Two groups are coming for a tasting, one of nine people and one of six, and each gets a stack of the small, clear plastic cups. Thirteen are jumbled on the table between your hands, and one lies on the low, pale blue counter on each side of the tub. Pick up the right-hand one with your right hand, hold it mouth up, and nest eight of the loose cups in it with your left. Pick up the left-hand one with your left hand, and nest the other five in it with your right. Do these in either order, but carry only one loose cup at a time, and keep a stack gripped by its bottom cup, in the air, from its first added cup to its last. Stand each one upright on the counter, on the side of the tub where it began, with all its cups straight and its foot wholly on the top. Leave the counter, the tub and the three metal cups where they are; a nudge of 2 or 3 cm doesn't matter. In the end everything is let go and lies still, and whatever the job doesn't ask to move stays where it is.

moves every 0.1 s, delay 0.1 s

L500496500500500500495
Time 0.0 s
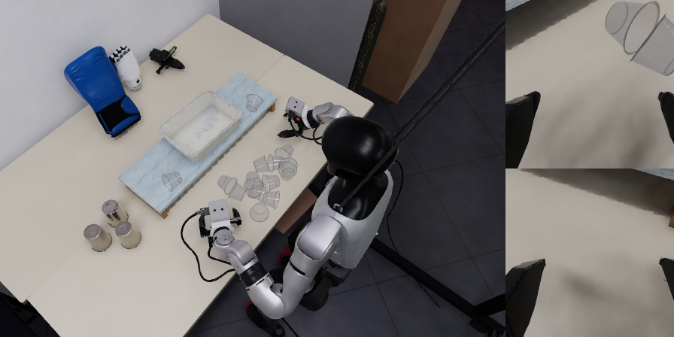C559 R522764451425563521527500596082e589739414 L474759368482555581598502521082e513736300

L500492500500500500495
L499485500500499500490
L497479500501499501490
L487475501505493502490
L477474503508487502490
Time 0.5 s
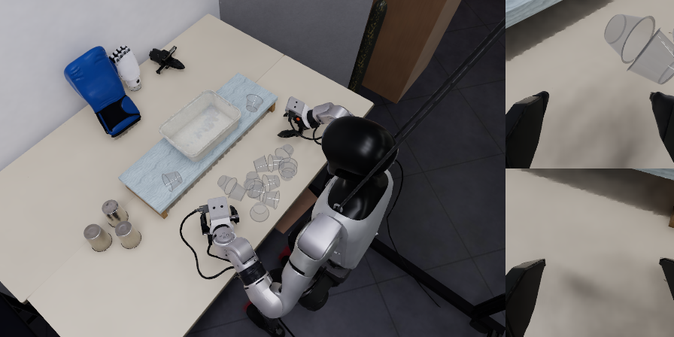C559 R522764451425563521527500596082e589739414 L473754369481554582597501522069e512736302

L460473503515476501493
L449473502519468500500
L439475497523459496500
L435477492524454493500
L440483489524452486500
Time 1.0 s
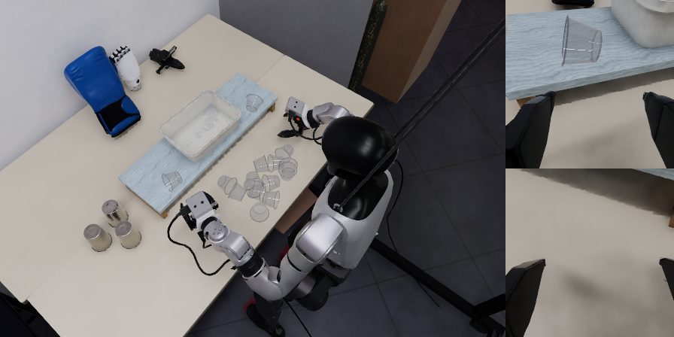C559 R522764451425563521527500596082e589739414 L454742371444532577579489561060e511742315

L447490487522453482500
L460498491519457475500
L470503496517460470500
L486507507514467464500
L498510516511473460500
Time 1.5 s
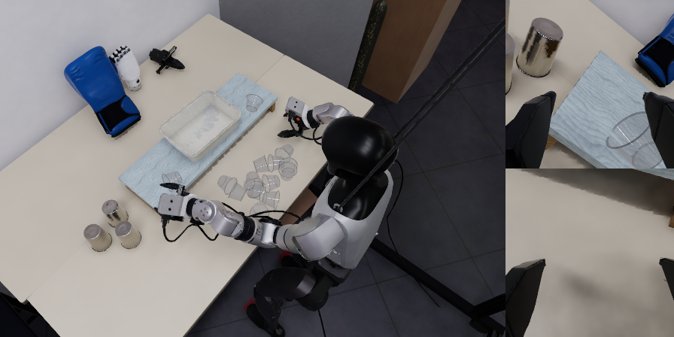C559 R522764451425563521527500596082e589739414 L434737369414536537513446583060e509738345

L513508526507482457500
L524504533505488456500
L529501533502495462500
L530498531499500468500
L520498522497503480500
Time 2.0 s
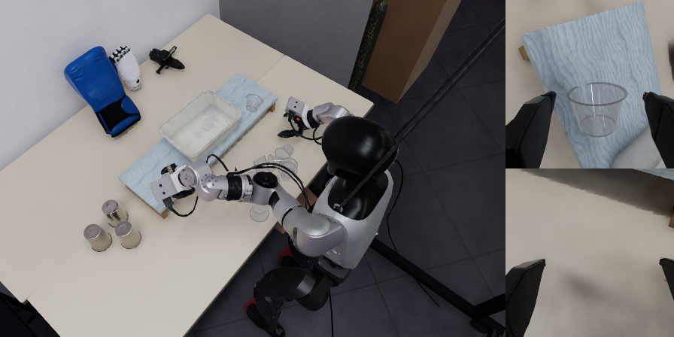C559 R522764451425563521527500596082e589739414 L441739381444579525457447573060e505716363

L510496515497503489500
L502497509498503497500
L497494506498502502500
L496490504498502504500
L496489502498501505500
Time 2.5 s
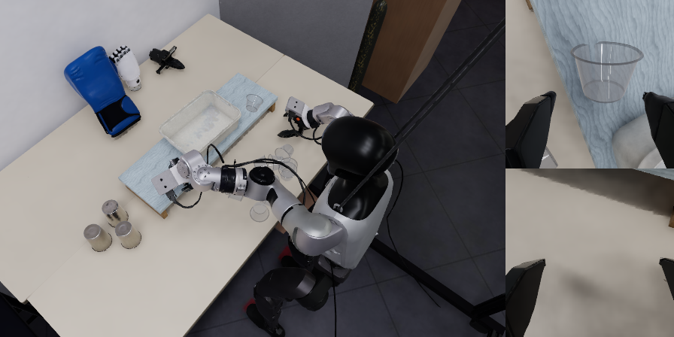C559 R522764451425563521527500596082e589739414 L445742385460588525449456573060e503710364

L495488501498501505500
L496488501498501505500
L496489502498502505500
L497490502499501504500
L498492502500501503500
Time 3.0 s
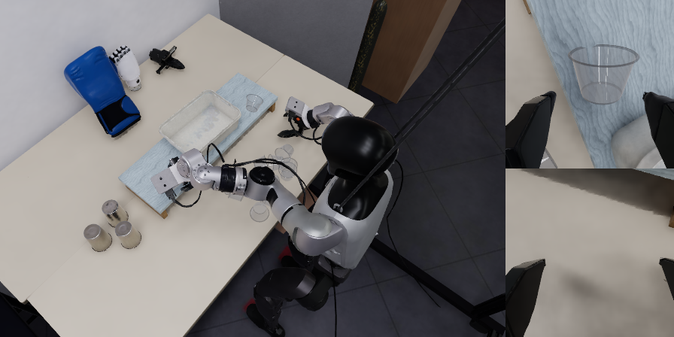C559 R522764451425563521527500596082e589739414 L445740385459588524450456574060e503710363

L499495501
L499498501
hold
hold
hold
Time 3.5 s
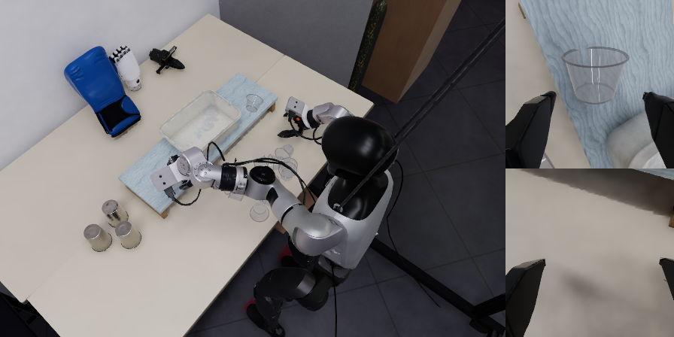C559 R522764451425563521527500596082e589739414 L444739386457587524451455575060e503709363

hold
L499505501499500499500
L497510502498500499500
L494516503497499498500
L493522503497498497500
L493523503498498498500
L494521503
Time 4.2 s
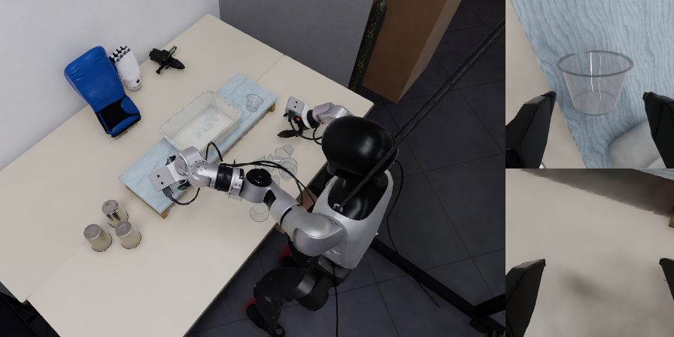C559 R522764451425563521527500596082e589739414 L442743387458588522450457575060e501710361

L495516502
L496512501
L498510500
L498508499
L499506498499499499495
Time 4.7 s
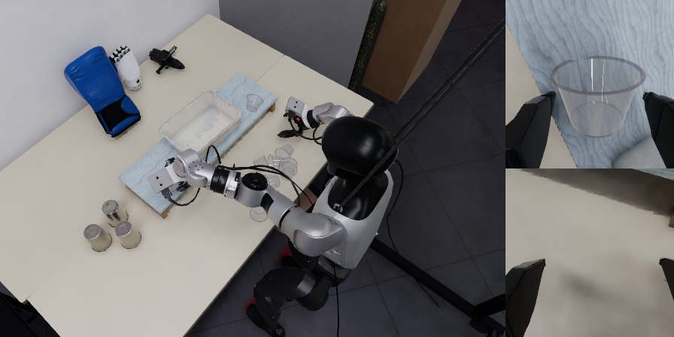C559 R522764451425563521527500596082e589739414 L440748389458588522450457576060e498710359

L500505497499499499495
L500503498500499499490
L500503497500499499490
L500503498500499499490
L500503498500499499490
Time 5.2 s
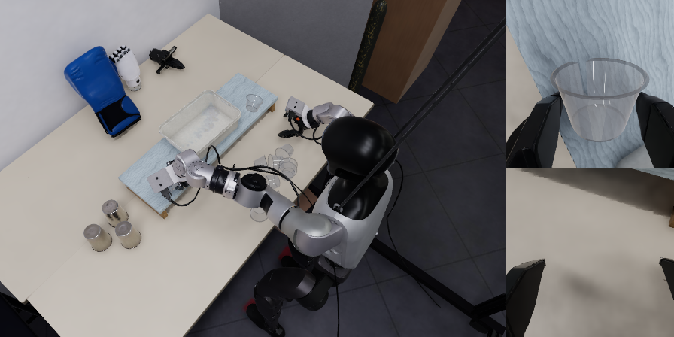C559 R522764451425563521527500596082e589739414 L440749389458588521450458576048e498710358

L500503498500499499490
L500502498500499499495
L500502498500500499495
R500497500500500500495 L501498498499500499495
R500494500500500500495 L503493498499500499505
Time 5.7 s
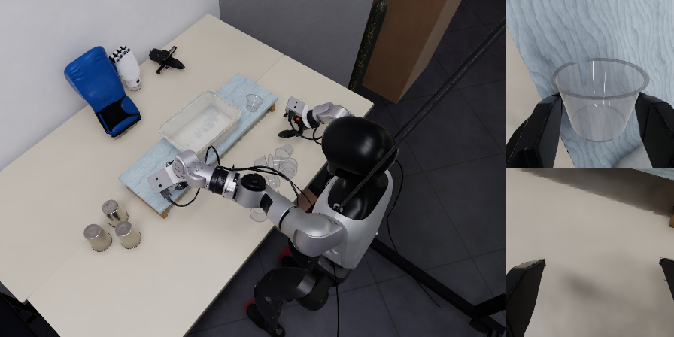C559 R522764451425563521527500596081e589739414 L440749389458588522450457575047e498710358

R500489499500499500490 L504484498
R500485499501497500490 L504475500
R500485493504490497490 L501470499502502505500
R501486486506483495493 L497470496504502507500
R501489476510472491500 L487477488505504515500
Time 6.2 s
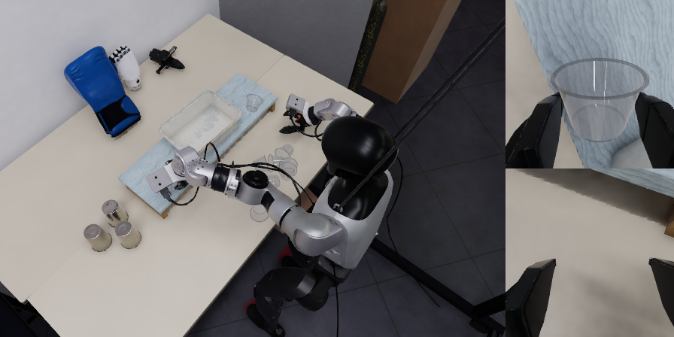C559 R523760450425564518521497598066e590736417 L441743385458589519448460576047e499710359

R501490468512464488500 L479483482506506522500
R503492463514459482500 L476490476507512530500
R504493461516457478500 L476492474507518536500
R506493461517459474500 L485490479507525538500
R509497462517462472500 L494485484507529538500
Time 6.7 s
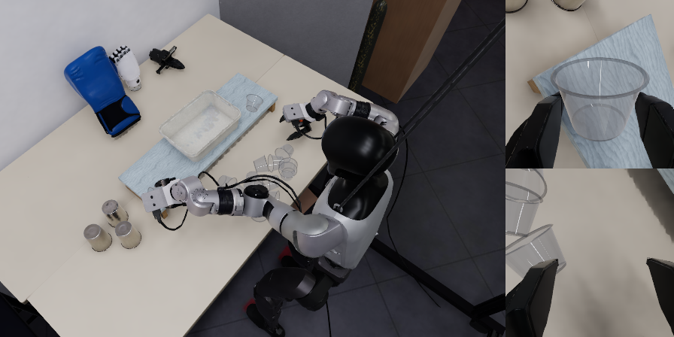C559 R524754436439579493462479590064e592722425 L432744372435569531475442577047e501722354

R511500469515471473500 L508482493506532536500
R513504475513478475500 L518483499505535535500
R511507486510487481500 L530481506505536535500
R507510492507493487500 L537480508505536536500
R504511497503498493500 L547477514505537537500
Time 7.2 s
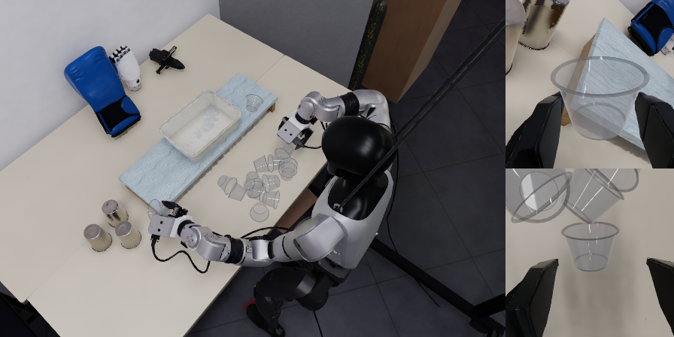C559 R526752424472596493423483562064e582711431 L437745363431534564539442572047e505740329

R500508501502500498500 L553476514505538539500
R498503503 L562478515504539539500
R497501503 L568481514503538540500
R497499503 L566485512503535535500
R497499504 L561489509502531530500
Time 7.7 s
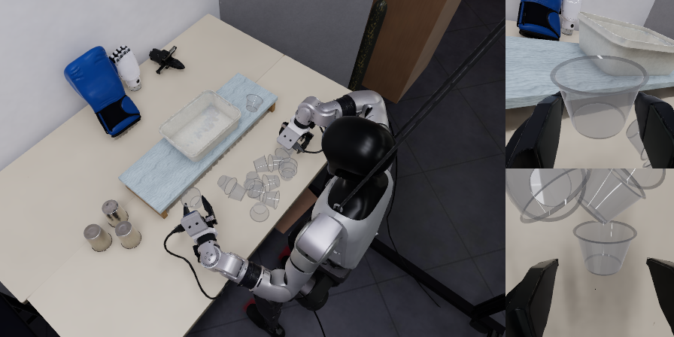C559 R528755422477597494421485560064e580711431 L462740369470503595592475530047e517745311

R498499503 L544493505502522521500
R498499503 L530495501501514515500
R498499503 L514495498501506508500
R498499502e499495501 L506496497501502504500
R499499502e499495501 L500496497
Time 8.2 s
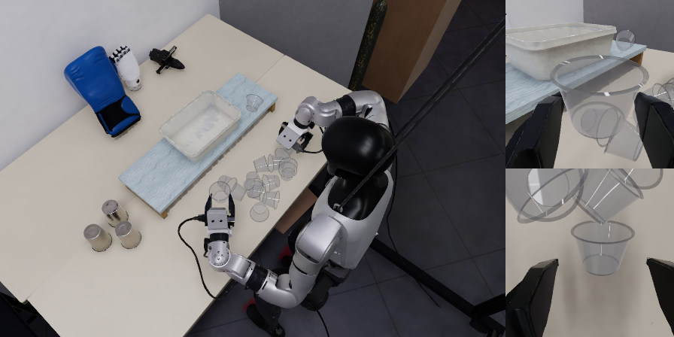C559 R527755423476597495422484560064e580711431 L477739372497498600600499502047e520745308

L499496496
L499496496
L498497496
L498497497
L499497498
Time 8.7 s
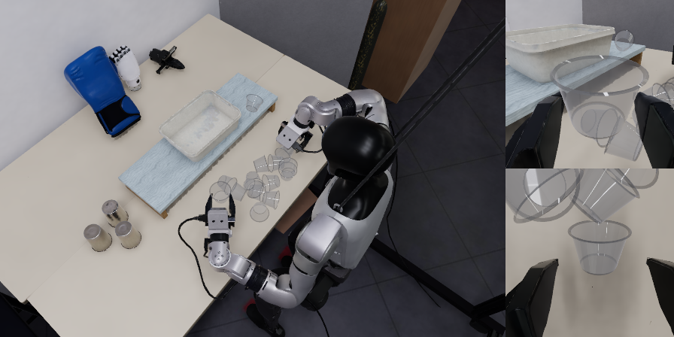C559 R527755423476597494422484560064e580710431 L477738372498498600600500502047e521745308

L500498499
hold
hold
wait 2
R499506499
R497512499
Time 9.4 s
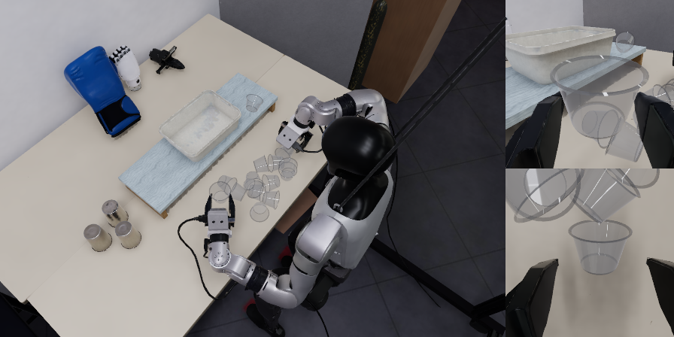C559 R527755423476597494422484560064e580711431 L477738372497497600600500503047e521745308

R496520499
R495525499
R495524500
R495522501
R496517501
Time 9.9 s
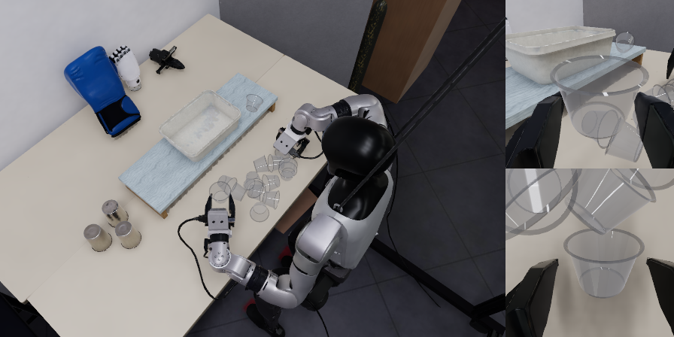C559 R525764423476597494422484561064e578715430 L477738372497497600600500503047e521745308

R497513500
R498508499
R499506499
R499504498500500500495
R499502498500500500495
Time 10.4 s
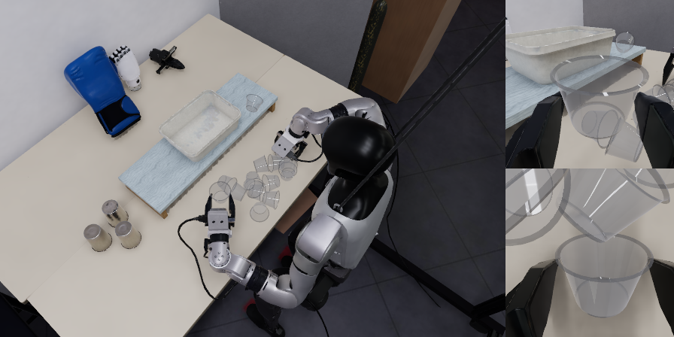C559 R524768424476597495422484561063e578717430 L477738372497497600600500503047e521745308

R500501498500500500490
R500501499500500500490
R500501498500500500490
R500501498500500500490
R500501498500500500490
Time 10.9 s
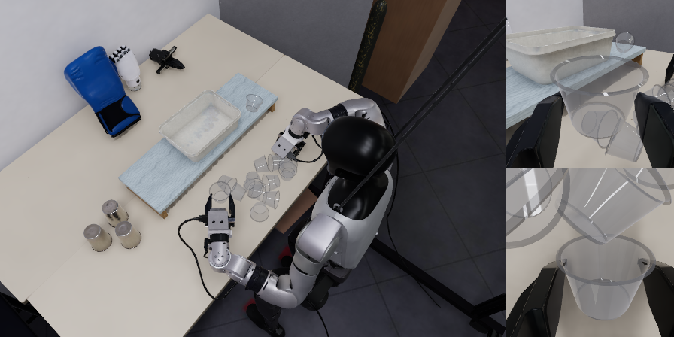C559 R524768424476597495423484561051e577717429 L477738372497497600600500503047e521745308

R500501498500499500495
R500500499500499500495
R501497499499500500495
R502493500499500500505
R504484501
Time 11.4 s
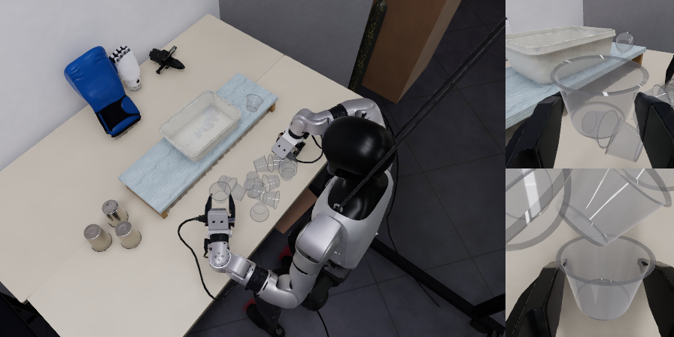C559 R524768423476597495422484561051e578717429 L477738372497497600600500503047e521745308

R505476503
R503469501499499502500
R501467498497497503500
R491463490491492507500
R482460483486487512500
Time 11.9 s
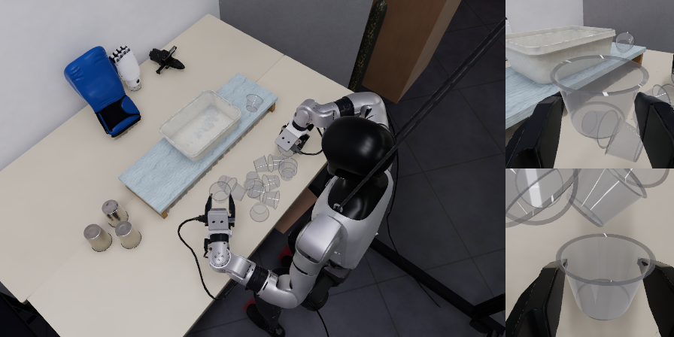C559 R526758423475596492421484559051e579713430 L477738372497497600600500503047e521745308

R470458473478482518500
R463456467473479523500
R457454459466478525500
R455451457463479525500
R454451457460484521500
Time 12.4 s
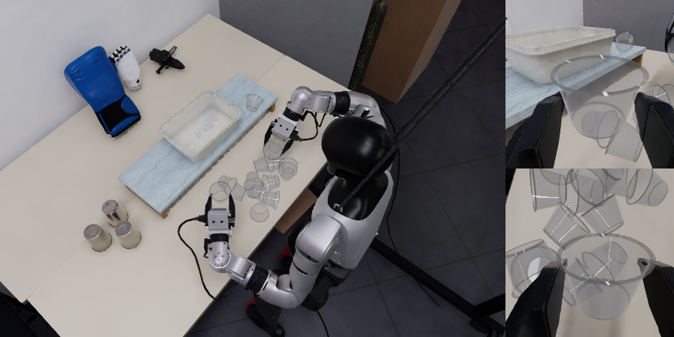C559 R512741408459575448411481542051e575715429 L477738372497497600600500503047e521745308

R454451459459488517500
R455456461459493511500 L500501499500502500500
R455460463460496506500 L501501499499504500500
R458469465465500501500e462504478 L500501499499504500500
R461477466471502499500 L500500499499504501500
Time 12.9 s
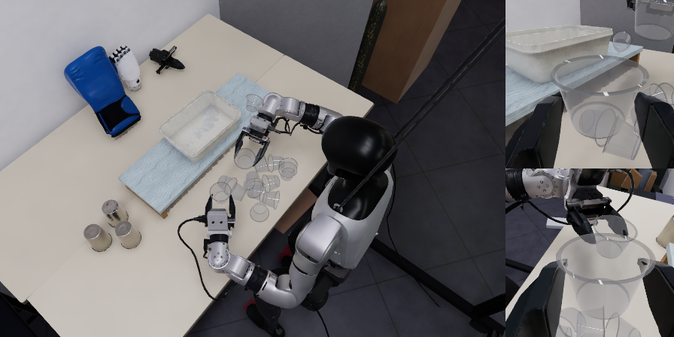C559 R491724388459522411409488539051e555724421 L478738371500498600600500500047e520745308

R469489467480502498500 L500500499499503501500
R474496467486501499500
R481501474494500500500
R486503477
R491504483
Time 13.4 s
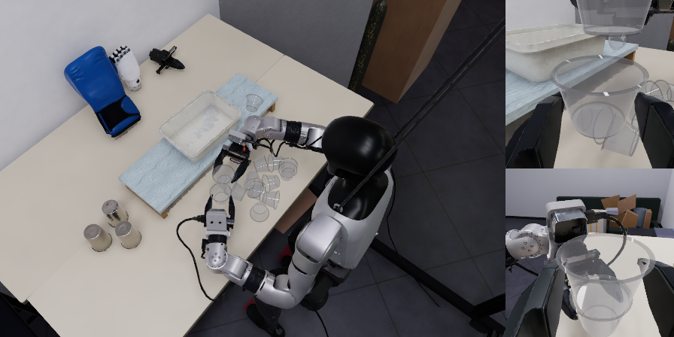C559 R479722373458500409409502542051e545726412 L478738371502498600600500498047e519744307

R494503486
R496499492
R498497495
R500495497
R500495496
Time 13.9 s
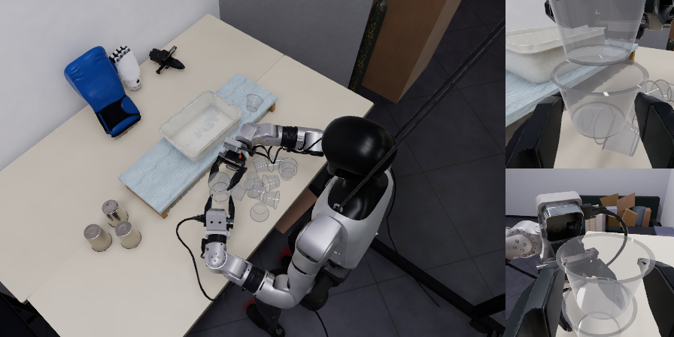C559 R477725370457500410410502543051e543726409 L478738371503499600600500497047e519744307

R500495496
R501495496
R501496497
R501496498
R500497499
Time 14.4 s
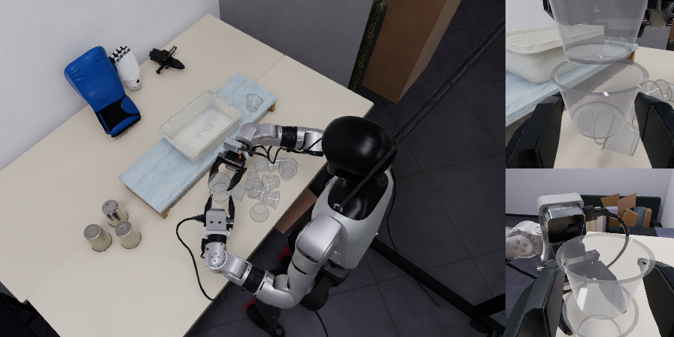C559 R477724369458500409409501542051e543726409 L478738371503499600600500497047e519744307

hold
hold
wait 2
R500504500
R500507500499500500500
R500511500498500500500
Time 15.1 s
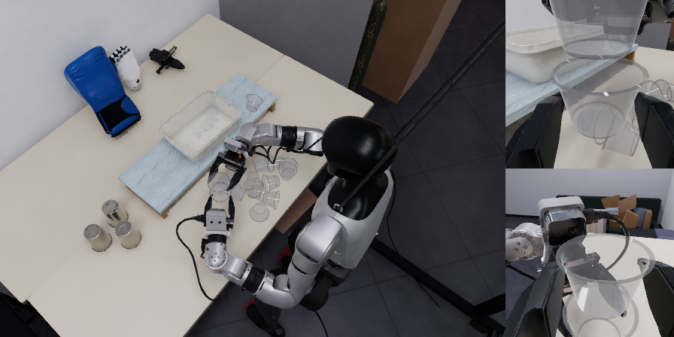C559 R477723369458500409409500542051e543726409 L478738371503499600600500497047e519744307

R500516500
R500516501
R500515501
R500511500
R500509500
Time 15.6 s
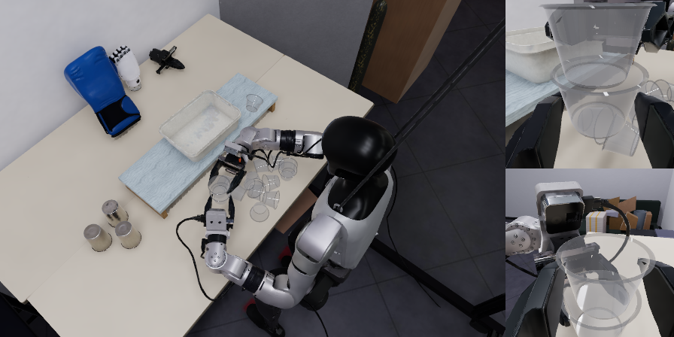C559 R476728369458498409409501542051e543728408 L478738371503499600600500497047e519744307

R501507500500500499514
R501505500500500499513
R501504500500500499508
R501504500
R501504500
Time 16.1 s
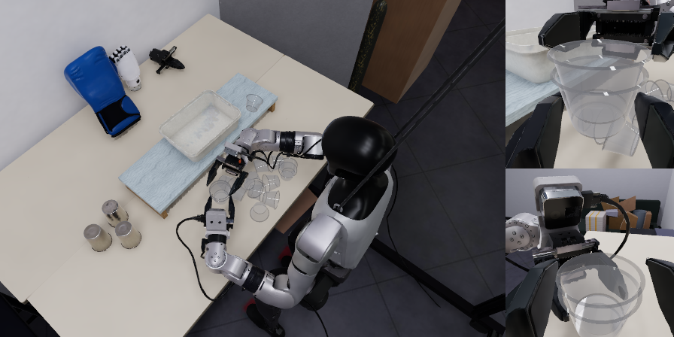C559 R476729369458498409409501542063e543728407 L478738371503499600600500497047e519744307

R501503500
R502499503
R503496505
R506491509
R507487515
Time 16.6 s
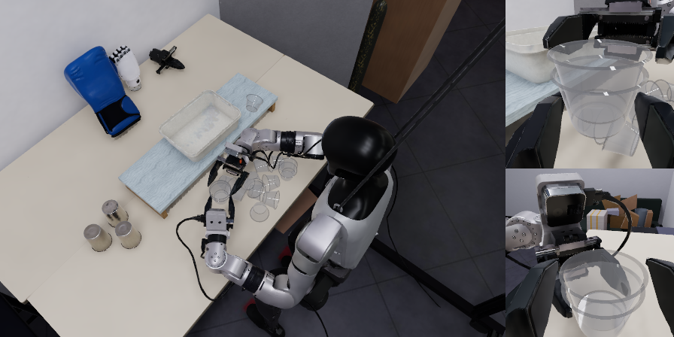C559 R477729370458499409409501542063e544728408 L478738371503499600600500497047e519744307

R513487520503501501500
R519489523507501502500
R529498526515500502500
R536505527521500503500
R547516531529499501500
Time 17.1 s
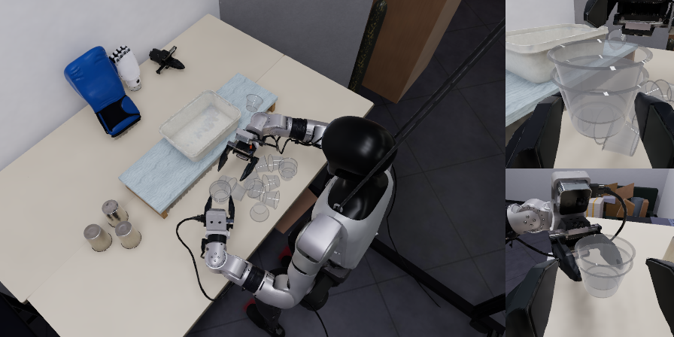C559 R485727381456510411410495543063e552727417 L478738371503499600600500497047e519744307

R555521532535497500500
R559523535538495496500
R561524536539493494500
R559524535537492491500
R558523535535491490500
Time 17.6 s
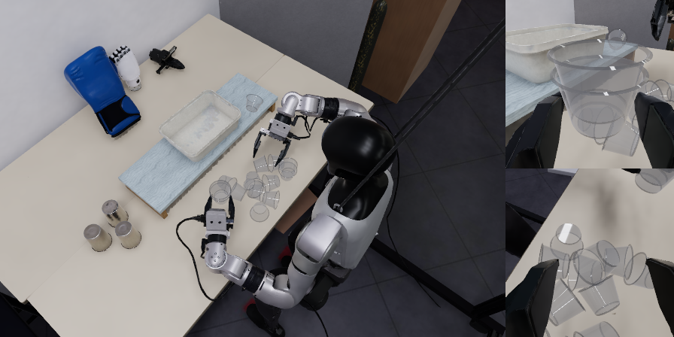C559 R510738398463557427407479530063e572719428 L478738371503499600600500497047e519744307

R547518529528492490500
R539516524522493491500
R524513515514495494500e515482500
R514512510509498496500e510485500
R505508504504500499500
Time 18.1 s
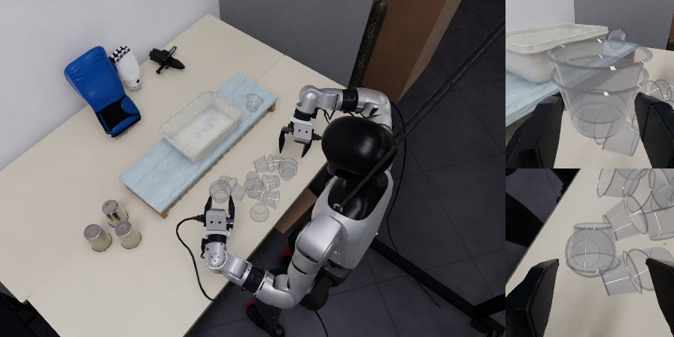C559 R528746409480584450402484512063e584711430 L478738371503499600600500497047e519744307

R501507501
R499503503
R499501504
R499500504
R500500504
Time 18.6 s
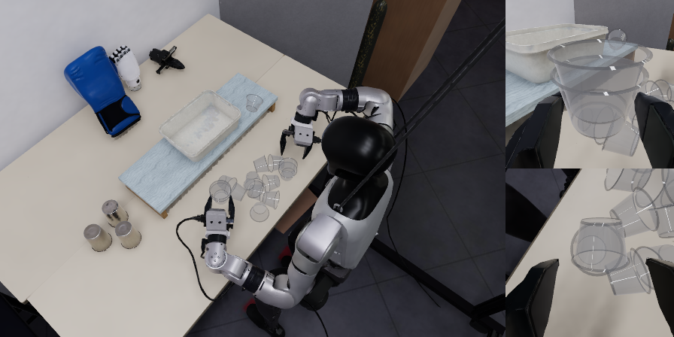C559 R529748408482585451402485510063e585709430 L478738371503499600600500497047e519744307

R499500504
R499499504
R499499504
R499499503
R500499502
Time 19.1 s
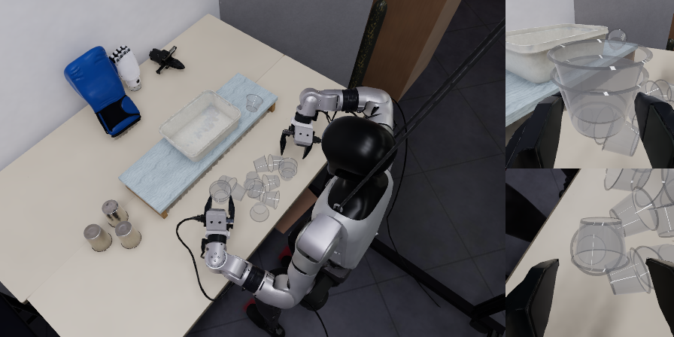C559 R529748409481585451402484510063e585709430 L478738371503499600600500497047e519744307

hold
hold
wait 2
R499506499
R498511497
R496518495
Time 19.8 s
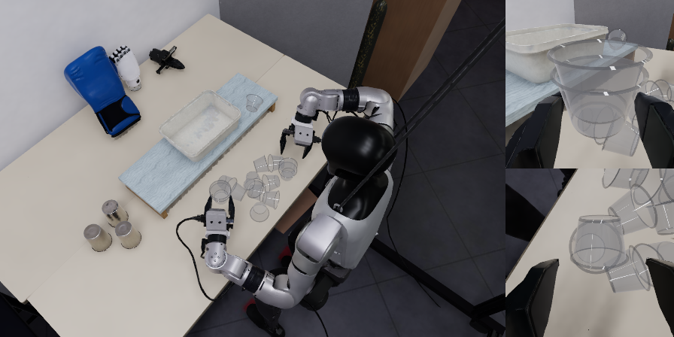C559 R529748409480585451402484512063e585710430 L478738371503499600600500497047e519744307

R496523493
R496523494
R496521494
R497516495
R498512495e496501500
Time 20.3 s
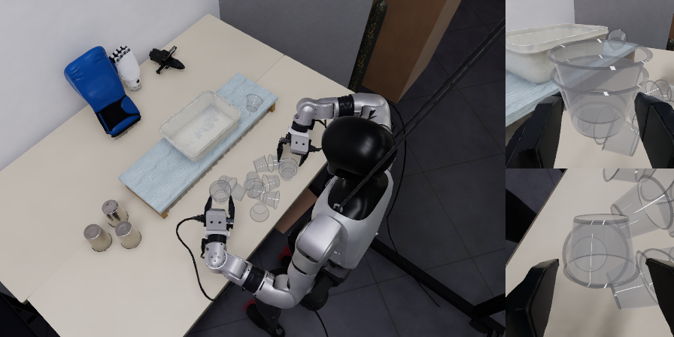C559 R527757407480585452402484512063e583714430 L478738371503499600600500497047e519744307

R499508497e497499501
R500505497
R501503497499499500495
R500501497499499500495
R500501497499499500490
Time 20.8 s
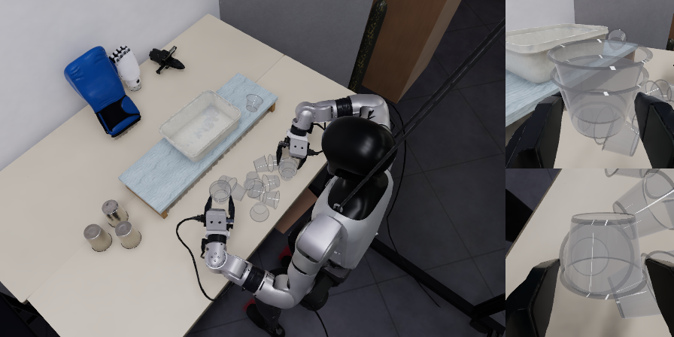C559 R527760407480585452402484512060e582714430 L478738371503499600600500497047e519744307

R500501498499499500490
R500500497499498500490
R500500497500499500490
R501500498500499500495
R501500498500499500495
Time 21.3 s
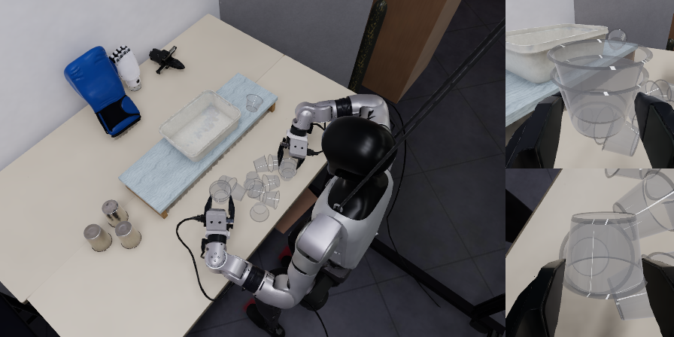C559 R526760406480585452402484512052e582714430 L478738371503499600600500497047e519744307

R501496500500499500495 L500500501
R501492500500500500505
R501482501
R500475502
R499469502502499501500
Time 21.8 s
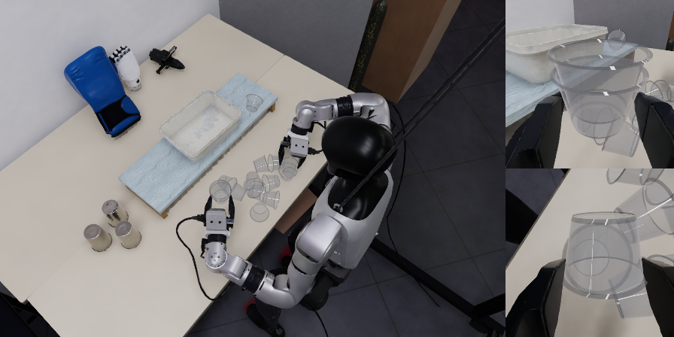C559 R527757406481585451402485511052e582713430 L478738371503498600600501497047e519744307

R498467501503499502500
R494468499509496506500
R490470497513494509500
R482474494522489514500
R477478494528486518500e483484502
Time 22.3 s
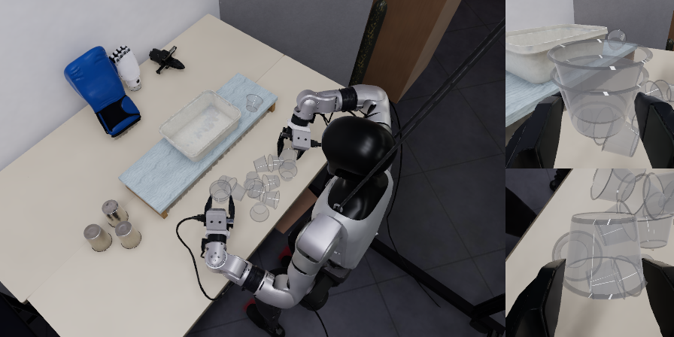C559 R524743405477588459403476502052e580706431 L478738371503498600600501497047e519744307

R472480490533483523500e478486501
R469482488534482525500
R467481484535480527500
R465477484535479529500
R465475481535477530500
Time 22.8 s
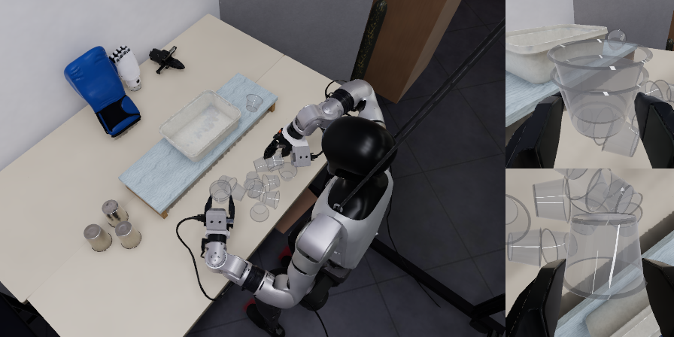C559 R512734398451587492423453456052e569701431 L478738371503498600600501497047e519744307

R465474479534476531500
R466473476534475532500
R467473472534474532500
R469472468534474532500
R470472467534474533500
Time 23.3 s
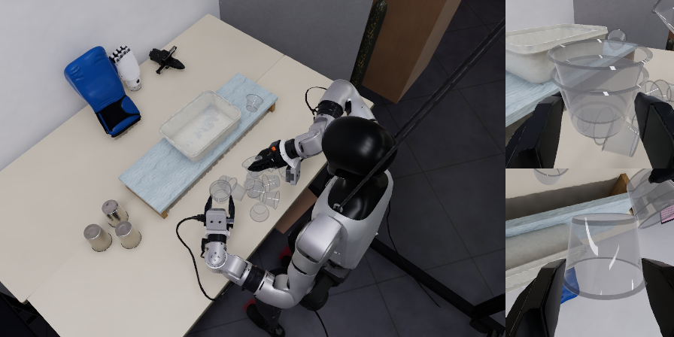C559 R497723386418557502472462412052e556698427 L478738371503499600600501497047e519744307

R471477471530478530500
R472482473526481527500
R472491479519486521500
R471497485514490516500
R473503492508495510500
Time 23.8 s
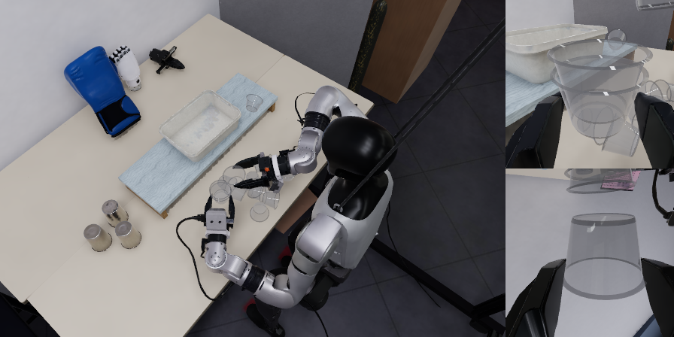C559 R485717373404524488511494401052e547699422 L478738371503499600600501497047e519744307

R475508497504499506500
R480507500501501503500
R484503501500501503500
R491498501
R495496501
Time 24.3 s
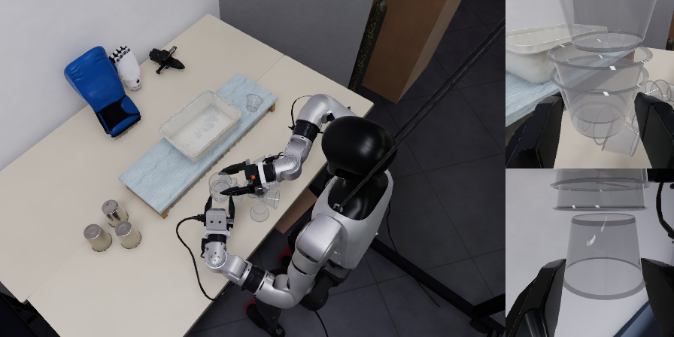C559 R477721371403520486514500401052e543702418 L478738371503499600600501497046e519744307

R498495500
R498495500
R498495500
R498495500
R499496499
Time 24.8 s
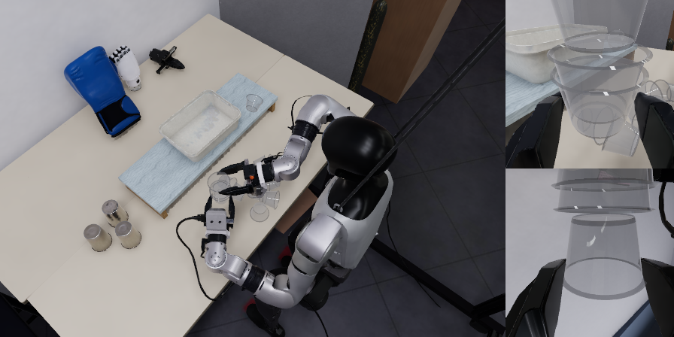C559 R476721371403519486514500401052e543703418 L478738371503499600600501497046e519744307

R500497499
R500498499
hold
hold
hold
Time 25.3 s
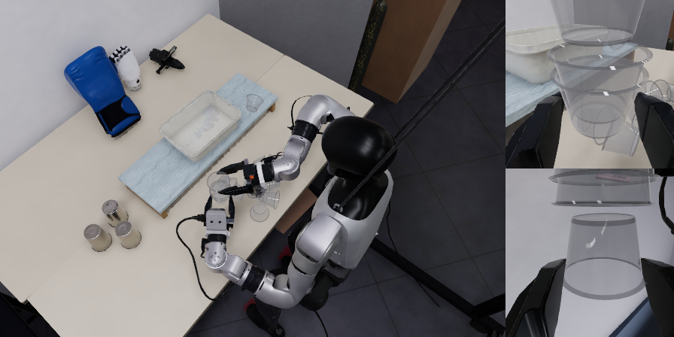C559 R476720371403518486514500401052e543703418 L478738371503499600600501497046e519744307

hold
R500504501
R500507501
R500512501499500501500
R501516501499500501500
R501515501
R500512500
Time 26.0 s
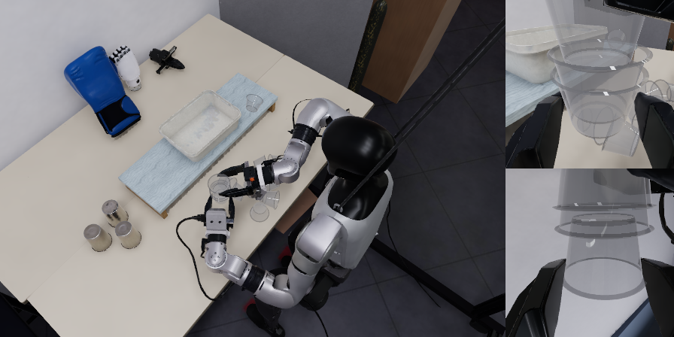C559 R476724371402517486513498401052e543706418 L478738371503499600600501497046e519744307

R500509500
R500507500
R500504500500499499514
R500502499500499499512
R501502500500499499507
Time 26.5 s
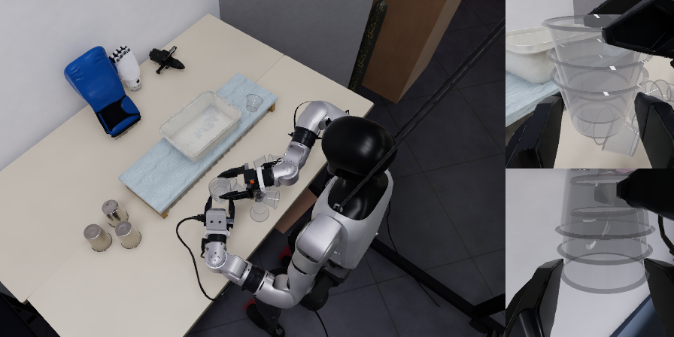C559 R476727371402516486514498401060e543709418 L478738371503499600600501497046e519744307

R501502501
R500502501
R500502501
R503499502
R506495502
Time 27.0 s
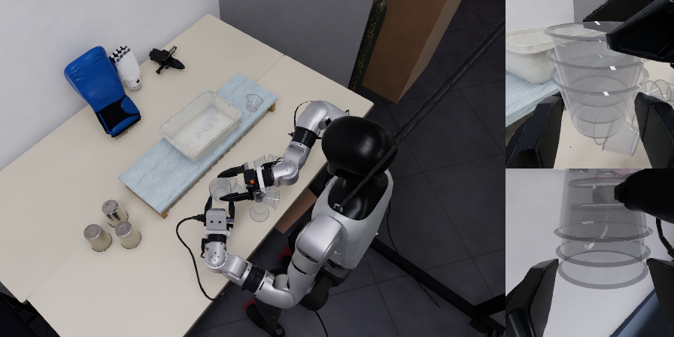C559 R476727371403517485514498401063e543708418 L478738371503499600600501497046e519744307

R512490501
R516486499
R522489504499502497500e508483508
R526494508499504493500e511484509
R533508517497507486500
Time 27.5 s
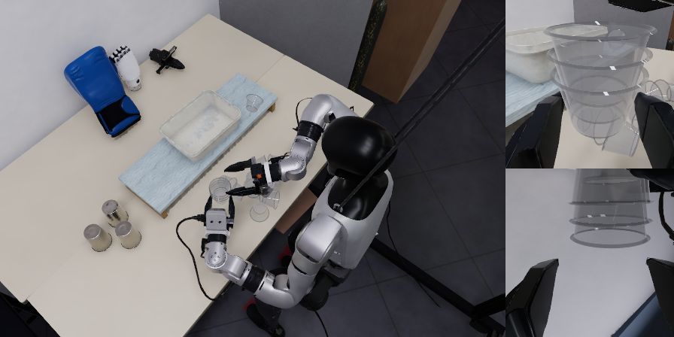C559 R482723374402518488512498401063e547704421 L478738371503499600600501497046e519744307

R537520524496510481500
R545529530496511475500
R552536533496511471500
R559541535497509468500
R562544533498507466500
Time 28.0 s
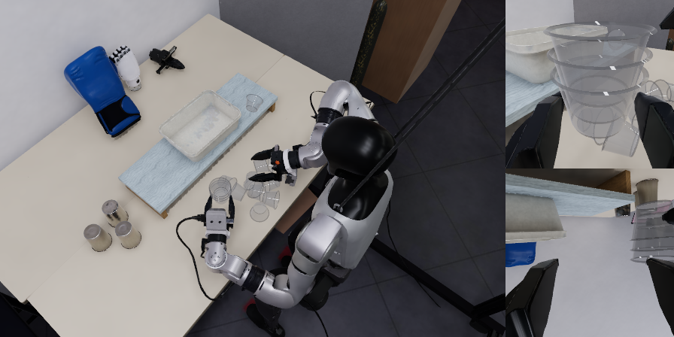C559 R500732390412548505491493401063e560699428 L478738371503499600600501497046e519744307

R563543529498503466500
R562540526499500467500
R553534519499498472500e544497495
R544529512499496477500e530499494
R528523507499496484500
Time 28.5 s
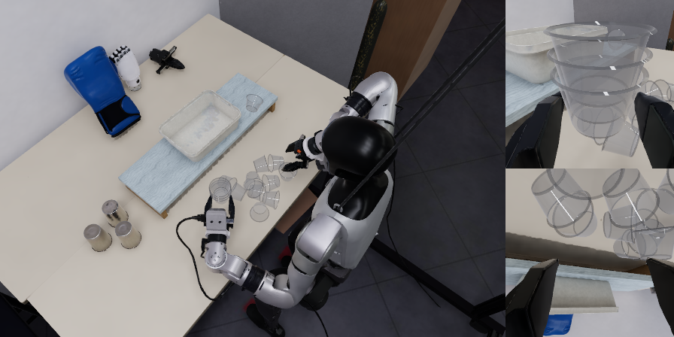C559 R524747404441580510482499402063e583693430 L478738371503499600600501497046e519744307

R516517506500497490500
R508514501500499494500
R505512501500500496500
R503509500
R503506500
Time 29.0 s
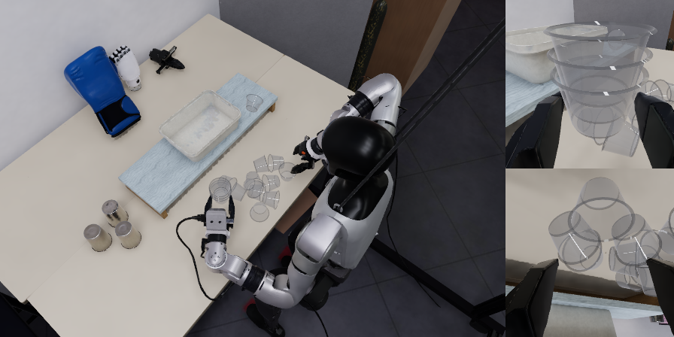C559 R529752406450586508485501401063e586694429 L478738371503499600600501497046e519744307

R503505499
R504504499
R504504499
R504504499
R503504500
R502502500
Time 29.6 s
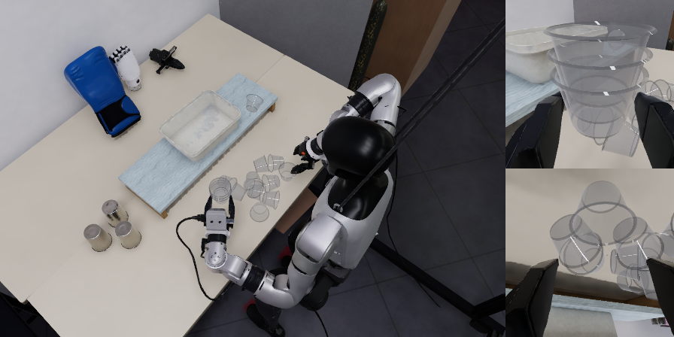C559 R529753406450586508484500401063e585694429 L478738371503499600600501497046e519744307

hold
hold
hold
R498506500499500499500
R496512500499500497500
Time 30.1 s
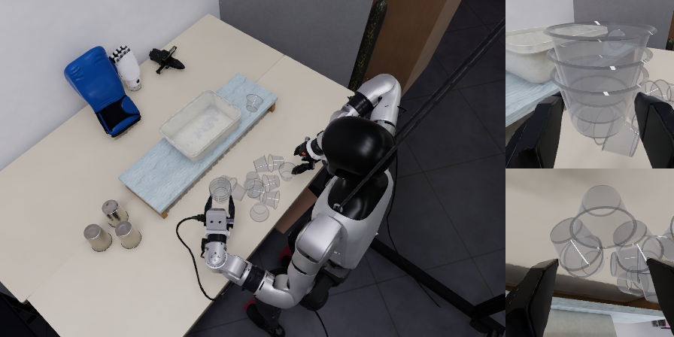C559 R530753406451587508484501401063e585695430 L478738371503499600600501497046e519744307

R493519500499500497500
R491523501500501497500
R491522503
R492519504
R494514505
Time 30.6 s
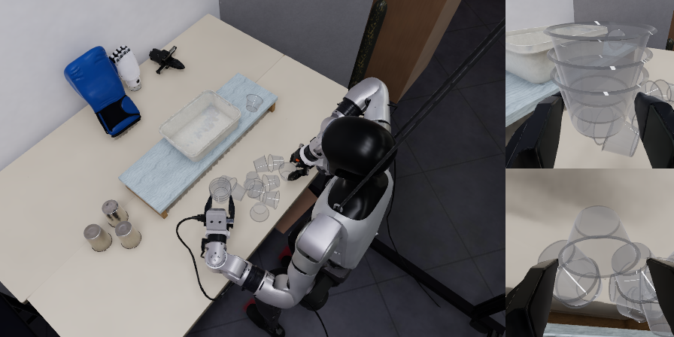C559 R527762405456590507485500401063e578700431 L478738371503499600600501497046e519744307

R495510503
R496505502
R497503500
R498501499500499501495
R498500499499499501495
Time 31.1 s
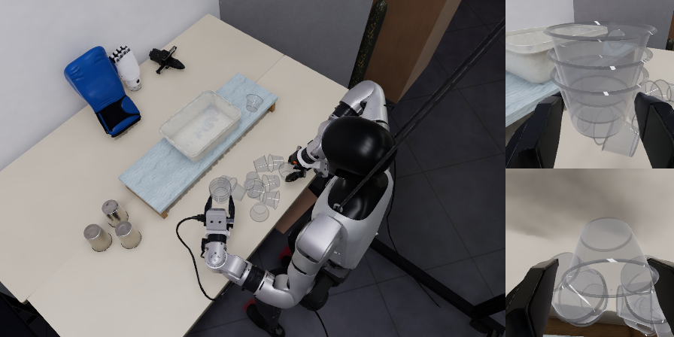C559 R526767407456589508484501401062e576703431 L478738371503499600600501497046e519744307

R498499499499500501490
R499499499500500500490
R499499500500500500490
R499499499500500500490
R499499499500500501495
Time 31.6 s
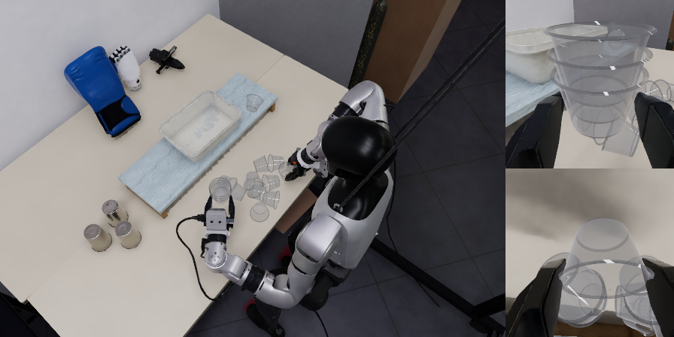C559 R526767407456589508484501401053e576703431 L478738371503499600600501497046e519744307

R499499500500500501495
R499495499500500500495
R501491499500500500505
R502482499
R503477500
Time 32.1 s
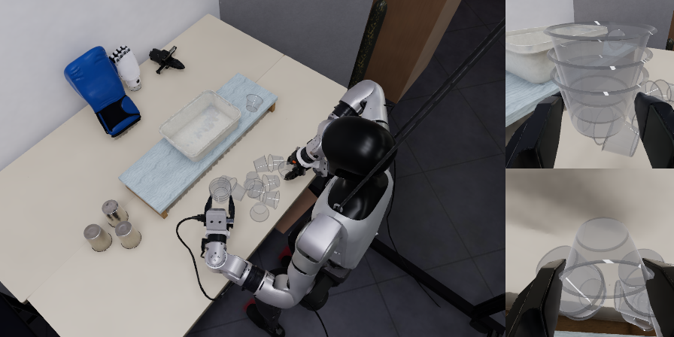C559 R525764407455589508484501401053e576702431 L478738371503499600600501497046e519744307

R500470498501498500500
R499467496502497500500
R492461494505495501500
R487458492508494501500e487485498
R477454487510493502500e473484496
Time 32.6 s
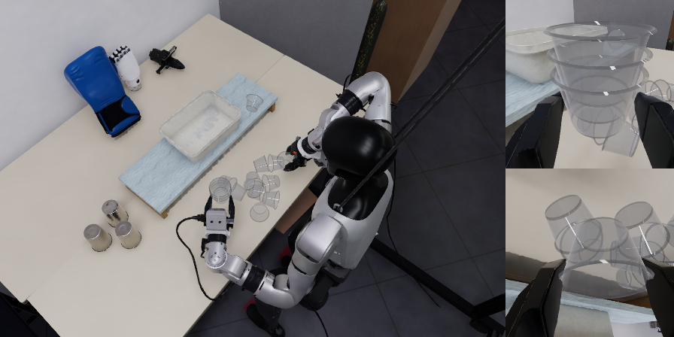C559 R523749406452587511488506401053e576693430 L478738371503499600600501497046e519744308

R470451485510492502500 L501499500501501500500
R463446481507493502500 L508497502501506500500
R462447477503494500500 L515494504501510500500
R462449468496491497500 L522492506500515500500
R462450463492488495500 L526490506500518500500
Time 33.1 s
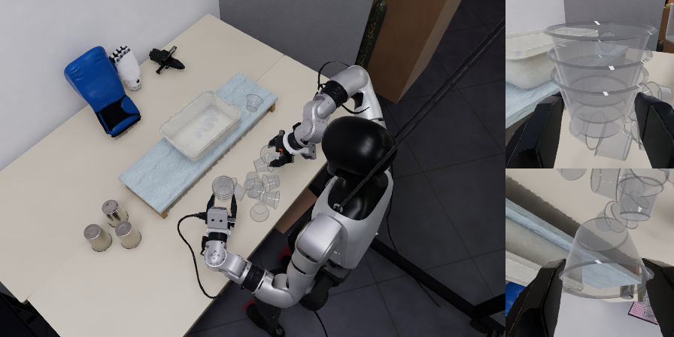C559 R508727396447584513504518402053e561683424 L481737372510498599599501490046e518744308

R465456461488485494500 L522492505500515500500
R468461462488484494500 L516495503500510499500
R471473470489486495500 L509497501500505500500
R473483475492489496500 L504498500
R475494487495495499500 L501498500e496495494
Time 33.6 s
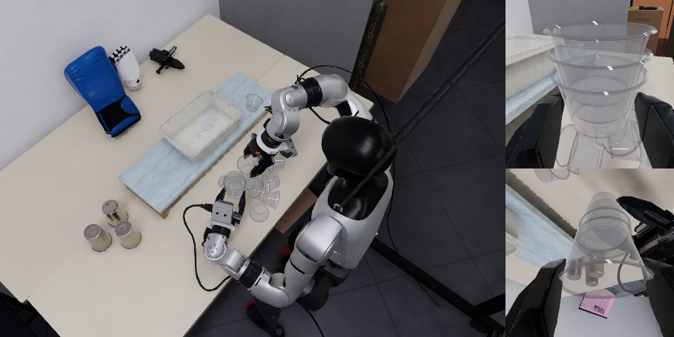C559 R494713377456589489530503405053e545677409 L487734374526497597597500474046e516743308

R478501494 Le496494493
R483503501
R487504501
R492501502
R496499501
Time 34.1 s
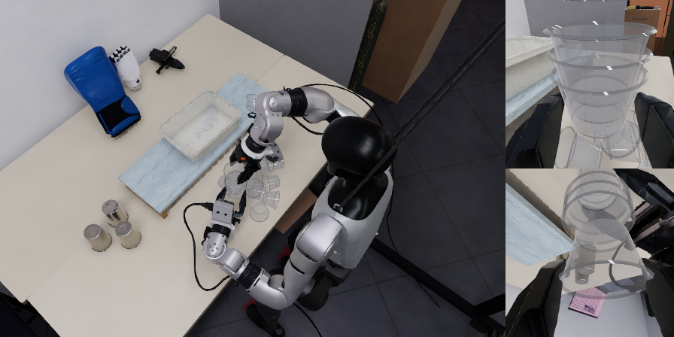C559 R487714374457589486533501406053e538680402 L488734374528497596596501472046e515742307

R498497502
R499498501
R499498501
R499498500
R499498501
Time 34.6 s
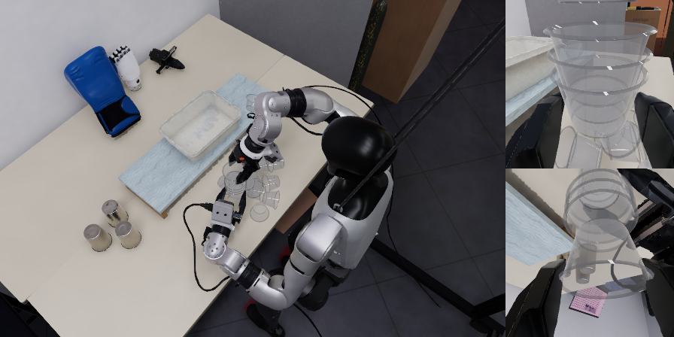C559 R486714374457589486533501406053e537681402 L488734374527497596596501473046e515741306

hold
hold
hold
R501503500
R501508500
R502514500500499499500
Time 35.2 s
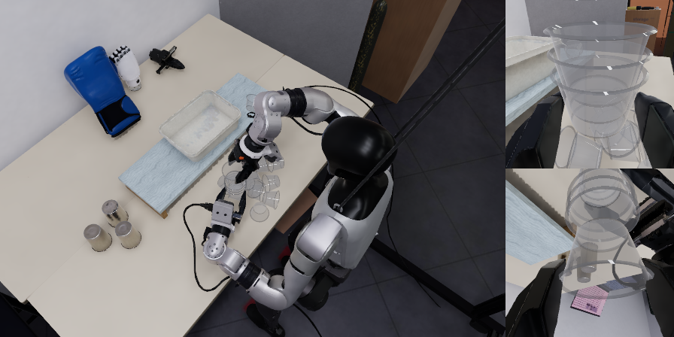C559 R486714374456589485532500405053e537681402 L488734374527497596596501473046e515741306

R502518500
R500516502
R500514502
R499509502
R500506500e503499504
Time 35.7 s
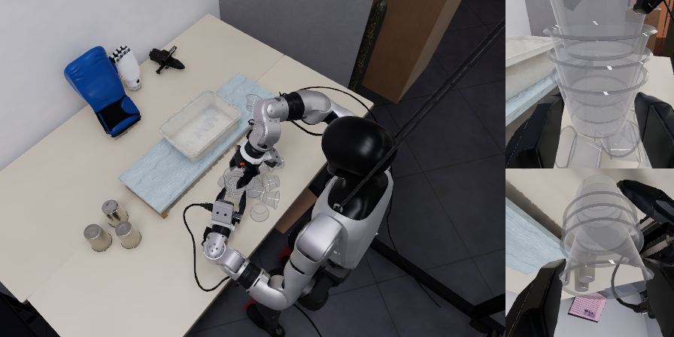C559 R487721374458590485533500406053e537685405 L488734374527497596596501473046e515741306

R499503500500501501514e503496502
R500502500500500500511
R500501501500500500506
hold
hold
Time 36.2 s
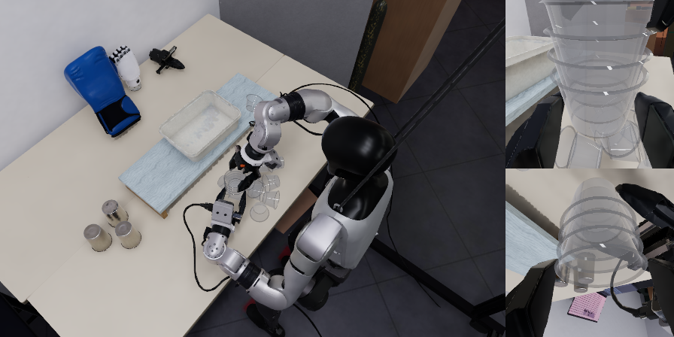C559 R487722374458589485533499406063e538684406 L488734374527497596596501473046e515741306

hold
R501497501
R502493501
R504487501
R505482501
R506482502494503499500
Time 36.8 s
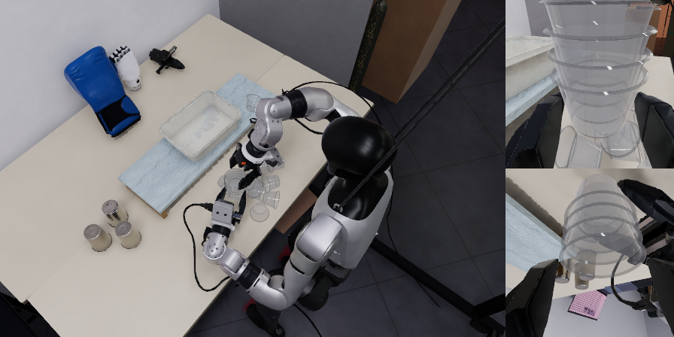C559 R487719374457589485534501406063e539683406 L488734374527497596596501473046e515741306

R506484503490505499500
R505491504482510499500
R505497503477513500500
R504503505469520499500
R503505506464524498500
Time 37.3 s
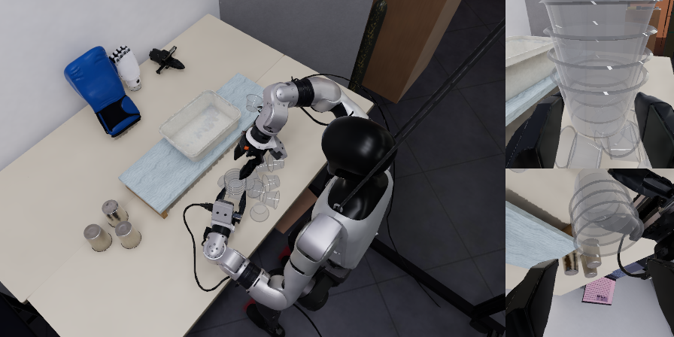C559 R489714378454585473519480404063e544683413 L488734374527497596596501473046e515741306

R502504507461528497500
R501502509461530497500
R501503512463532495500
R501504515464533493500
R502506518465534491500
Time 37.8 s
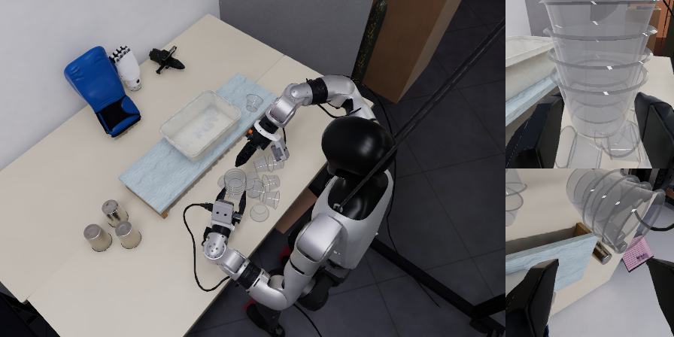C559 R490719386441568457473433431063e557694427 L488734374527497596596501473046e515741306

R502508522466535489500
R504511524468536486500
R505514526469537484500
R508518527471538481500
R510521528472538479500
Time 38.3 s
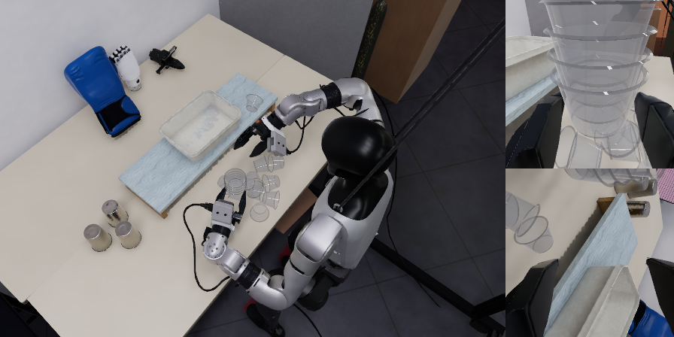C559 R492726398431562463435425494063e568700431 L488734374527497596596501473046e515741306

R514524528474537476500
R516527528475537474500
R520529527476536471500
R523530526476536468500
R526530523477535466500
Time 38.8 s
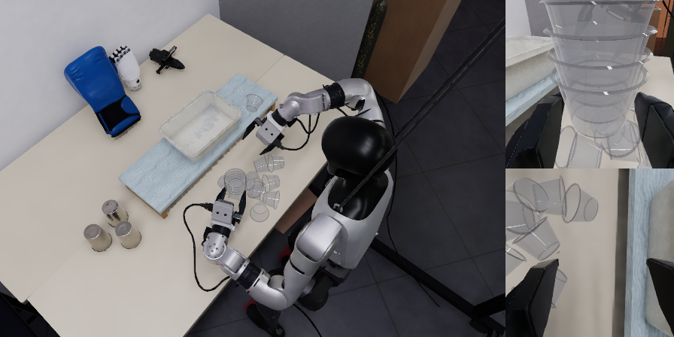C559 R499737410442577475427463557063e569700431 L488734374527497596596501473046e515741306

R528528520478533464500
R529526517480530464500
R530524515481527464500
R526520510484521470500
R522516508488517475500
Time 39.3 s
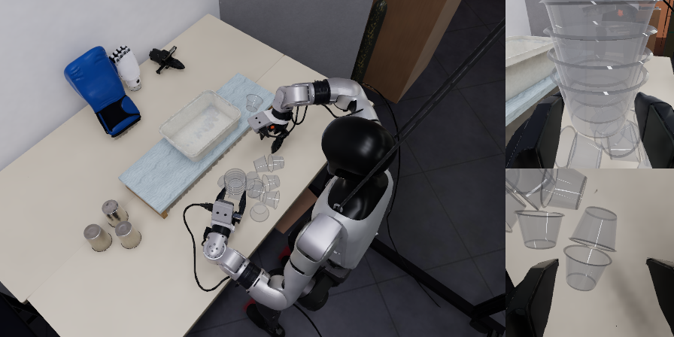C559 R511748418476592469456518588063e562700429 L488734374527497596596501473046e515741306

R514513504492511483500
R508512502496507490500
R503509500498503496500
R501507498
R500504498
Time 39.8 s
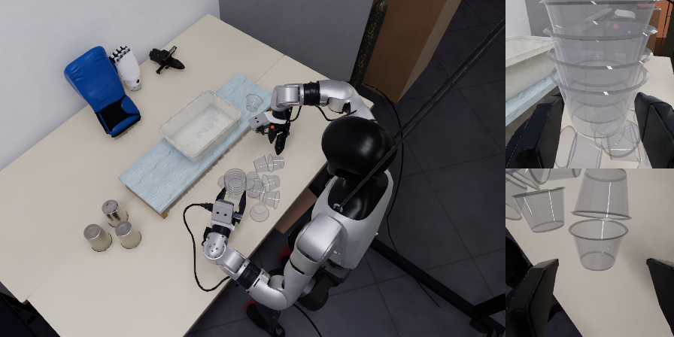C559 R516753419490592462474534590063e558701428 L488734374527497596596501473046e515741306

R500502498
R499500498
R499500498
hold
R499500498
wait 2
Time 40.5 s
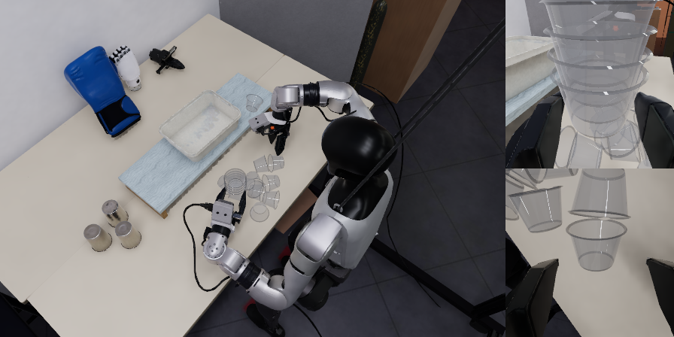C559 R516754419490592463474534591063e558701428 L488734374527497596596501473046e515741306

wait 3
R500506497
R500511495
R499518492
R498521489
R498521490
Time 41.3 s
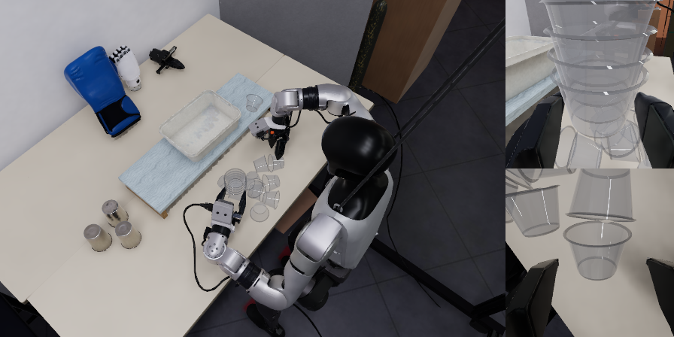C559 R516759417491592463475534591063e557704428 L488734374527497596596501473046e515741306

R498518492
R498513494
R497509495
R498505497
R498503498 Le498496496
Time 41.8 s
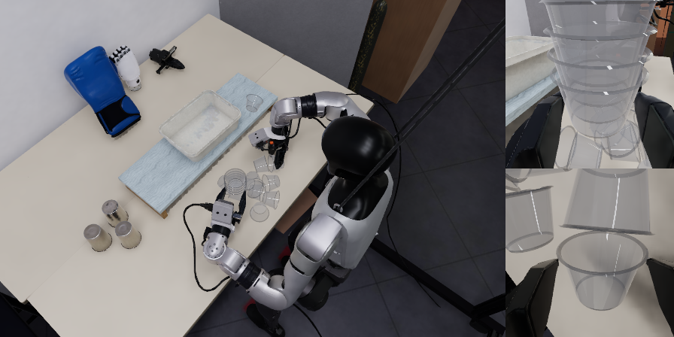C559 R516766414491592463475534591063e557710427 L488734374527497596596501473046e515741306

R499501499500499500495 Le498496496
R499500499500499500495
R500500500500499500490
R499500501500500500490
R499500501500500500490
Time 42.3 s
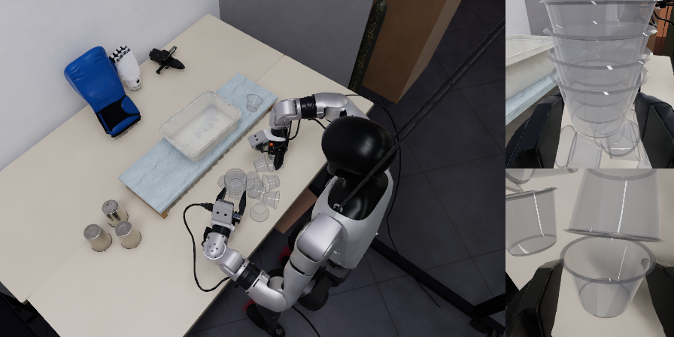C559 R516767413491592462474535590054e557710427 L488734374527498596596501473046e514741305

R500500501500500500490
R500500500500500501490
R500500500501500500495
R500500501501500500495
R501495501500500500495 L500501499
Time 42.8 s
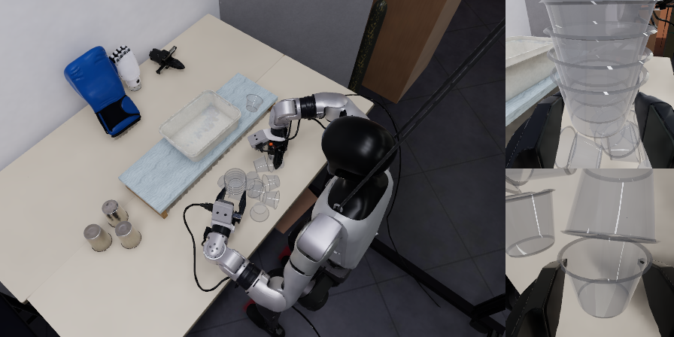C559 R515767414491592462474534590051e556710427 L488734374527497596596501473046e514741305

R500490500500500500505
R501480500
R501473501
R499465499497500502500
R497462497495500503500
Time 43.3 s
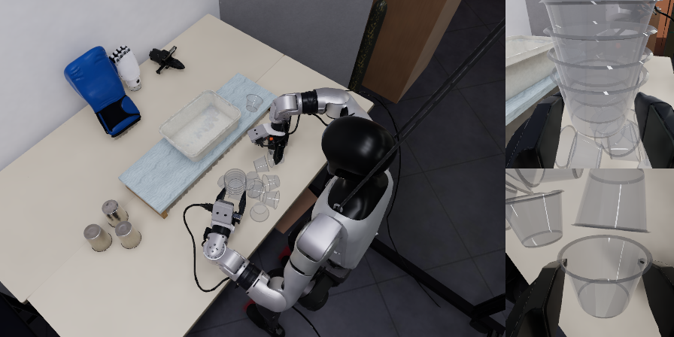C559 R515760415490592463473533591051e557706427 L488734374527497596596501473046e514741305

R489456491489499510500
R482450485484499516500
R472443479478497527500e513488504
R465438474474495534500e513496504
R463435470473491540500
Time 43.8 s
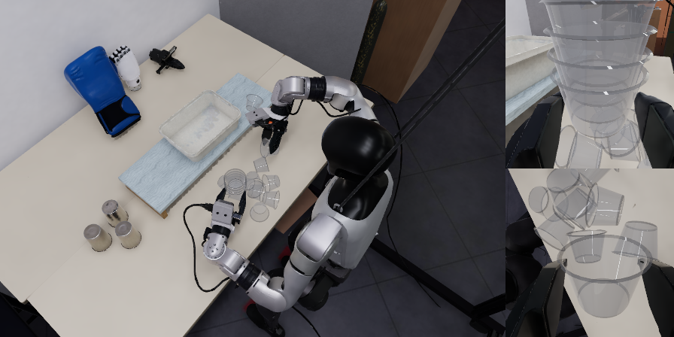C559 R508739410471579446463543582051e560699429 L488734374527497596596501473046e514741305

R464434466474487544500
R469437462478484546500
R473438458481481548500
R480446454485480546500
R485452454488481543500
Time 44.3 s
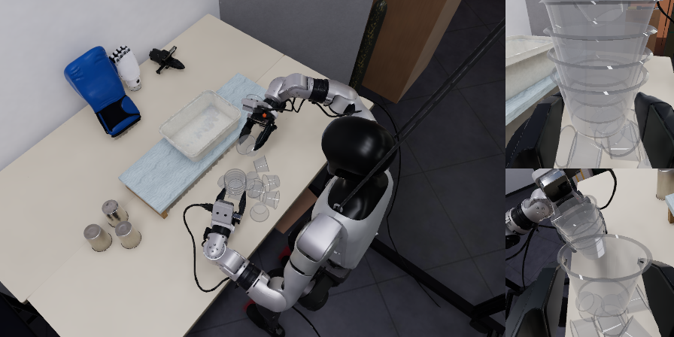C559 R495718396452534419427535558051e561704429 L488734374527497596596501473046e514741305

R489469460492487534500
R490482464493491526500
R491497473496496515500
R492504476498498508500
R493508484
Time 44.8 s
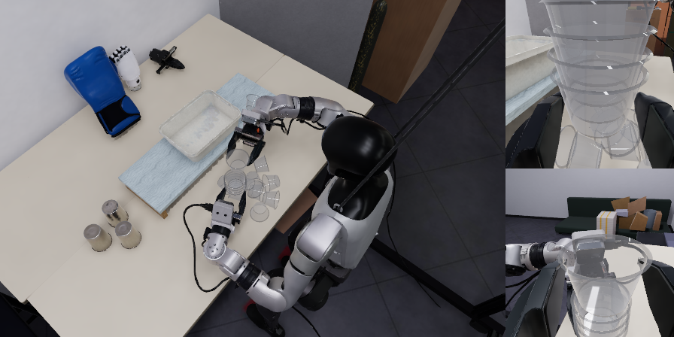C559 R489707377462500407407502538051e552714424 L488734374527497596596501473046e514740305

R496508486
R498504492 Le498497497
R500501496 Le498497497
R501499497
R501499498
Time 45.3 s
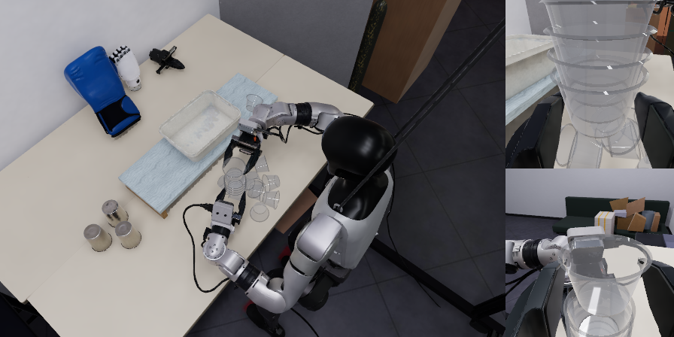C559 R487710373462500407407500538051e551716422 L488734374527498596596501473046e514740304

R501499498
R501498498
R501498498
R501499499
R501499499
hold
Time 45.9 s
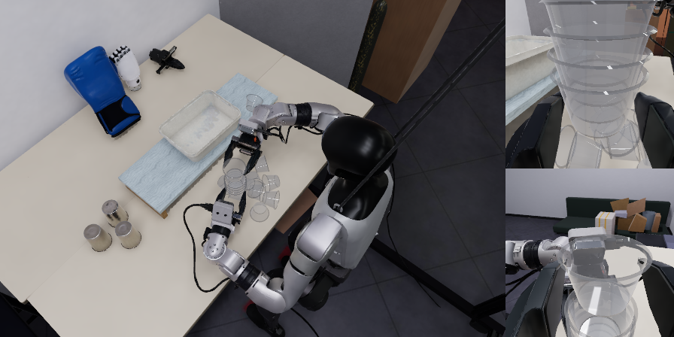C559 R488710373462500407407500538051e551716422 L488734374527497596596501473046e514740304

hold
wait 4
R499503500
R499507500498500499500
R499512500
R499516501498500499500
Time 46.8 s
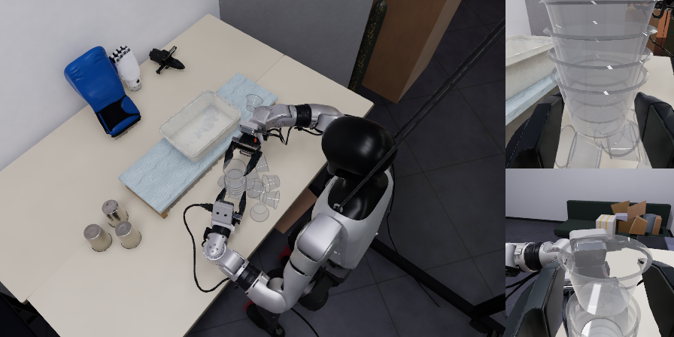C559 R488710372463498407407501537051e551717422 L488734374527497596596501473046e514740304

R499516500
R499515500
R499511500
R499509500
R500506500502500500514
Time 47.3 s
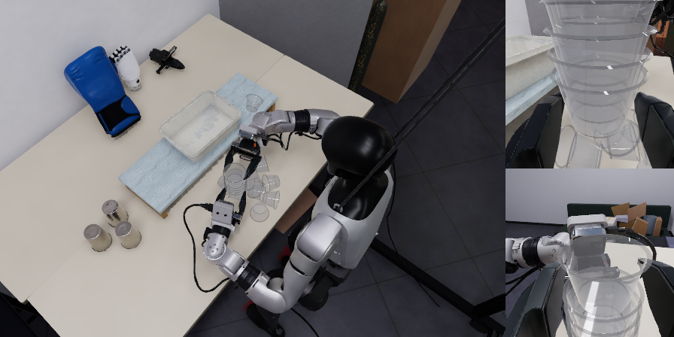C559 R487715373463496407407502537051e551720421 L488734374527497596596501473046e514740304

R500505500502500499513
R500504500501500499508
R500503500
R500503500
R500503500
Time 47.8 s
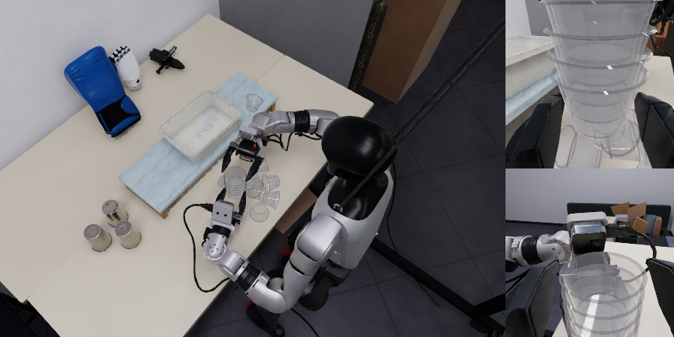C559 R487716372463496407407502537063e551720421 L488734374527497596596501473046e514740304

R501501503
R502498506
R505493511
R506487514
R509488519500503498500
R511493521500505495500
R514507525501511488500
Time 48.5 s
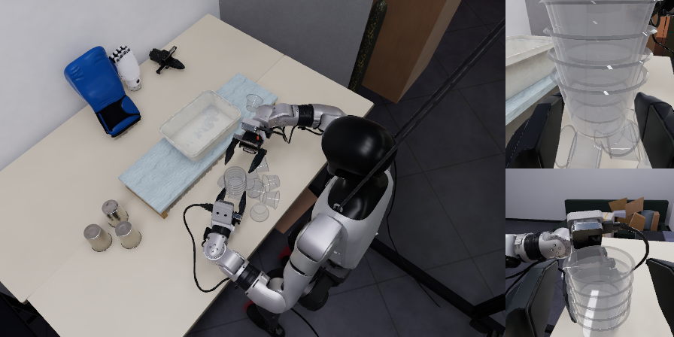C559 R490714379460499408408504540063e555718424 L488734374527497596596501473046e514740304

R516519528502515483500
R521534533506521477500
R523542536509524473500
R526548539513527470500
R527550540515527469500
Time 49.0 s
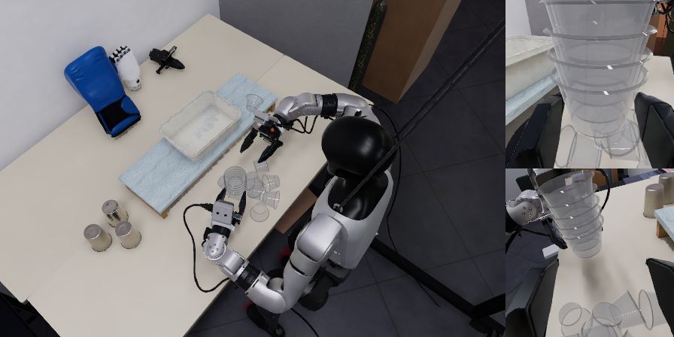C559 R498728395437525426431525568063e572715430 L488734374527497596596501473046e514740304

R528549540517526470500e524490501
R528549539519524471500e515493500
R525541534518520476500
R520533530516516481500
R513525519511510487500
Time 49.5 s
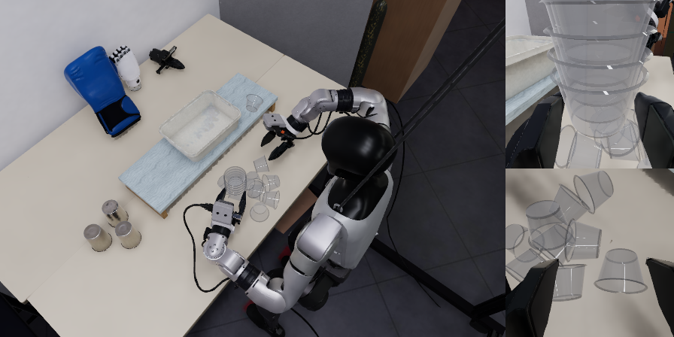C559 R509748412436568463471523593063e581710431 L488734374527497596596501473046e514740304

R507519512507506492500
R502512504503503496500
R499508502
R500505502
R500503503
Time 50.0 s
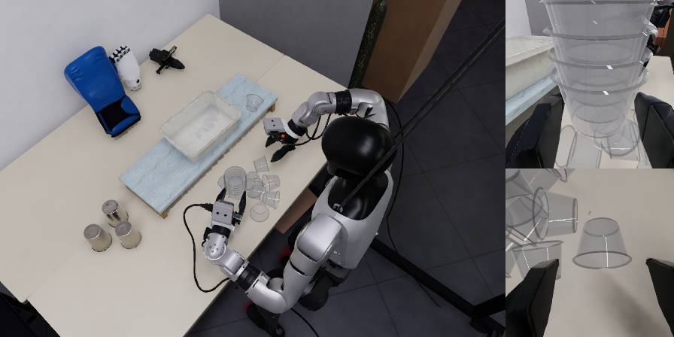C559 R511754415441576473479518596063e580711431 L488734374527497596596501473046e514740304

R500502503
R500502503
R500502503
R501502503
R501501502
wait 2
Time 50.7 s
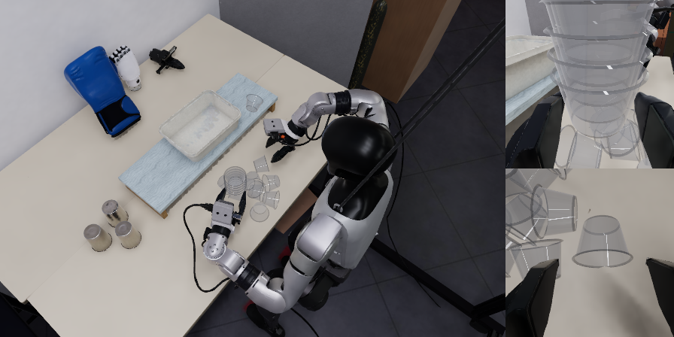C559 R511755415441576473479518596063e579712431 L488734374527497596596501473046e514740304

hold
R498505500
R496511499
R493519497
R491523496
R491523496
R492520497
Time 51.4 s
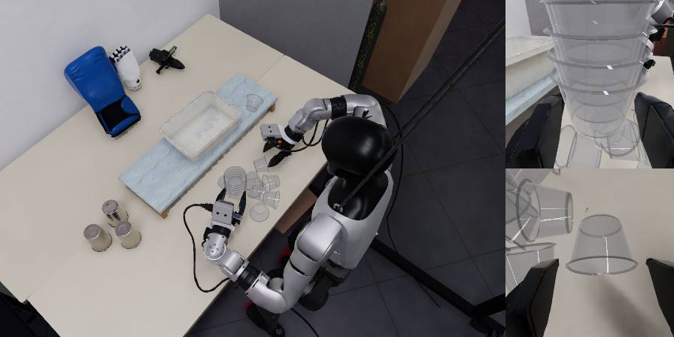C559 R509762414441576473480518596063e577715430 L488734374527497596596501473046e514740304

R495516497
R496512498
R498507498
R498505498
R499503498500499500495
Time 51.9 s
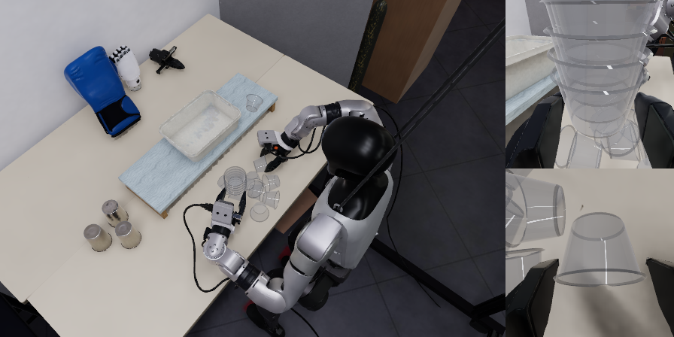C559 R507767413441577474481518597063e575719429 L488734374527497596596501473046e514740304

R499501498500499500495
R500500497500499500490
R500500497500499500490
R500500497500499500490
R500500497500499500490
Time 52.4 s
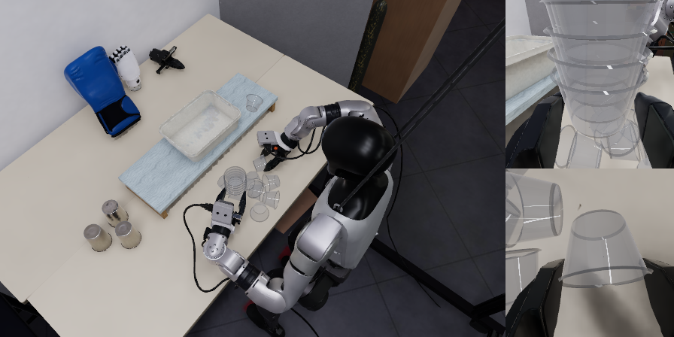C559 R507768413441577475481517597053e575719429 L488734374527497596596501473046e514740304

R500500497499499500495
R500500498499500500495
R500496499500500500495
R500492500500500500505
R501483500
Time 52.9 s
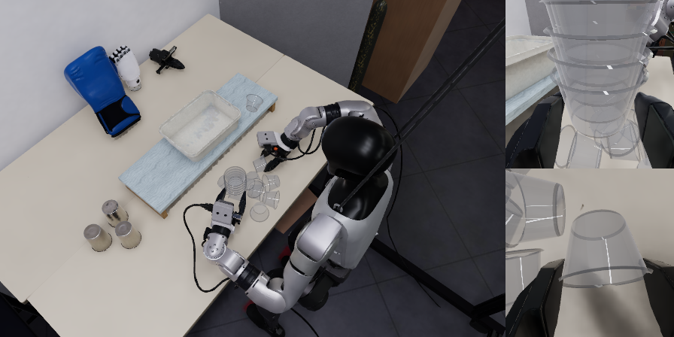C559 R507768413441577474480517596052e575719429 L488734374527497596596501473046e514740304

R501476503
R499469502500500503500
R495466501501499506500
R486460499502496514500
R478456497504493520500
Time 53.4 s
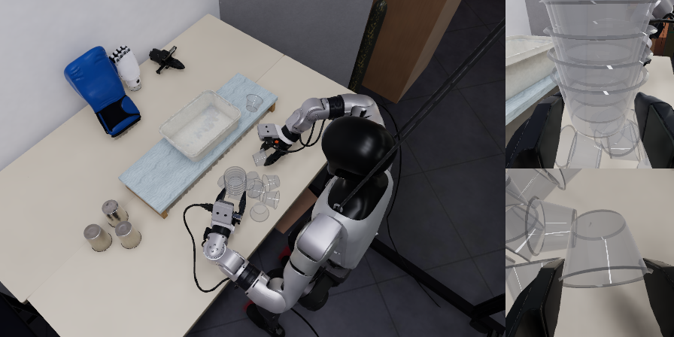C559 R506757413439574474478516596052e576715430 L488734374527497596596501473046e514740304

R469450492506488529500
R464445489509485536500
R465440483512481540500
R470438477514477541500
R478438472517474540500
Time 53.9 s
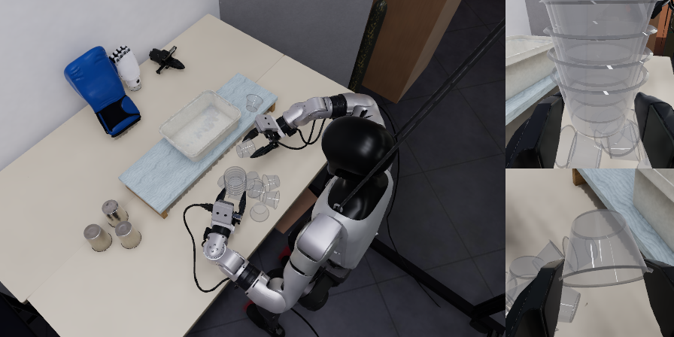C559 R493736406418544463455491589052e575715430 L488734374527497596596501473046e514740304

R484441471519474538500e484510496
R492446469522473536500e482508496
R497450469524473535500
R503459469528473533500
R507467468529473531500
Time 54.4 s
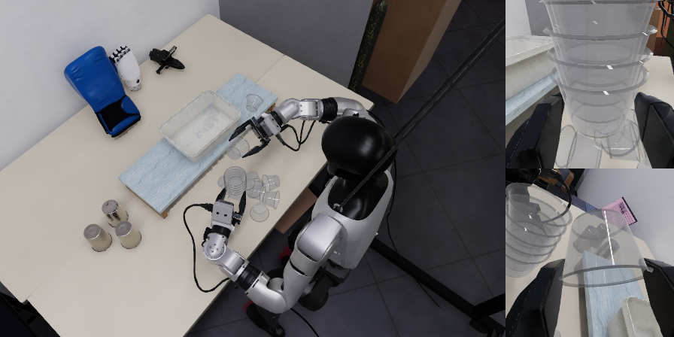C559 R488713391426514435441440555052e567717428 L488734374527497596596501473046e514740304

R510477469532474529500
R511484470534474527500
R510492474537476525500
R510497477539478524500
R507503483541480522500
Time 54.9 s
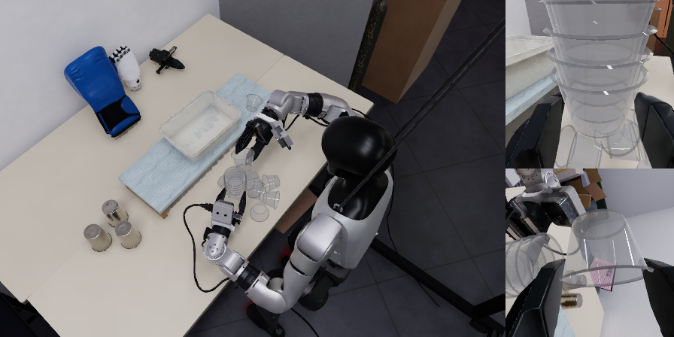C559 R492703376450524417466406493052e555711426 L488734374527497596596501473046e514740304

R505506486542481522500
R501508493543484521500
R499510497544486520500
R494509503545489520500
R491508507546491520500
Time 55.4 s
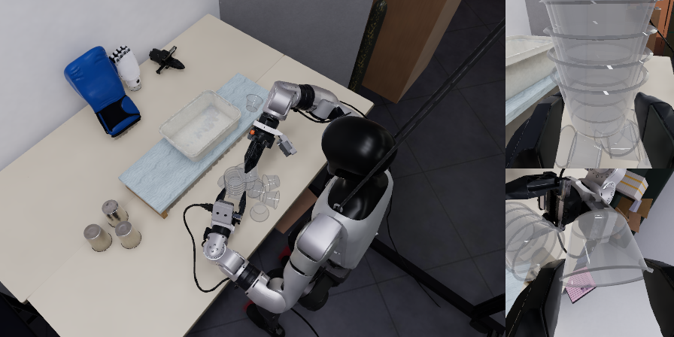C559 R494704370458561432509429430052e545698420 L488734374527497596596501473046e514740304

R487504512544494520500
R486501514542495519500
R486501513534498515500
R486502512527499511500
R488506509516501507500
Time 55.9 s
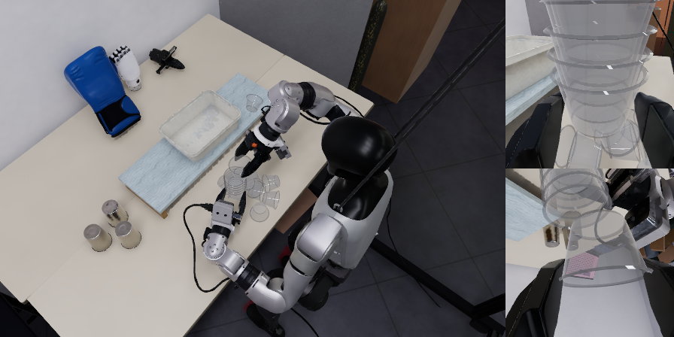C559 R490704372443577470532488406052e541688413 L488734374527497596596501473046e514740304

R490509506509501504500
R493508504504502502500
R495506501
R497503501
R498501502
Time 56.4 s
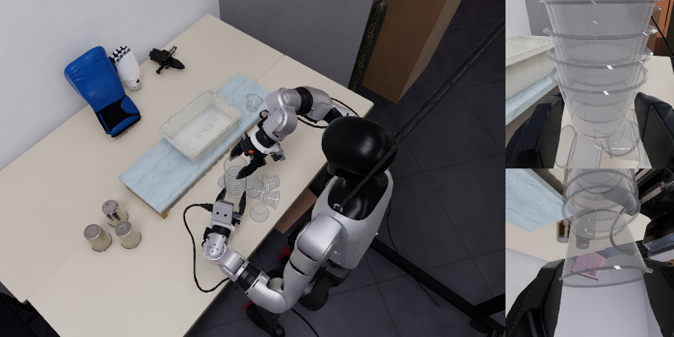C559 R487708374439577480533501405052e539689411 L488734374527497596596501473046e514740304

R498500501
R499500501
R499499501
R499499501
R499499502
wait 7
R499504500498500499500
R499507499496500498500
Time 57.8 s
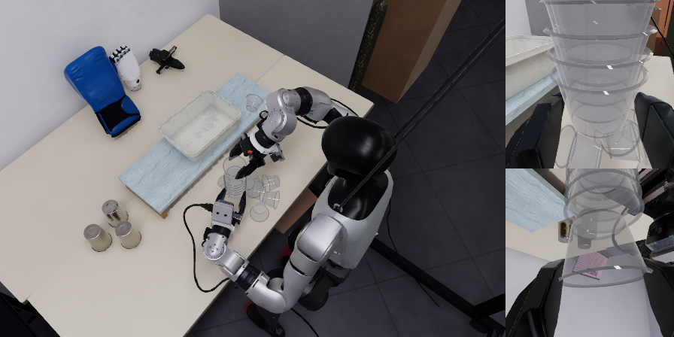C559 R486708374439577480532500405052e539689411 L488734374527497596596501473046e514740304

R499512498495499498500
R500515497495499498500
R500514496497499499500
R500512496
R500508496
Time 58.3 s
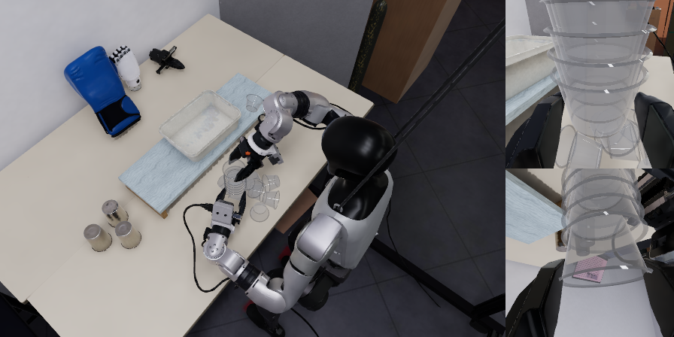C559 R486713374441577475530493405052e539694412 L488734374527497596596501473046e514740304

R501506497
R501503497500498500514
R501502497500498500511
R501501497500498500506
R502501497
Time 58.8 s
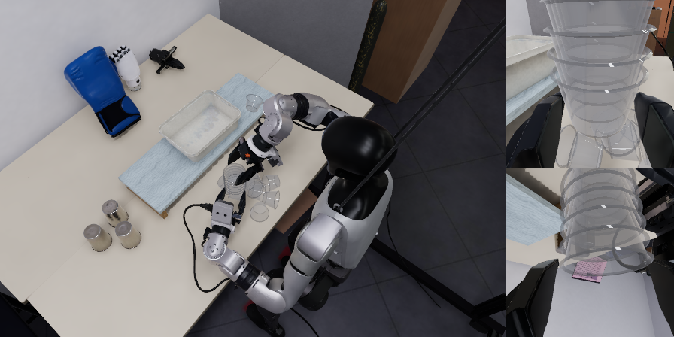C559 R485715374441577475531493405063e538696413 L488734374527497596596501473046e514740304

R502501497
R501501498
R502497499
R503493500
R506485502
R508480504
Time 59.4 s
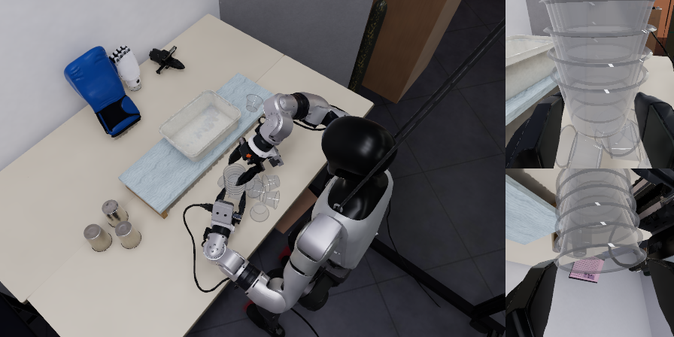C559 R486714374441577474532493406063e539695413 L488734374527497596596501473046e514740304

R509475504496502500500 L499500501
R509472504492502500500
R506468505482505501500 L492499504502496500500
R502465505473506502500 L485498507504492501500
R498458508461508505500 L473496512508485501500
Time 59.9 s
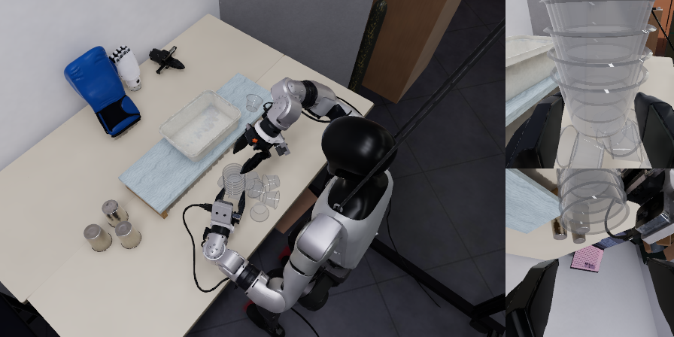C559 R489702376439572467529482406063e543690416 L486734375525496597597501475046e514740305

R496452512454509507500 L464496515509481501500
R496444520450509511500 L456496519509476500500
R497437525449508514500 L451498520508473500500
R500435535449508516500 L449502521506472498500
R502435543450509517500 L449506521503471497500
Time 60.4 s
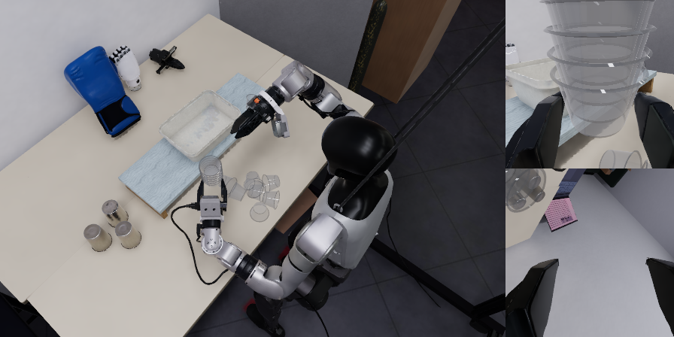C559 R487682384426530439523426436063e549700423 L469732382493483598600502508046e513744314

R507437552450509519500 L450512521498471496500
R511439556450509521500 L452517521495471495500
R516445564451510522500 L458519519492473496500
R519450568452509523500 L464520517491476497500
R523460573453509523500 L475518513491482498500
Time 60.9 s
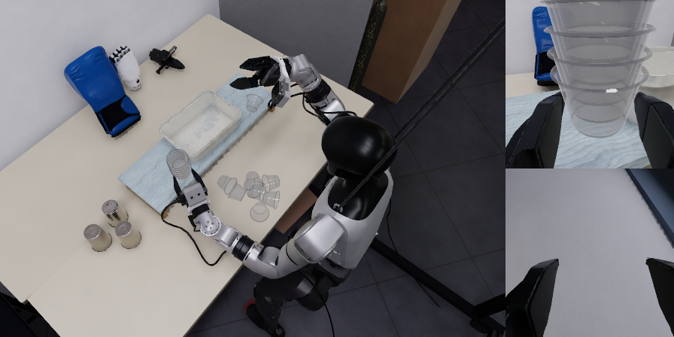C559 R489659409418464455541409499063e553712425 L448738389450489586587497550046e511745326

R526467576454510523500 L482517512492487498500
R529480577454510523500 L492513509495493500500
R530488576455511523500 L497510508497497501500
R530502574455511522500 L501504507
R531509572455511521500 L502500508
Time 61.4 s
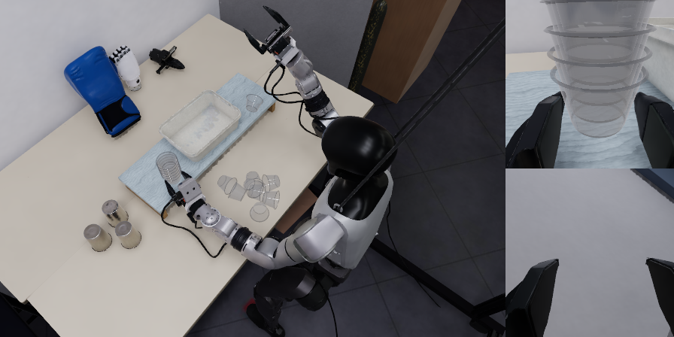C559 R500649444436424512572447545063e552721421 L440746391436498577577499564046e510744331

R529522567455510519500 L504496508
R526530562456510518500 L504495508
R522538552457510517500 L504494508
R519543546457509516500 L504494508
R514551536456508514500 L503495506
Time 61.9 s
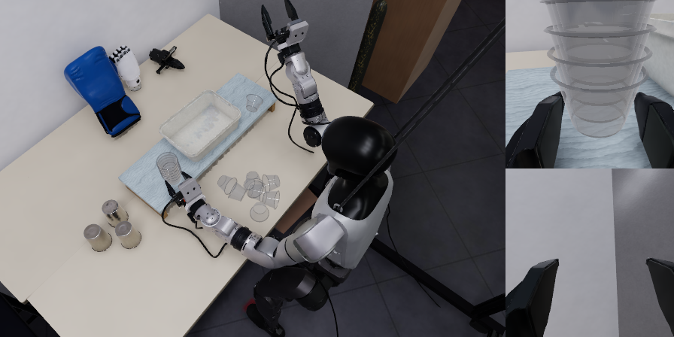C559 R512663475465442574588507547063e545723414 L441747391436498577577500564046e510744332

R509556528456507512500 L502496504
R502561517456505509500 L501497502
R499562509457504508500 L501498501
R491564498457501506500
R487562490458499504500
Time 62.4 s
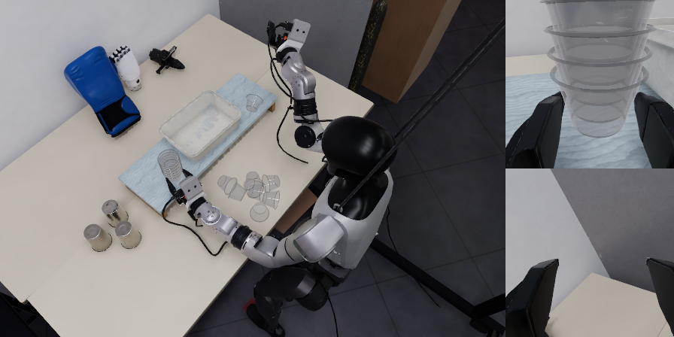C559 R517693487482503598587547515063e538717409 L441746393437497577577501563046e510744332

R482559480459496502500
R480557473459494501500
R477551465461491500500
R476546460462489499500
R477538457465487498500
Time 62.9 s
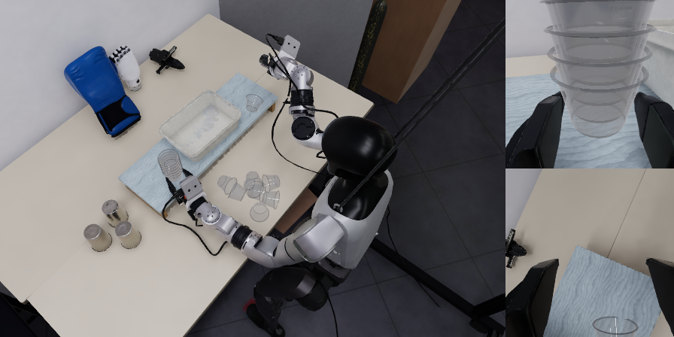C559 R510723477477564573585549484063e534708406 L441746393437497577577501563046e510744332

R478530456468485498500
R483520464476487498500
R486513471482488499500
R490506484491492500500
R492502494497494500500
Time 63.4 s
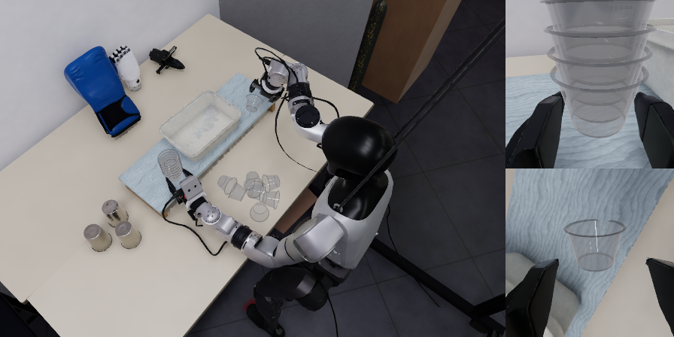C559 R503738459470590531590538478063e535702408 L441746393437497577577501563046e510744332

R495498502502497500500
R497496506503499500500
R499493507504500500500
R499491507505500500500
R500490507505500500500
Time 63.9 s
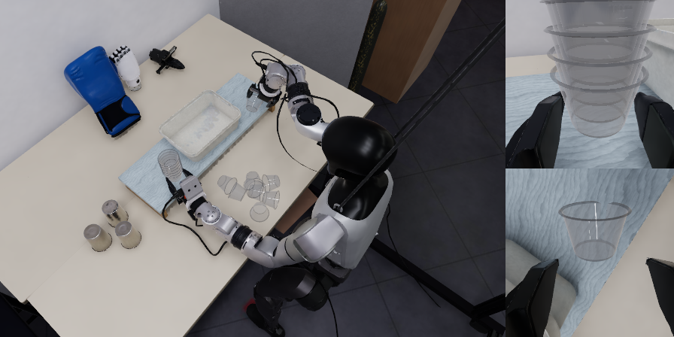C559 R502741457469591526591537479063e535703409 L441746393437497577577501563046e510744332

R500490507505500500500
R500490506505500500500
R500490507505500500500
R500491505504500500500
R499494503
R500496502
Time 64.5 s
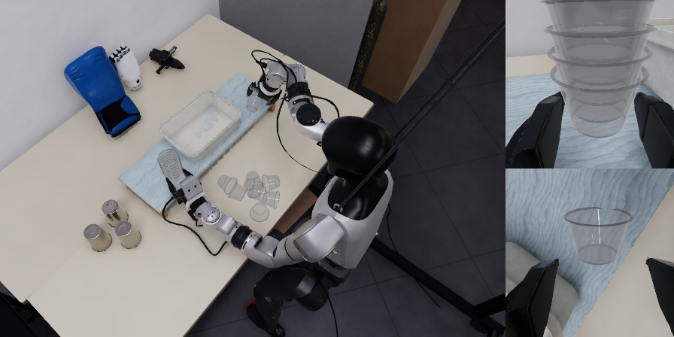C559 R502740458469591528591537481063e535703409 L441746393437497577577501563046e510744332

R500497501
hold
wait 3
R499505502 L499502500
R497510505 L499505500502500501500
R495518507 L500507500
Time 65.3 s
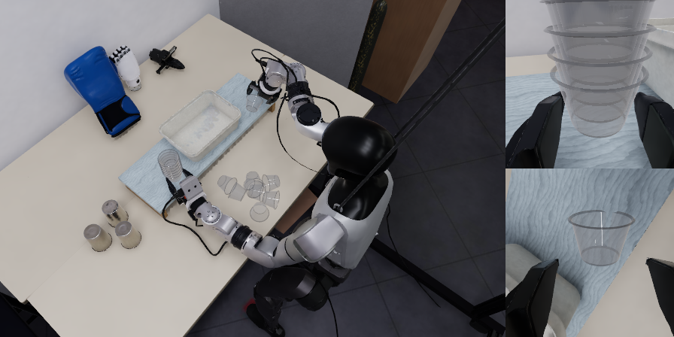C559 R501739459468590530591538481063e536703409 L441746393437497577577501563046e510744333

R493523507 L500506500503500502500
R493522506 L499503500502500502500
R492520505 L499504500
R494515504 L499502501
R495513502
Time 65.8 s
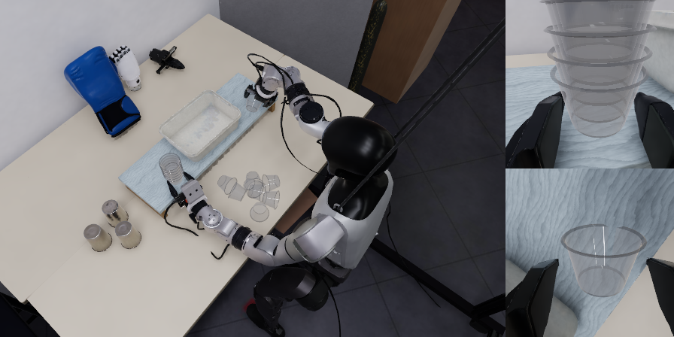C559 R499747462468590530591538481063e539706414 L441749392436494577577500564046e510744333

R496509500
R498508500
R500505500500501500495 L499501500500501500522
R501505500500501500495 L499501500500500500522
R501504500500501500490 L499499500500500501514
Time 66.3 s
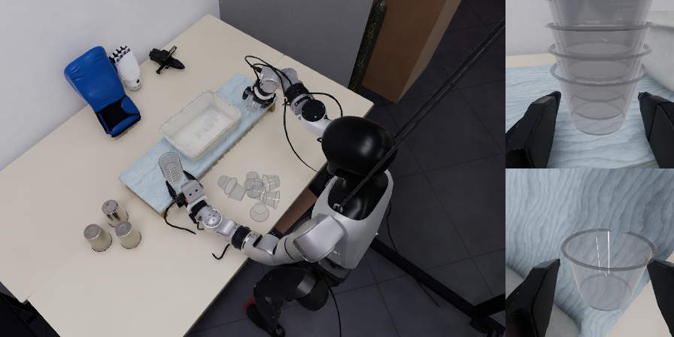C559 R498749463468590530591538482060e540707416 L441750393437494577577500563060e510744334

R501504499499500500490 L499498500
R501504498499500500490
R501504498499500500490
R501503499499500500490
R500503499499500499495
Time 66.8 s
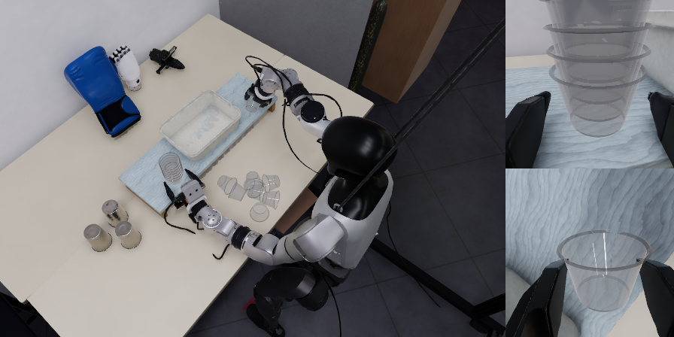C559 R498749463468590531590539482049e540707415 L441750393437494577578500563068e510744334

R500503499499500499495
R501499498499501499495 L503500496
R502495498499500499505 L505500493
R503487497 L511500487
R502479496 L514500483
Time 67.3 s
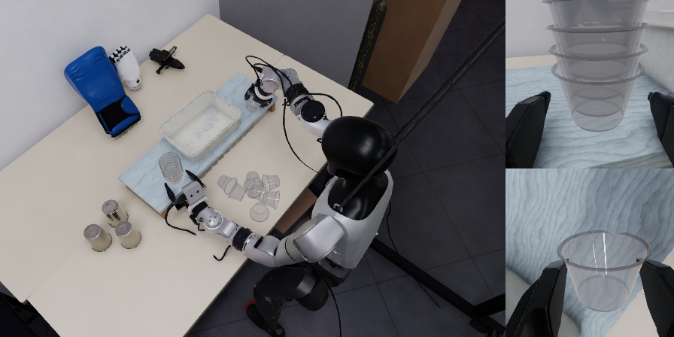C559 R498749462469590530591537481049e540707415 L442750391437494577577501563068e511745332

R503473500504500502500 L520499478499501500500
R504472502508499502500 L523498477499502501500
R507475508516497502500 L533498476496506502500
R510476514523495501500 L540499476493509503500
R511480515531489501500 L551501478488516503496
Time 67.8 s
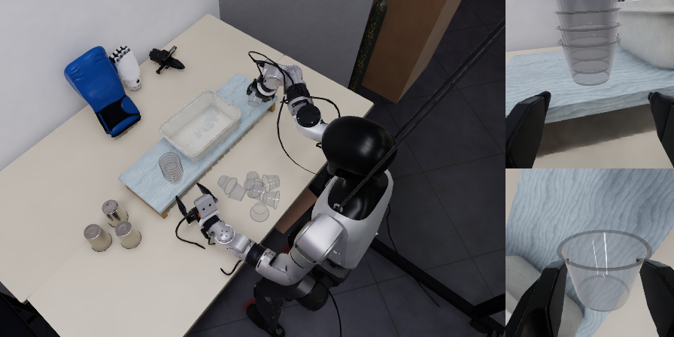C559 R500741462467587538591540487049e537707410 L453752381439497579579505561068e521748320

R511481516536485501500 L558502481485521503500
R506479510538479503500 L567505481482527500500
R500475504537474505500 L571507480481530496500
R493476494534469507500 L571507480482532491500
R490478487532466509500 L569506479483532488500
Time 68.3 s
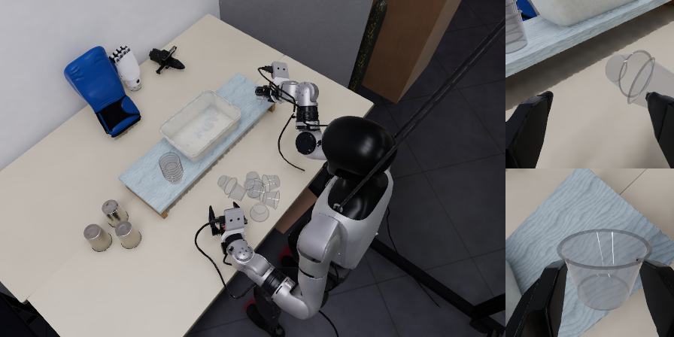C559 R506740467452562562588538529049e542726406 L480755371473521594596517524064e529743301

R490482479530464512500 L558506481486527487500
R490485473528461515500 L548506484489522487500
R493486466527459518500 L531506490493514489500
R497486461526457520500 L520507494496508492500
R504487455525456521500 L511508498498503495500
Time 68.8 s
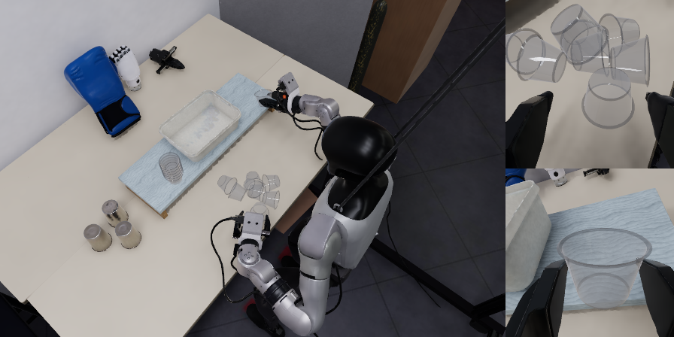C559 R506740458415529543551527582048e568743409 L501757366511538592599504486064e529735291

R510488453524456520500 L506508499498500497500
R515491458520462517500 L501506499
R517493464518468514500 L500504497
R515495476512478510500 L500504497
R513497486509486507500 L500504496
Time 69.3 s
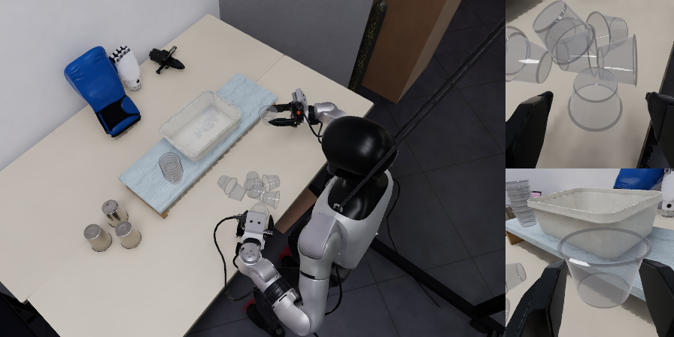C559 R510739439401500489489507599048e585745408 L504758366515538591599501483064e529735291

R509497495505494504500 L500503496
R506497500503499502500 L499503497
R505496503 L499501498
R504496504
R504496504
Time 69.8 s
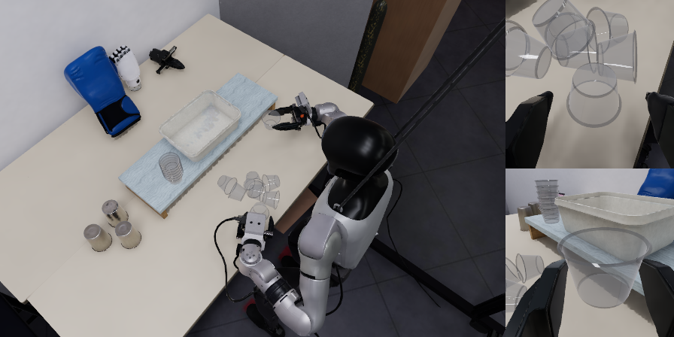C559 R512739436402497480479502598048e586745408 L504759366514539591599500485064e529735291

R504495504
R504495504
R503496502
R501499501
hold
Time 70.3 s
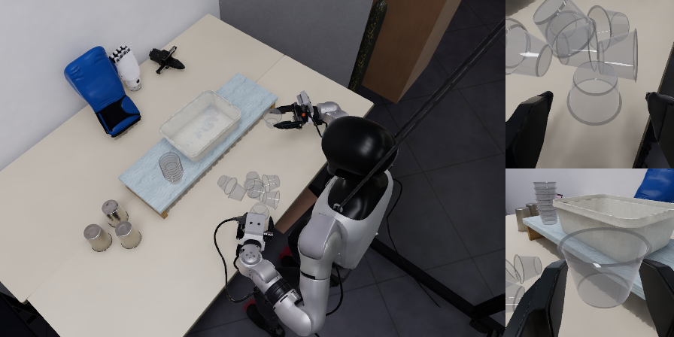C559 R513738437402497481481500598048e586744408 L504759366514539591599500485064e530735291

hold
hold
L500505504
L501509508
L502516513
L502520515
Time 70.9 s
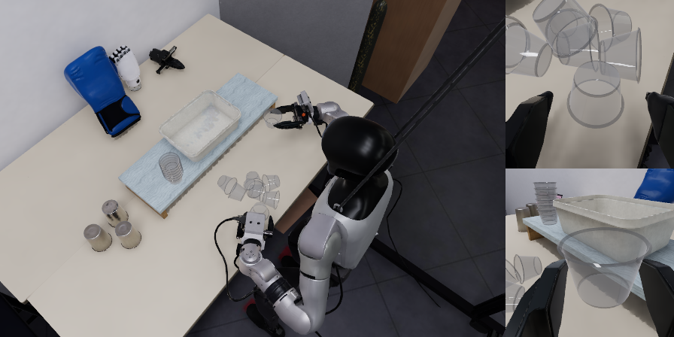C559 R513738437402497481481500598048e586744408 L504761367513539591599500486064e529736292

L503520515
L503519513
L503515510
L503511508
L503507506
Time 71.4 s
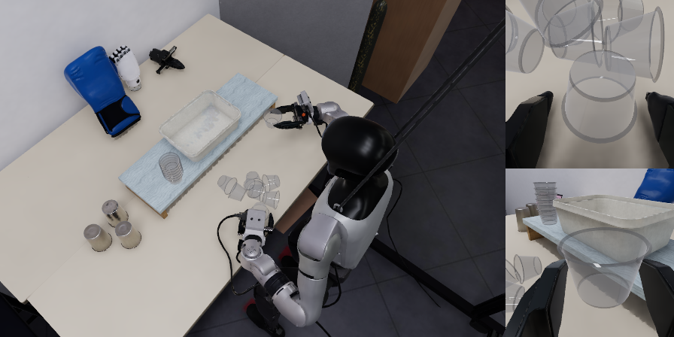C559 R513738437402497481481500598048e586744408 L504768372513539591599499486064e529740297

L502504505
L501501503501501500495
L501500502501501500495
L502499502501501500490
L501499502501501500490
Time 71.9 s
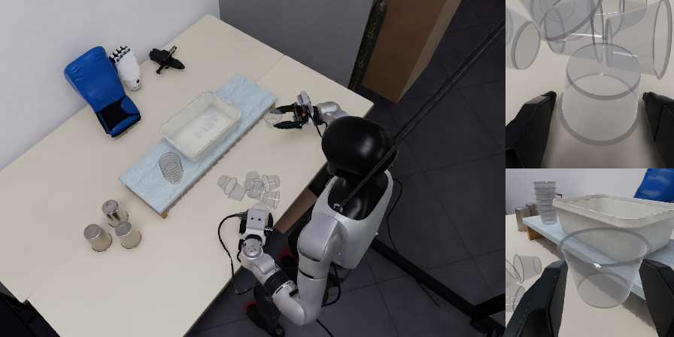C559 R513738437402497481481500598048e586744408 L504770373513540591599499486058e529741298

L501499502501501500490
L501499502501501500490
L501500501500501500490
L501500501500500500495
L501500500500500500495
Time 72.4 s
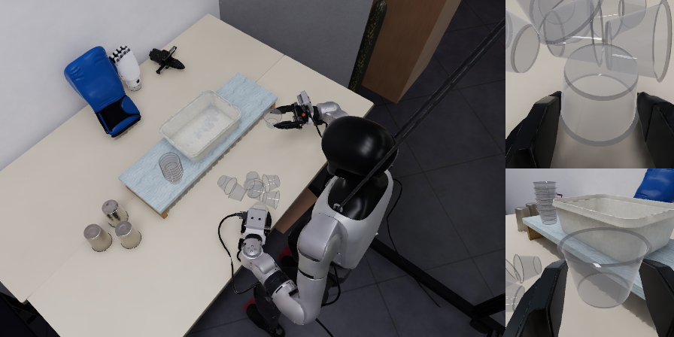C559 R513738437402497481481500598048e586744408 L504770374514539591599500485050e528741298

L500495499500500500495
L500491497500500500505
L499482495
L499475493
L498471493499499501500
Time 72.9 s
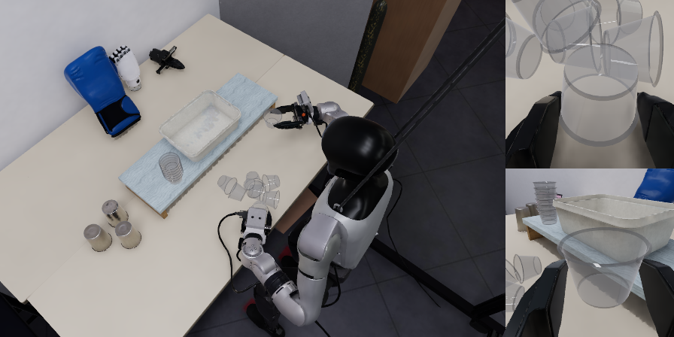C559 R513738437402497481481500598048e586744408 L504766373514539591599500485050e528740297

L496470493
L490474497496496505500
L485480500493493508500
L477490505489489515500
L471498508486487520500
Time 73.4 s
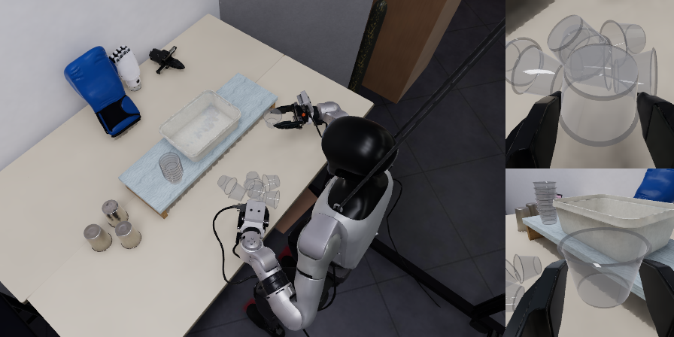C559 R513738437402497481481500598048e586744408 L500755372506545589599507490050e523737295

L466502510485486527500
L463503510484486532500
L462498510486487536500
L462494511488488539500
L465487512490491541500
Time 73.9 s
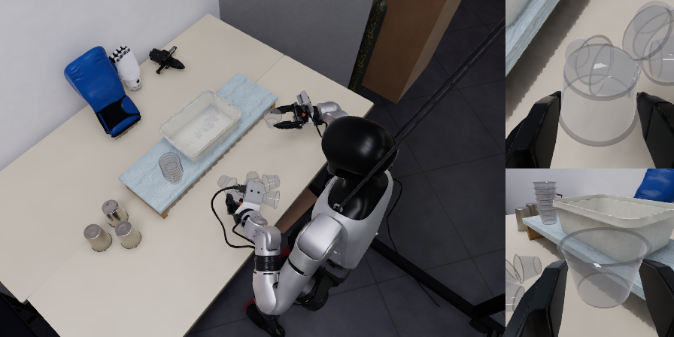C559 R513738437402497481481500598048e586744408 L486753379468555577587549501050e510736304

L467481513492493543500
L469474515495495546500
L473469517497497548500
L481463521500500551500
L487459523502502552500
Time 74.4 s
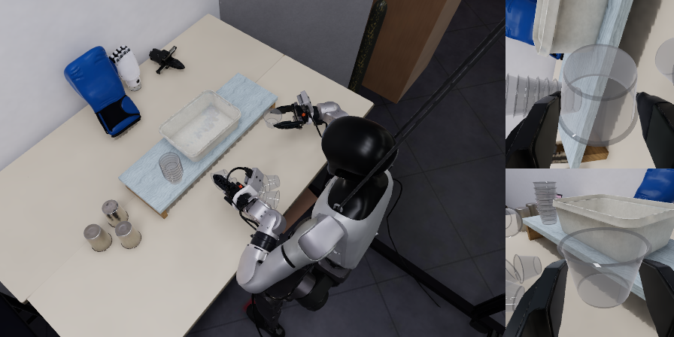C559 R513738437402497481481500598048e586744408 L474743387436528571539592498050e499732316

L498456526504506553500
L505454529506510553500
R499498494499496500500 L516454530507514554500
R497496488499494500500 L524456530508516554500
R494493477498488500500 L533460530509519554500
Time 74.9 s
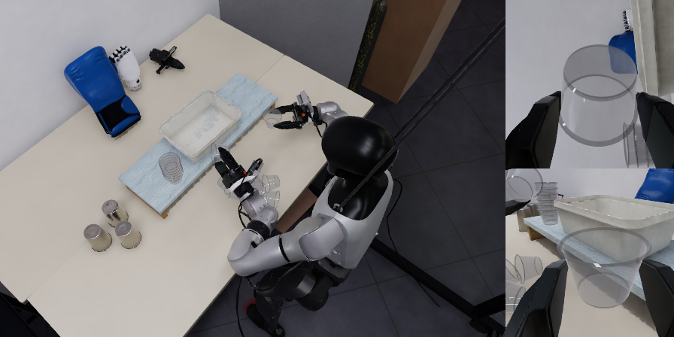C559 R513738436402497479479500598048e586744408 L475726400446476581464593504050e494727325

R492490468499484500500 L538465528509521554500
R491489465499482500500 L544473525508524553500
R492490465498482500500 L547479522507526553500
R494492474498487500500 L545488518505525550500
R496495481499491500500 L541495514504524546500
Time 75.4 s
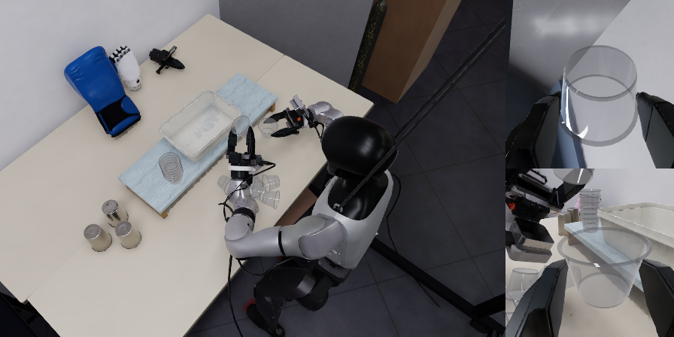C559 R509734423409495458458503591048e584744410 L493713412511448584417541536050e492723335

R499497491500495500500 L532503513503519536500
R500498495 L525508513502515528500
R501498498 L516510513502508518500
L510509513502503511500
L504506511502500506500
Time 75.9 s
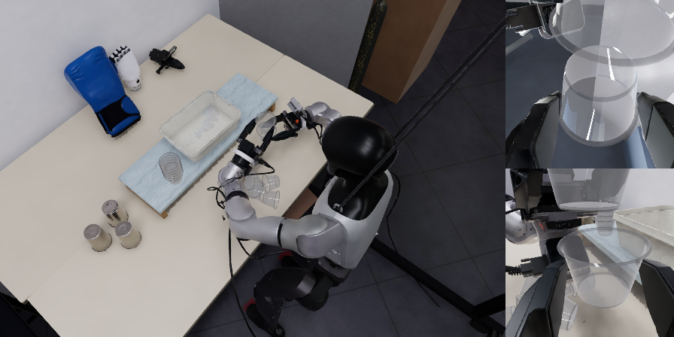C559 R508733420412495453453503588048e583743410 L508717419554460574420505560050e494721345

L500504508502498504500
L497500504502498503500
L496496502502498502500
L497495501502499502500
L497494501502499502500
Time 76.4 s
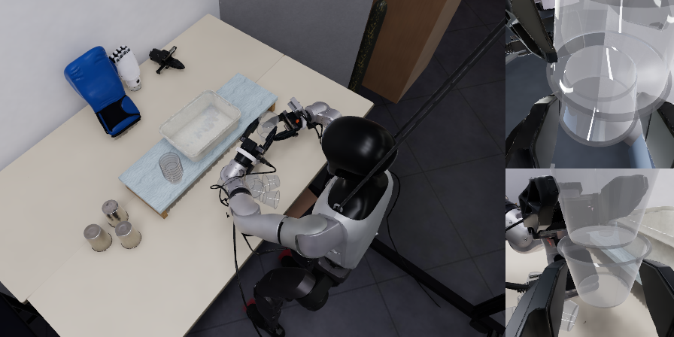C559 R509733420412495452452503588048e583743411 L510720421555461574421503561050e497723349

L496494501502498502500
L497494501502499502500
L497495501
L497495501
L499496501
L500498501
hold
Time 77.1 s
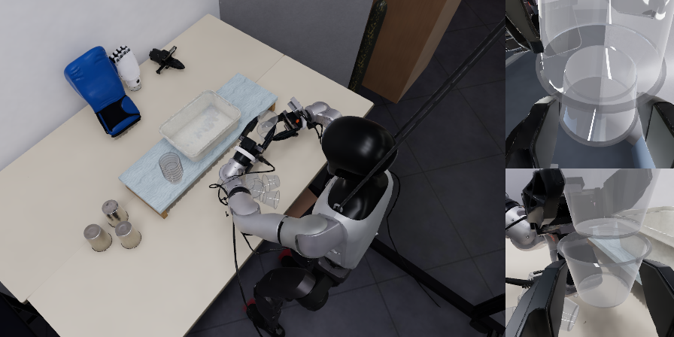C559 R509733419412495452452503588048e583743411 L509719421555461574420501560050e496722349

hold
hold
hold
L500502499
L499504499500500499500
L499508499
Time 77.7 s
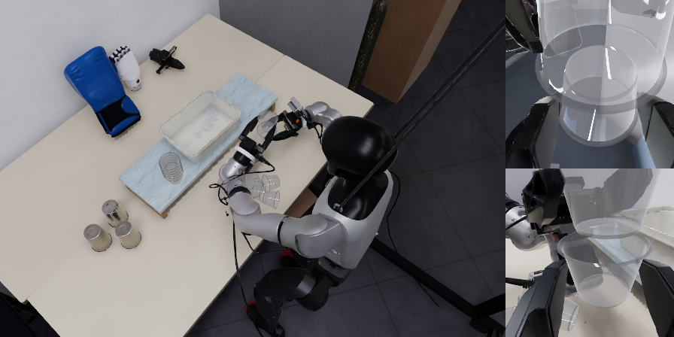C559 R509733419412495452452503588048e583743411 L509719421556461573420500561050e497722349

L497511499
L496510499
L496508499
L497507499
L498505500
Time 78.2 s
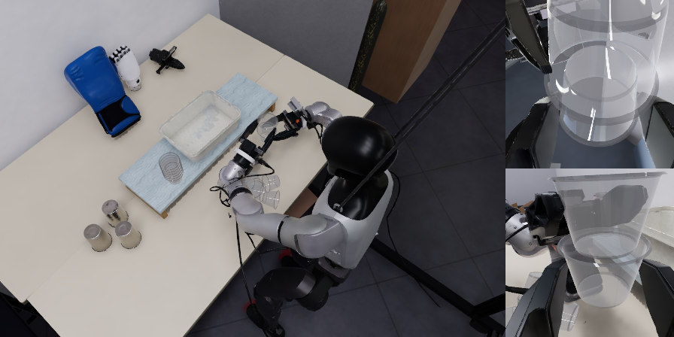C559 R509733420412495452452503588048e583743411 L509722421556461573421500561050e498725350

L498503500500499498514
L498503500500499498514
L498503499500499498509
L498502499
hold
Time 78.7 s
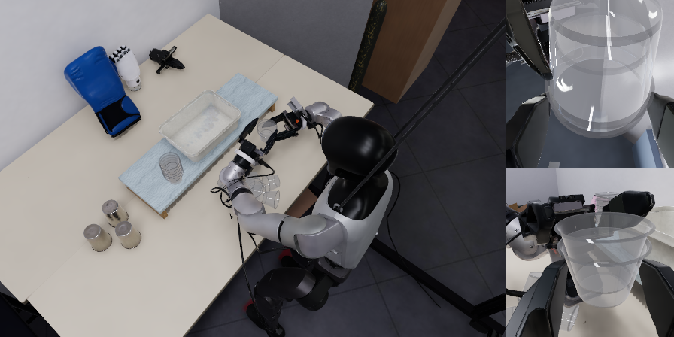C559 R509733420412495452452503588048e583743411 L509723421555460573420501561063e499725351

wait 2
L497500497
L495499494
L492496488
L490494485
L487493484497498495500
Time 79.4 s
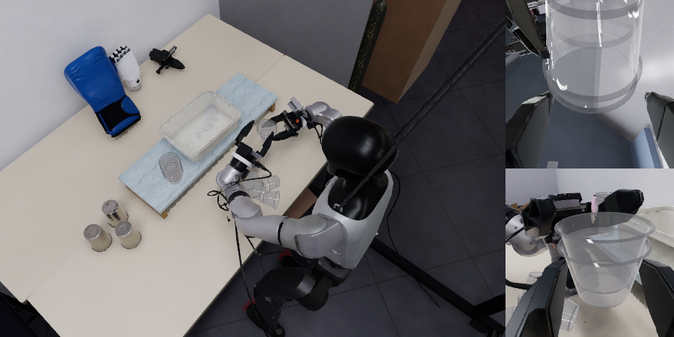C559 R509733420412495452452503588048e583743411 L505722418554460574419501559063e497725347

L485493486494496490500
L484496491488492481500
L485499497483489474500
L482503499476486467500
L482507500471485463500
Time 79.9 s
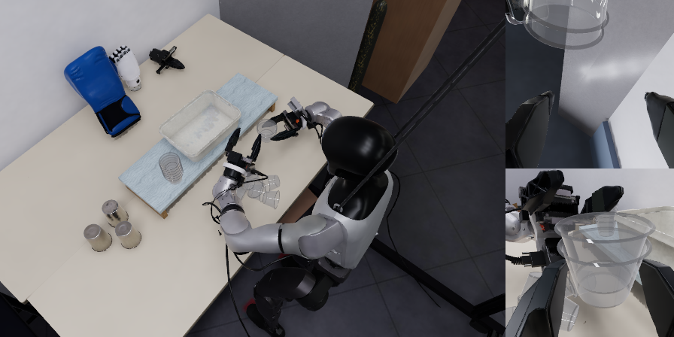C559 R509733420412495452452503588048e583743411 L495721413532463587415529544063e491720335

L485514498465487461500
L488517496463489462500
L492520492460492464500
L496522490459494466500
L499525485457498470500
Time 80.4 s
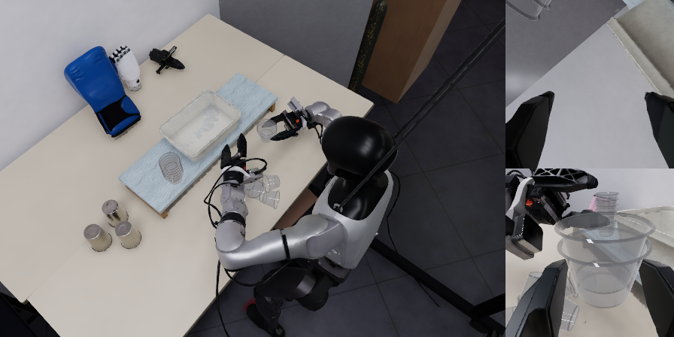C559 R509733420412495452452503588048e583743411 L485728410499508600441581493063e488708322

L501526480456501472500
L501525475456505476500
L498522471456506480500
L497520467458510485500
L496518463459513489500
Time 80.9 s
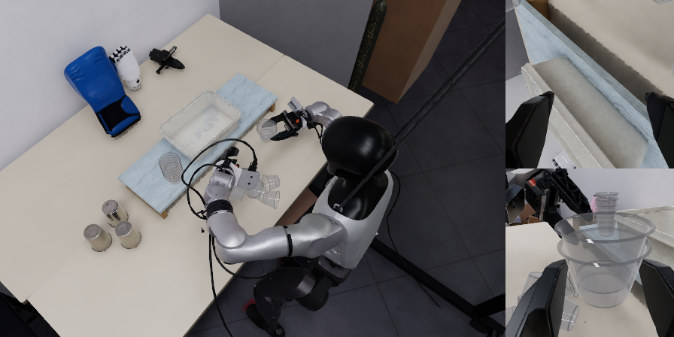C559 R509733420412495452452503588048e583743411 L484740400514568572470573438063e488697324

L492513464465514495500
L490509466471515499500
L491511474480513501500
L492513481486510503500
L495515491492506503500
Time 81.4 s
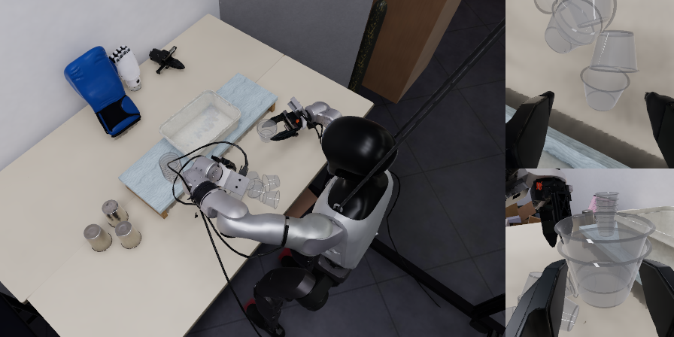C559 R509733420412495452452503588048e583743411 L482747386529591529458539418063e488698338

L499518497495503502500
L500516500
L500512502
L499506502
L499502502
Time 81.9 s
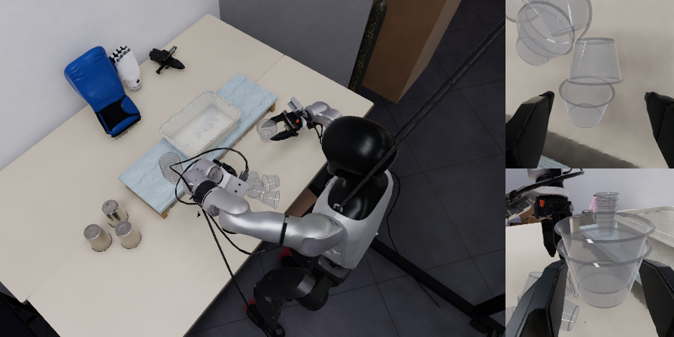C559 R509733420412495452452503588048e583743411 L482754385529593522454534418063e489702342

hold
hold
hold
hold
L501505501
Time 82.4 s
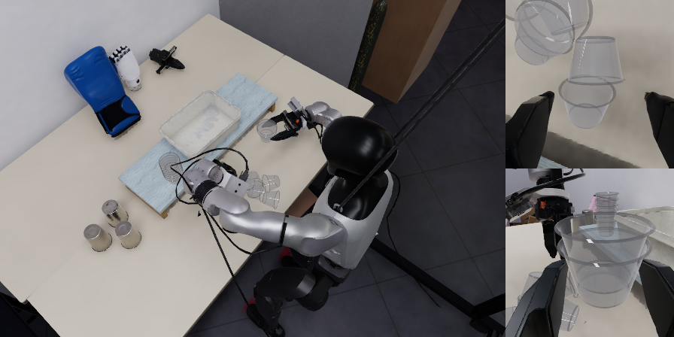C559 R509733420412495452452503588048e583743411 L482754385529593522454534418063e489702342

L503511502
L505519505
L506524507
L505523507
L503520506
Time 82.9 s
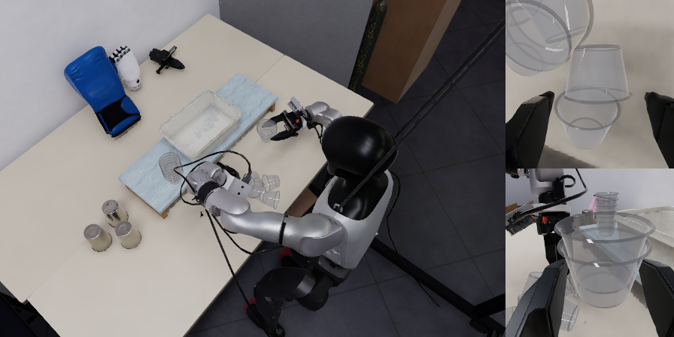C559 R509733420412495452452503588048e583743411 L485761387530593521454534418063e489705343

L500515504
L500511503
L499507502
L499505501
L499503501500499500495
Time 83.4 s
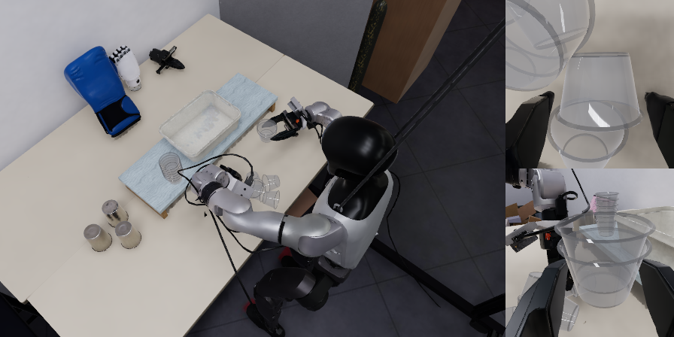C559 R509733420412495452452503588048e583743411 L485766389529593522454534418063e491709345

L499501500500499500495
L500501500500500500490
L500501500500500500490
L500501499500500500490
L500500499500500500490
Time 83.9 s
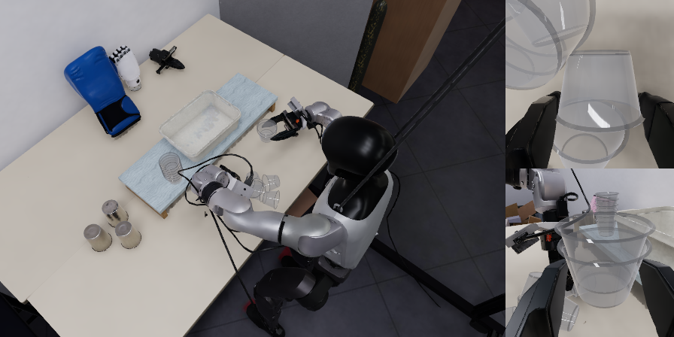C559 R509733420412495452452503588048e583743411 L485767389529593522454534418053e491709346

L500500499500500500495
L499500499500500500495
L498497497500500500495
L496493495500500500505
L494485491
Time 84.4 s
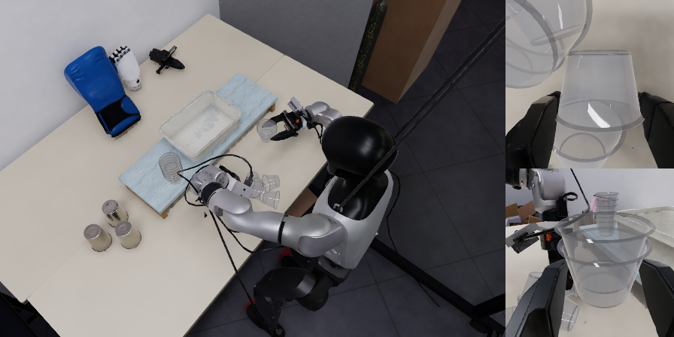C559 R509733420412495452452503588048e583743411 L484767388528593522455533417052e490709345

L492478490
L491470490503501500500
L491467490503502501500
L494460497509504504500
L499455504514507507500
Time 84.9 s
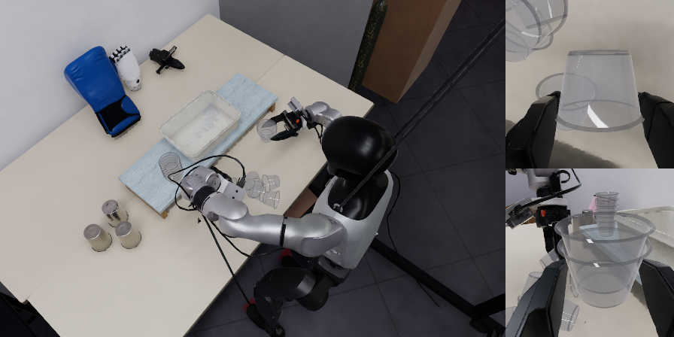C559 R509733420412495452452503588048e583743411 L479756382526594524454534418052e488703339

L506449516524511513500
L512445528532515518500
L520442536539520523500
L525441540542523526500
L530444538542526528500
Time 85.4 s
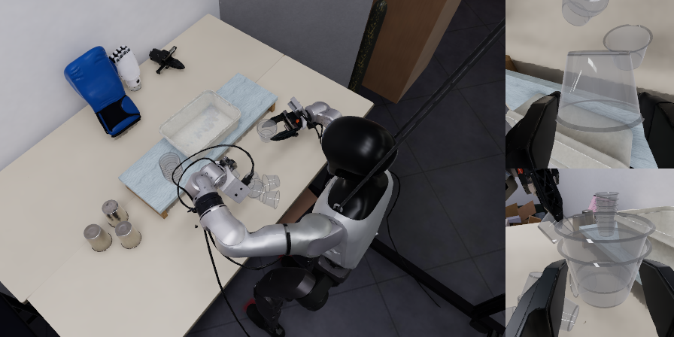C559 R509733420412495452452503588048e583743411 L482735390514582556432549445052e488697325

L533445536541528529500
L536452531537528530500
L538457528534527531500
L537467527528522529500e498505508
L536475526524519527500e498505513
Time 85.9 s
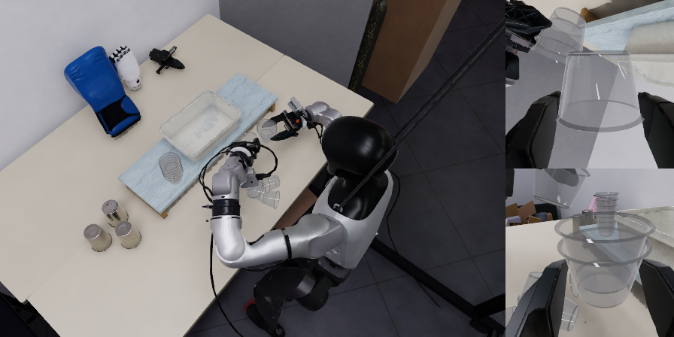C559 R509733420412495452452503588048e583743411 L497717404517549585404528502052e488701321

L528485527518512521500
L523493528514509515500
L514499528509504509500
L507502526505501505500
L501502521503499503500
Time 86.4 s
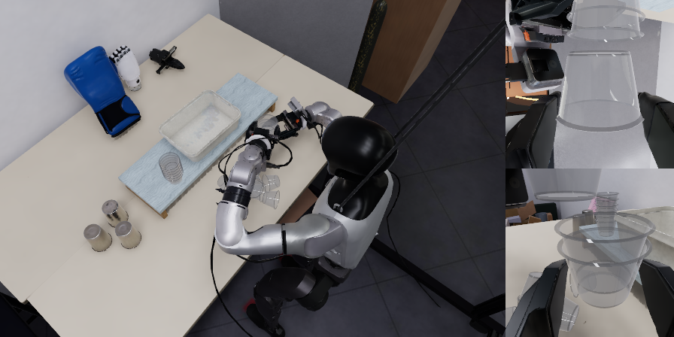C559 R509733420412495452452503588048e583743411 L509715416523536590403503524052e487704330

L499501516502498502500
L498498509502499501500
L499495505
L499494503
L501494502
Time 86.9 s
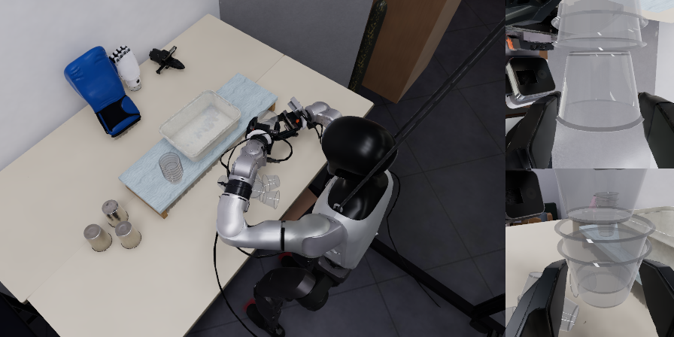C559 R509733420412495452452503588048e583743411 L509717421521536591402502522052e488705335

L501494502
L502493502
L501494501
L501495501
L500497500
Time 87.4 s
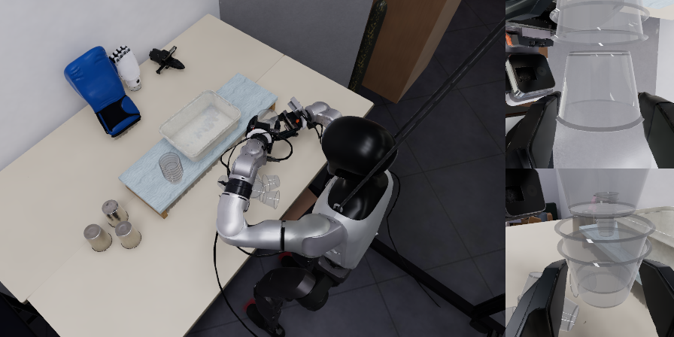C559 R509733420412495452452503588048e583743411 L509716421521535591403501522052e488705335

hold
hold
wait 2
L500504500
L500508501
L500514501
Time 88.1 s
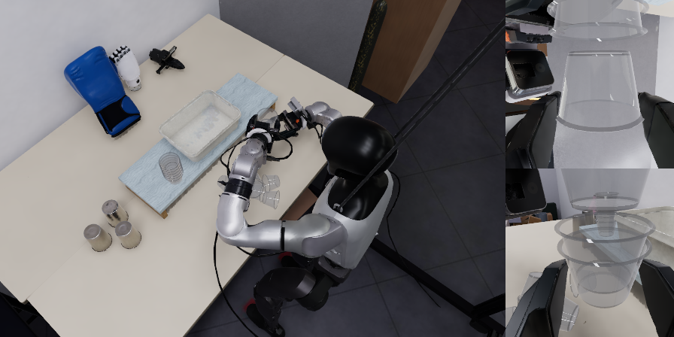C559 R509733420412495452452503588048e583743411 L509715421521534592402500522052e488705335

L500519500
L501519500
L502517500
L502513500
L501510499
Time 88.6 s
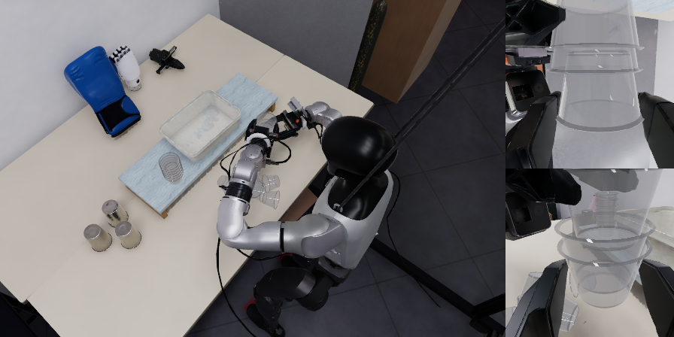C559 R509733420412495453452503588048e583743411 L508721422521534592402500522052e488709335

L501507499498500500514e499496499
L501505499498500500512e499496499
L501504499498500500507
L501504499
L501503499
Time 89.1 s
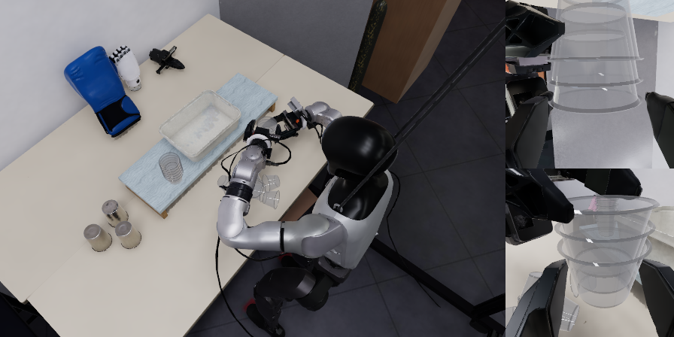C559 R509733419412495452452503588048e583743411 L508722422520534592402499522063e488708335

L501503499
L500499496
L499495494
L499490490
L498484488
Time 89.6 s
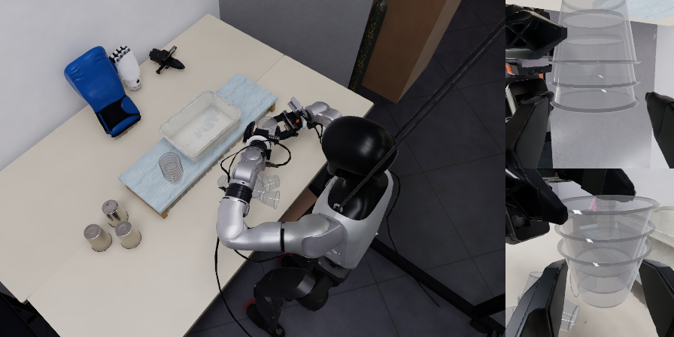C559 R509733419412495452452503588048e583743411 L508722420520536591402500522063e488708333

L496487482501497498500
L496493477501494496500
L495509470500489491500
L494520466500485488500
L492533458499478483500
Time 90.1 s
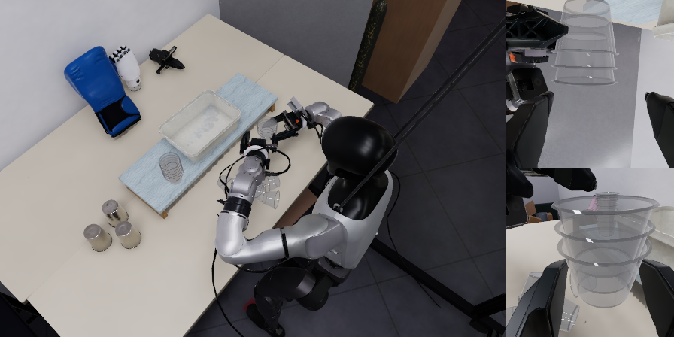C559 R509733419412495452452503588048e583743411 L504722410512536593401507510063e488707323

L491538453498473481500
L492539450496471480500
L493537451495471480500
L495531459494475484500
L497527467494479486500
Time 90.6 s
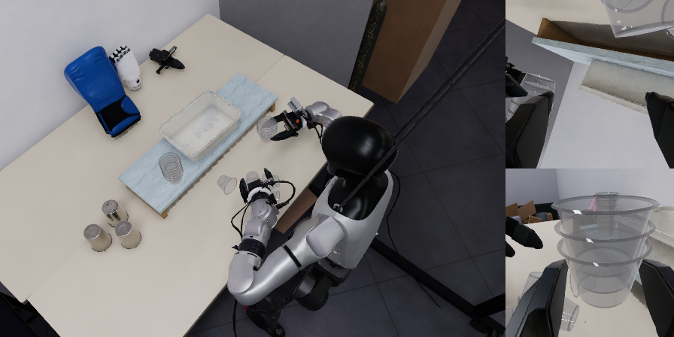C559 R509733419412495452452503588048e583743411 L499742388483545588412534466063e496713303

L499519481496486491500
L500517489497492494500
L502511497498497497500
L503510500
L504507500
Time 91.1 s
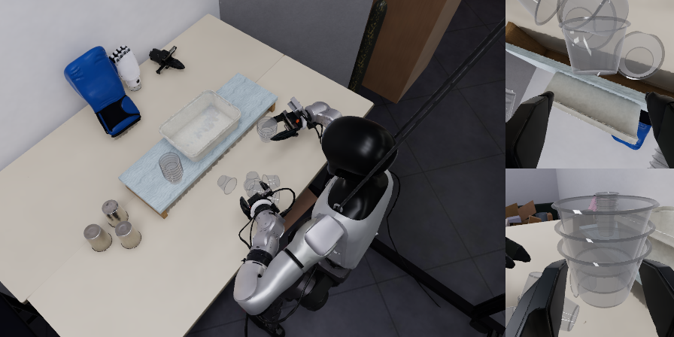C559 R509733419412495452452503588048e583743411 L498749381473551582424541449063e499715300

L504505499
L504504498
L504504498
L504504498
L503503499
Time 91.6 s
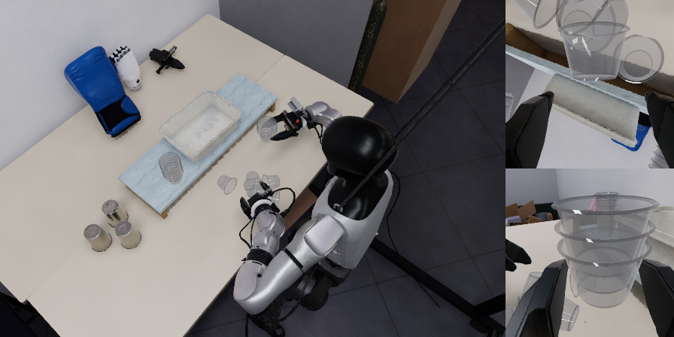C559 R509733419412495452452503588048e583743411 L498750381473552581424541449063e499716300

L503502499
L502501499
hold
hold
hold
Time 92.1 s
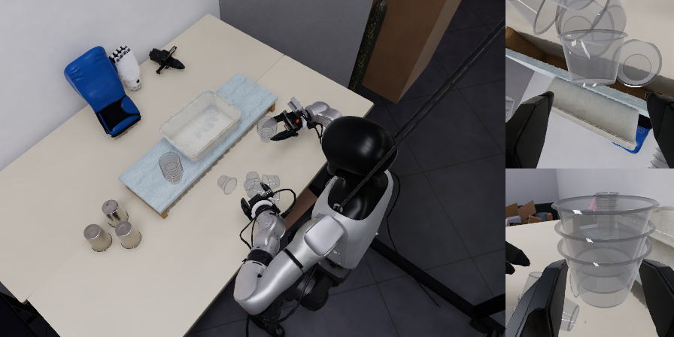C559 R509733419412495452452503588048e583743411 L498750381473552581424541449063e499717300

L501504504
L500509508
L498516513
L496520515
L496520515
L495519513499499501500
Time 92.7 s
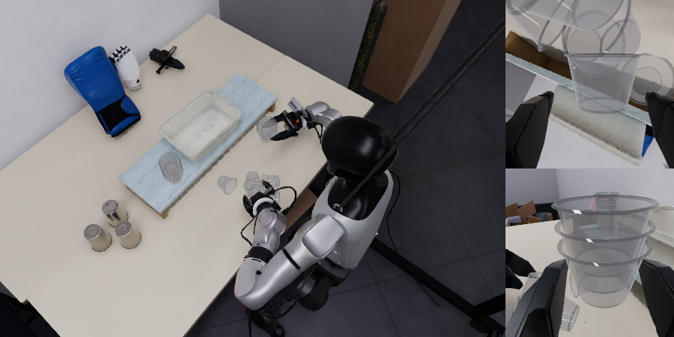C559 R509733419412495452452503588048e583743411 L500755386475552582425542450063e499723304

L496514510
L497510508
L497505505
L497503504
L498501502501500501495
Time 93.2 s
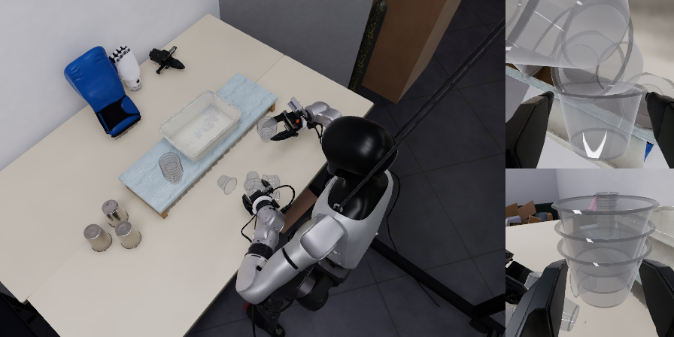C559 R509733419412495452452503588048e583743411 L499761389474553581425542449063e499728308

L499500502501500501495
L499499502501500501490
L499499501500499500490
L498499501500499500490
L498499501500499500490
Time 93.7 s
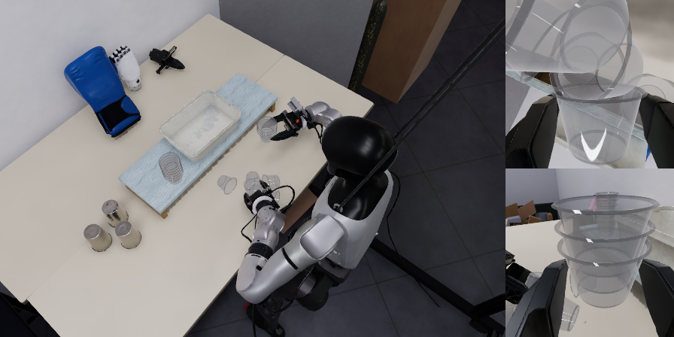C559 R509733419412495452452503588048e583743411 L499761390474552581424541449052e499728308

L499499501500500500495
L499499501501500500495
L499495500500500500495
L499491498500500500505
L500483496
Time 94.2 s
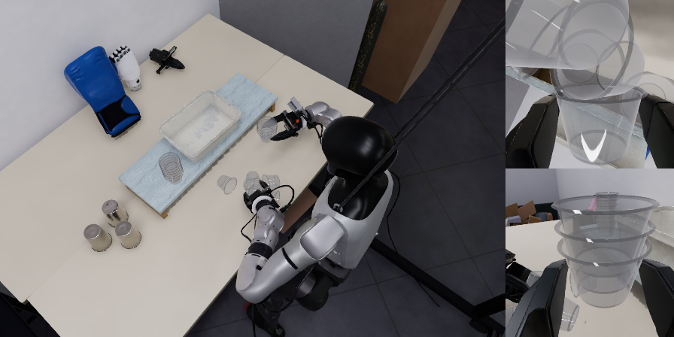C559 R509733419412495452452503588048e583743411 L499760390473552581424541449051e499728308

L500477494
L502472495501500495500
L503471496502500490500
L506472501504500480500
L507474505506499472500
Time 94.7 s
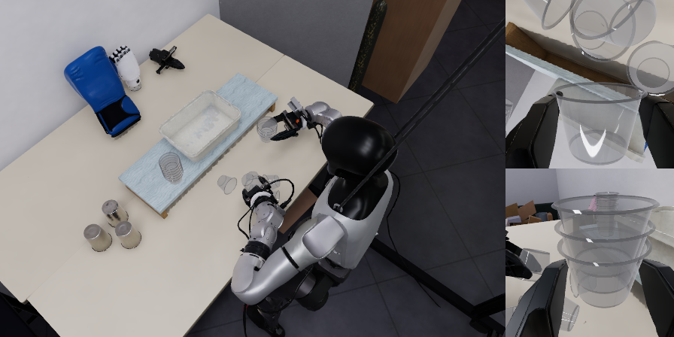C559 R509733419412495452452503588048e583743411 L498750388476552582428547449051e497721306

L509474510509498460500
L509472512511497453500
L507470514513497449500
L507468515514497447500
L507466516516497446500
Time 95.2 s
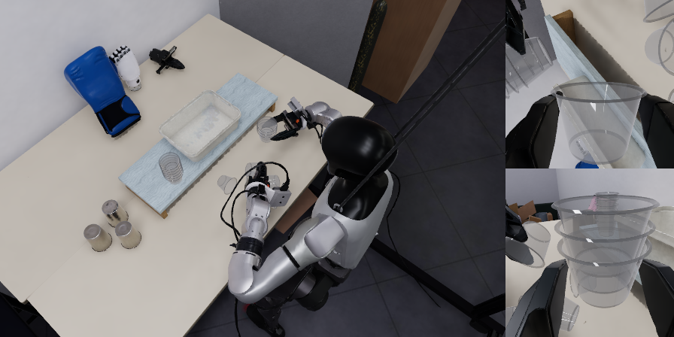C559 R509733419412495452452503588048e583743411 L503739393505544590472587459051e496717306

L508464517517497446500
L506463516517496446500
L505462515517497446500
L503463515516497446500
L501464515515497447500
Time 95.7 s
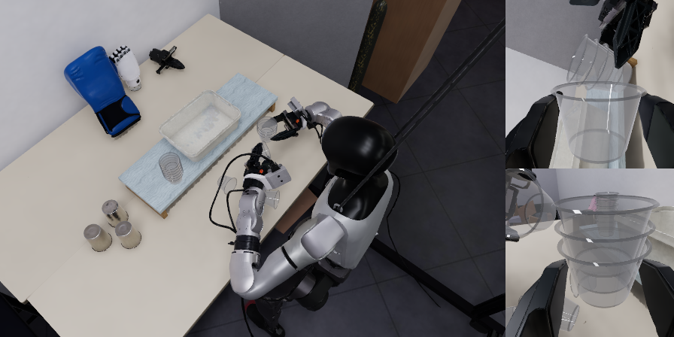C559 R509733419412495452452503588048e583743411 L507724401522506597549586484051e497726310

L501465515513496447500e515533523
L500467514512497447500e519533527
L501473515510498452500
L500480517508499458500
L501491522505499468500
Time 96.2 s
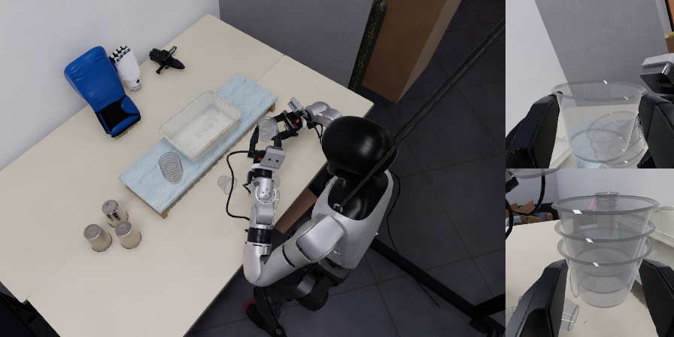C559 R509733419412495452452503588048e583743411 L509709409508471595596527501051e504739321

L501498526503500477500
L501508527500500488500
L500512526499500494500
L500510520
L501507515
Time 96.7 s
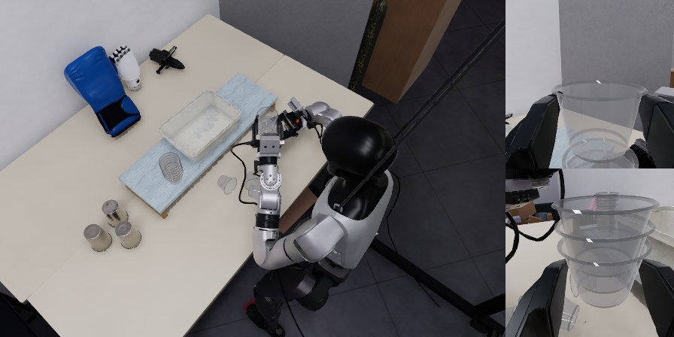C559 R509733419412495452452503588048e583743411 L509710419497467595600499503051e509743333

L502503508
L503500504
L504497501
L504496500
L504496500
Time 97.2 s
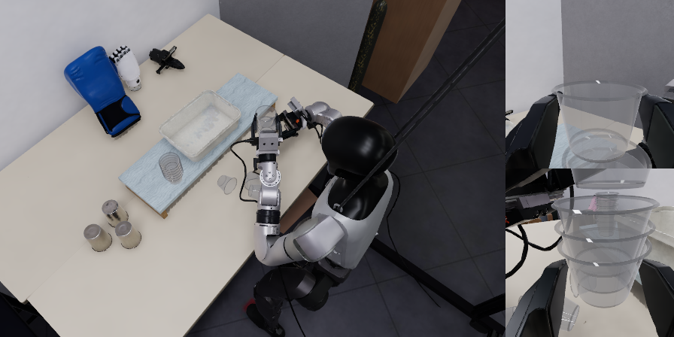C559 R509733419412495452452503588048e583743411 L508712422496468595600499503051e509743335

L504496500
L504497500
L503498500
L501498500
L500499499
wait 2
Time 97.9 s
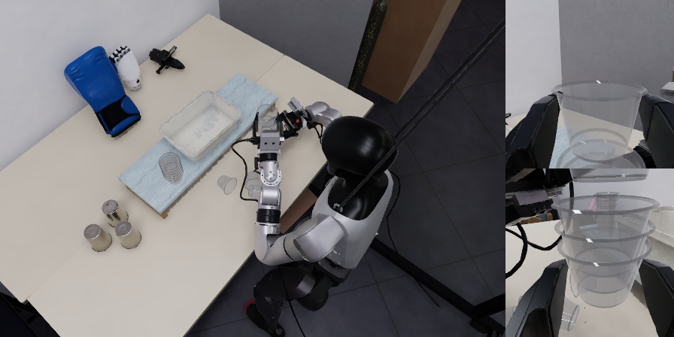C559 R509733419412495452452503588048e583743411 L509712422498467594600500502051e510743336

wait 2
L500503500
L500506499
L500510499
L500513500500500499500
L499513500
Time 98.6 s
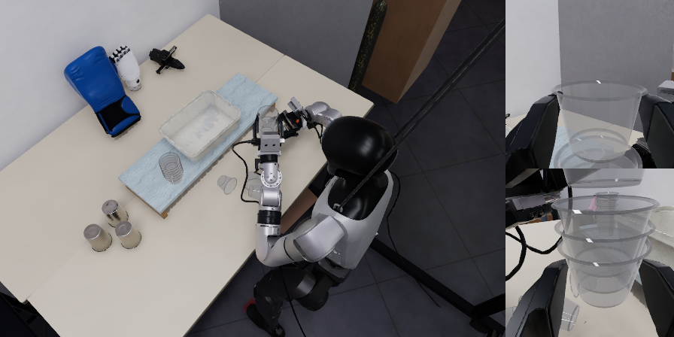C559 R509733419412495452452503588048e583743411 L509713422498466594600499502051e510744335

L500512501
L501508501
L500506501
L501504501500500500514
L501504501499500500513
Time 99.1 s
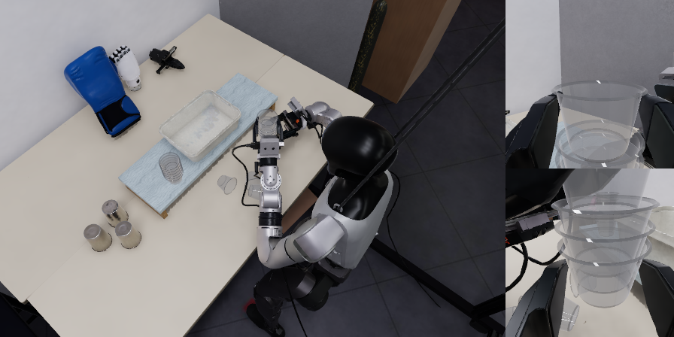C559 R509733419412495452452503588048e583743411 L509716422497466594600499502053e512745334

L501503501499500500508
L500503501
L500502501
L500502500
L500501496
L500499492
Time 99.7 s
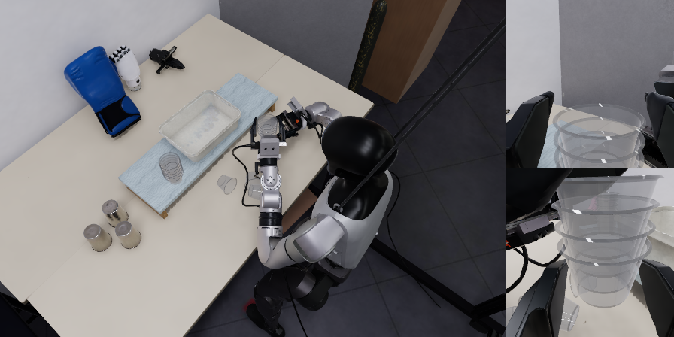C559 R509733419412495452452503588048e583743411 L509717422497466594600499502063e512745333

L501495485
L501493481
L503493477501503505500
L506493476500507510500
L512500478499513520500
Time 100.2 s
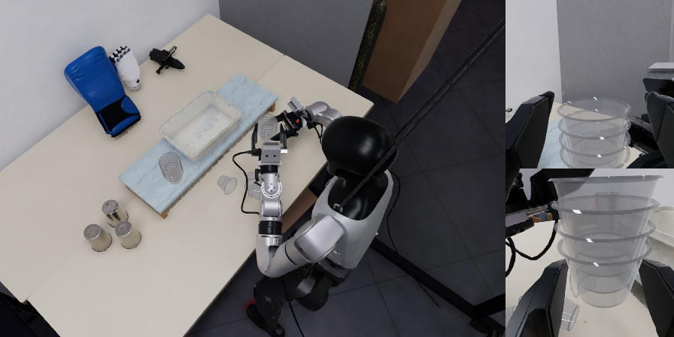C559 R509733419412495452452503588048e583743411 L510716416499467594600501502063e511745328

L517503481498517526500
L520513480496522535500
L519520479493524541500
L516528476489525544500
L513532475486525544500
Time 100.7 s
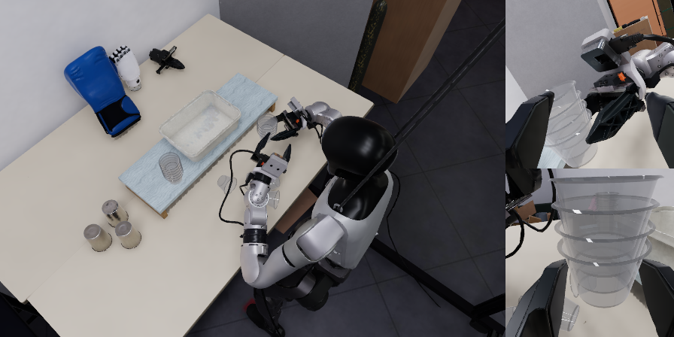C559 R509733419412495452452503588048e583743411 L518722405542487590582546468063e501736319

L507537472483523543500
L501539470481521543500
L493540468478519543500
L489539466477518543500
L483536466475514541500
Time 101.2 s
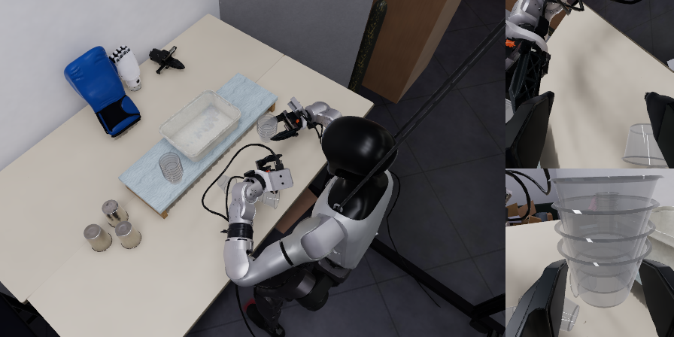C559 R509733419412495452452503588048e583743411 L521738392561548564522567429063e493722317

L479534466475510540500
L478526471478506533500e495486505
L479521476482503528500e496490505
L484515486489501518500
L489512494493500512500
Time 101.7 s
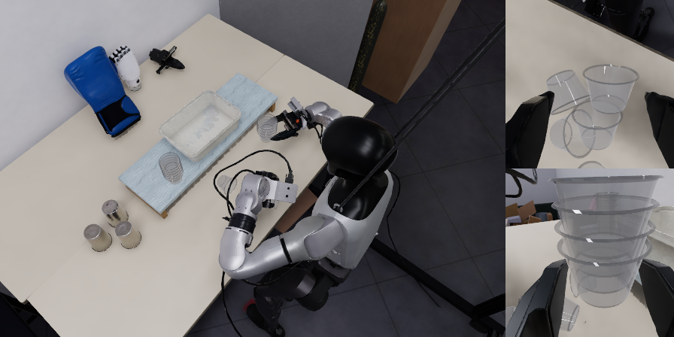C559 R509733419412495452452503588048e583743411 L514751379533589532481539410063e490715318

L493509499497499505500
L496505502500499503500
L496501502
L497499503e499495500
L497498503
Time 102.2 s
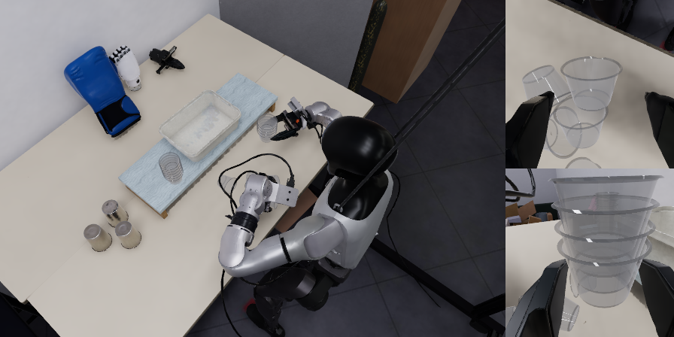C559 R509733419412495452452503588048e583743411 L513755377527593527477533408063e489715320

L496498502
L496498501
L496497501
L497497502
L498498502
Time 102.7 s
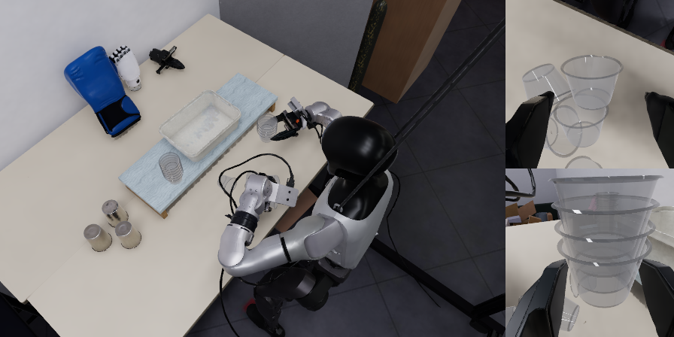C559 R509733419412495452452503588048e583743411 L513755377526593527477533408063e489714320

L498499501
hold
hold
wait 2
L501505502500500500495
L502511504500500500495
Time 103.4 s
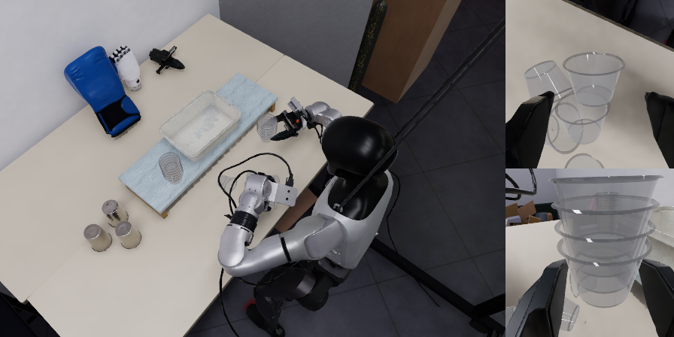C559 R509733419412495452452503588048e583743411 L512754378526592528478534409062e489714320

L504520507
L505526508
L504525507
L503523505
L502518504
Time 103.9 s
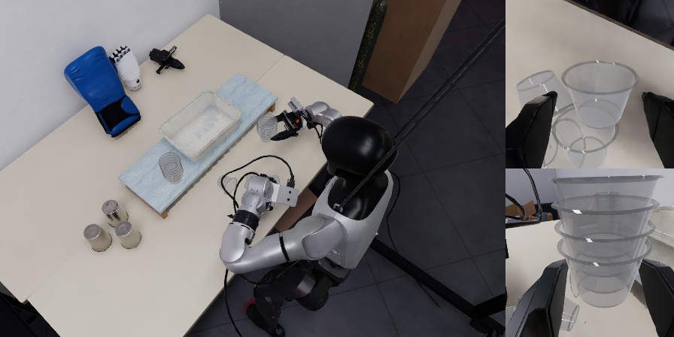C559 R509733419412495452452503588048e583743411 L514762381526592528478534409059e490718323

L503515503
L502510502
L502507500
L502505500499500500495
L503503499499500499495
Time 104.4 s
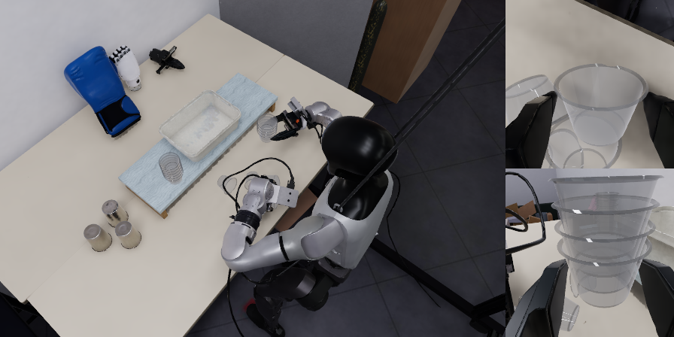C559 R509733419412495452452503588048e583743411 L514766382526592528479534408058e491720324

L502503499499500500490
L502502499500500500490
L502502499500500500490
L502502499500501500490
L502502499499501500495
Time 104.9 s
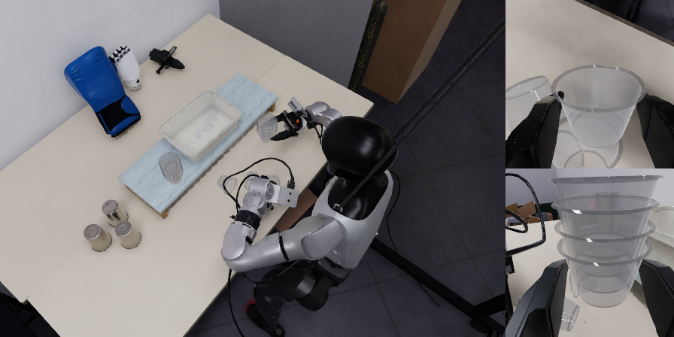C559 R509733420412495452452503588048e583743411 L514766383526592528479534408049e491721324

L502502499499500499495
L501497498499500499495
R500500500500500501500 L501493497499500500505
L500482497
L499472499
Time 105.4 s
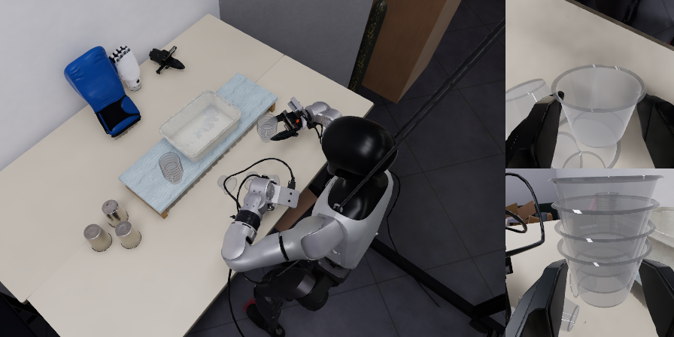C559 R509733420412495452452503588048e583743411 L515766382526593527478533408049e490720325

L498463501501499499500
L498460500501499498500
L497456504502496493500
L495453509503493489500
L493450517504487480500
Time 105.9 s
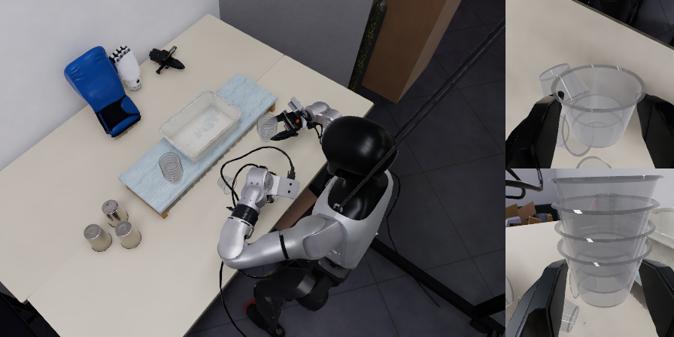C559 R509733419412494452452503588048e583743411 L514751382529592528482534408049e489714324

L489449523506483474500e497484501
L487447529507480466500e498488503
L487444532509479461500
L486441534508479454500
L485438533508480452500
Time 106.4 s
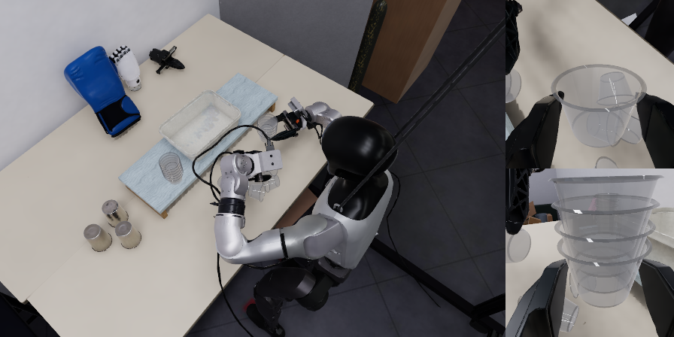C559 R509733419412494452452503588048e583743410 L510731392555570545524539411049e488710327

L481438532506482450500
L479439531506484449500
L484449532506487455500
L489459531505489461500
L500474529504492474500
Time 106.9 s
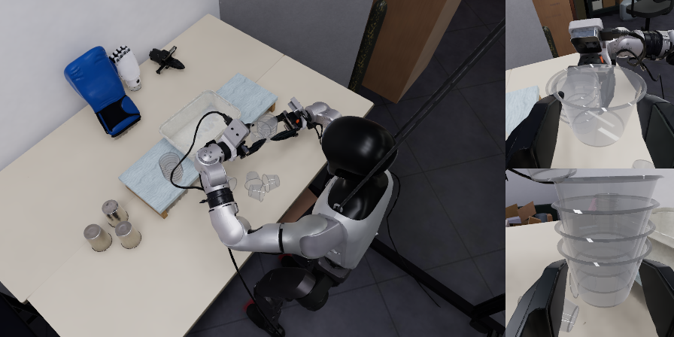C559 R509733419412494452452503588048e583743410 L503711407573518566565511425049e489713336

L507484527504495483500
L514493524504497492500
L516499522503498496500
L514500516
L512499511
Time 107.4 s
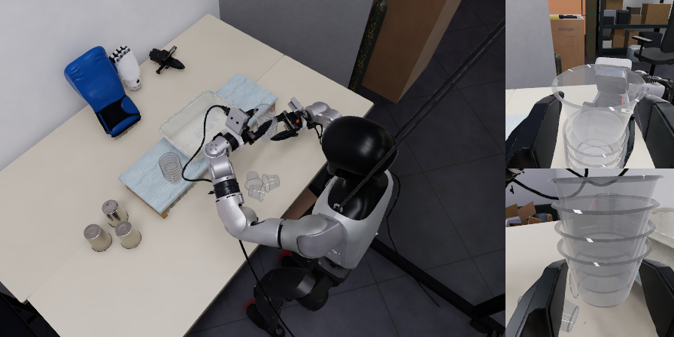C559 R509733419412494452452503588048e583743410 L508709418570501571571498430049e492717343

L506497506
L503495502
L502494501
L502494500
L501494500
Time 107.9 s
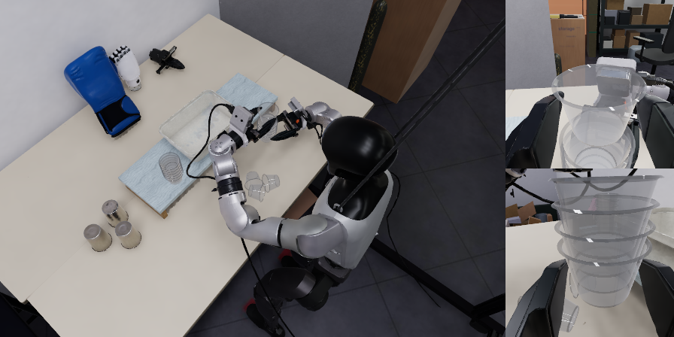C559 R509733420412494452452503588048e583743410 L510710420570501571571498430049e493718345

L501494500
L501494500
L501495500
L501496500
L500497500
hold
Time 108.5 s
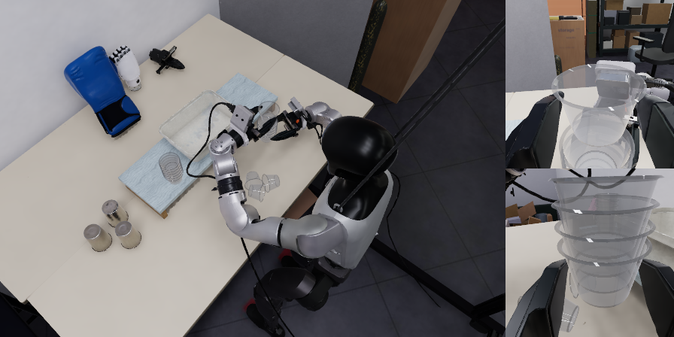C559 R509733420412494452452503588048e583743410 L510709421570500571571499430049e492717345

hold
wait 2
L499504500
L498508499
L498514499500500501500
L498519499
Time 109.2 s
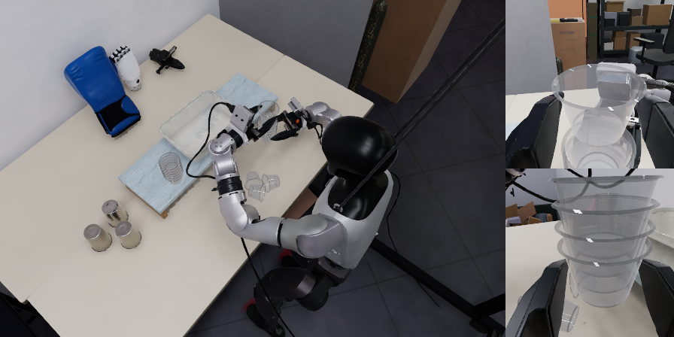C559 R509733420412494452452503588048e583743410 L510709420570499571571500430049e493718345

L499520500
L500518500
L500514500
L501511500
L501508500499500500514
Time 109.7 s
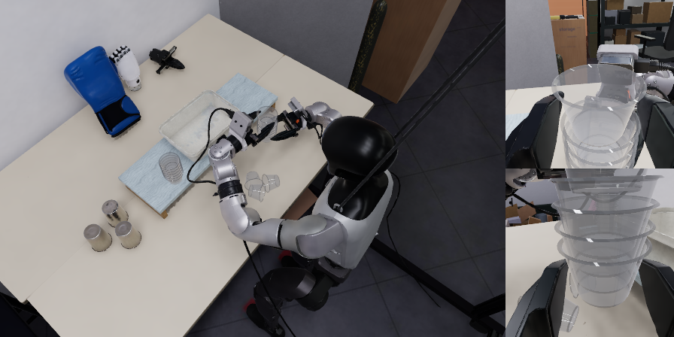C559 R509733420412494452452503588048e583743410 L509714420570500571571501430049e493720344

L501507500499500500514
L501506500499501500510
L501506500
L501506500
L501504500
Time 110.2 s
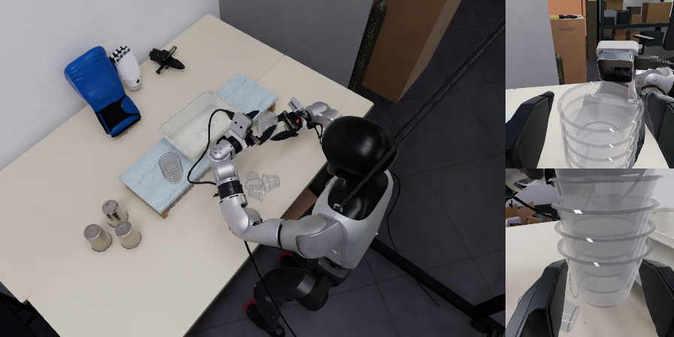C559 R509733420412494452452503588048e583743410 L509716420570500571571501430063e494721345

L501503500
L499499498
L496496496
L491491492
L488486488
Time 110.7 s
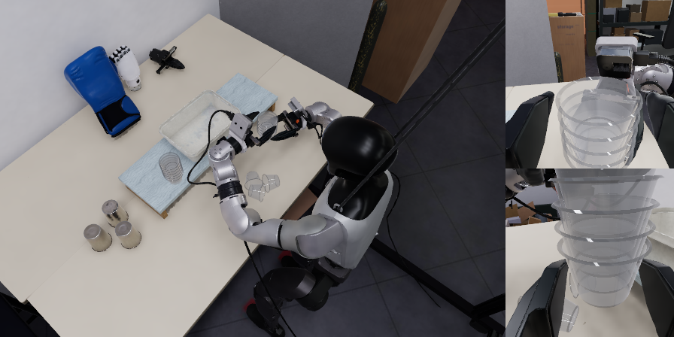C559 R509733420412494452452503588048e583743410 L508716419571501571571501429063e493721344

L486486488501499505500
L486490488502498511500
L486503492503497522500
L486513494503496532500
L486524495504499543500
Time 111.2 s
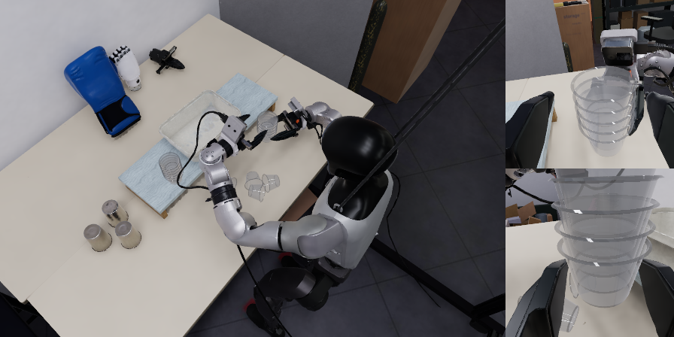C559 R509733420412494452452503588048e583743410 L502715415567511573572513432063e491717340

L484530494504502549500
L482533492503507552500
L482534488501510553500
L481535485498514553500
L479536482496517552500
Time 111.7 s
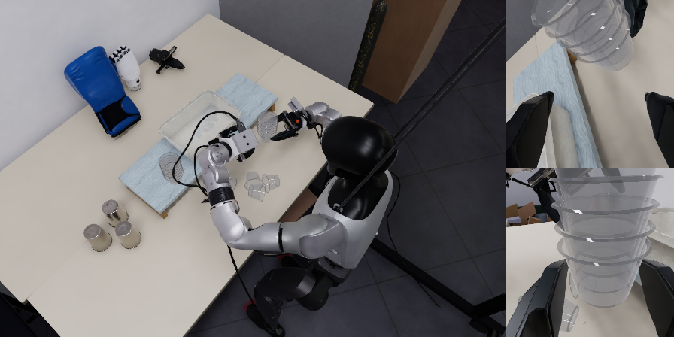C559 R509733420412494452452503588048e583743410 L495729411549554569539557428063e489713337

L478535479492522549500
L475536475488524547500
L472535471484524543500
L471533468482524541500
L473527471482520533500
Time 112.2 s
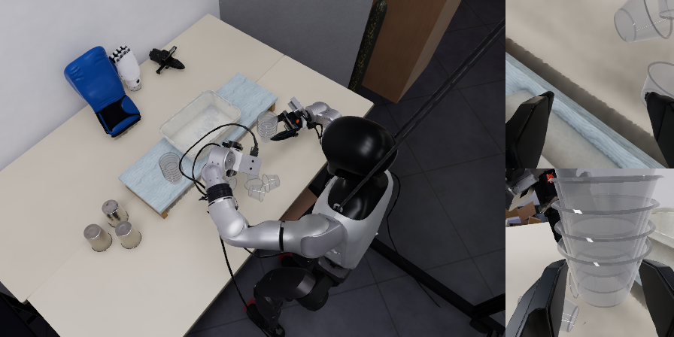C559 R509733420412494452452503588048e583743410 L486744401519588544469548418063e488709337

L475522474483517526500
L482517483488510516500
L488514490492506510500
L493509497497502505500
L495506500
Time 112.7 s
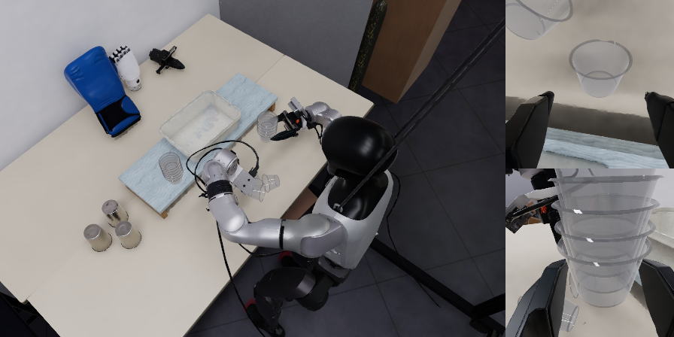C559 R509733420412494452452503588048e583743410 L480753392498597524440518422063e488708338

L497503500
L498502500
L498501500
L497500500
hold
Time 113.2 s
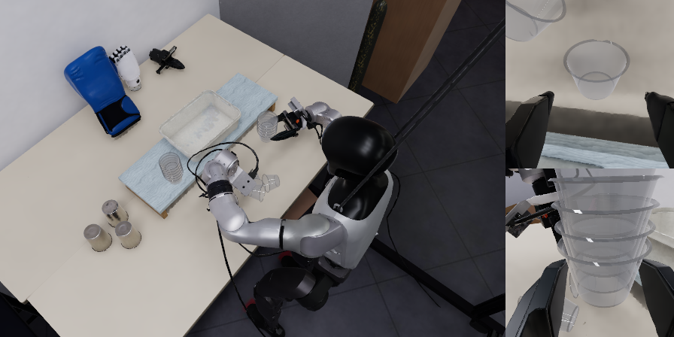C559 R509733420412494452452503588048e583743410 L479754392497597523439517422063e488708339

hold
hold
hold
hold
L500506501
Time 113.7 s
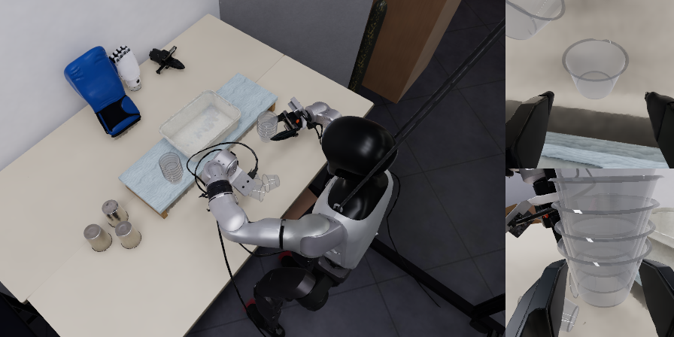C559 R509733420412494452452503588048e583743410 L479754392497597523440517422063e489708339

L500511503
L500520504
L499524504
L499524503
L497522503
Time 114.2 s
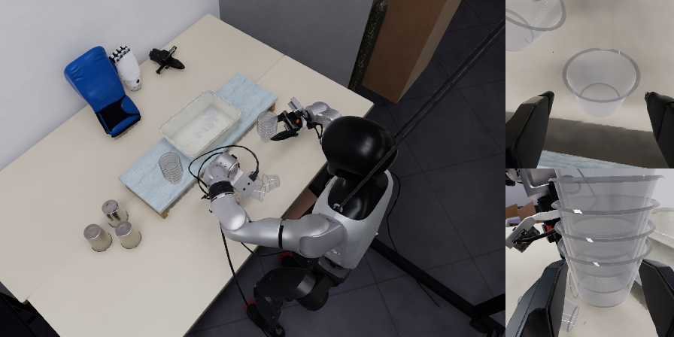C559 R509733420412494452452503588048e583743410 L480761394498597524440518422063e489711340

L498517502
L498513502
L498508500
L498505500
L499503499499499500495
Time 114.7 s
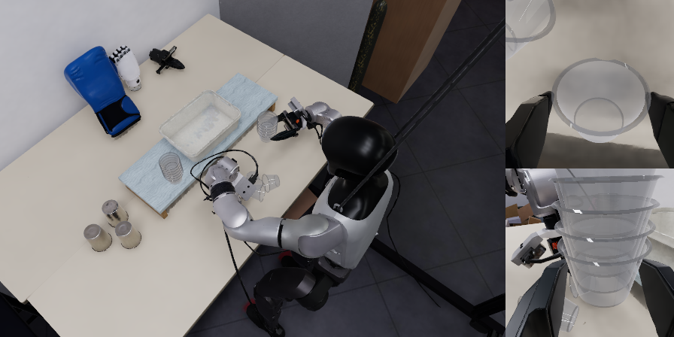C559 R509733420412494452452503588048e583743410 L479767395497597524440517422063e490714342

L499503499499499500495
L500502499500500500490
L500501499500500500490
L500501500500500500490
L500500499500500500490
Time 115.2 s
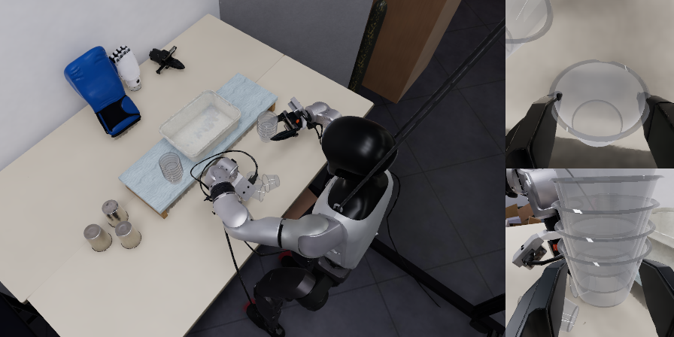C559 R509733420412494452452503588048e583743410 L479767395497597524441517421052e491714343

L500500499500500500490
L500500499500500500495
L500500500500499500495
L500496500500499500495
L500492499500500500505
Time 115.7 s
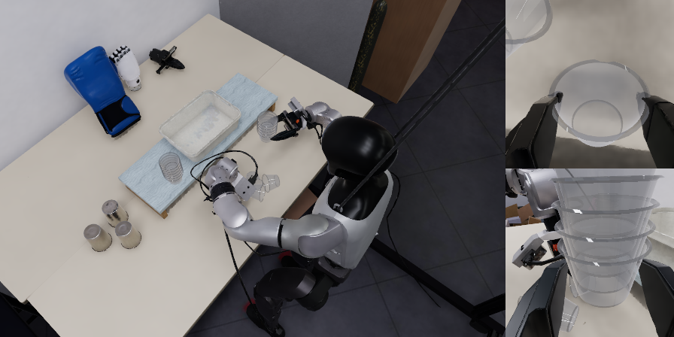C559 R509733420412494452452503588048e583743410 L479767395496597523441517421051e490714342

L501484500
L501476501
L504468504503499497500
L506464505506496495500
L510460510511491489500
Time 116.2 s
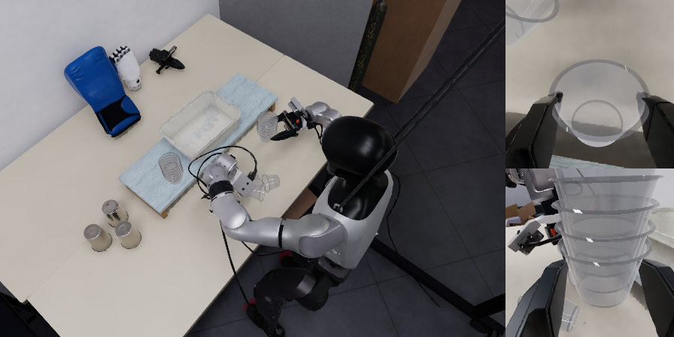C559 R509733420412494452452503588048e583743410 L479760394497597523442517420051e489711341

L513456514516486484500
L517451518519479475500
L520447520519474468500
L521447518516471461500
L520445516513471457500
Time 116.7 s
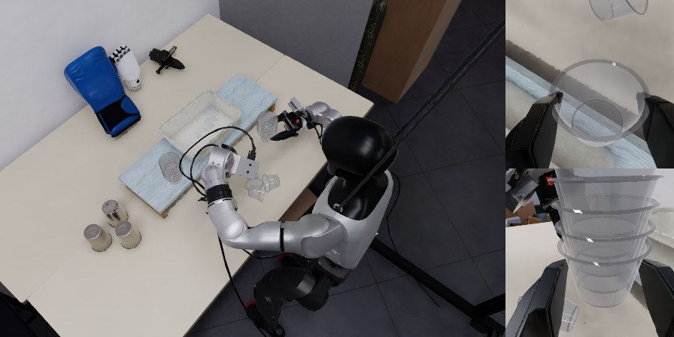C559 R509733420412494452452503588048e583743410 L484741400515588546477548415051e488708335

L519446513508472454500
L519447511504474453500
L519448510500477453500
L519448510499480453500
L520451510497484454500
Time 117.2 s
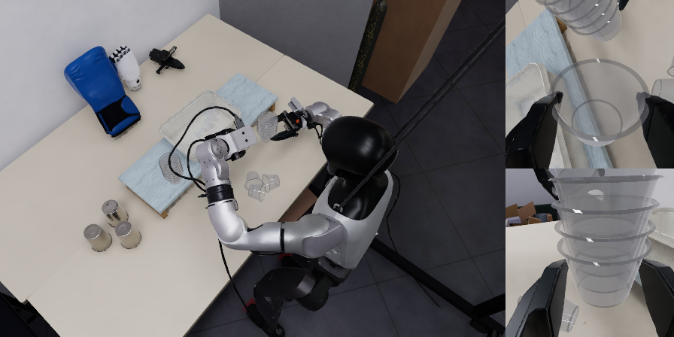C559 R509733420412494452452503588048e583743410 L491720405542564565547546425051e488706334

L520454510496487455500
L521464513495491463500
L524473516495495469500
L524485520497497480500
L523493522498498487500
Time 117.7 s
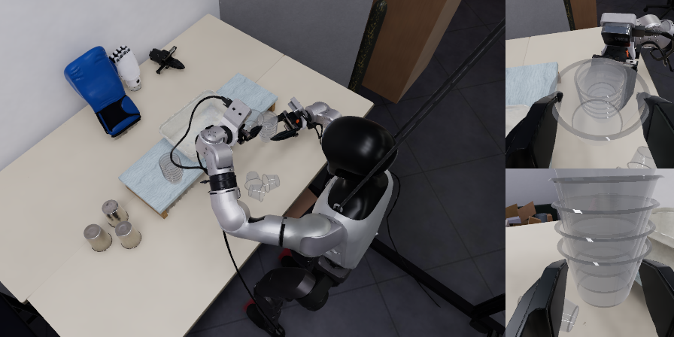C559 R509733420412494452452503588048e583743410 L501705411560539570574506433051e489703341

L521499522500499494500
L519502521
L514502516
L510501512
L505499507
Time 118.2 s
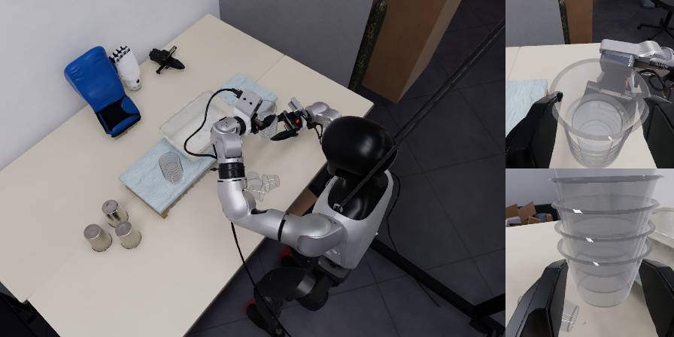C559 R509733420412494452452503588048e583743410 L509707420562535570575499434051e491705348

L503498504
L501497502
L502497501
L502497501
L502497501
L502497501
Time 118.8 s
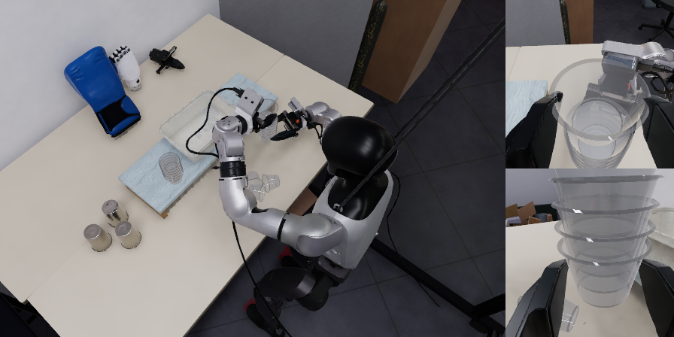C559 R509733420412494452452503588048e583743410 L510707421562535570575499434051e492705349

L501498500
hold
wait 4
L500504500
L500509500499500501500
L499515500
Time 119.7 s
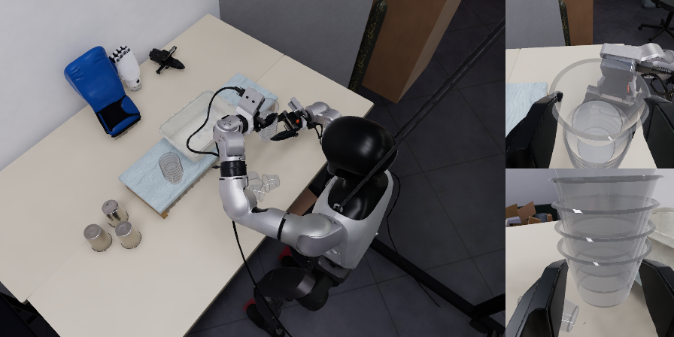C559 R509733420412494452452503588048e583743410 L510707421562535570575500434051e492705349

L499519500498500501500
L500519500
L501517500
L501512500
L501509500
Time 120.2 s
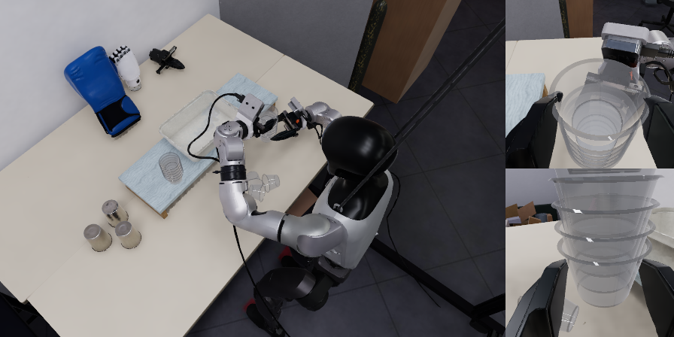C559 R509733420412494452452503588048e583743410 L510713421562536570575499434051e491709348

L501505500500500500514
L501504500499500500513
L501503500499501500508
L501503500
L500502501
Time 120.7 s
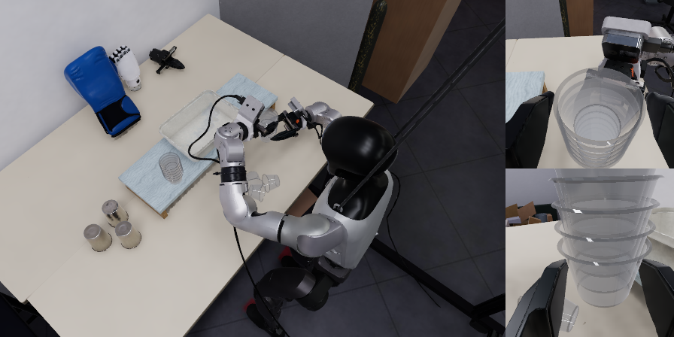C559 R509733420412494452452503588048e583743410 L510714421561536570575499434063e491709347

hold
L498498498
L497494496
L494489493
L491485490
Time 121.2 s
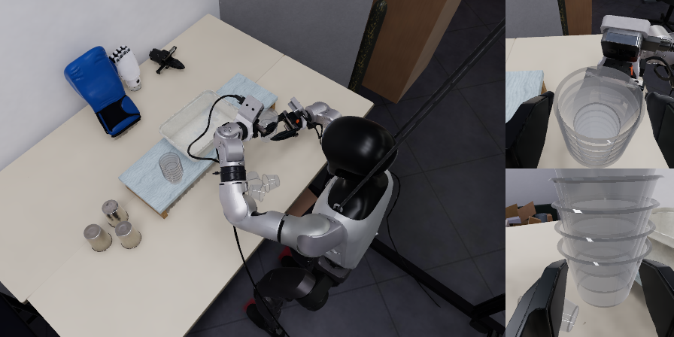C559 R509733420412494452452503588048e583743411 L509714420562537569575500434063e491709347

R503498501 L490491486499500504500
R507497501500499500500 L492498483498501506500
R517492502500497500500 L496519479496504514500
R524488503501496500500 L499537477493506520500
R522489502500496500500 L501557472490511526500
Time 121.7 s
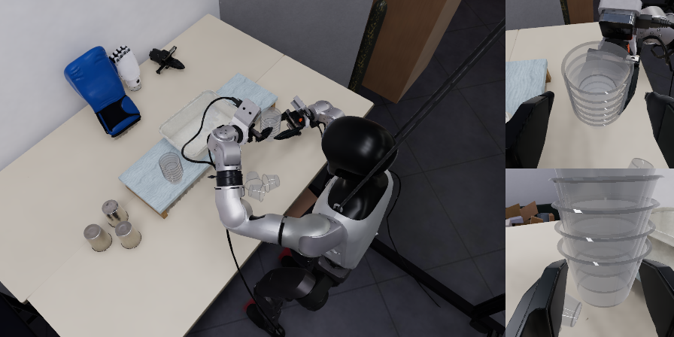C559 R512732420413495451451503587048e585743411 L506714414558546567573506432063e489707342

R516490501500497501500 L503566467489515530500
R509494500 L504568464488520530500
R504497501 L505566463488522528500
R502498500 L504556469490521522500
Re505495504 L503547473491518518500
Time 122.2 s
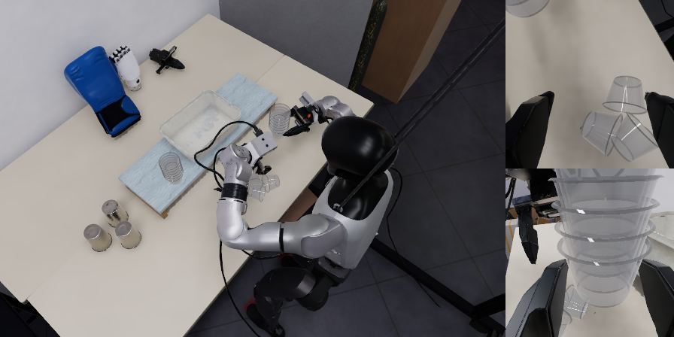C559 R517729421415494448448503585048e588741412 L508741399547577542548518414063e488710335

Re506494505 L502534483494512512500
L501525489496507507500
L501516495498503503500
L502510499
L501506500
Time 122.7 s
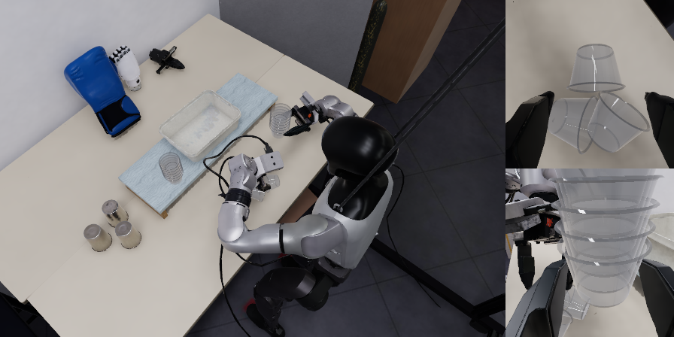C559 R518729420415494448448502585048e590740413 L509753393541586530532517407063e488713334

L500503500
L500502500
L499502500
L499502500
L499502500
hold
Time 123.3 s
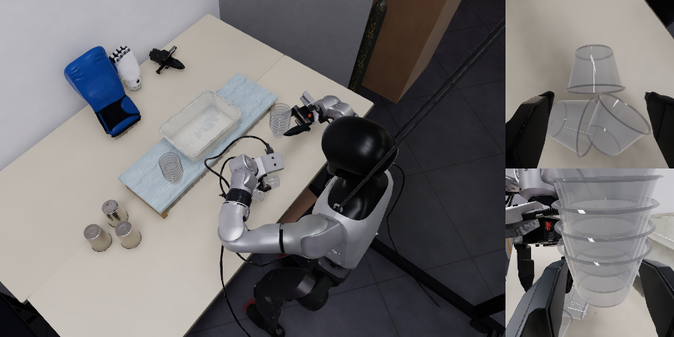C559 R518729421415494448448502585048e590740413 L509754393541586529531517406063e489713334

hold
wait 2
L501506502
L502511503
L504519505
L504523506
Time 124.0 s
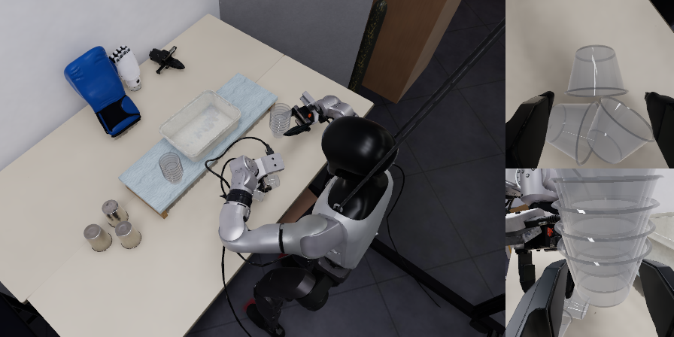C559 R518729421415494448448502585048e590740413 L510757394541586530532517407063e489715335

L504523506
L503521505
L502516503
L501512502
L501508501
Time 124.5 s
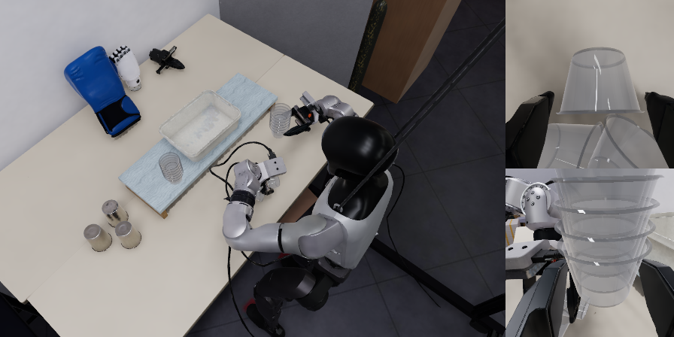C559 R518729421415494448448502585048e590740413 L511766397541586530532517407063e491719337

Re503496503 L501505500
Re503496503 L501503500500500500495
L501502500500500499495
L501501499500500499490
L501500499500500500490
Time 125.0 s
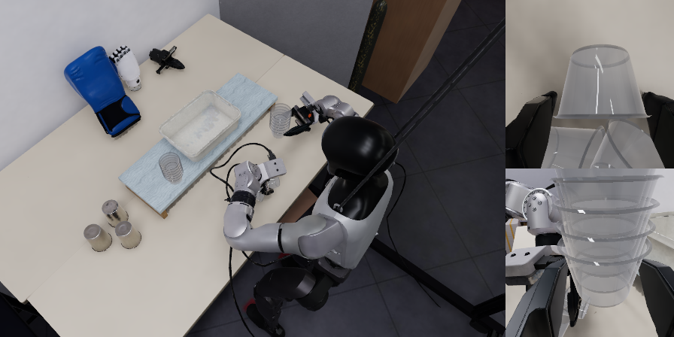C559 R518729421415495448448502585048e591739413 L511768397541586530532517407057e491720338

L501500499500501500490
L501500499500500500490
L500500499500500500495
L500500499500500500495
R499500500 L501496500499500500495
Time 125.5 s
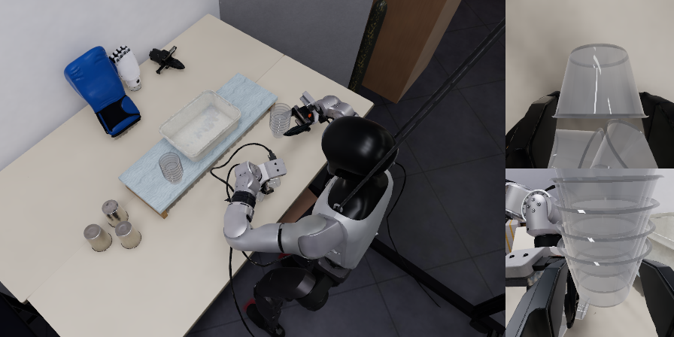C559 R518729421415494448448502585048e591739413 L512768397541586530532517407052e491720338

R499500500500500501500 L502491500500500500505
L504481501
L507472503
L507464504501501500500
L507460503502502501500
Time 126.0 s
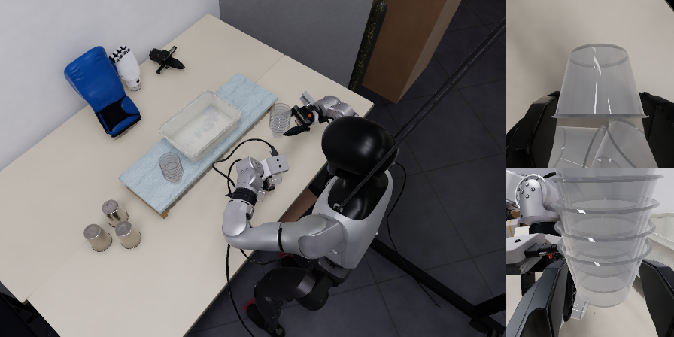C559 R518729421415494448448502586048e591739413 L513761397540587530531518407052e490717338

L505449503508509504500
L502439502513515507500
L497429502520523513500
L495424503525529517500
L494424504528532522500
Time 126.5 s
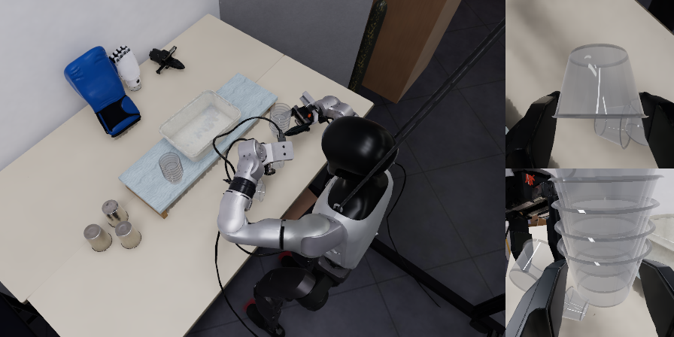C559 R517729421415493448448502585048e591739413 L513736399536586537509536407053e488706338

L493426505530532525500
L493433508529528528500
L495439510527526530500
L499450514523524533500e507470508
L502459517521522535500e510470511
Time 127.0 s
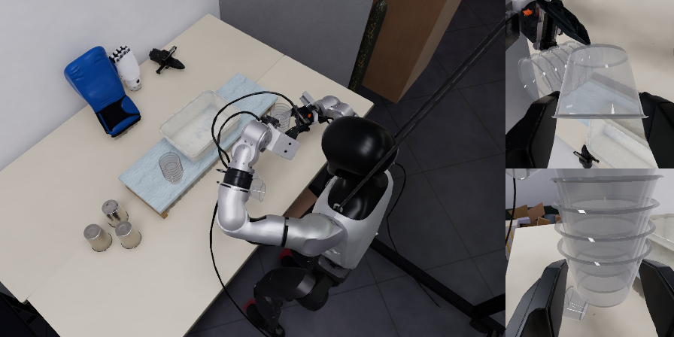C559 R517729421415494448448502586048e591739413 L511706402524578558449561439053e489694337

L506472522517520538500
L507481525514517539500
L509487527511514539500
Re503496503 L507490526509511538500
Re503496503 L504498526506507532500
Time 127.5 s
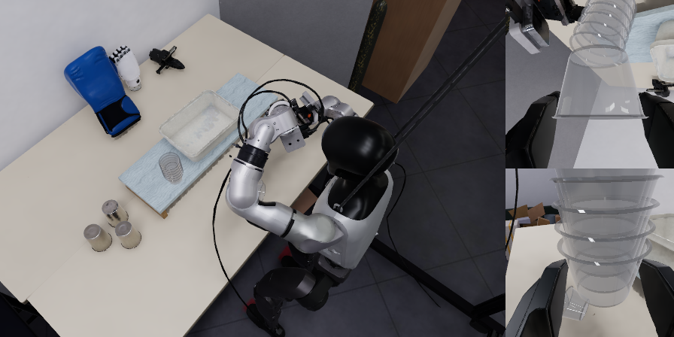C559 R517729421415494448448502585048e591739413 L517694412500570572407527474053e494683345

L500504525505504525500
L496510522503501515500e508499511
L494512518502500508500e504502508
L493511514501498503500
L495510511
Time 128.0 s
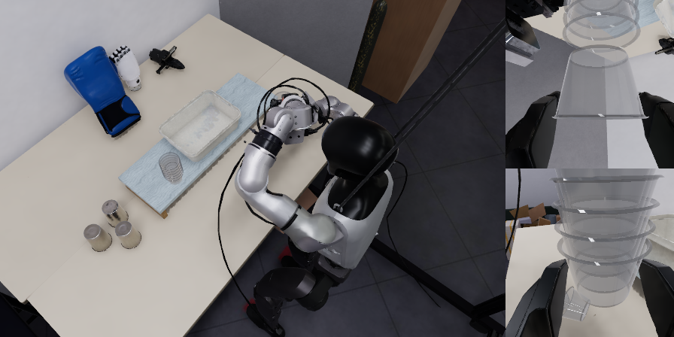C559 R517729421415493448448502585048e591739414 L519698421487564575401500483053e499681352

L495505507
L495502504
L496500503
L497500502
L496500502
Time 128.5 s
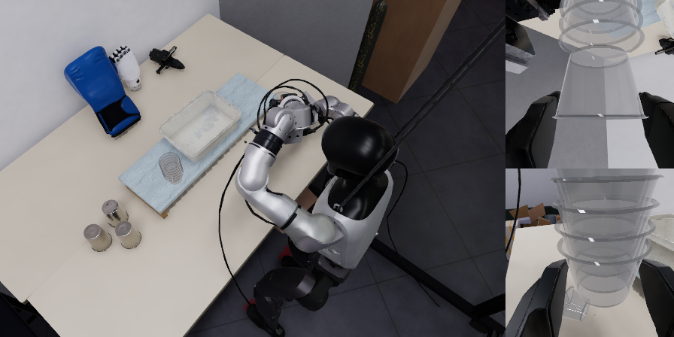C559 R517729421415493448448502585048e591738414 L518700422486564576402499483053e499683354

L497500502
L497499502
hold
hold
hold
hold
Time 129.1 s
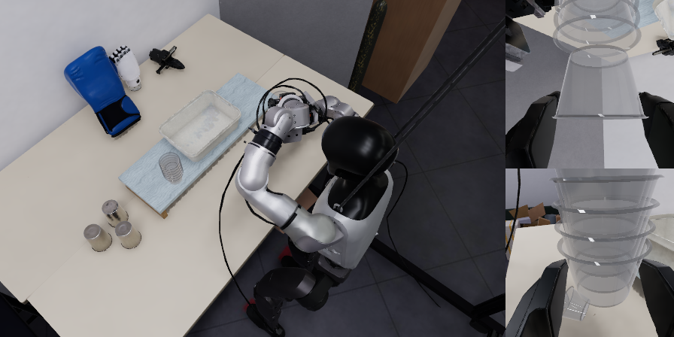C559 R517729421415493448448502585048e591738414 L517700423485564575402500481053e499683354

L500504500
L499508500500501499500
L499513500
L499515499500500498500
L499514499
L500512499
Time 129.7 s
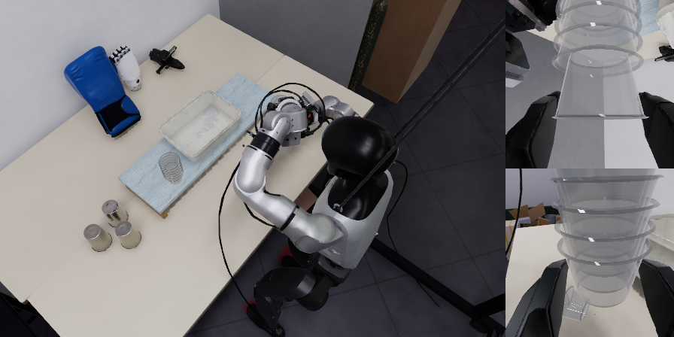C559 R517729421415493448448502585048e591738414 L517705423487565575402502482053e498686354

L499507500
L499504500
L499502500501500500514
L500501499501501500511
L500500499500501500506
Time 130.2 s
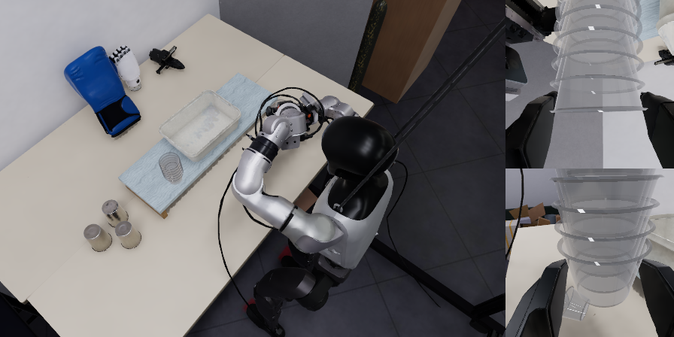C559 R517729421415493448448502585048e591738414 L517708423487565575402502481060e497688354

hold
hold
hold
L500495498
L501492496
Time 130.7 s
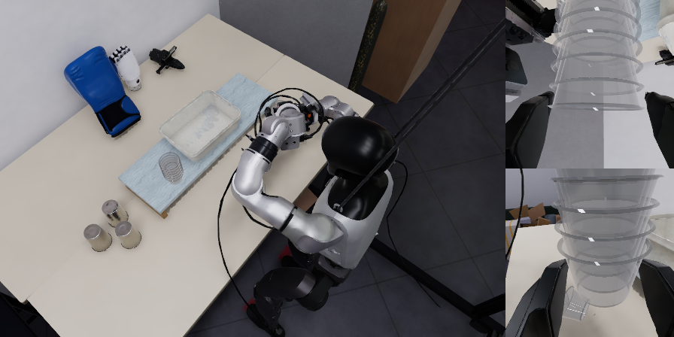C559 R517729421415493448448502585048e591738414 L517708423487565575402502482063e496688353

L502485492
L502480489
R500503500499500501500 L502479485
R500506500 L501481483500500499500
R499515500 L496492479500498498500
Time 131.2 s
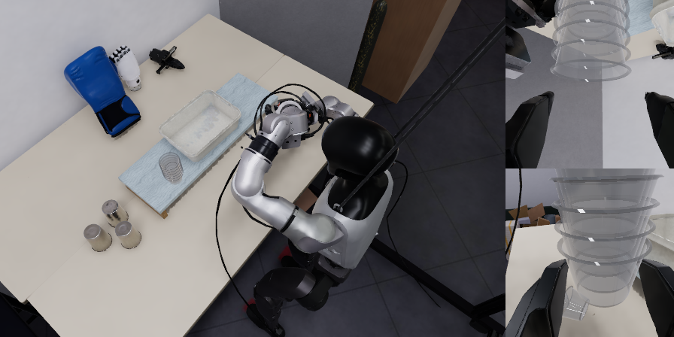C559 R517729421415493448448502586048e591739414 L516701419486564576402502481063e496685350

R499523500499500501500 L493503477500498497500
R499523500 L485523475499496495500
R500519500 L480539473498496495500
R500511499 L477551473493498496500
R500505498 L477555474490500497500
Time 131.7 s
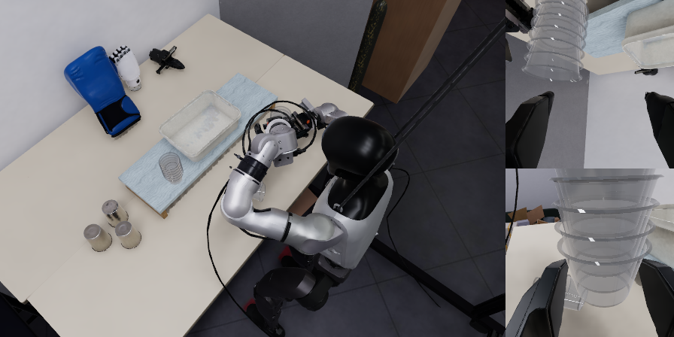C559 R517737421414491449449502586048e590741411 L509709408486567573404508474063e490690340

R499502498e502497503 L478560476484504496500
R499501498e503496504 L478564476479507494500
L481560479476509492500
L482557481475509490500
L488550486480507491500
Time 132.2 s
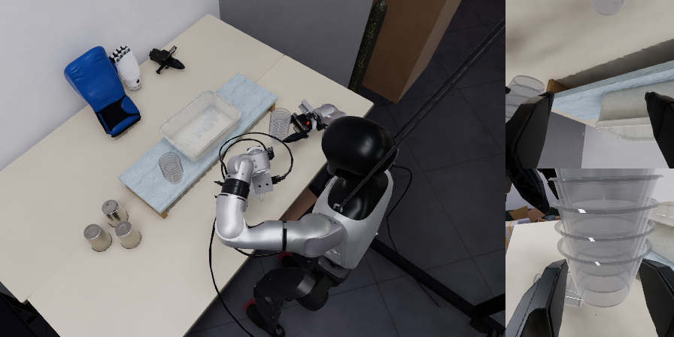C559 R517738421415491448448502585048e591740412 L499735398498585553403512478063e487701333

L492546490483505492500
L497535495490503496500
L499528500495502498500
L501519501
L502512503
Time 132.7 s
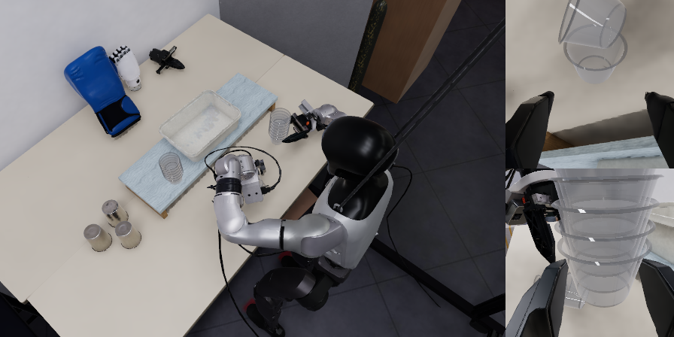C559 R517738421415491448448502585048e591740412 L497752395509593536403517480063e488707338

L502505503
L503502502
L502500502
L503500501
L503500501
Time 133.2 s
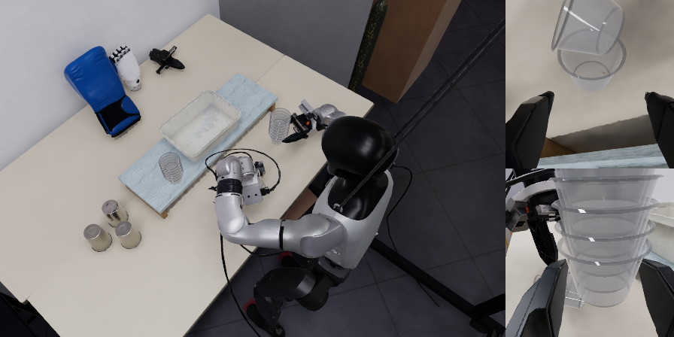C559 R517738421415491448448502585048e591740412 L497754395508593536403516481063e489709338

L503500501
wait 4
L501506501
L502512503
L502519505
L502522506
L501522506
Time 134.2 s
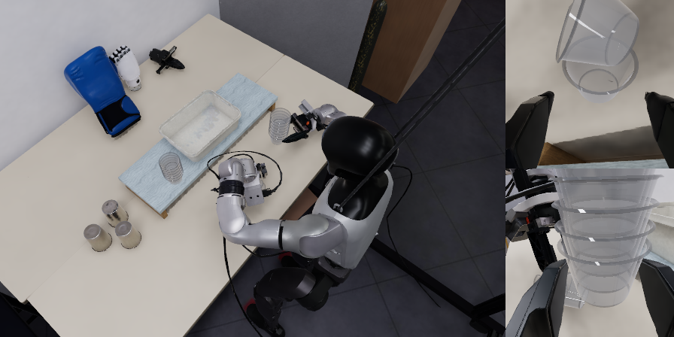C559 R517738421415491448448502585048e591740412 L499759396510593536403518481063e489712339

L500521505
L499517503
L499513502
L499508501
L500506500
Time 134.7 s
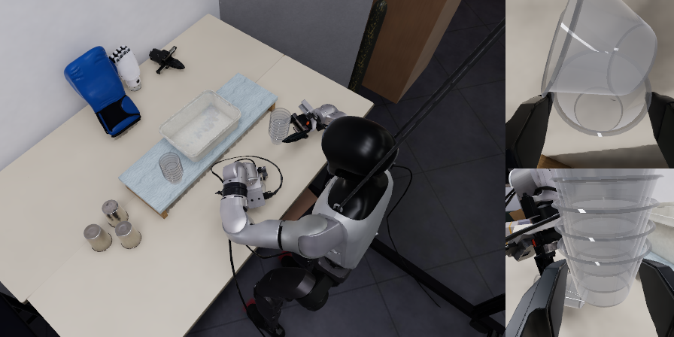C559 R517738421415491448448502585048e591740412 L499766398510593536403518481063e491717341

L500504499499500500495
Re502496503 L500502499499500500495
Re502496503 L500501499499500500490
L500501499500500501490
L500501499500501501490
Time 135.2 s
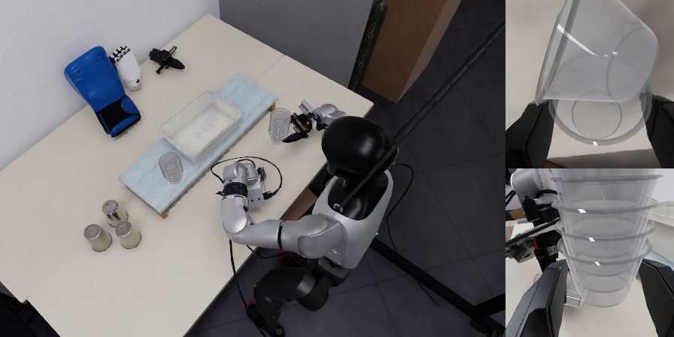C559 R517738421415491448448502585048e591739413 L499767398509593536404517480054e491717341

L501501500500501501490
L500501499500500500495
L500500499500500500495
L501497502500500500495
R499500499501499500500 L500494504499500500505
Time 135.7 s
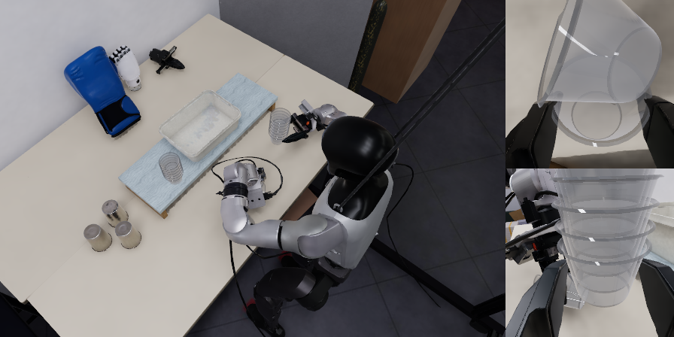C559 R517738421415491448448502585048e591739413 L499767399509593537403517481051e491717341

L501487509
L504482514
L506478515501499497500
L506476515501498495500
L509474512503495490500
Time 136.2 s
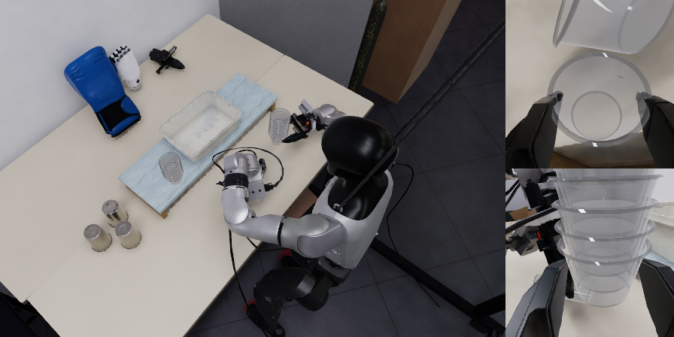C559 R517738421415491448448502585048e591739413 L500761403509593536403517480051e491714345

L511473509504492485500
L513472503506486478500
L511470500506481474500
L511466501506476469500
L510462503506474467500
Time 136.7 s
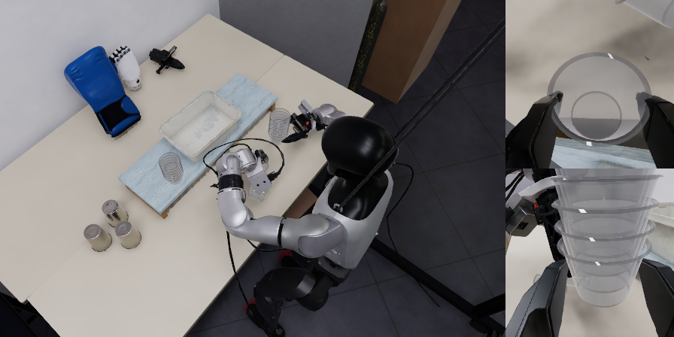C559 R517738421415491448448502585048e591739413 L503751405523587544416541464051e490712342

L504458507505470466500
L500455510504467466500
L496452514502464464500
L493451515500463463500
Re503496503 L492449516497462461500
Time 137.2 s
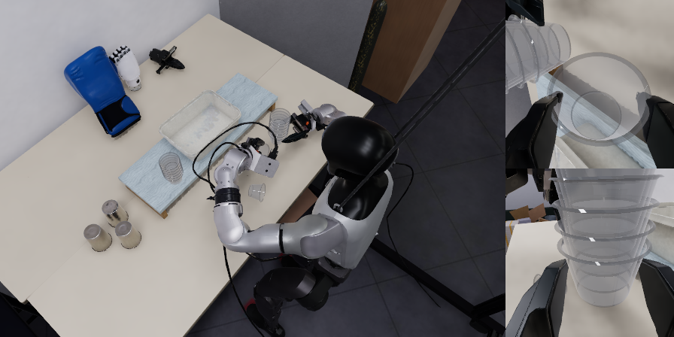C559 R517738421415492448448502585048e591739413 L503735408534569564469572438051e488712335

Re503496503 L491449515495462460500
L494449513491465457500
L499451511489468454500
L510454507484475452500
L516457503481480452500
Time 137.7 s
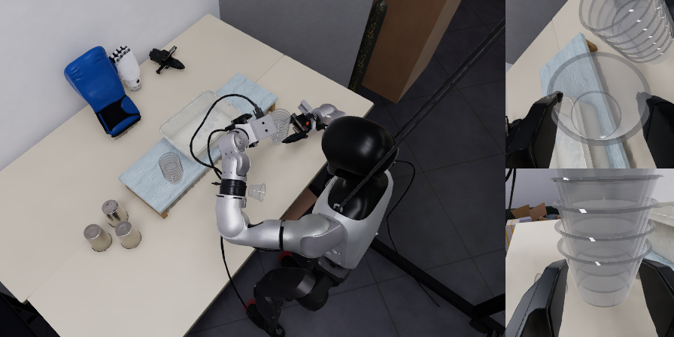C559 R517738420415492447447501585048e592738414 L501714415534556575547559435051e488707338

L524467501479488457500
L527477500480493463500
L528489505484497473500
L526497508489499481500
L520504513494500490500
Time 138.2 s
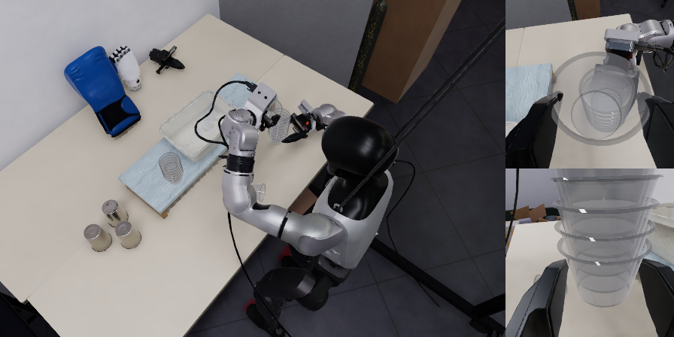C559 R517738421415491448447502585048e592738414 L513703417553552567576507435051e492699350

L516507515498500496500
L511506513
L507505510
L503503506
L501501503
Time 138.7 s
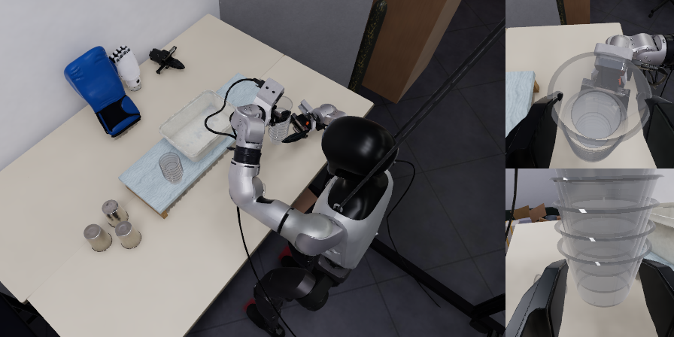C559 R517738421415491448447502585048e592738414 L519706422557551565575499434051e495700355

hold
hold
hold
L499503501
L498507500
L498512499500500499500
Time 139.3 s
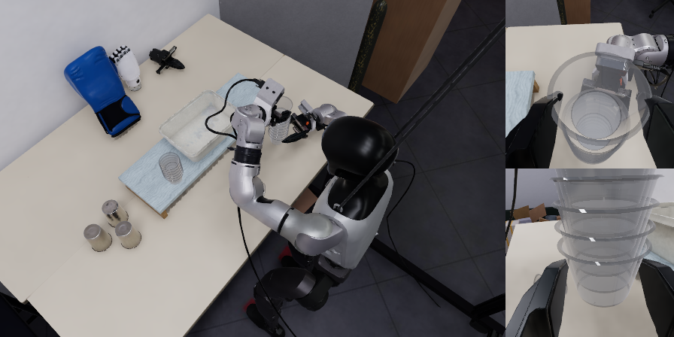C559 R517738421415492448447502585048e592738414 L519707422557551565576499435051e495701355

L499514499
L499513499
L499511500
L499507500
L499503500
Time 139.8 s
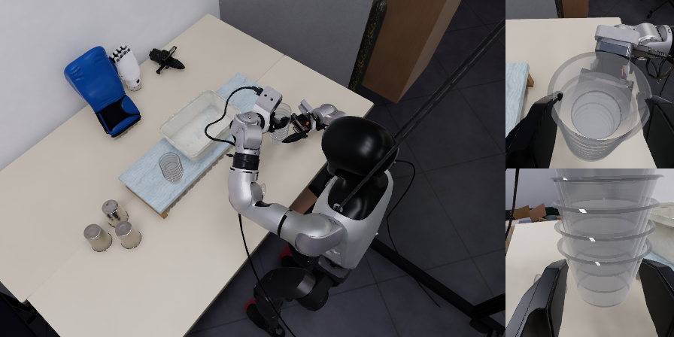C559 R517738421415492448447502585048e592738414 L519713422558551564576497435051e495705354

L499501500501500501514
L499500500501500501513
L499499500501499501508
hold
hold
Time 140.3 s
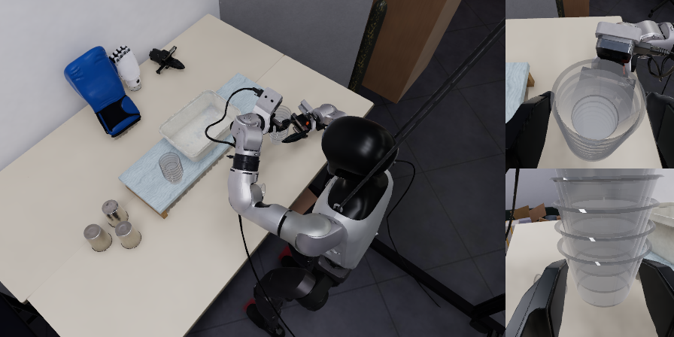C559 R517738421415492448447502585048e592738414 L519714422557551565576498435063e495706354

hold
L498496498
L496493497
L494487494
L494482492
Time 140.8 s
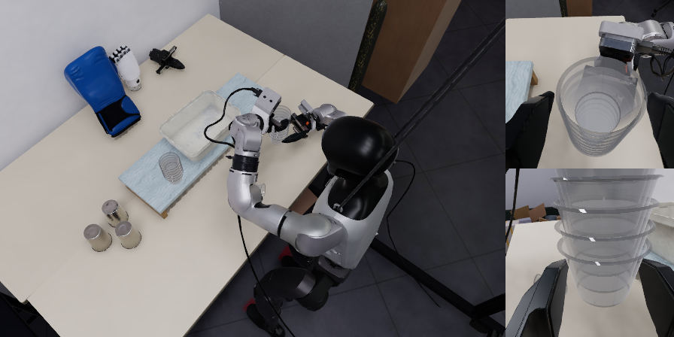C559 R517738421415492448447502585048e592738414 L517713421556551566576499436063e494706353

L490487489501501504500
L489493487503502508500
L488509486505506517500
L488523486506509524500
L486540481504515532500
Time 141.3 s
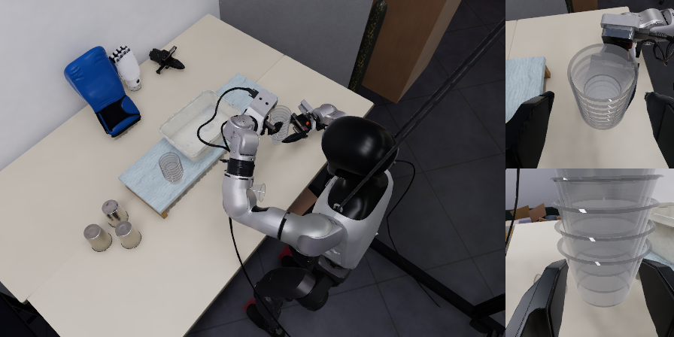C559 R517738421415492448447502585048e592738414 L512711416551555566574511434063e491703348

L487547476502521537500
L488554469498528539500
L490557464493533538500
L491558459488537535500
L491558456484539532500
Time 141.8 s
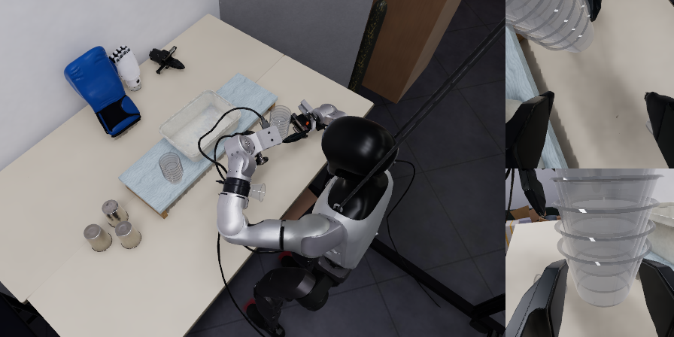C559 R517738421415492448447502585048e592738414 L505732403536580548532538413063e488707337

L491550459483535525500
L492542463484530519500
L494531475488519511500e499495499
L496524484492512507500e499493500
L498515493496505503500
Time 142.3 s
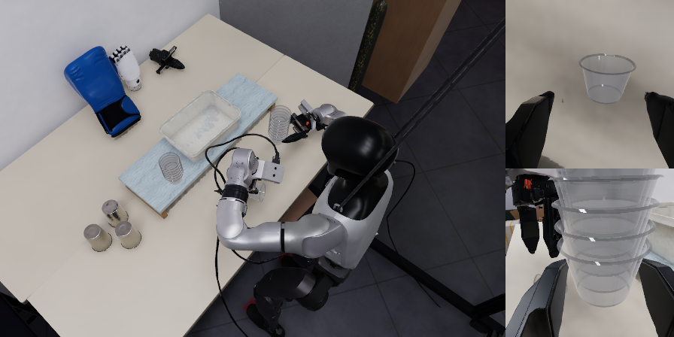C559 R517738421415492448447502585048e592738414 L503751387523596515479520404063e488708334

L500511497
L499505500
L499502501
hold
hold
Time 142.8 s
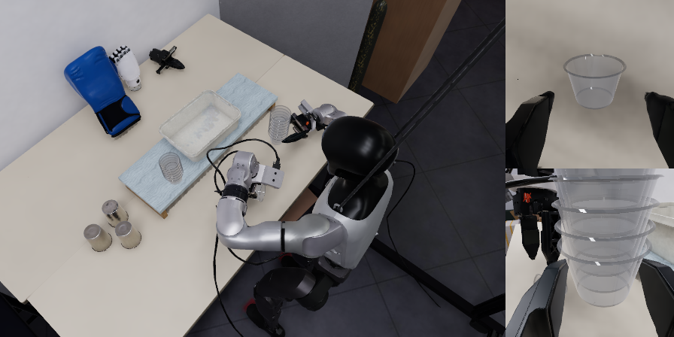C559 R517738421415492448447502585048e592738414 L502754386521597512476517404063e488707334

hold
hold
hold
hold
hold
L501507501
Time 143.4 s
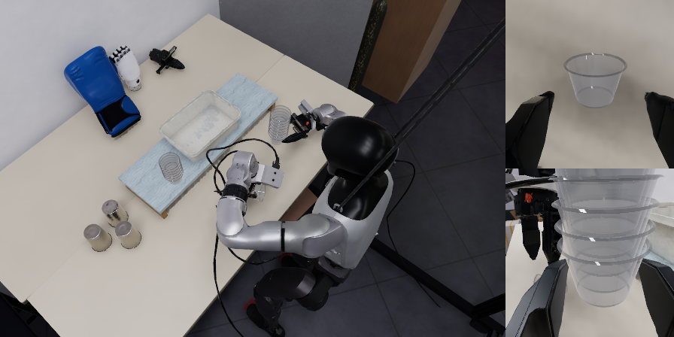C559 R517738421415492448447502585048e592738414 L502754386521597512476517404063e488707334

L502512502
L502520503
L502524504
L501524503
L501521503
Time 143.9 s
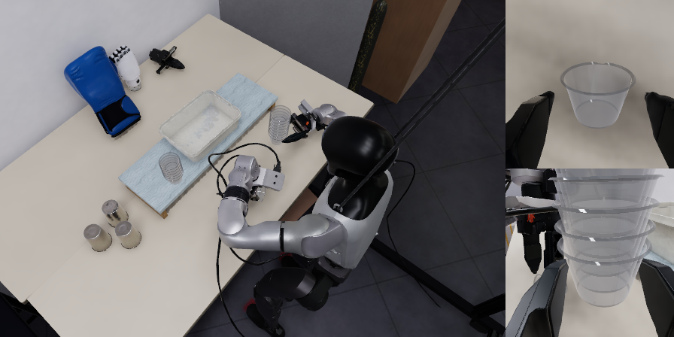C559 R517738421415492448447502585048e592738414 L504761387522597512477517404063e488710336

L500515502
L500511502
L500507501
L500505501
L500503500500501500495
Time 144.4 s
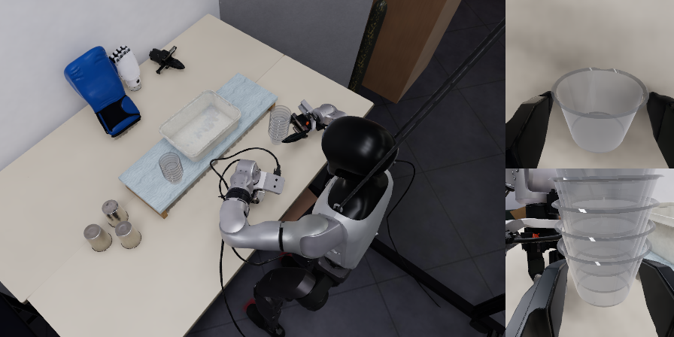C559 R517738421415492448447502585048e592738414 L504767388522597512477517404063e489713337

L500501500500501500495
L500501500500500500490
L500500500500500500490
L500500500500500500490
L500500500500500500490
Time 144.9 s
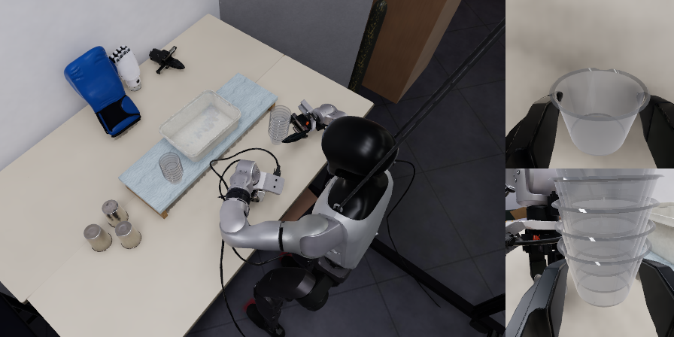C559 R517738421415492448447502585048e592738414 L504768388522597512477517404051e489714337

L500500500500500500490
L500500500500500500495
L500500500500500500495
R500501500 L500496500500500500495
R499501499 L500492499500500500505
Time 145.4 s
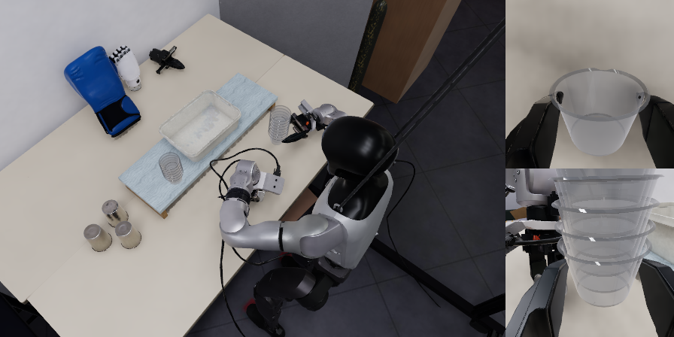C559 R517738421415492448447502585048e592738414 L504768388522597512477517404050e489713337

L500483499
L499474500
L500466501501499497500
L502463501502499495500e497478496
L504456505504496487500e497478494
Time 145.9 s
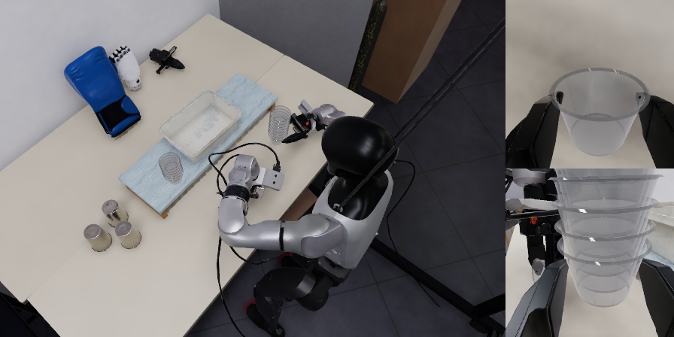C559 R517738420415492448447502585048e592738414 L503759388522597512477517404050e488710336

L506452506506495480500
L508446511509491469500
L506439517512486462500
L506432523514481457500
L505428525514478454500
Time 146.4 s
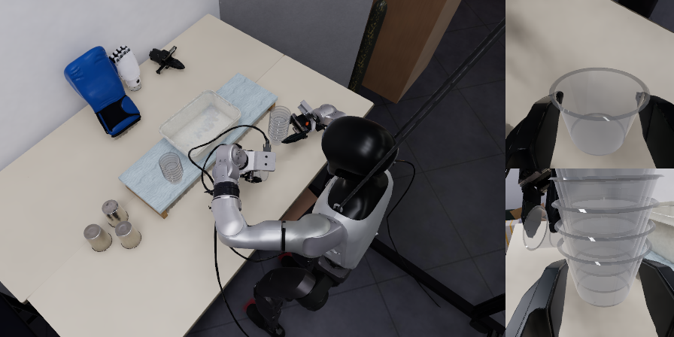C559 R517738420415492448447502585048e592738414 L505738393552581527499533405050e487704334

L502426526511475453500
L501425527509474452500
L502430527504477453500
L504434528501481453500
L509449529499488460500
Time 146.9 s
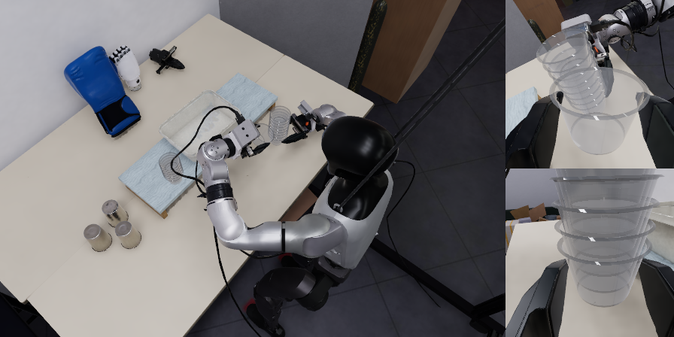C559 R517738420415492448447502585048e592739414 L507710405574530560555525420050e487704334

L515460528499492467500
L518479526499496479500
L520490523500498487500
L519499521501499494500
L518504518501499497500
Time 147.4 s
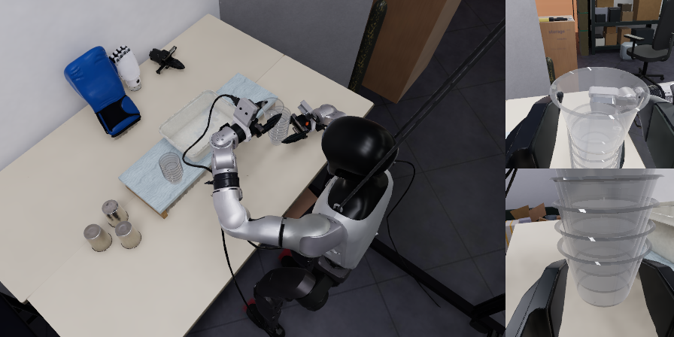C559 R517738420415492448447502585048e592739414 L514700417574503568568500426050e489706341

L514505513
L510504510
L505501505
L502499502
L499498500
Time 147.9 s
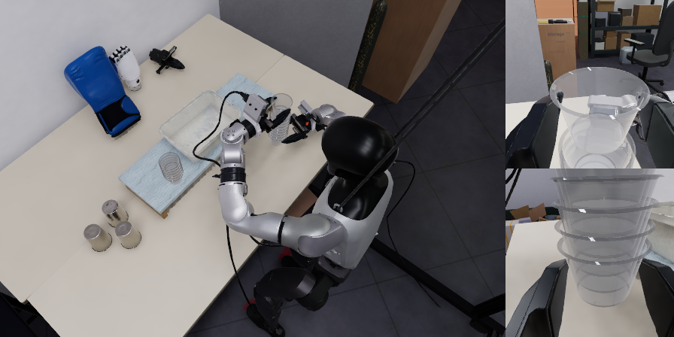C559 R517738420415492448447502585048e592739414 L519702422573501568568499427050e490708346

L500498500
L500498500
L500498500
hold
L500502500
L499506499
L499511499
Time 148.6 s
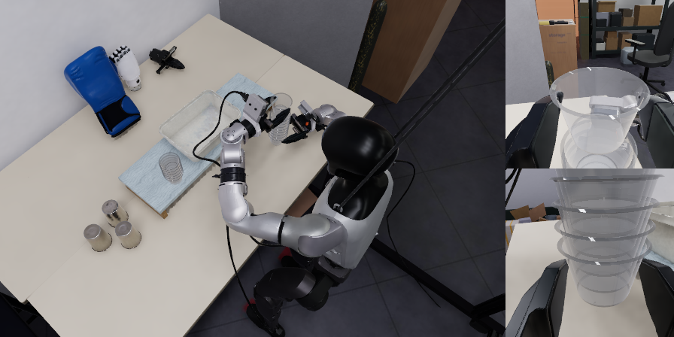C559 R517738420415492448447502585048e592739414 L519702422573500568568499427050e491709345

L499515499
L500514499
L502513499
L502509500
L501506500
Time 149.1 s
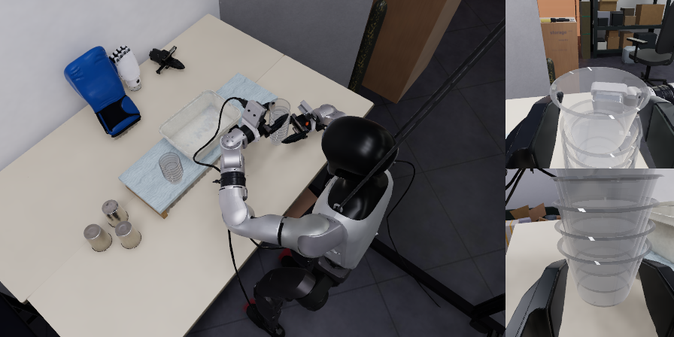C559 R517738420415492448447502585048e592739414 L518708422573500569569499427050e491712345

L501503500501501500514
L501502500500501499513
L501502500500500499509
L502501499
L502501499
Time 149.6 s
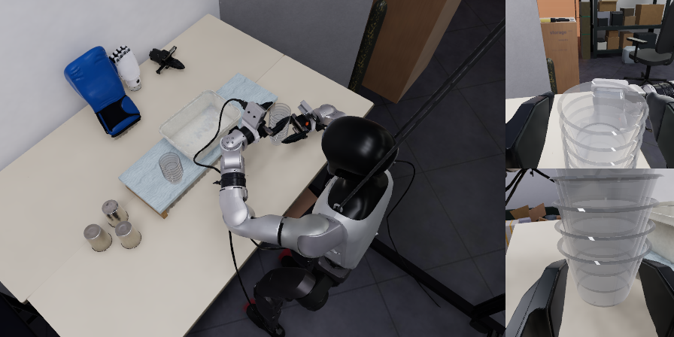C559 R517738420415492448447502585048e592739414 L518709422573500569569500427063e491712345

hold
hold
L498498498
L495496496
L492491492
L489487489
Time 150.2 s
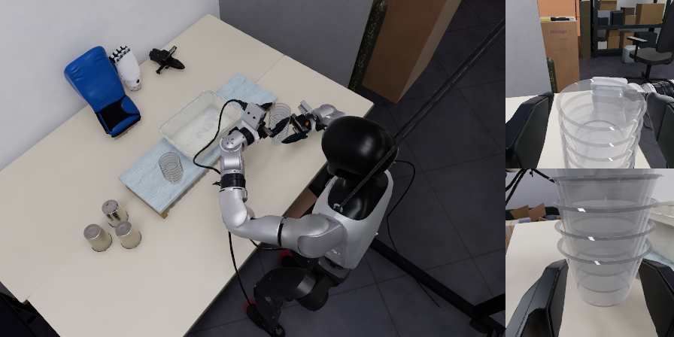C559 R517738420415492448447502585048e592739414 L517709421572501569569500428063e490712343

R500500501 L484485484501500498500
R500500501500501500500 L481485480502499497500
R497501507500506500500 L474490473504497495500
R494501512501510500500 L469497469505495494500
R489501521501517500500 L462502461507493495500
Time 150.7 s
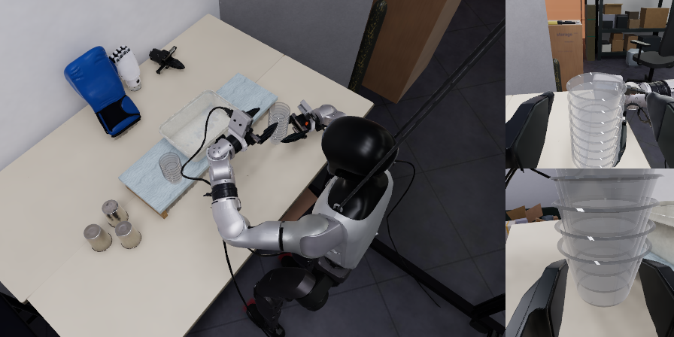C559 R516738422413492451451502587048e591739413 L508706413569498572572498431063e489711335

R486502528501522501500 L457504455508491497500
R483503536501528501500 L457506452507490500500
R482504541501532501500 L460505453506491502500
R482503544501534500500 L469503461503493503500
R482502544501534501500 L473502468502493503500
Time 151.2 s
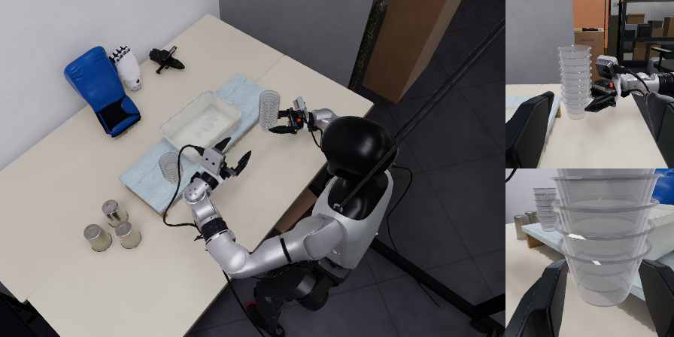C559 R509740436401491488488502599048e589742411 L489711393558492581581501441063e490715318

R482502544501532500500 L483500480501496502500e504503489
R483504543500531500500 L489500487501497501500e503504494
R485507541500529498500 L494499494
R486508537500527498500 L496500497
R488508529501521498500 L497500498
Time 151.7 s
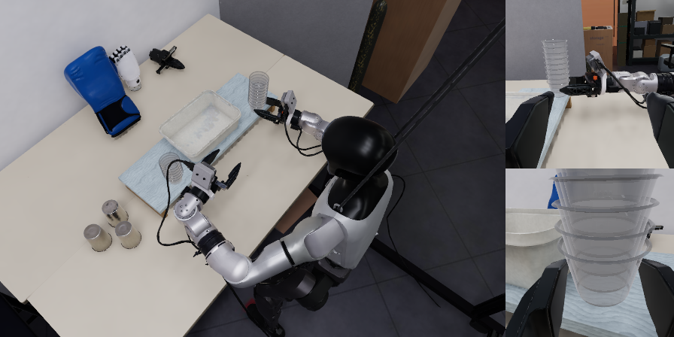C559 R500740455407489535535503594048e580745408 L484711385555492583584504445063e491715313

R490508522501516498500 L497500499
R494508513501510498500 L498500499
R495509507501506499500 L498500499
R497507501 L498500499
R496504499
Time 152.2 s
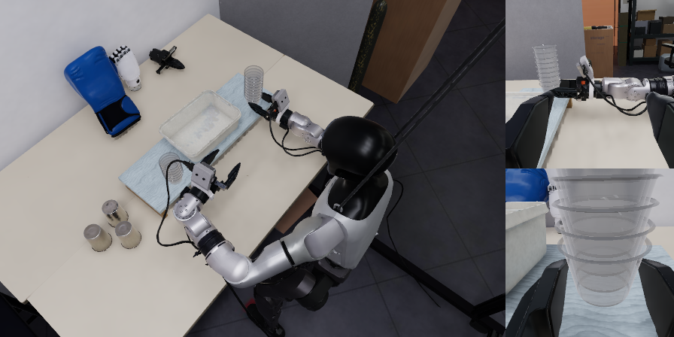C559 R498745464416491554554503584048e572745408 L484711385555493583584504446063e491715313

R497500497
R496500496
R496498496
R496498496
R496498496
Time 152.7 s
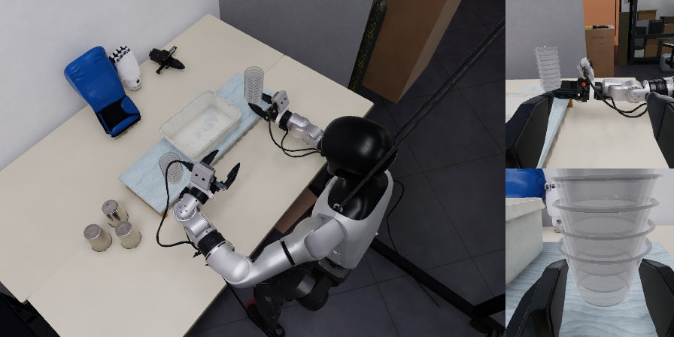C559 R498746464417491555555503583048e571745408 L483711385554493584584504446063e491715313

R496498496
R496498497
R497497498
R499498499
hold
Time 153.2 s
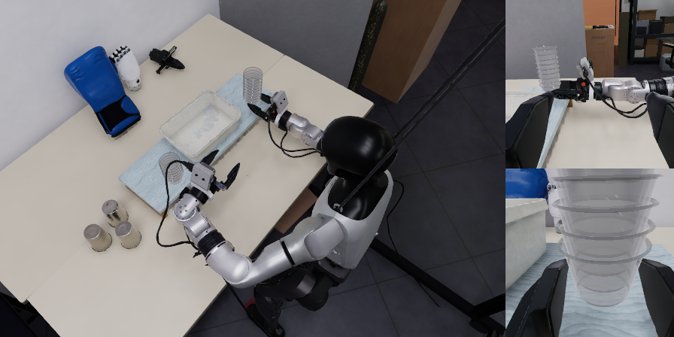C559 R497745463416491554554502584048e571745408 L483711385554493584584504446063e491715313

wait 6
R500503500
R500506500
R500509500500500499500
R500509500
R499507500
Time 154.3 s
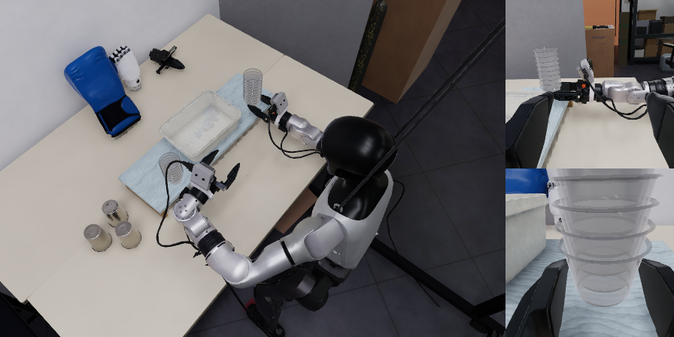C559 R497747463416491554554501584048e571745408 L483711385554493584584504446063e491715313

R499506500
R499504500
R499503500
R499502500
R499502500
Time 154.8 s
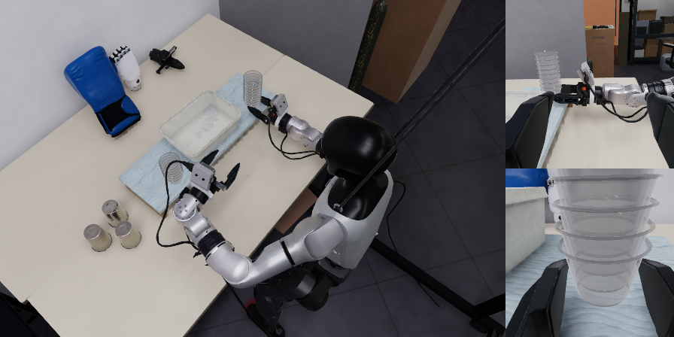C559 R497749463416491554554501584048e570745408 L483711385554493584584504446063e491715313

R499502500499500499521
R499502500499500499521
R499502500499500499513
hold
hold
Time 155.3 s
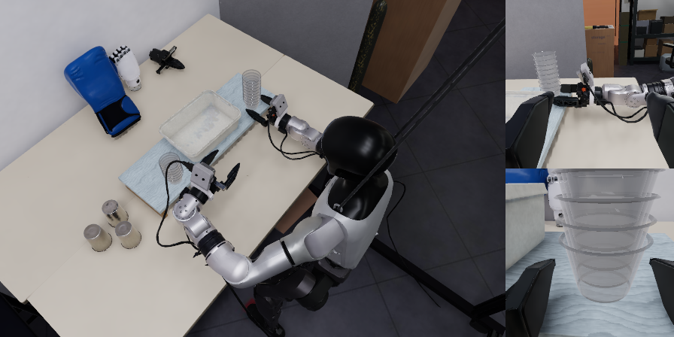C559 R497749463416492554554501584068e571745407 L483711385554493584584504446063e491715313

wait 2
R505499497
R509499494
R519498487
R527497484
R532492480
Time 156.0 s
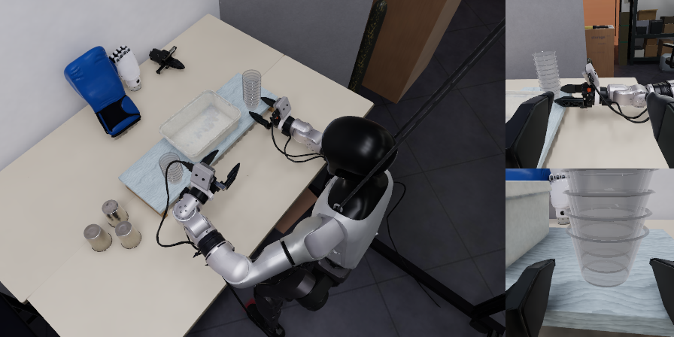C559 R501750460416493554554501584068e575747405 L483711385554493584584504446063e491715313

R533488479
R529487481
R525488485
R517491492
R512495496
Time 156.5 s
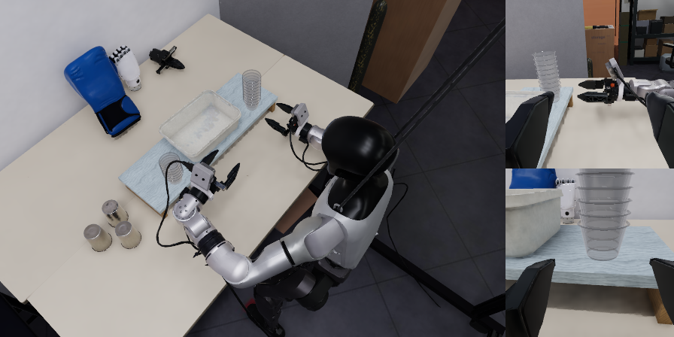C559 R513746451415492553553501585068e589748398 L483711385554493584584504446063e491715313

R507498500
R506501501
R505502502
R505503502
R505503503
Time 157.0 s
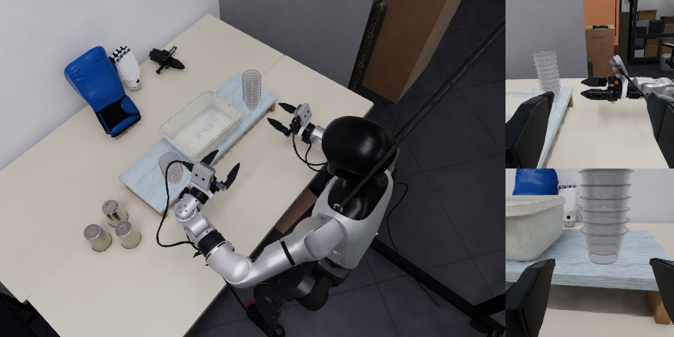C559 R514744450415491553553501585068e591748397 L483711385554493584584504446063e491715313

R505504503
R504503502
R503502501
hold
hold
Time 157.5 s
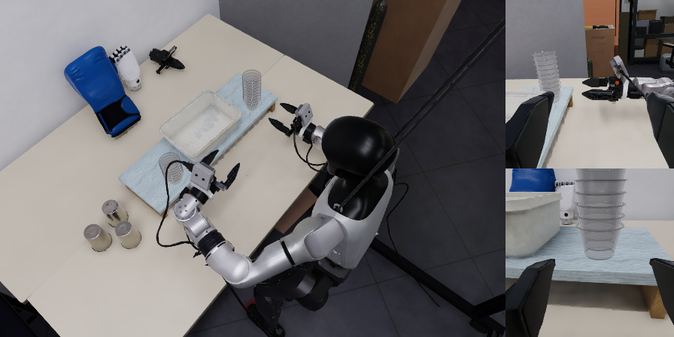C559 R516745451416492553554501584068e592748397 L483711385554493584584504446063e491715313

hold
hold
hold
hold
hold
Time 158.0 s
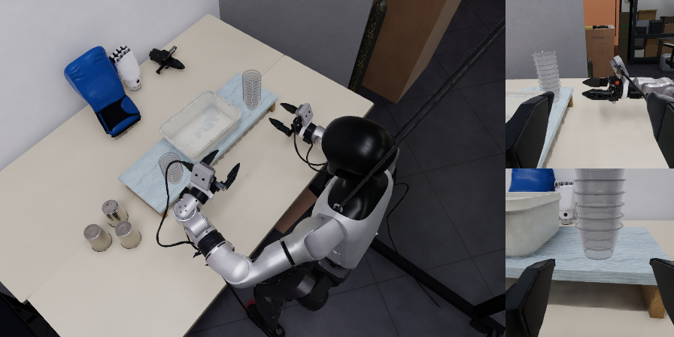C559 R516745451416492554554501584068e592748397 L483711385554493584584504446063e491715313

hold
hold
hold
hold
hold
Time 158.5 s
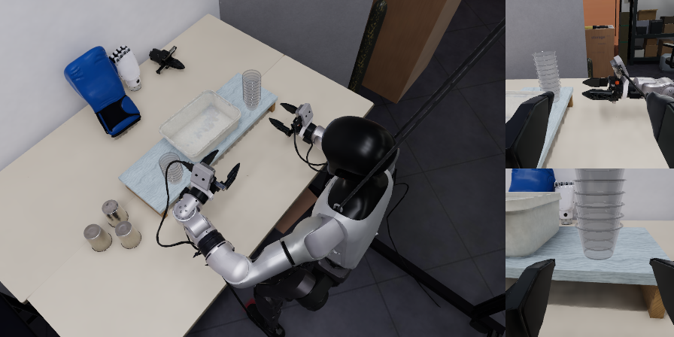C559 R516745451416492554554501584068e592748397 L483711385554493584584504446063e491715313

hold
hold
hold
hold
hold
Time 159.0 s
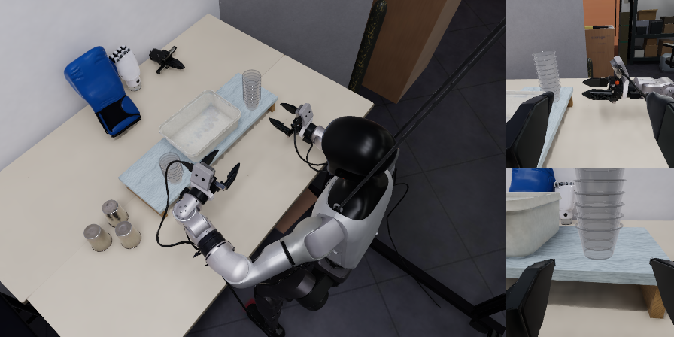C559 R516745451416492554554501584068e592748397 L483711385554493584584504446063e491715313

done
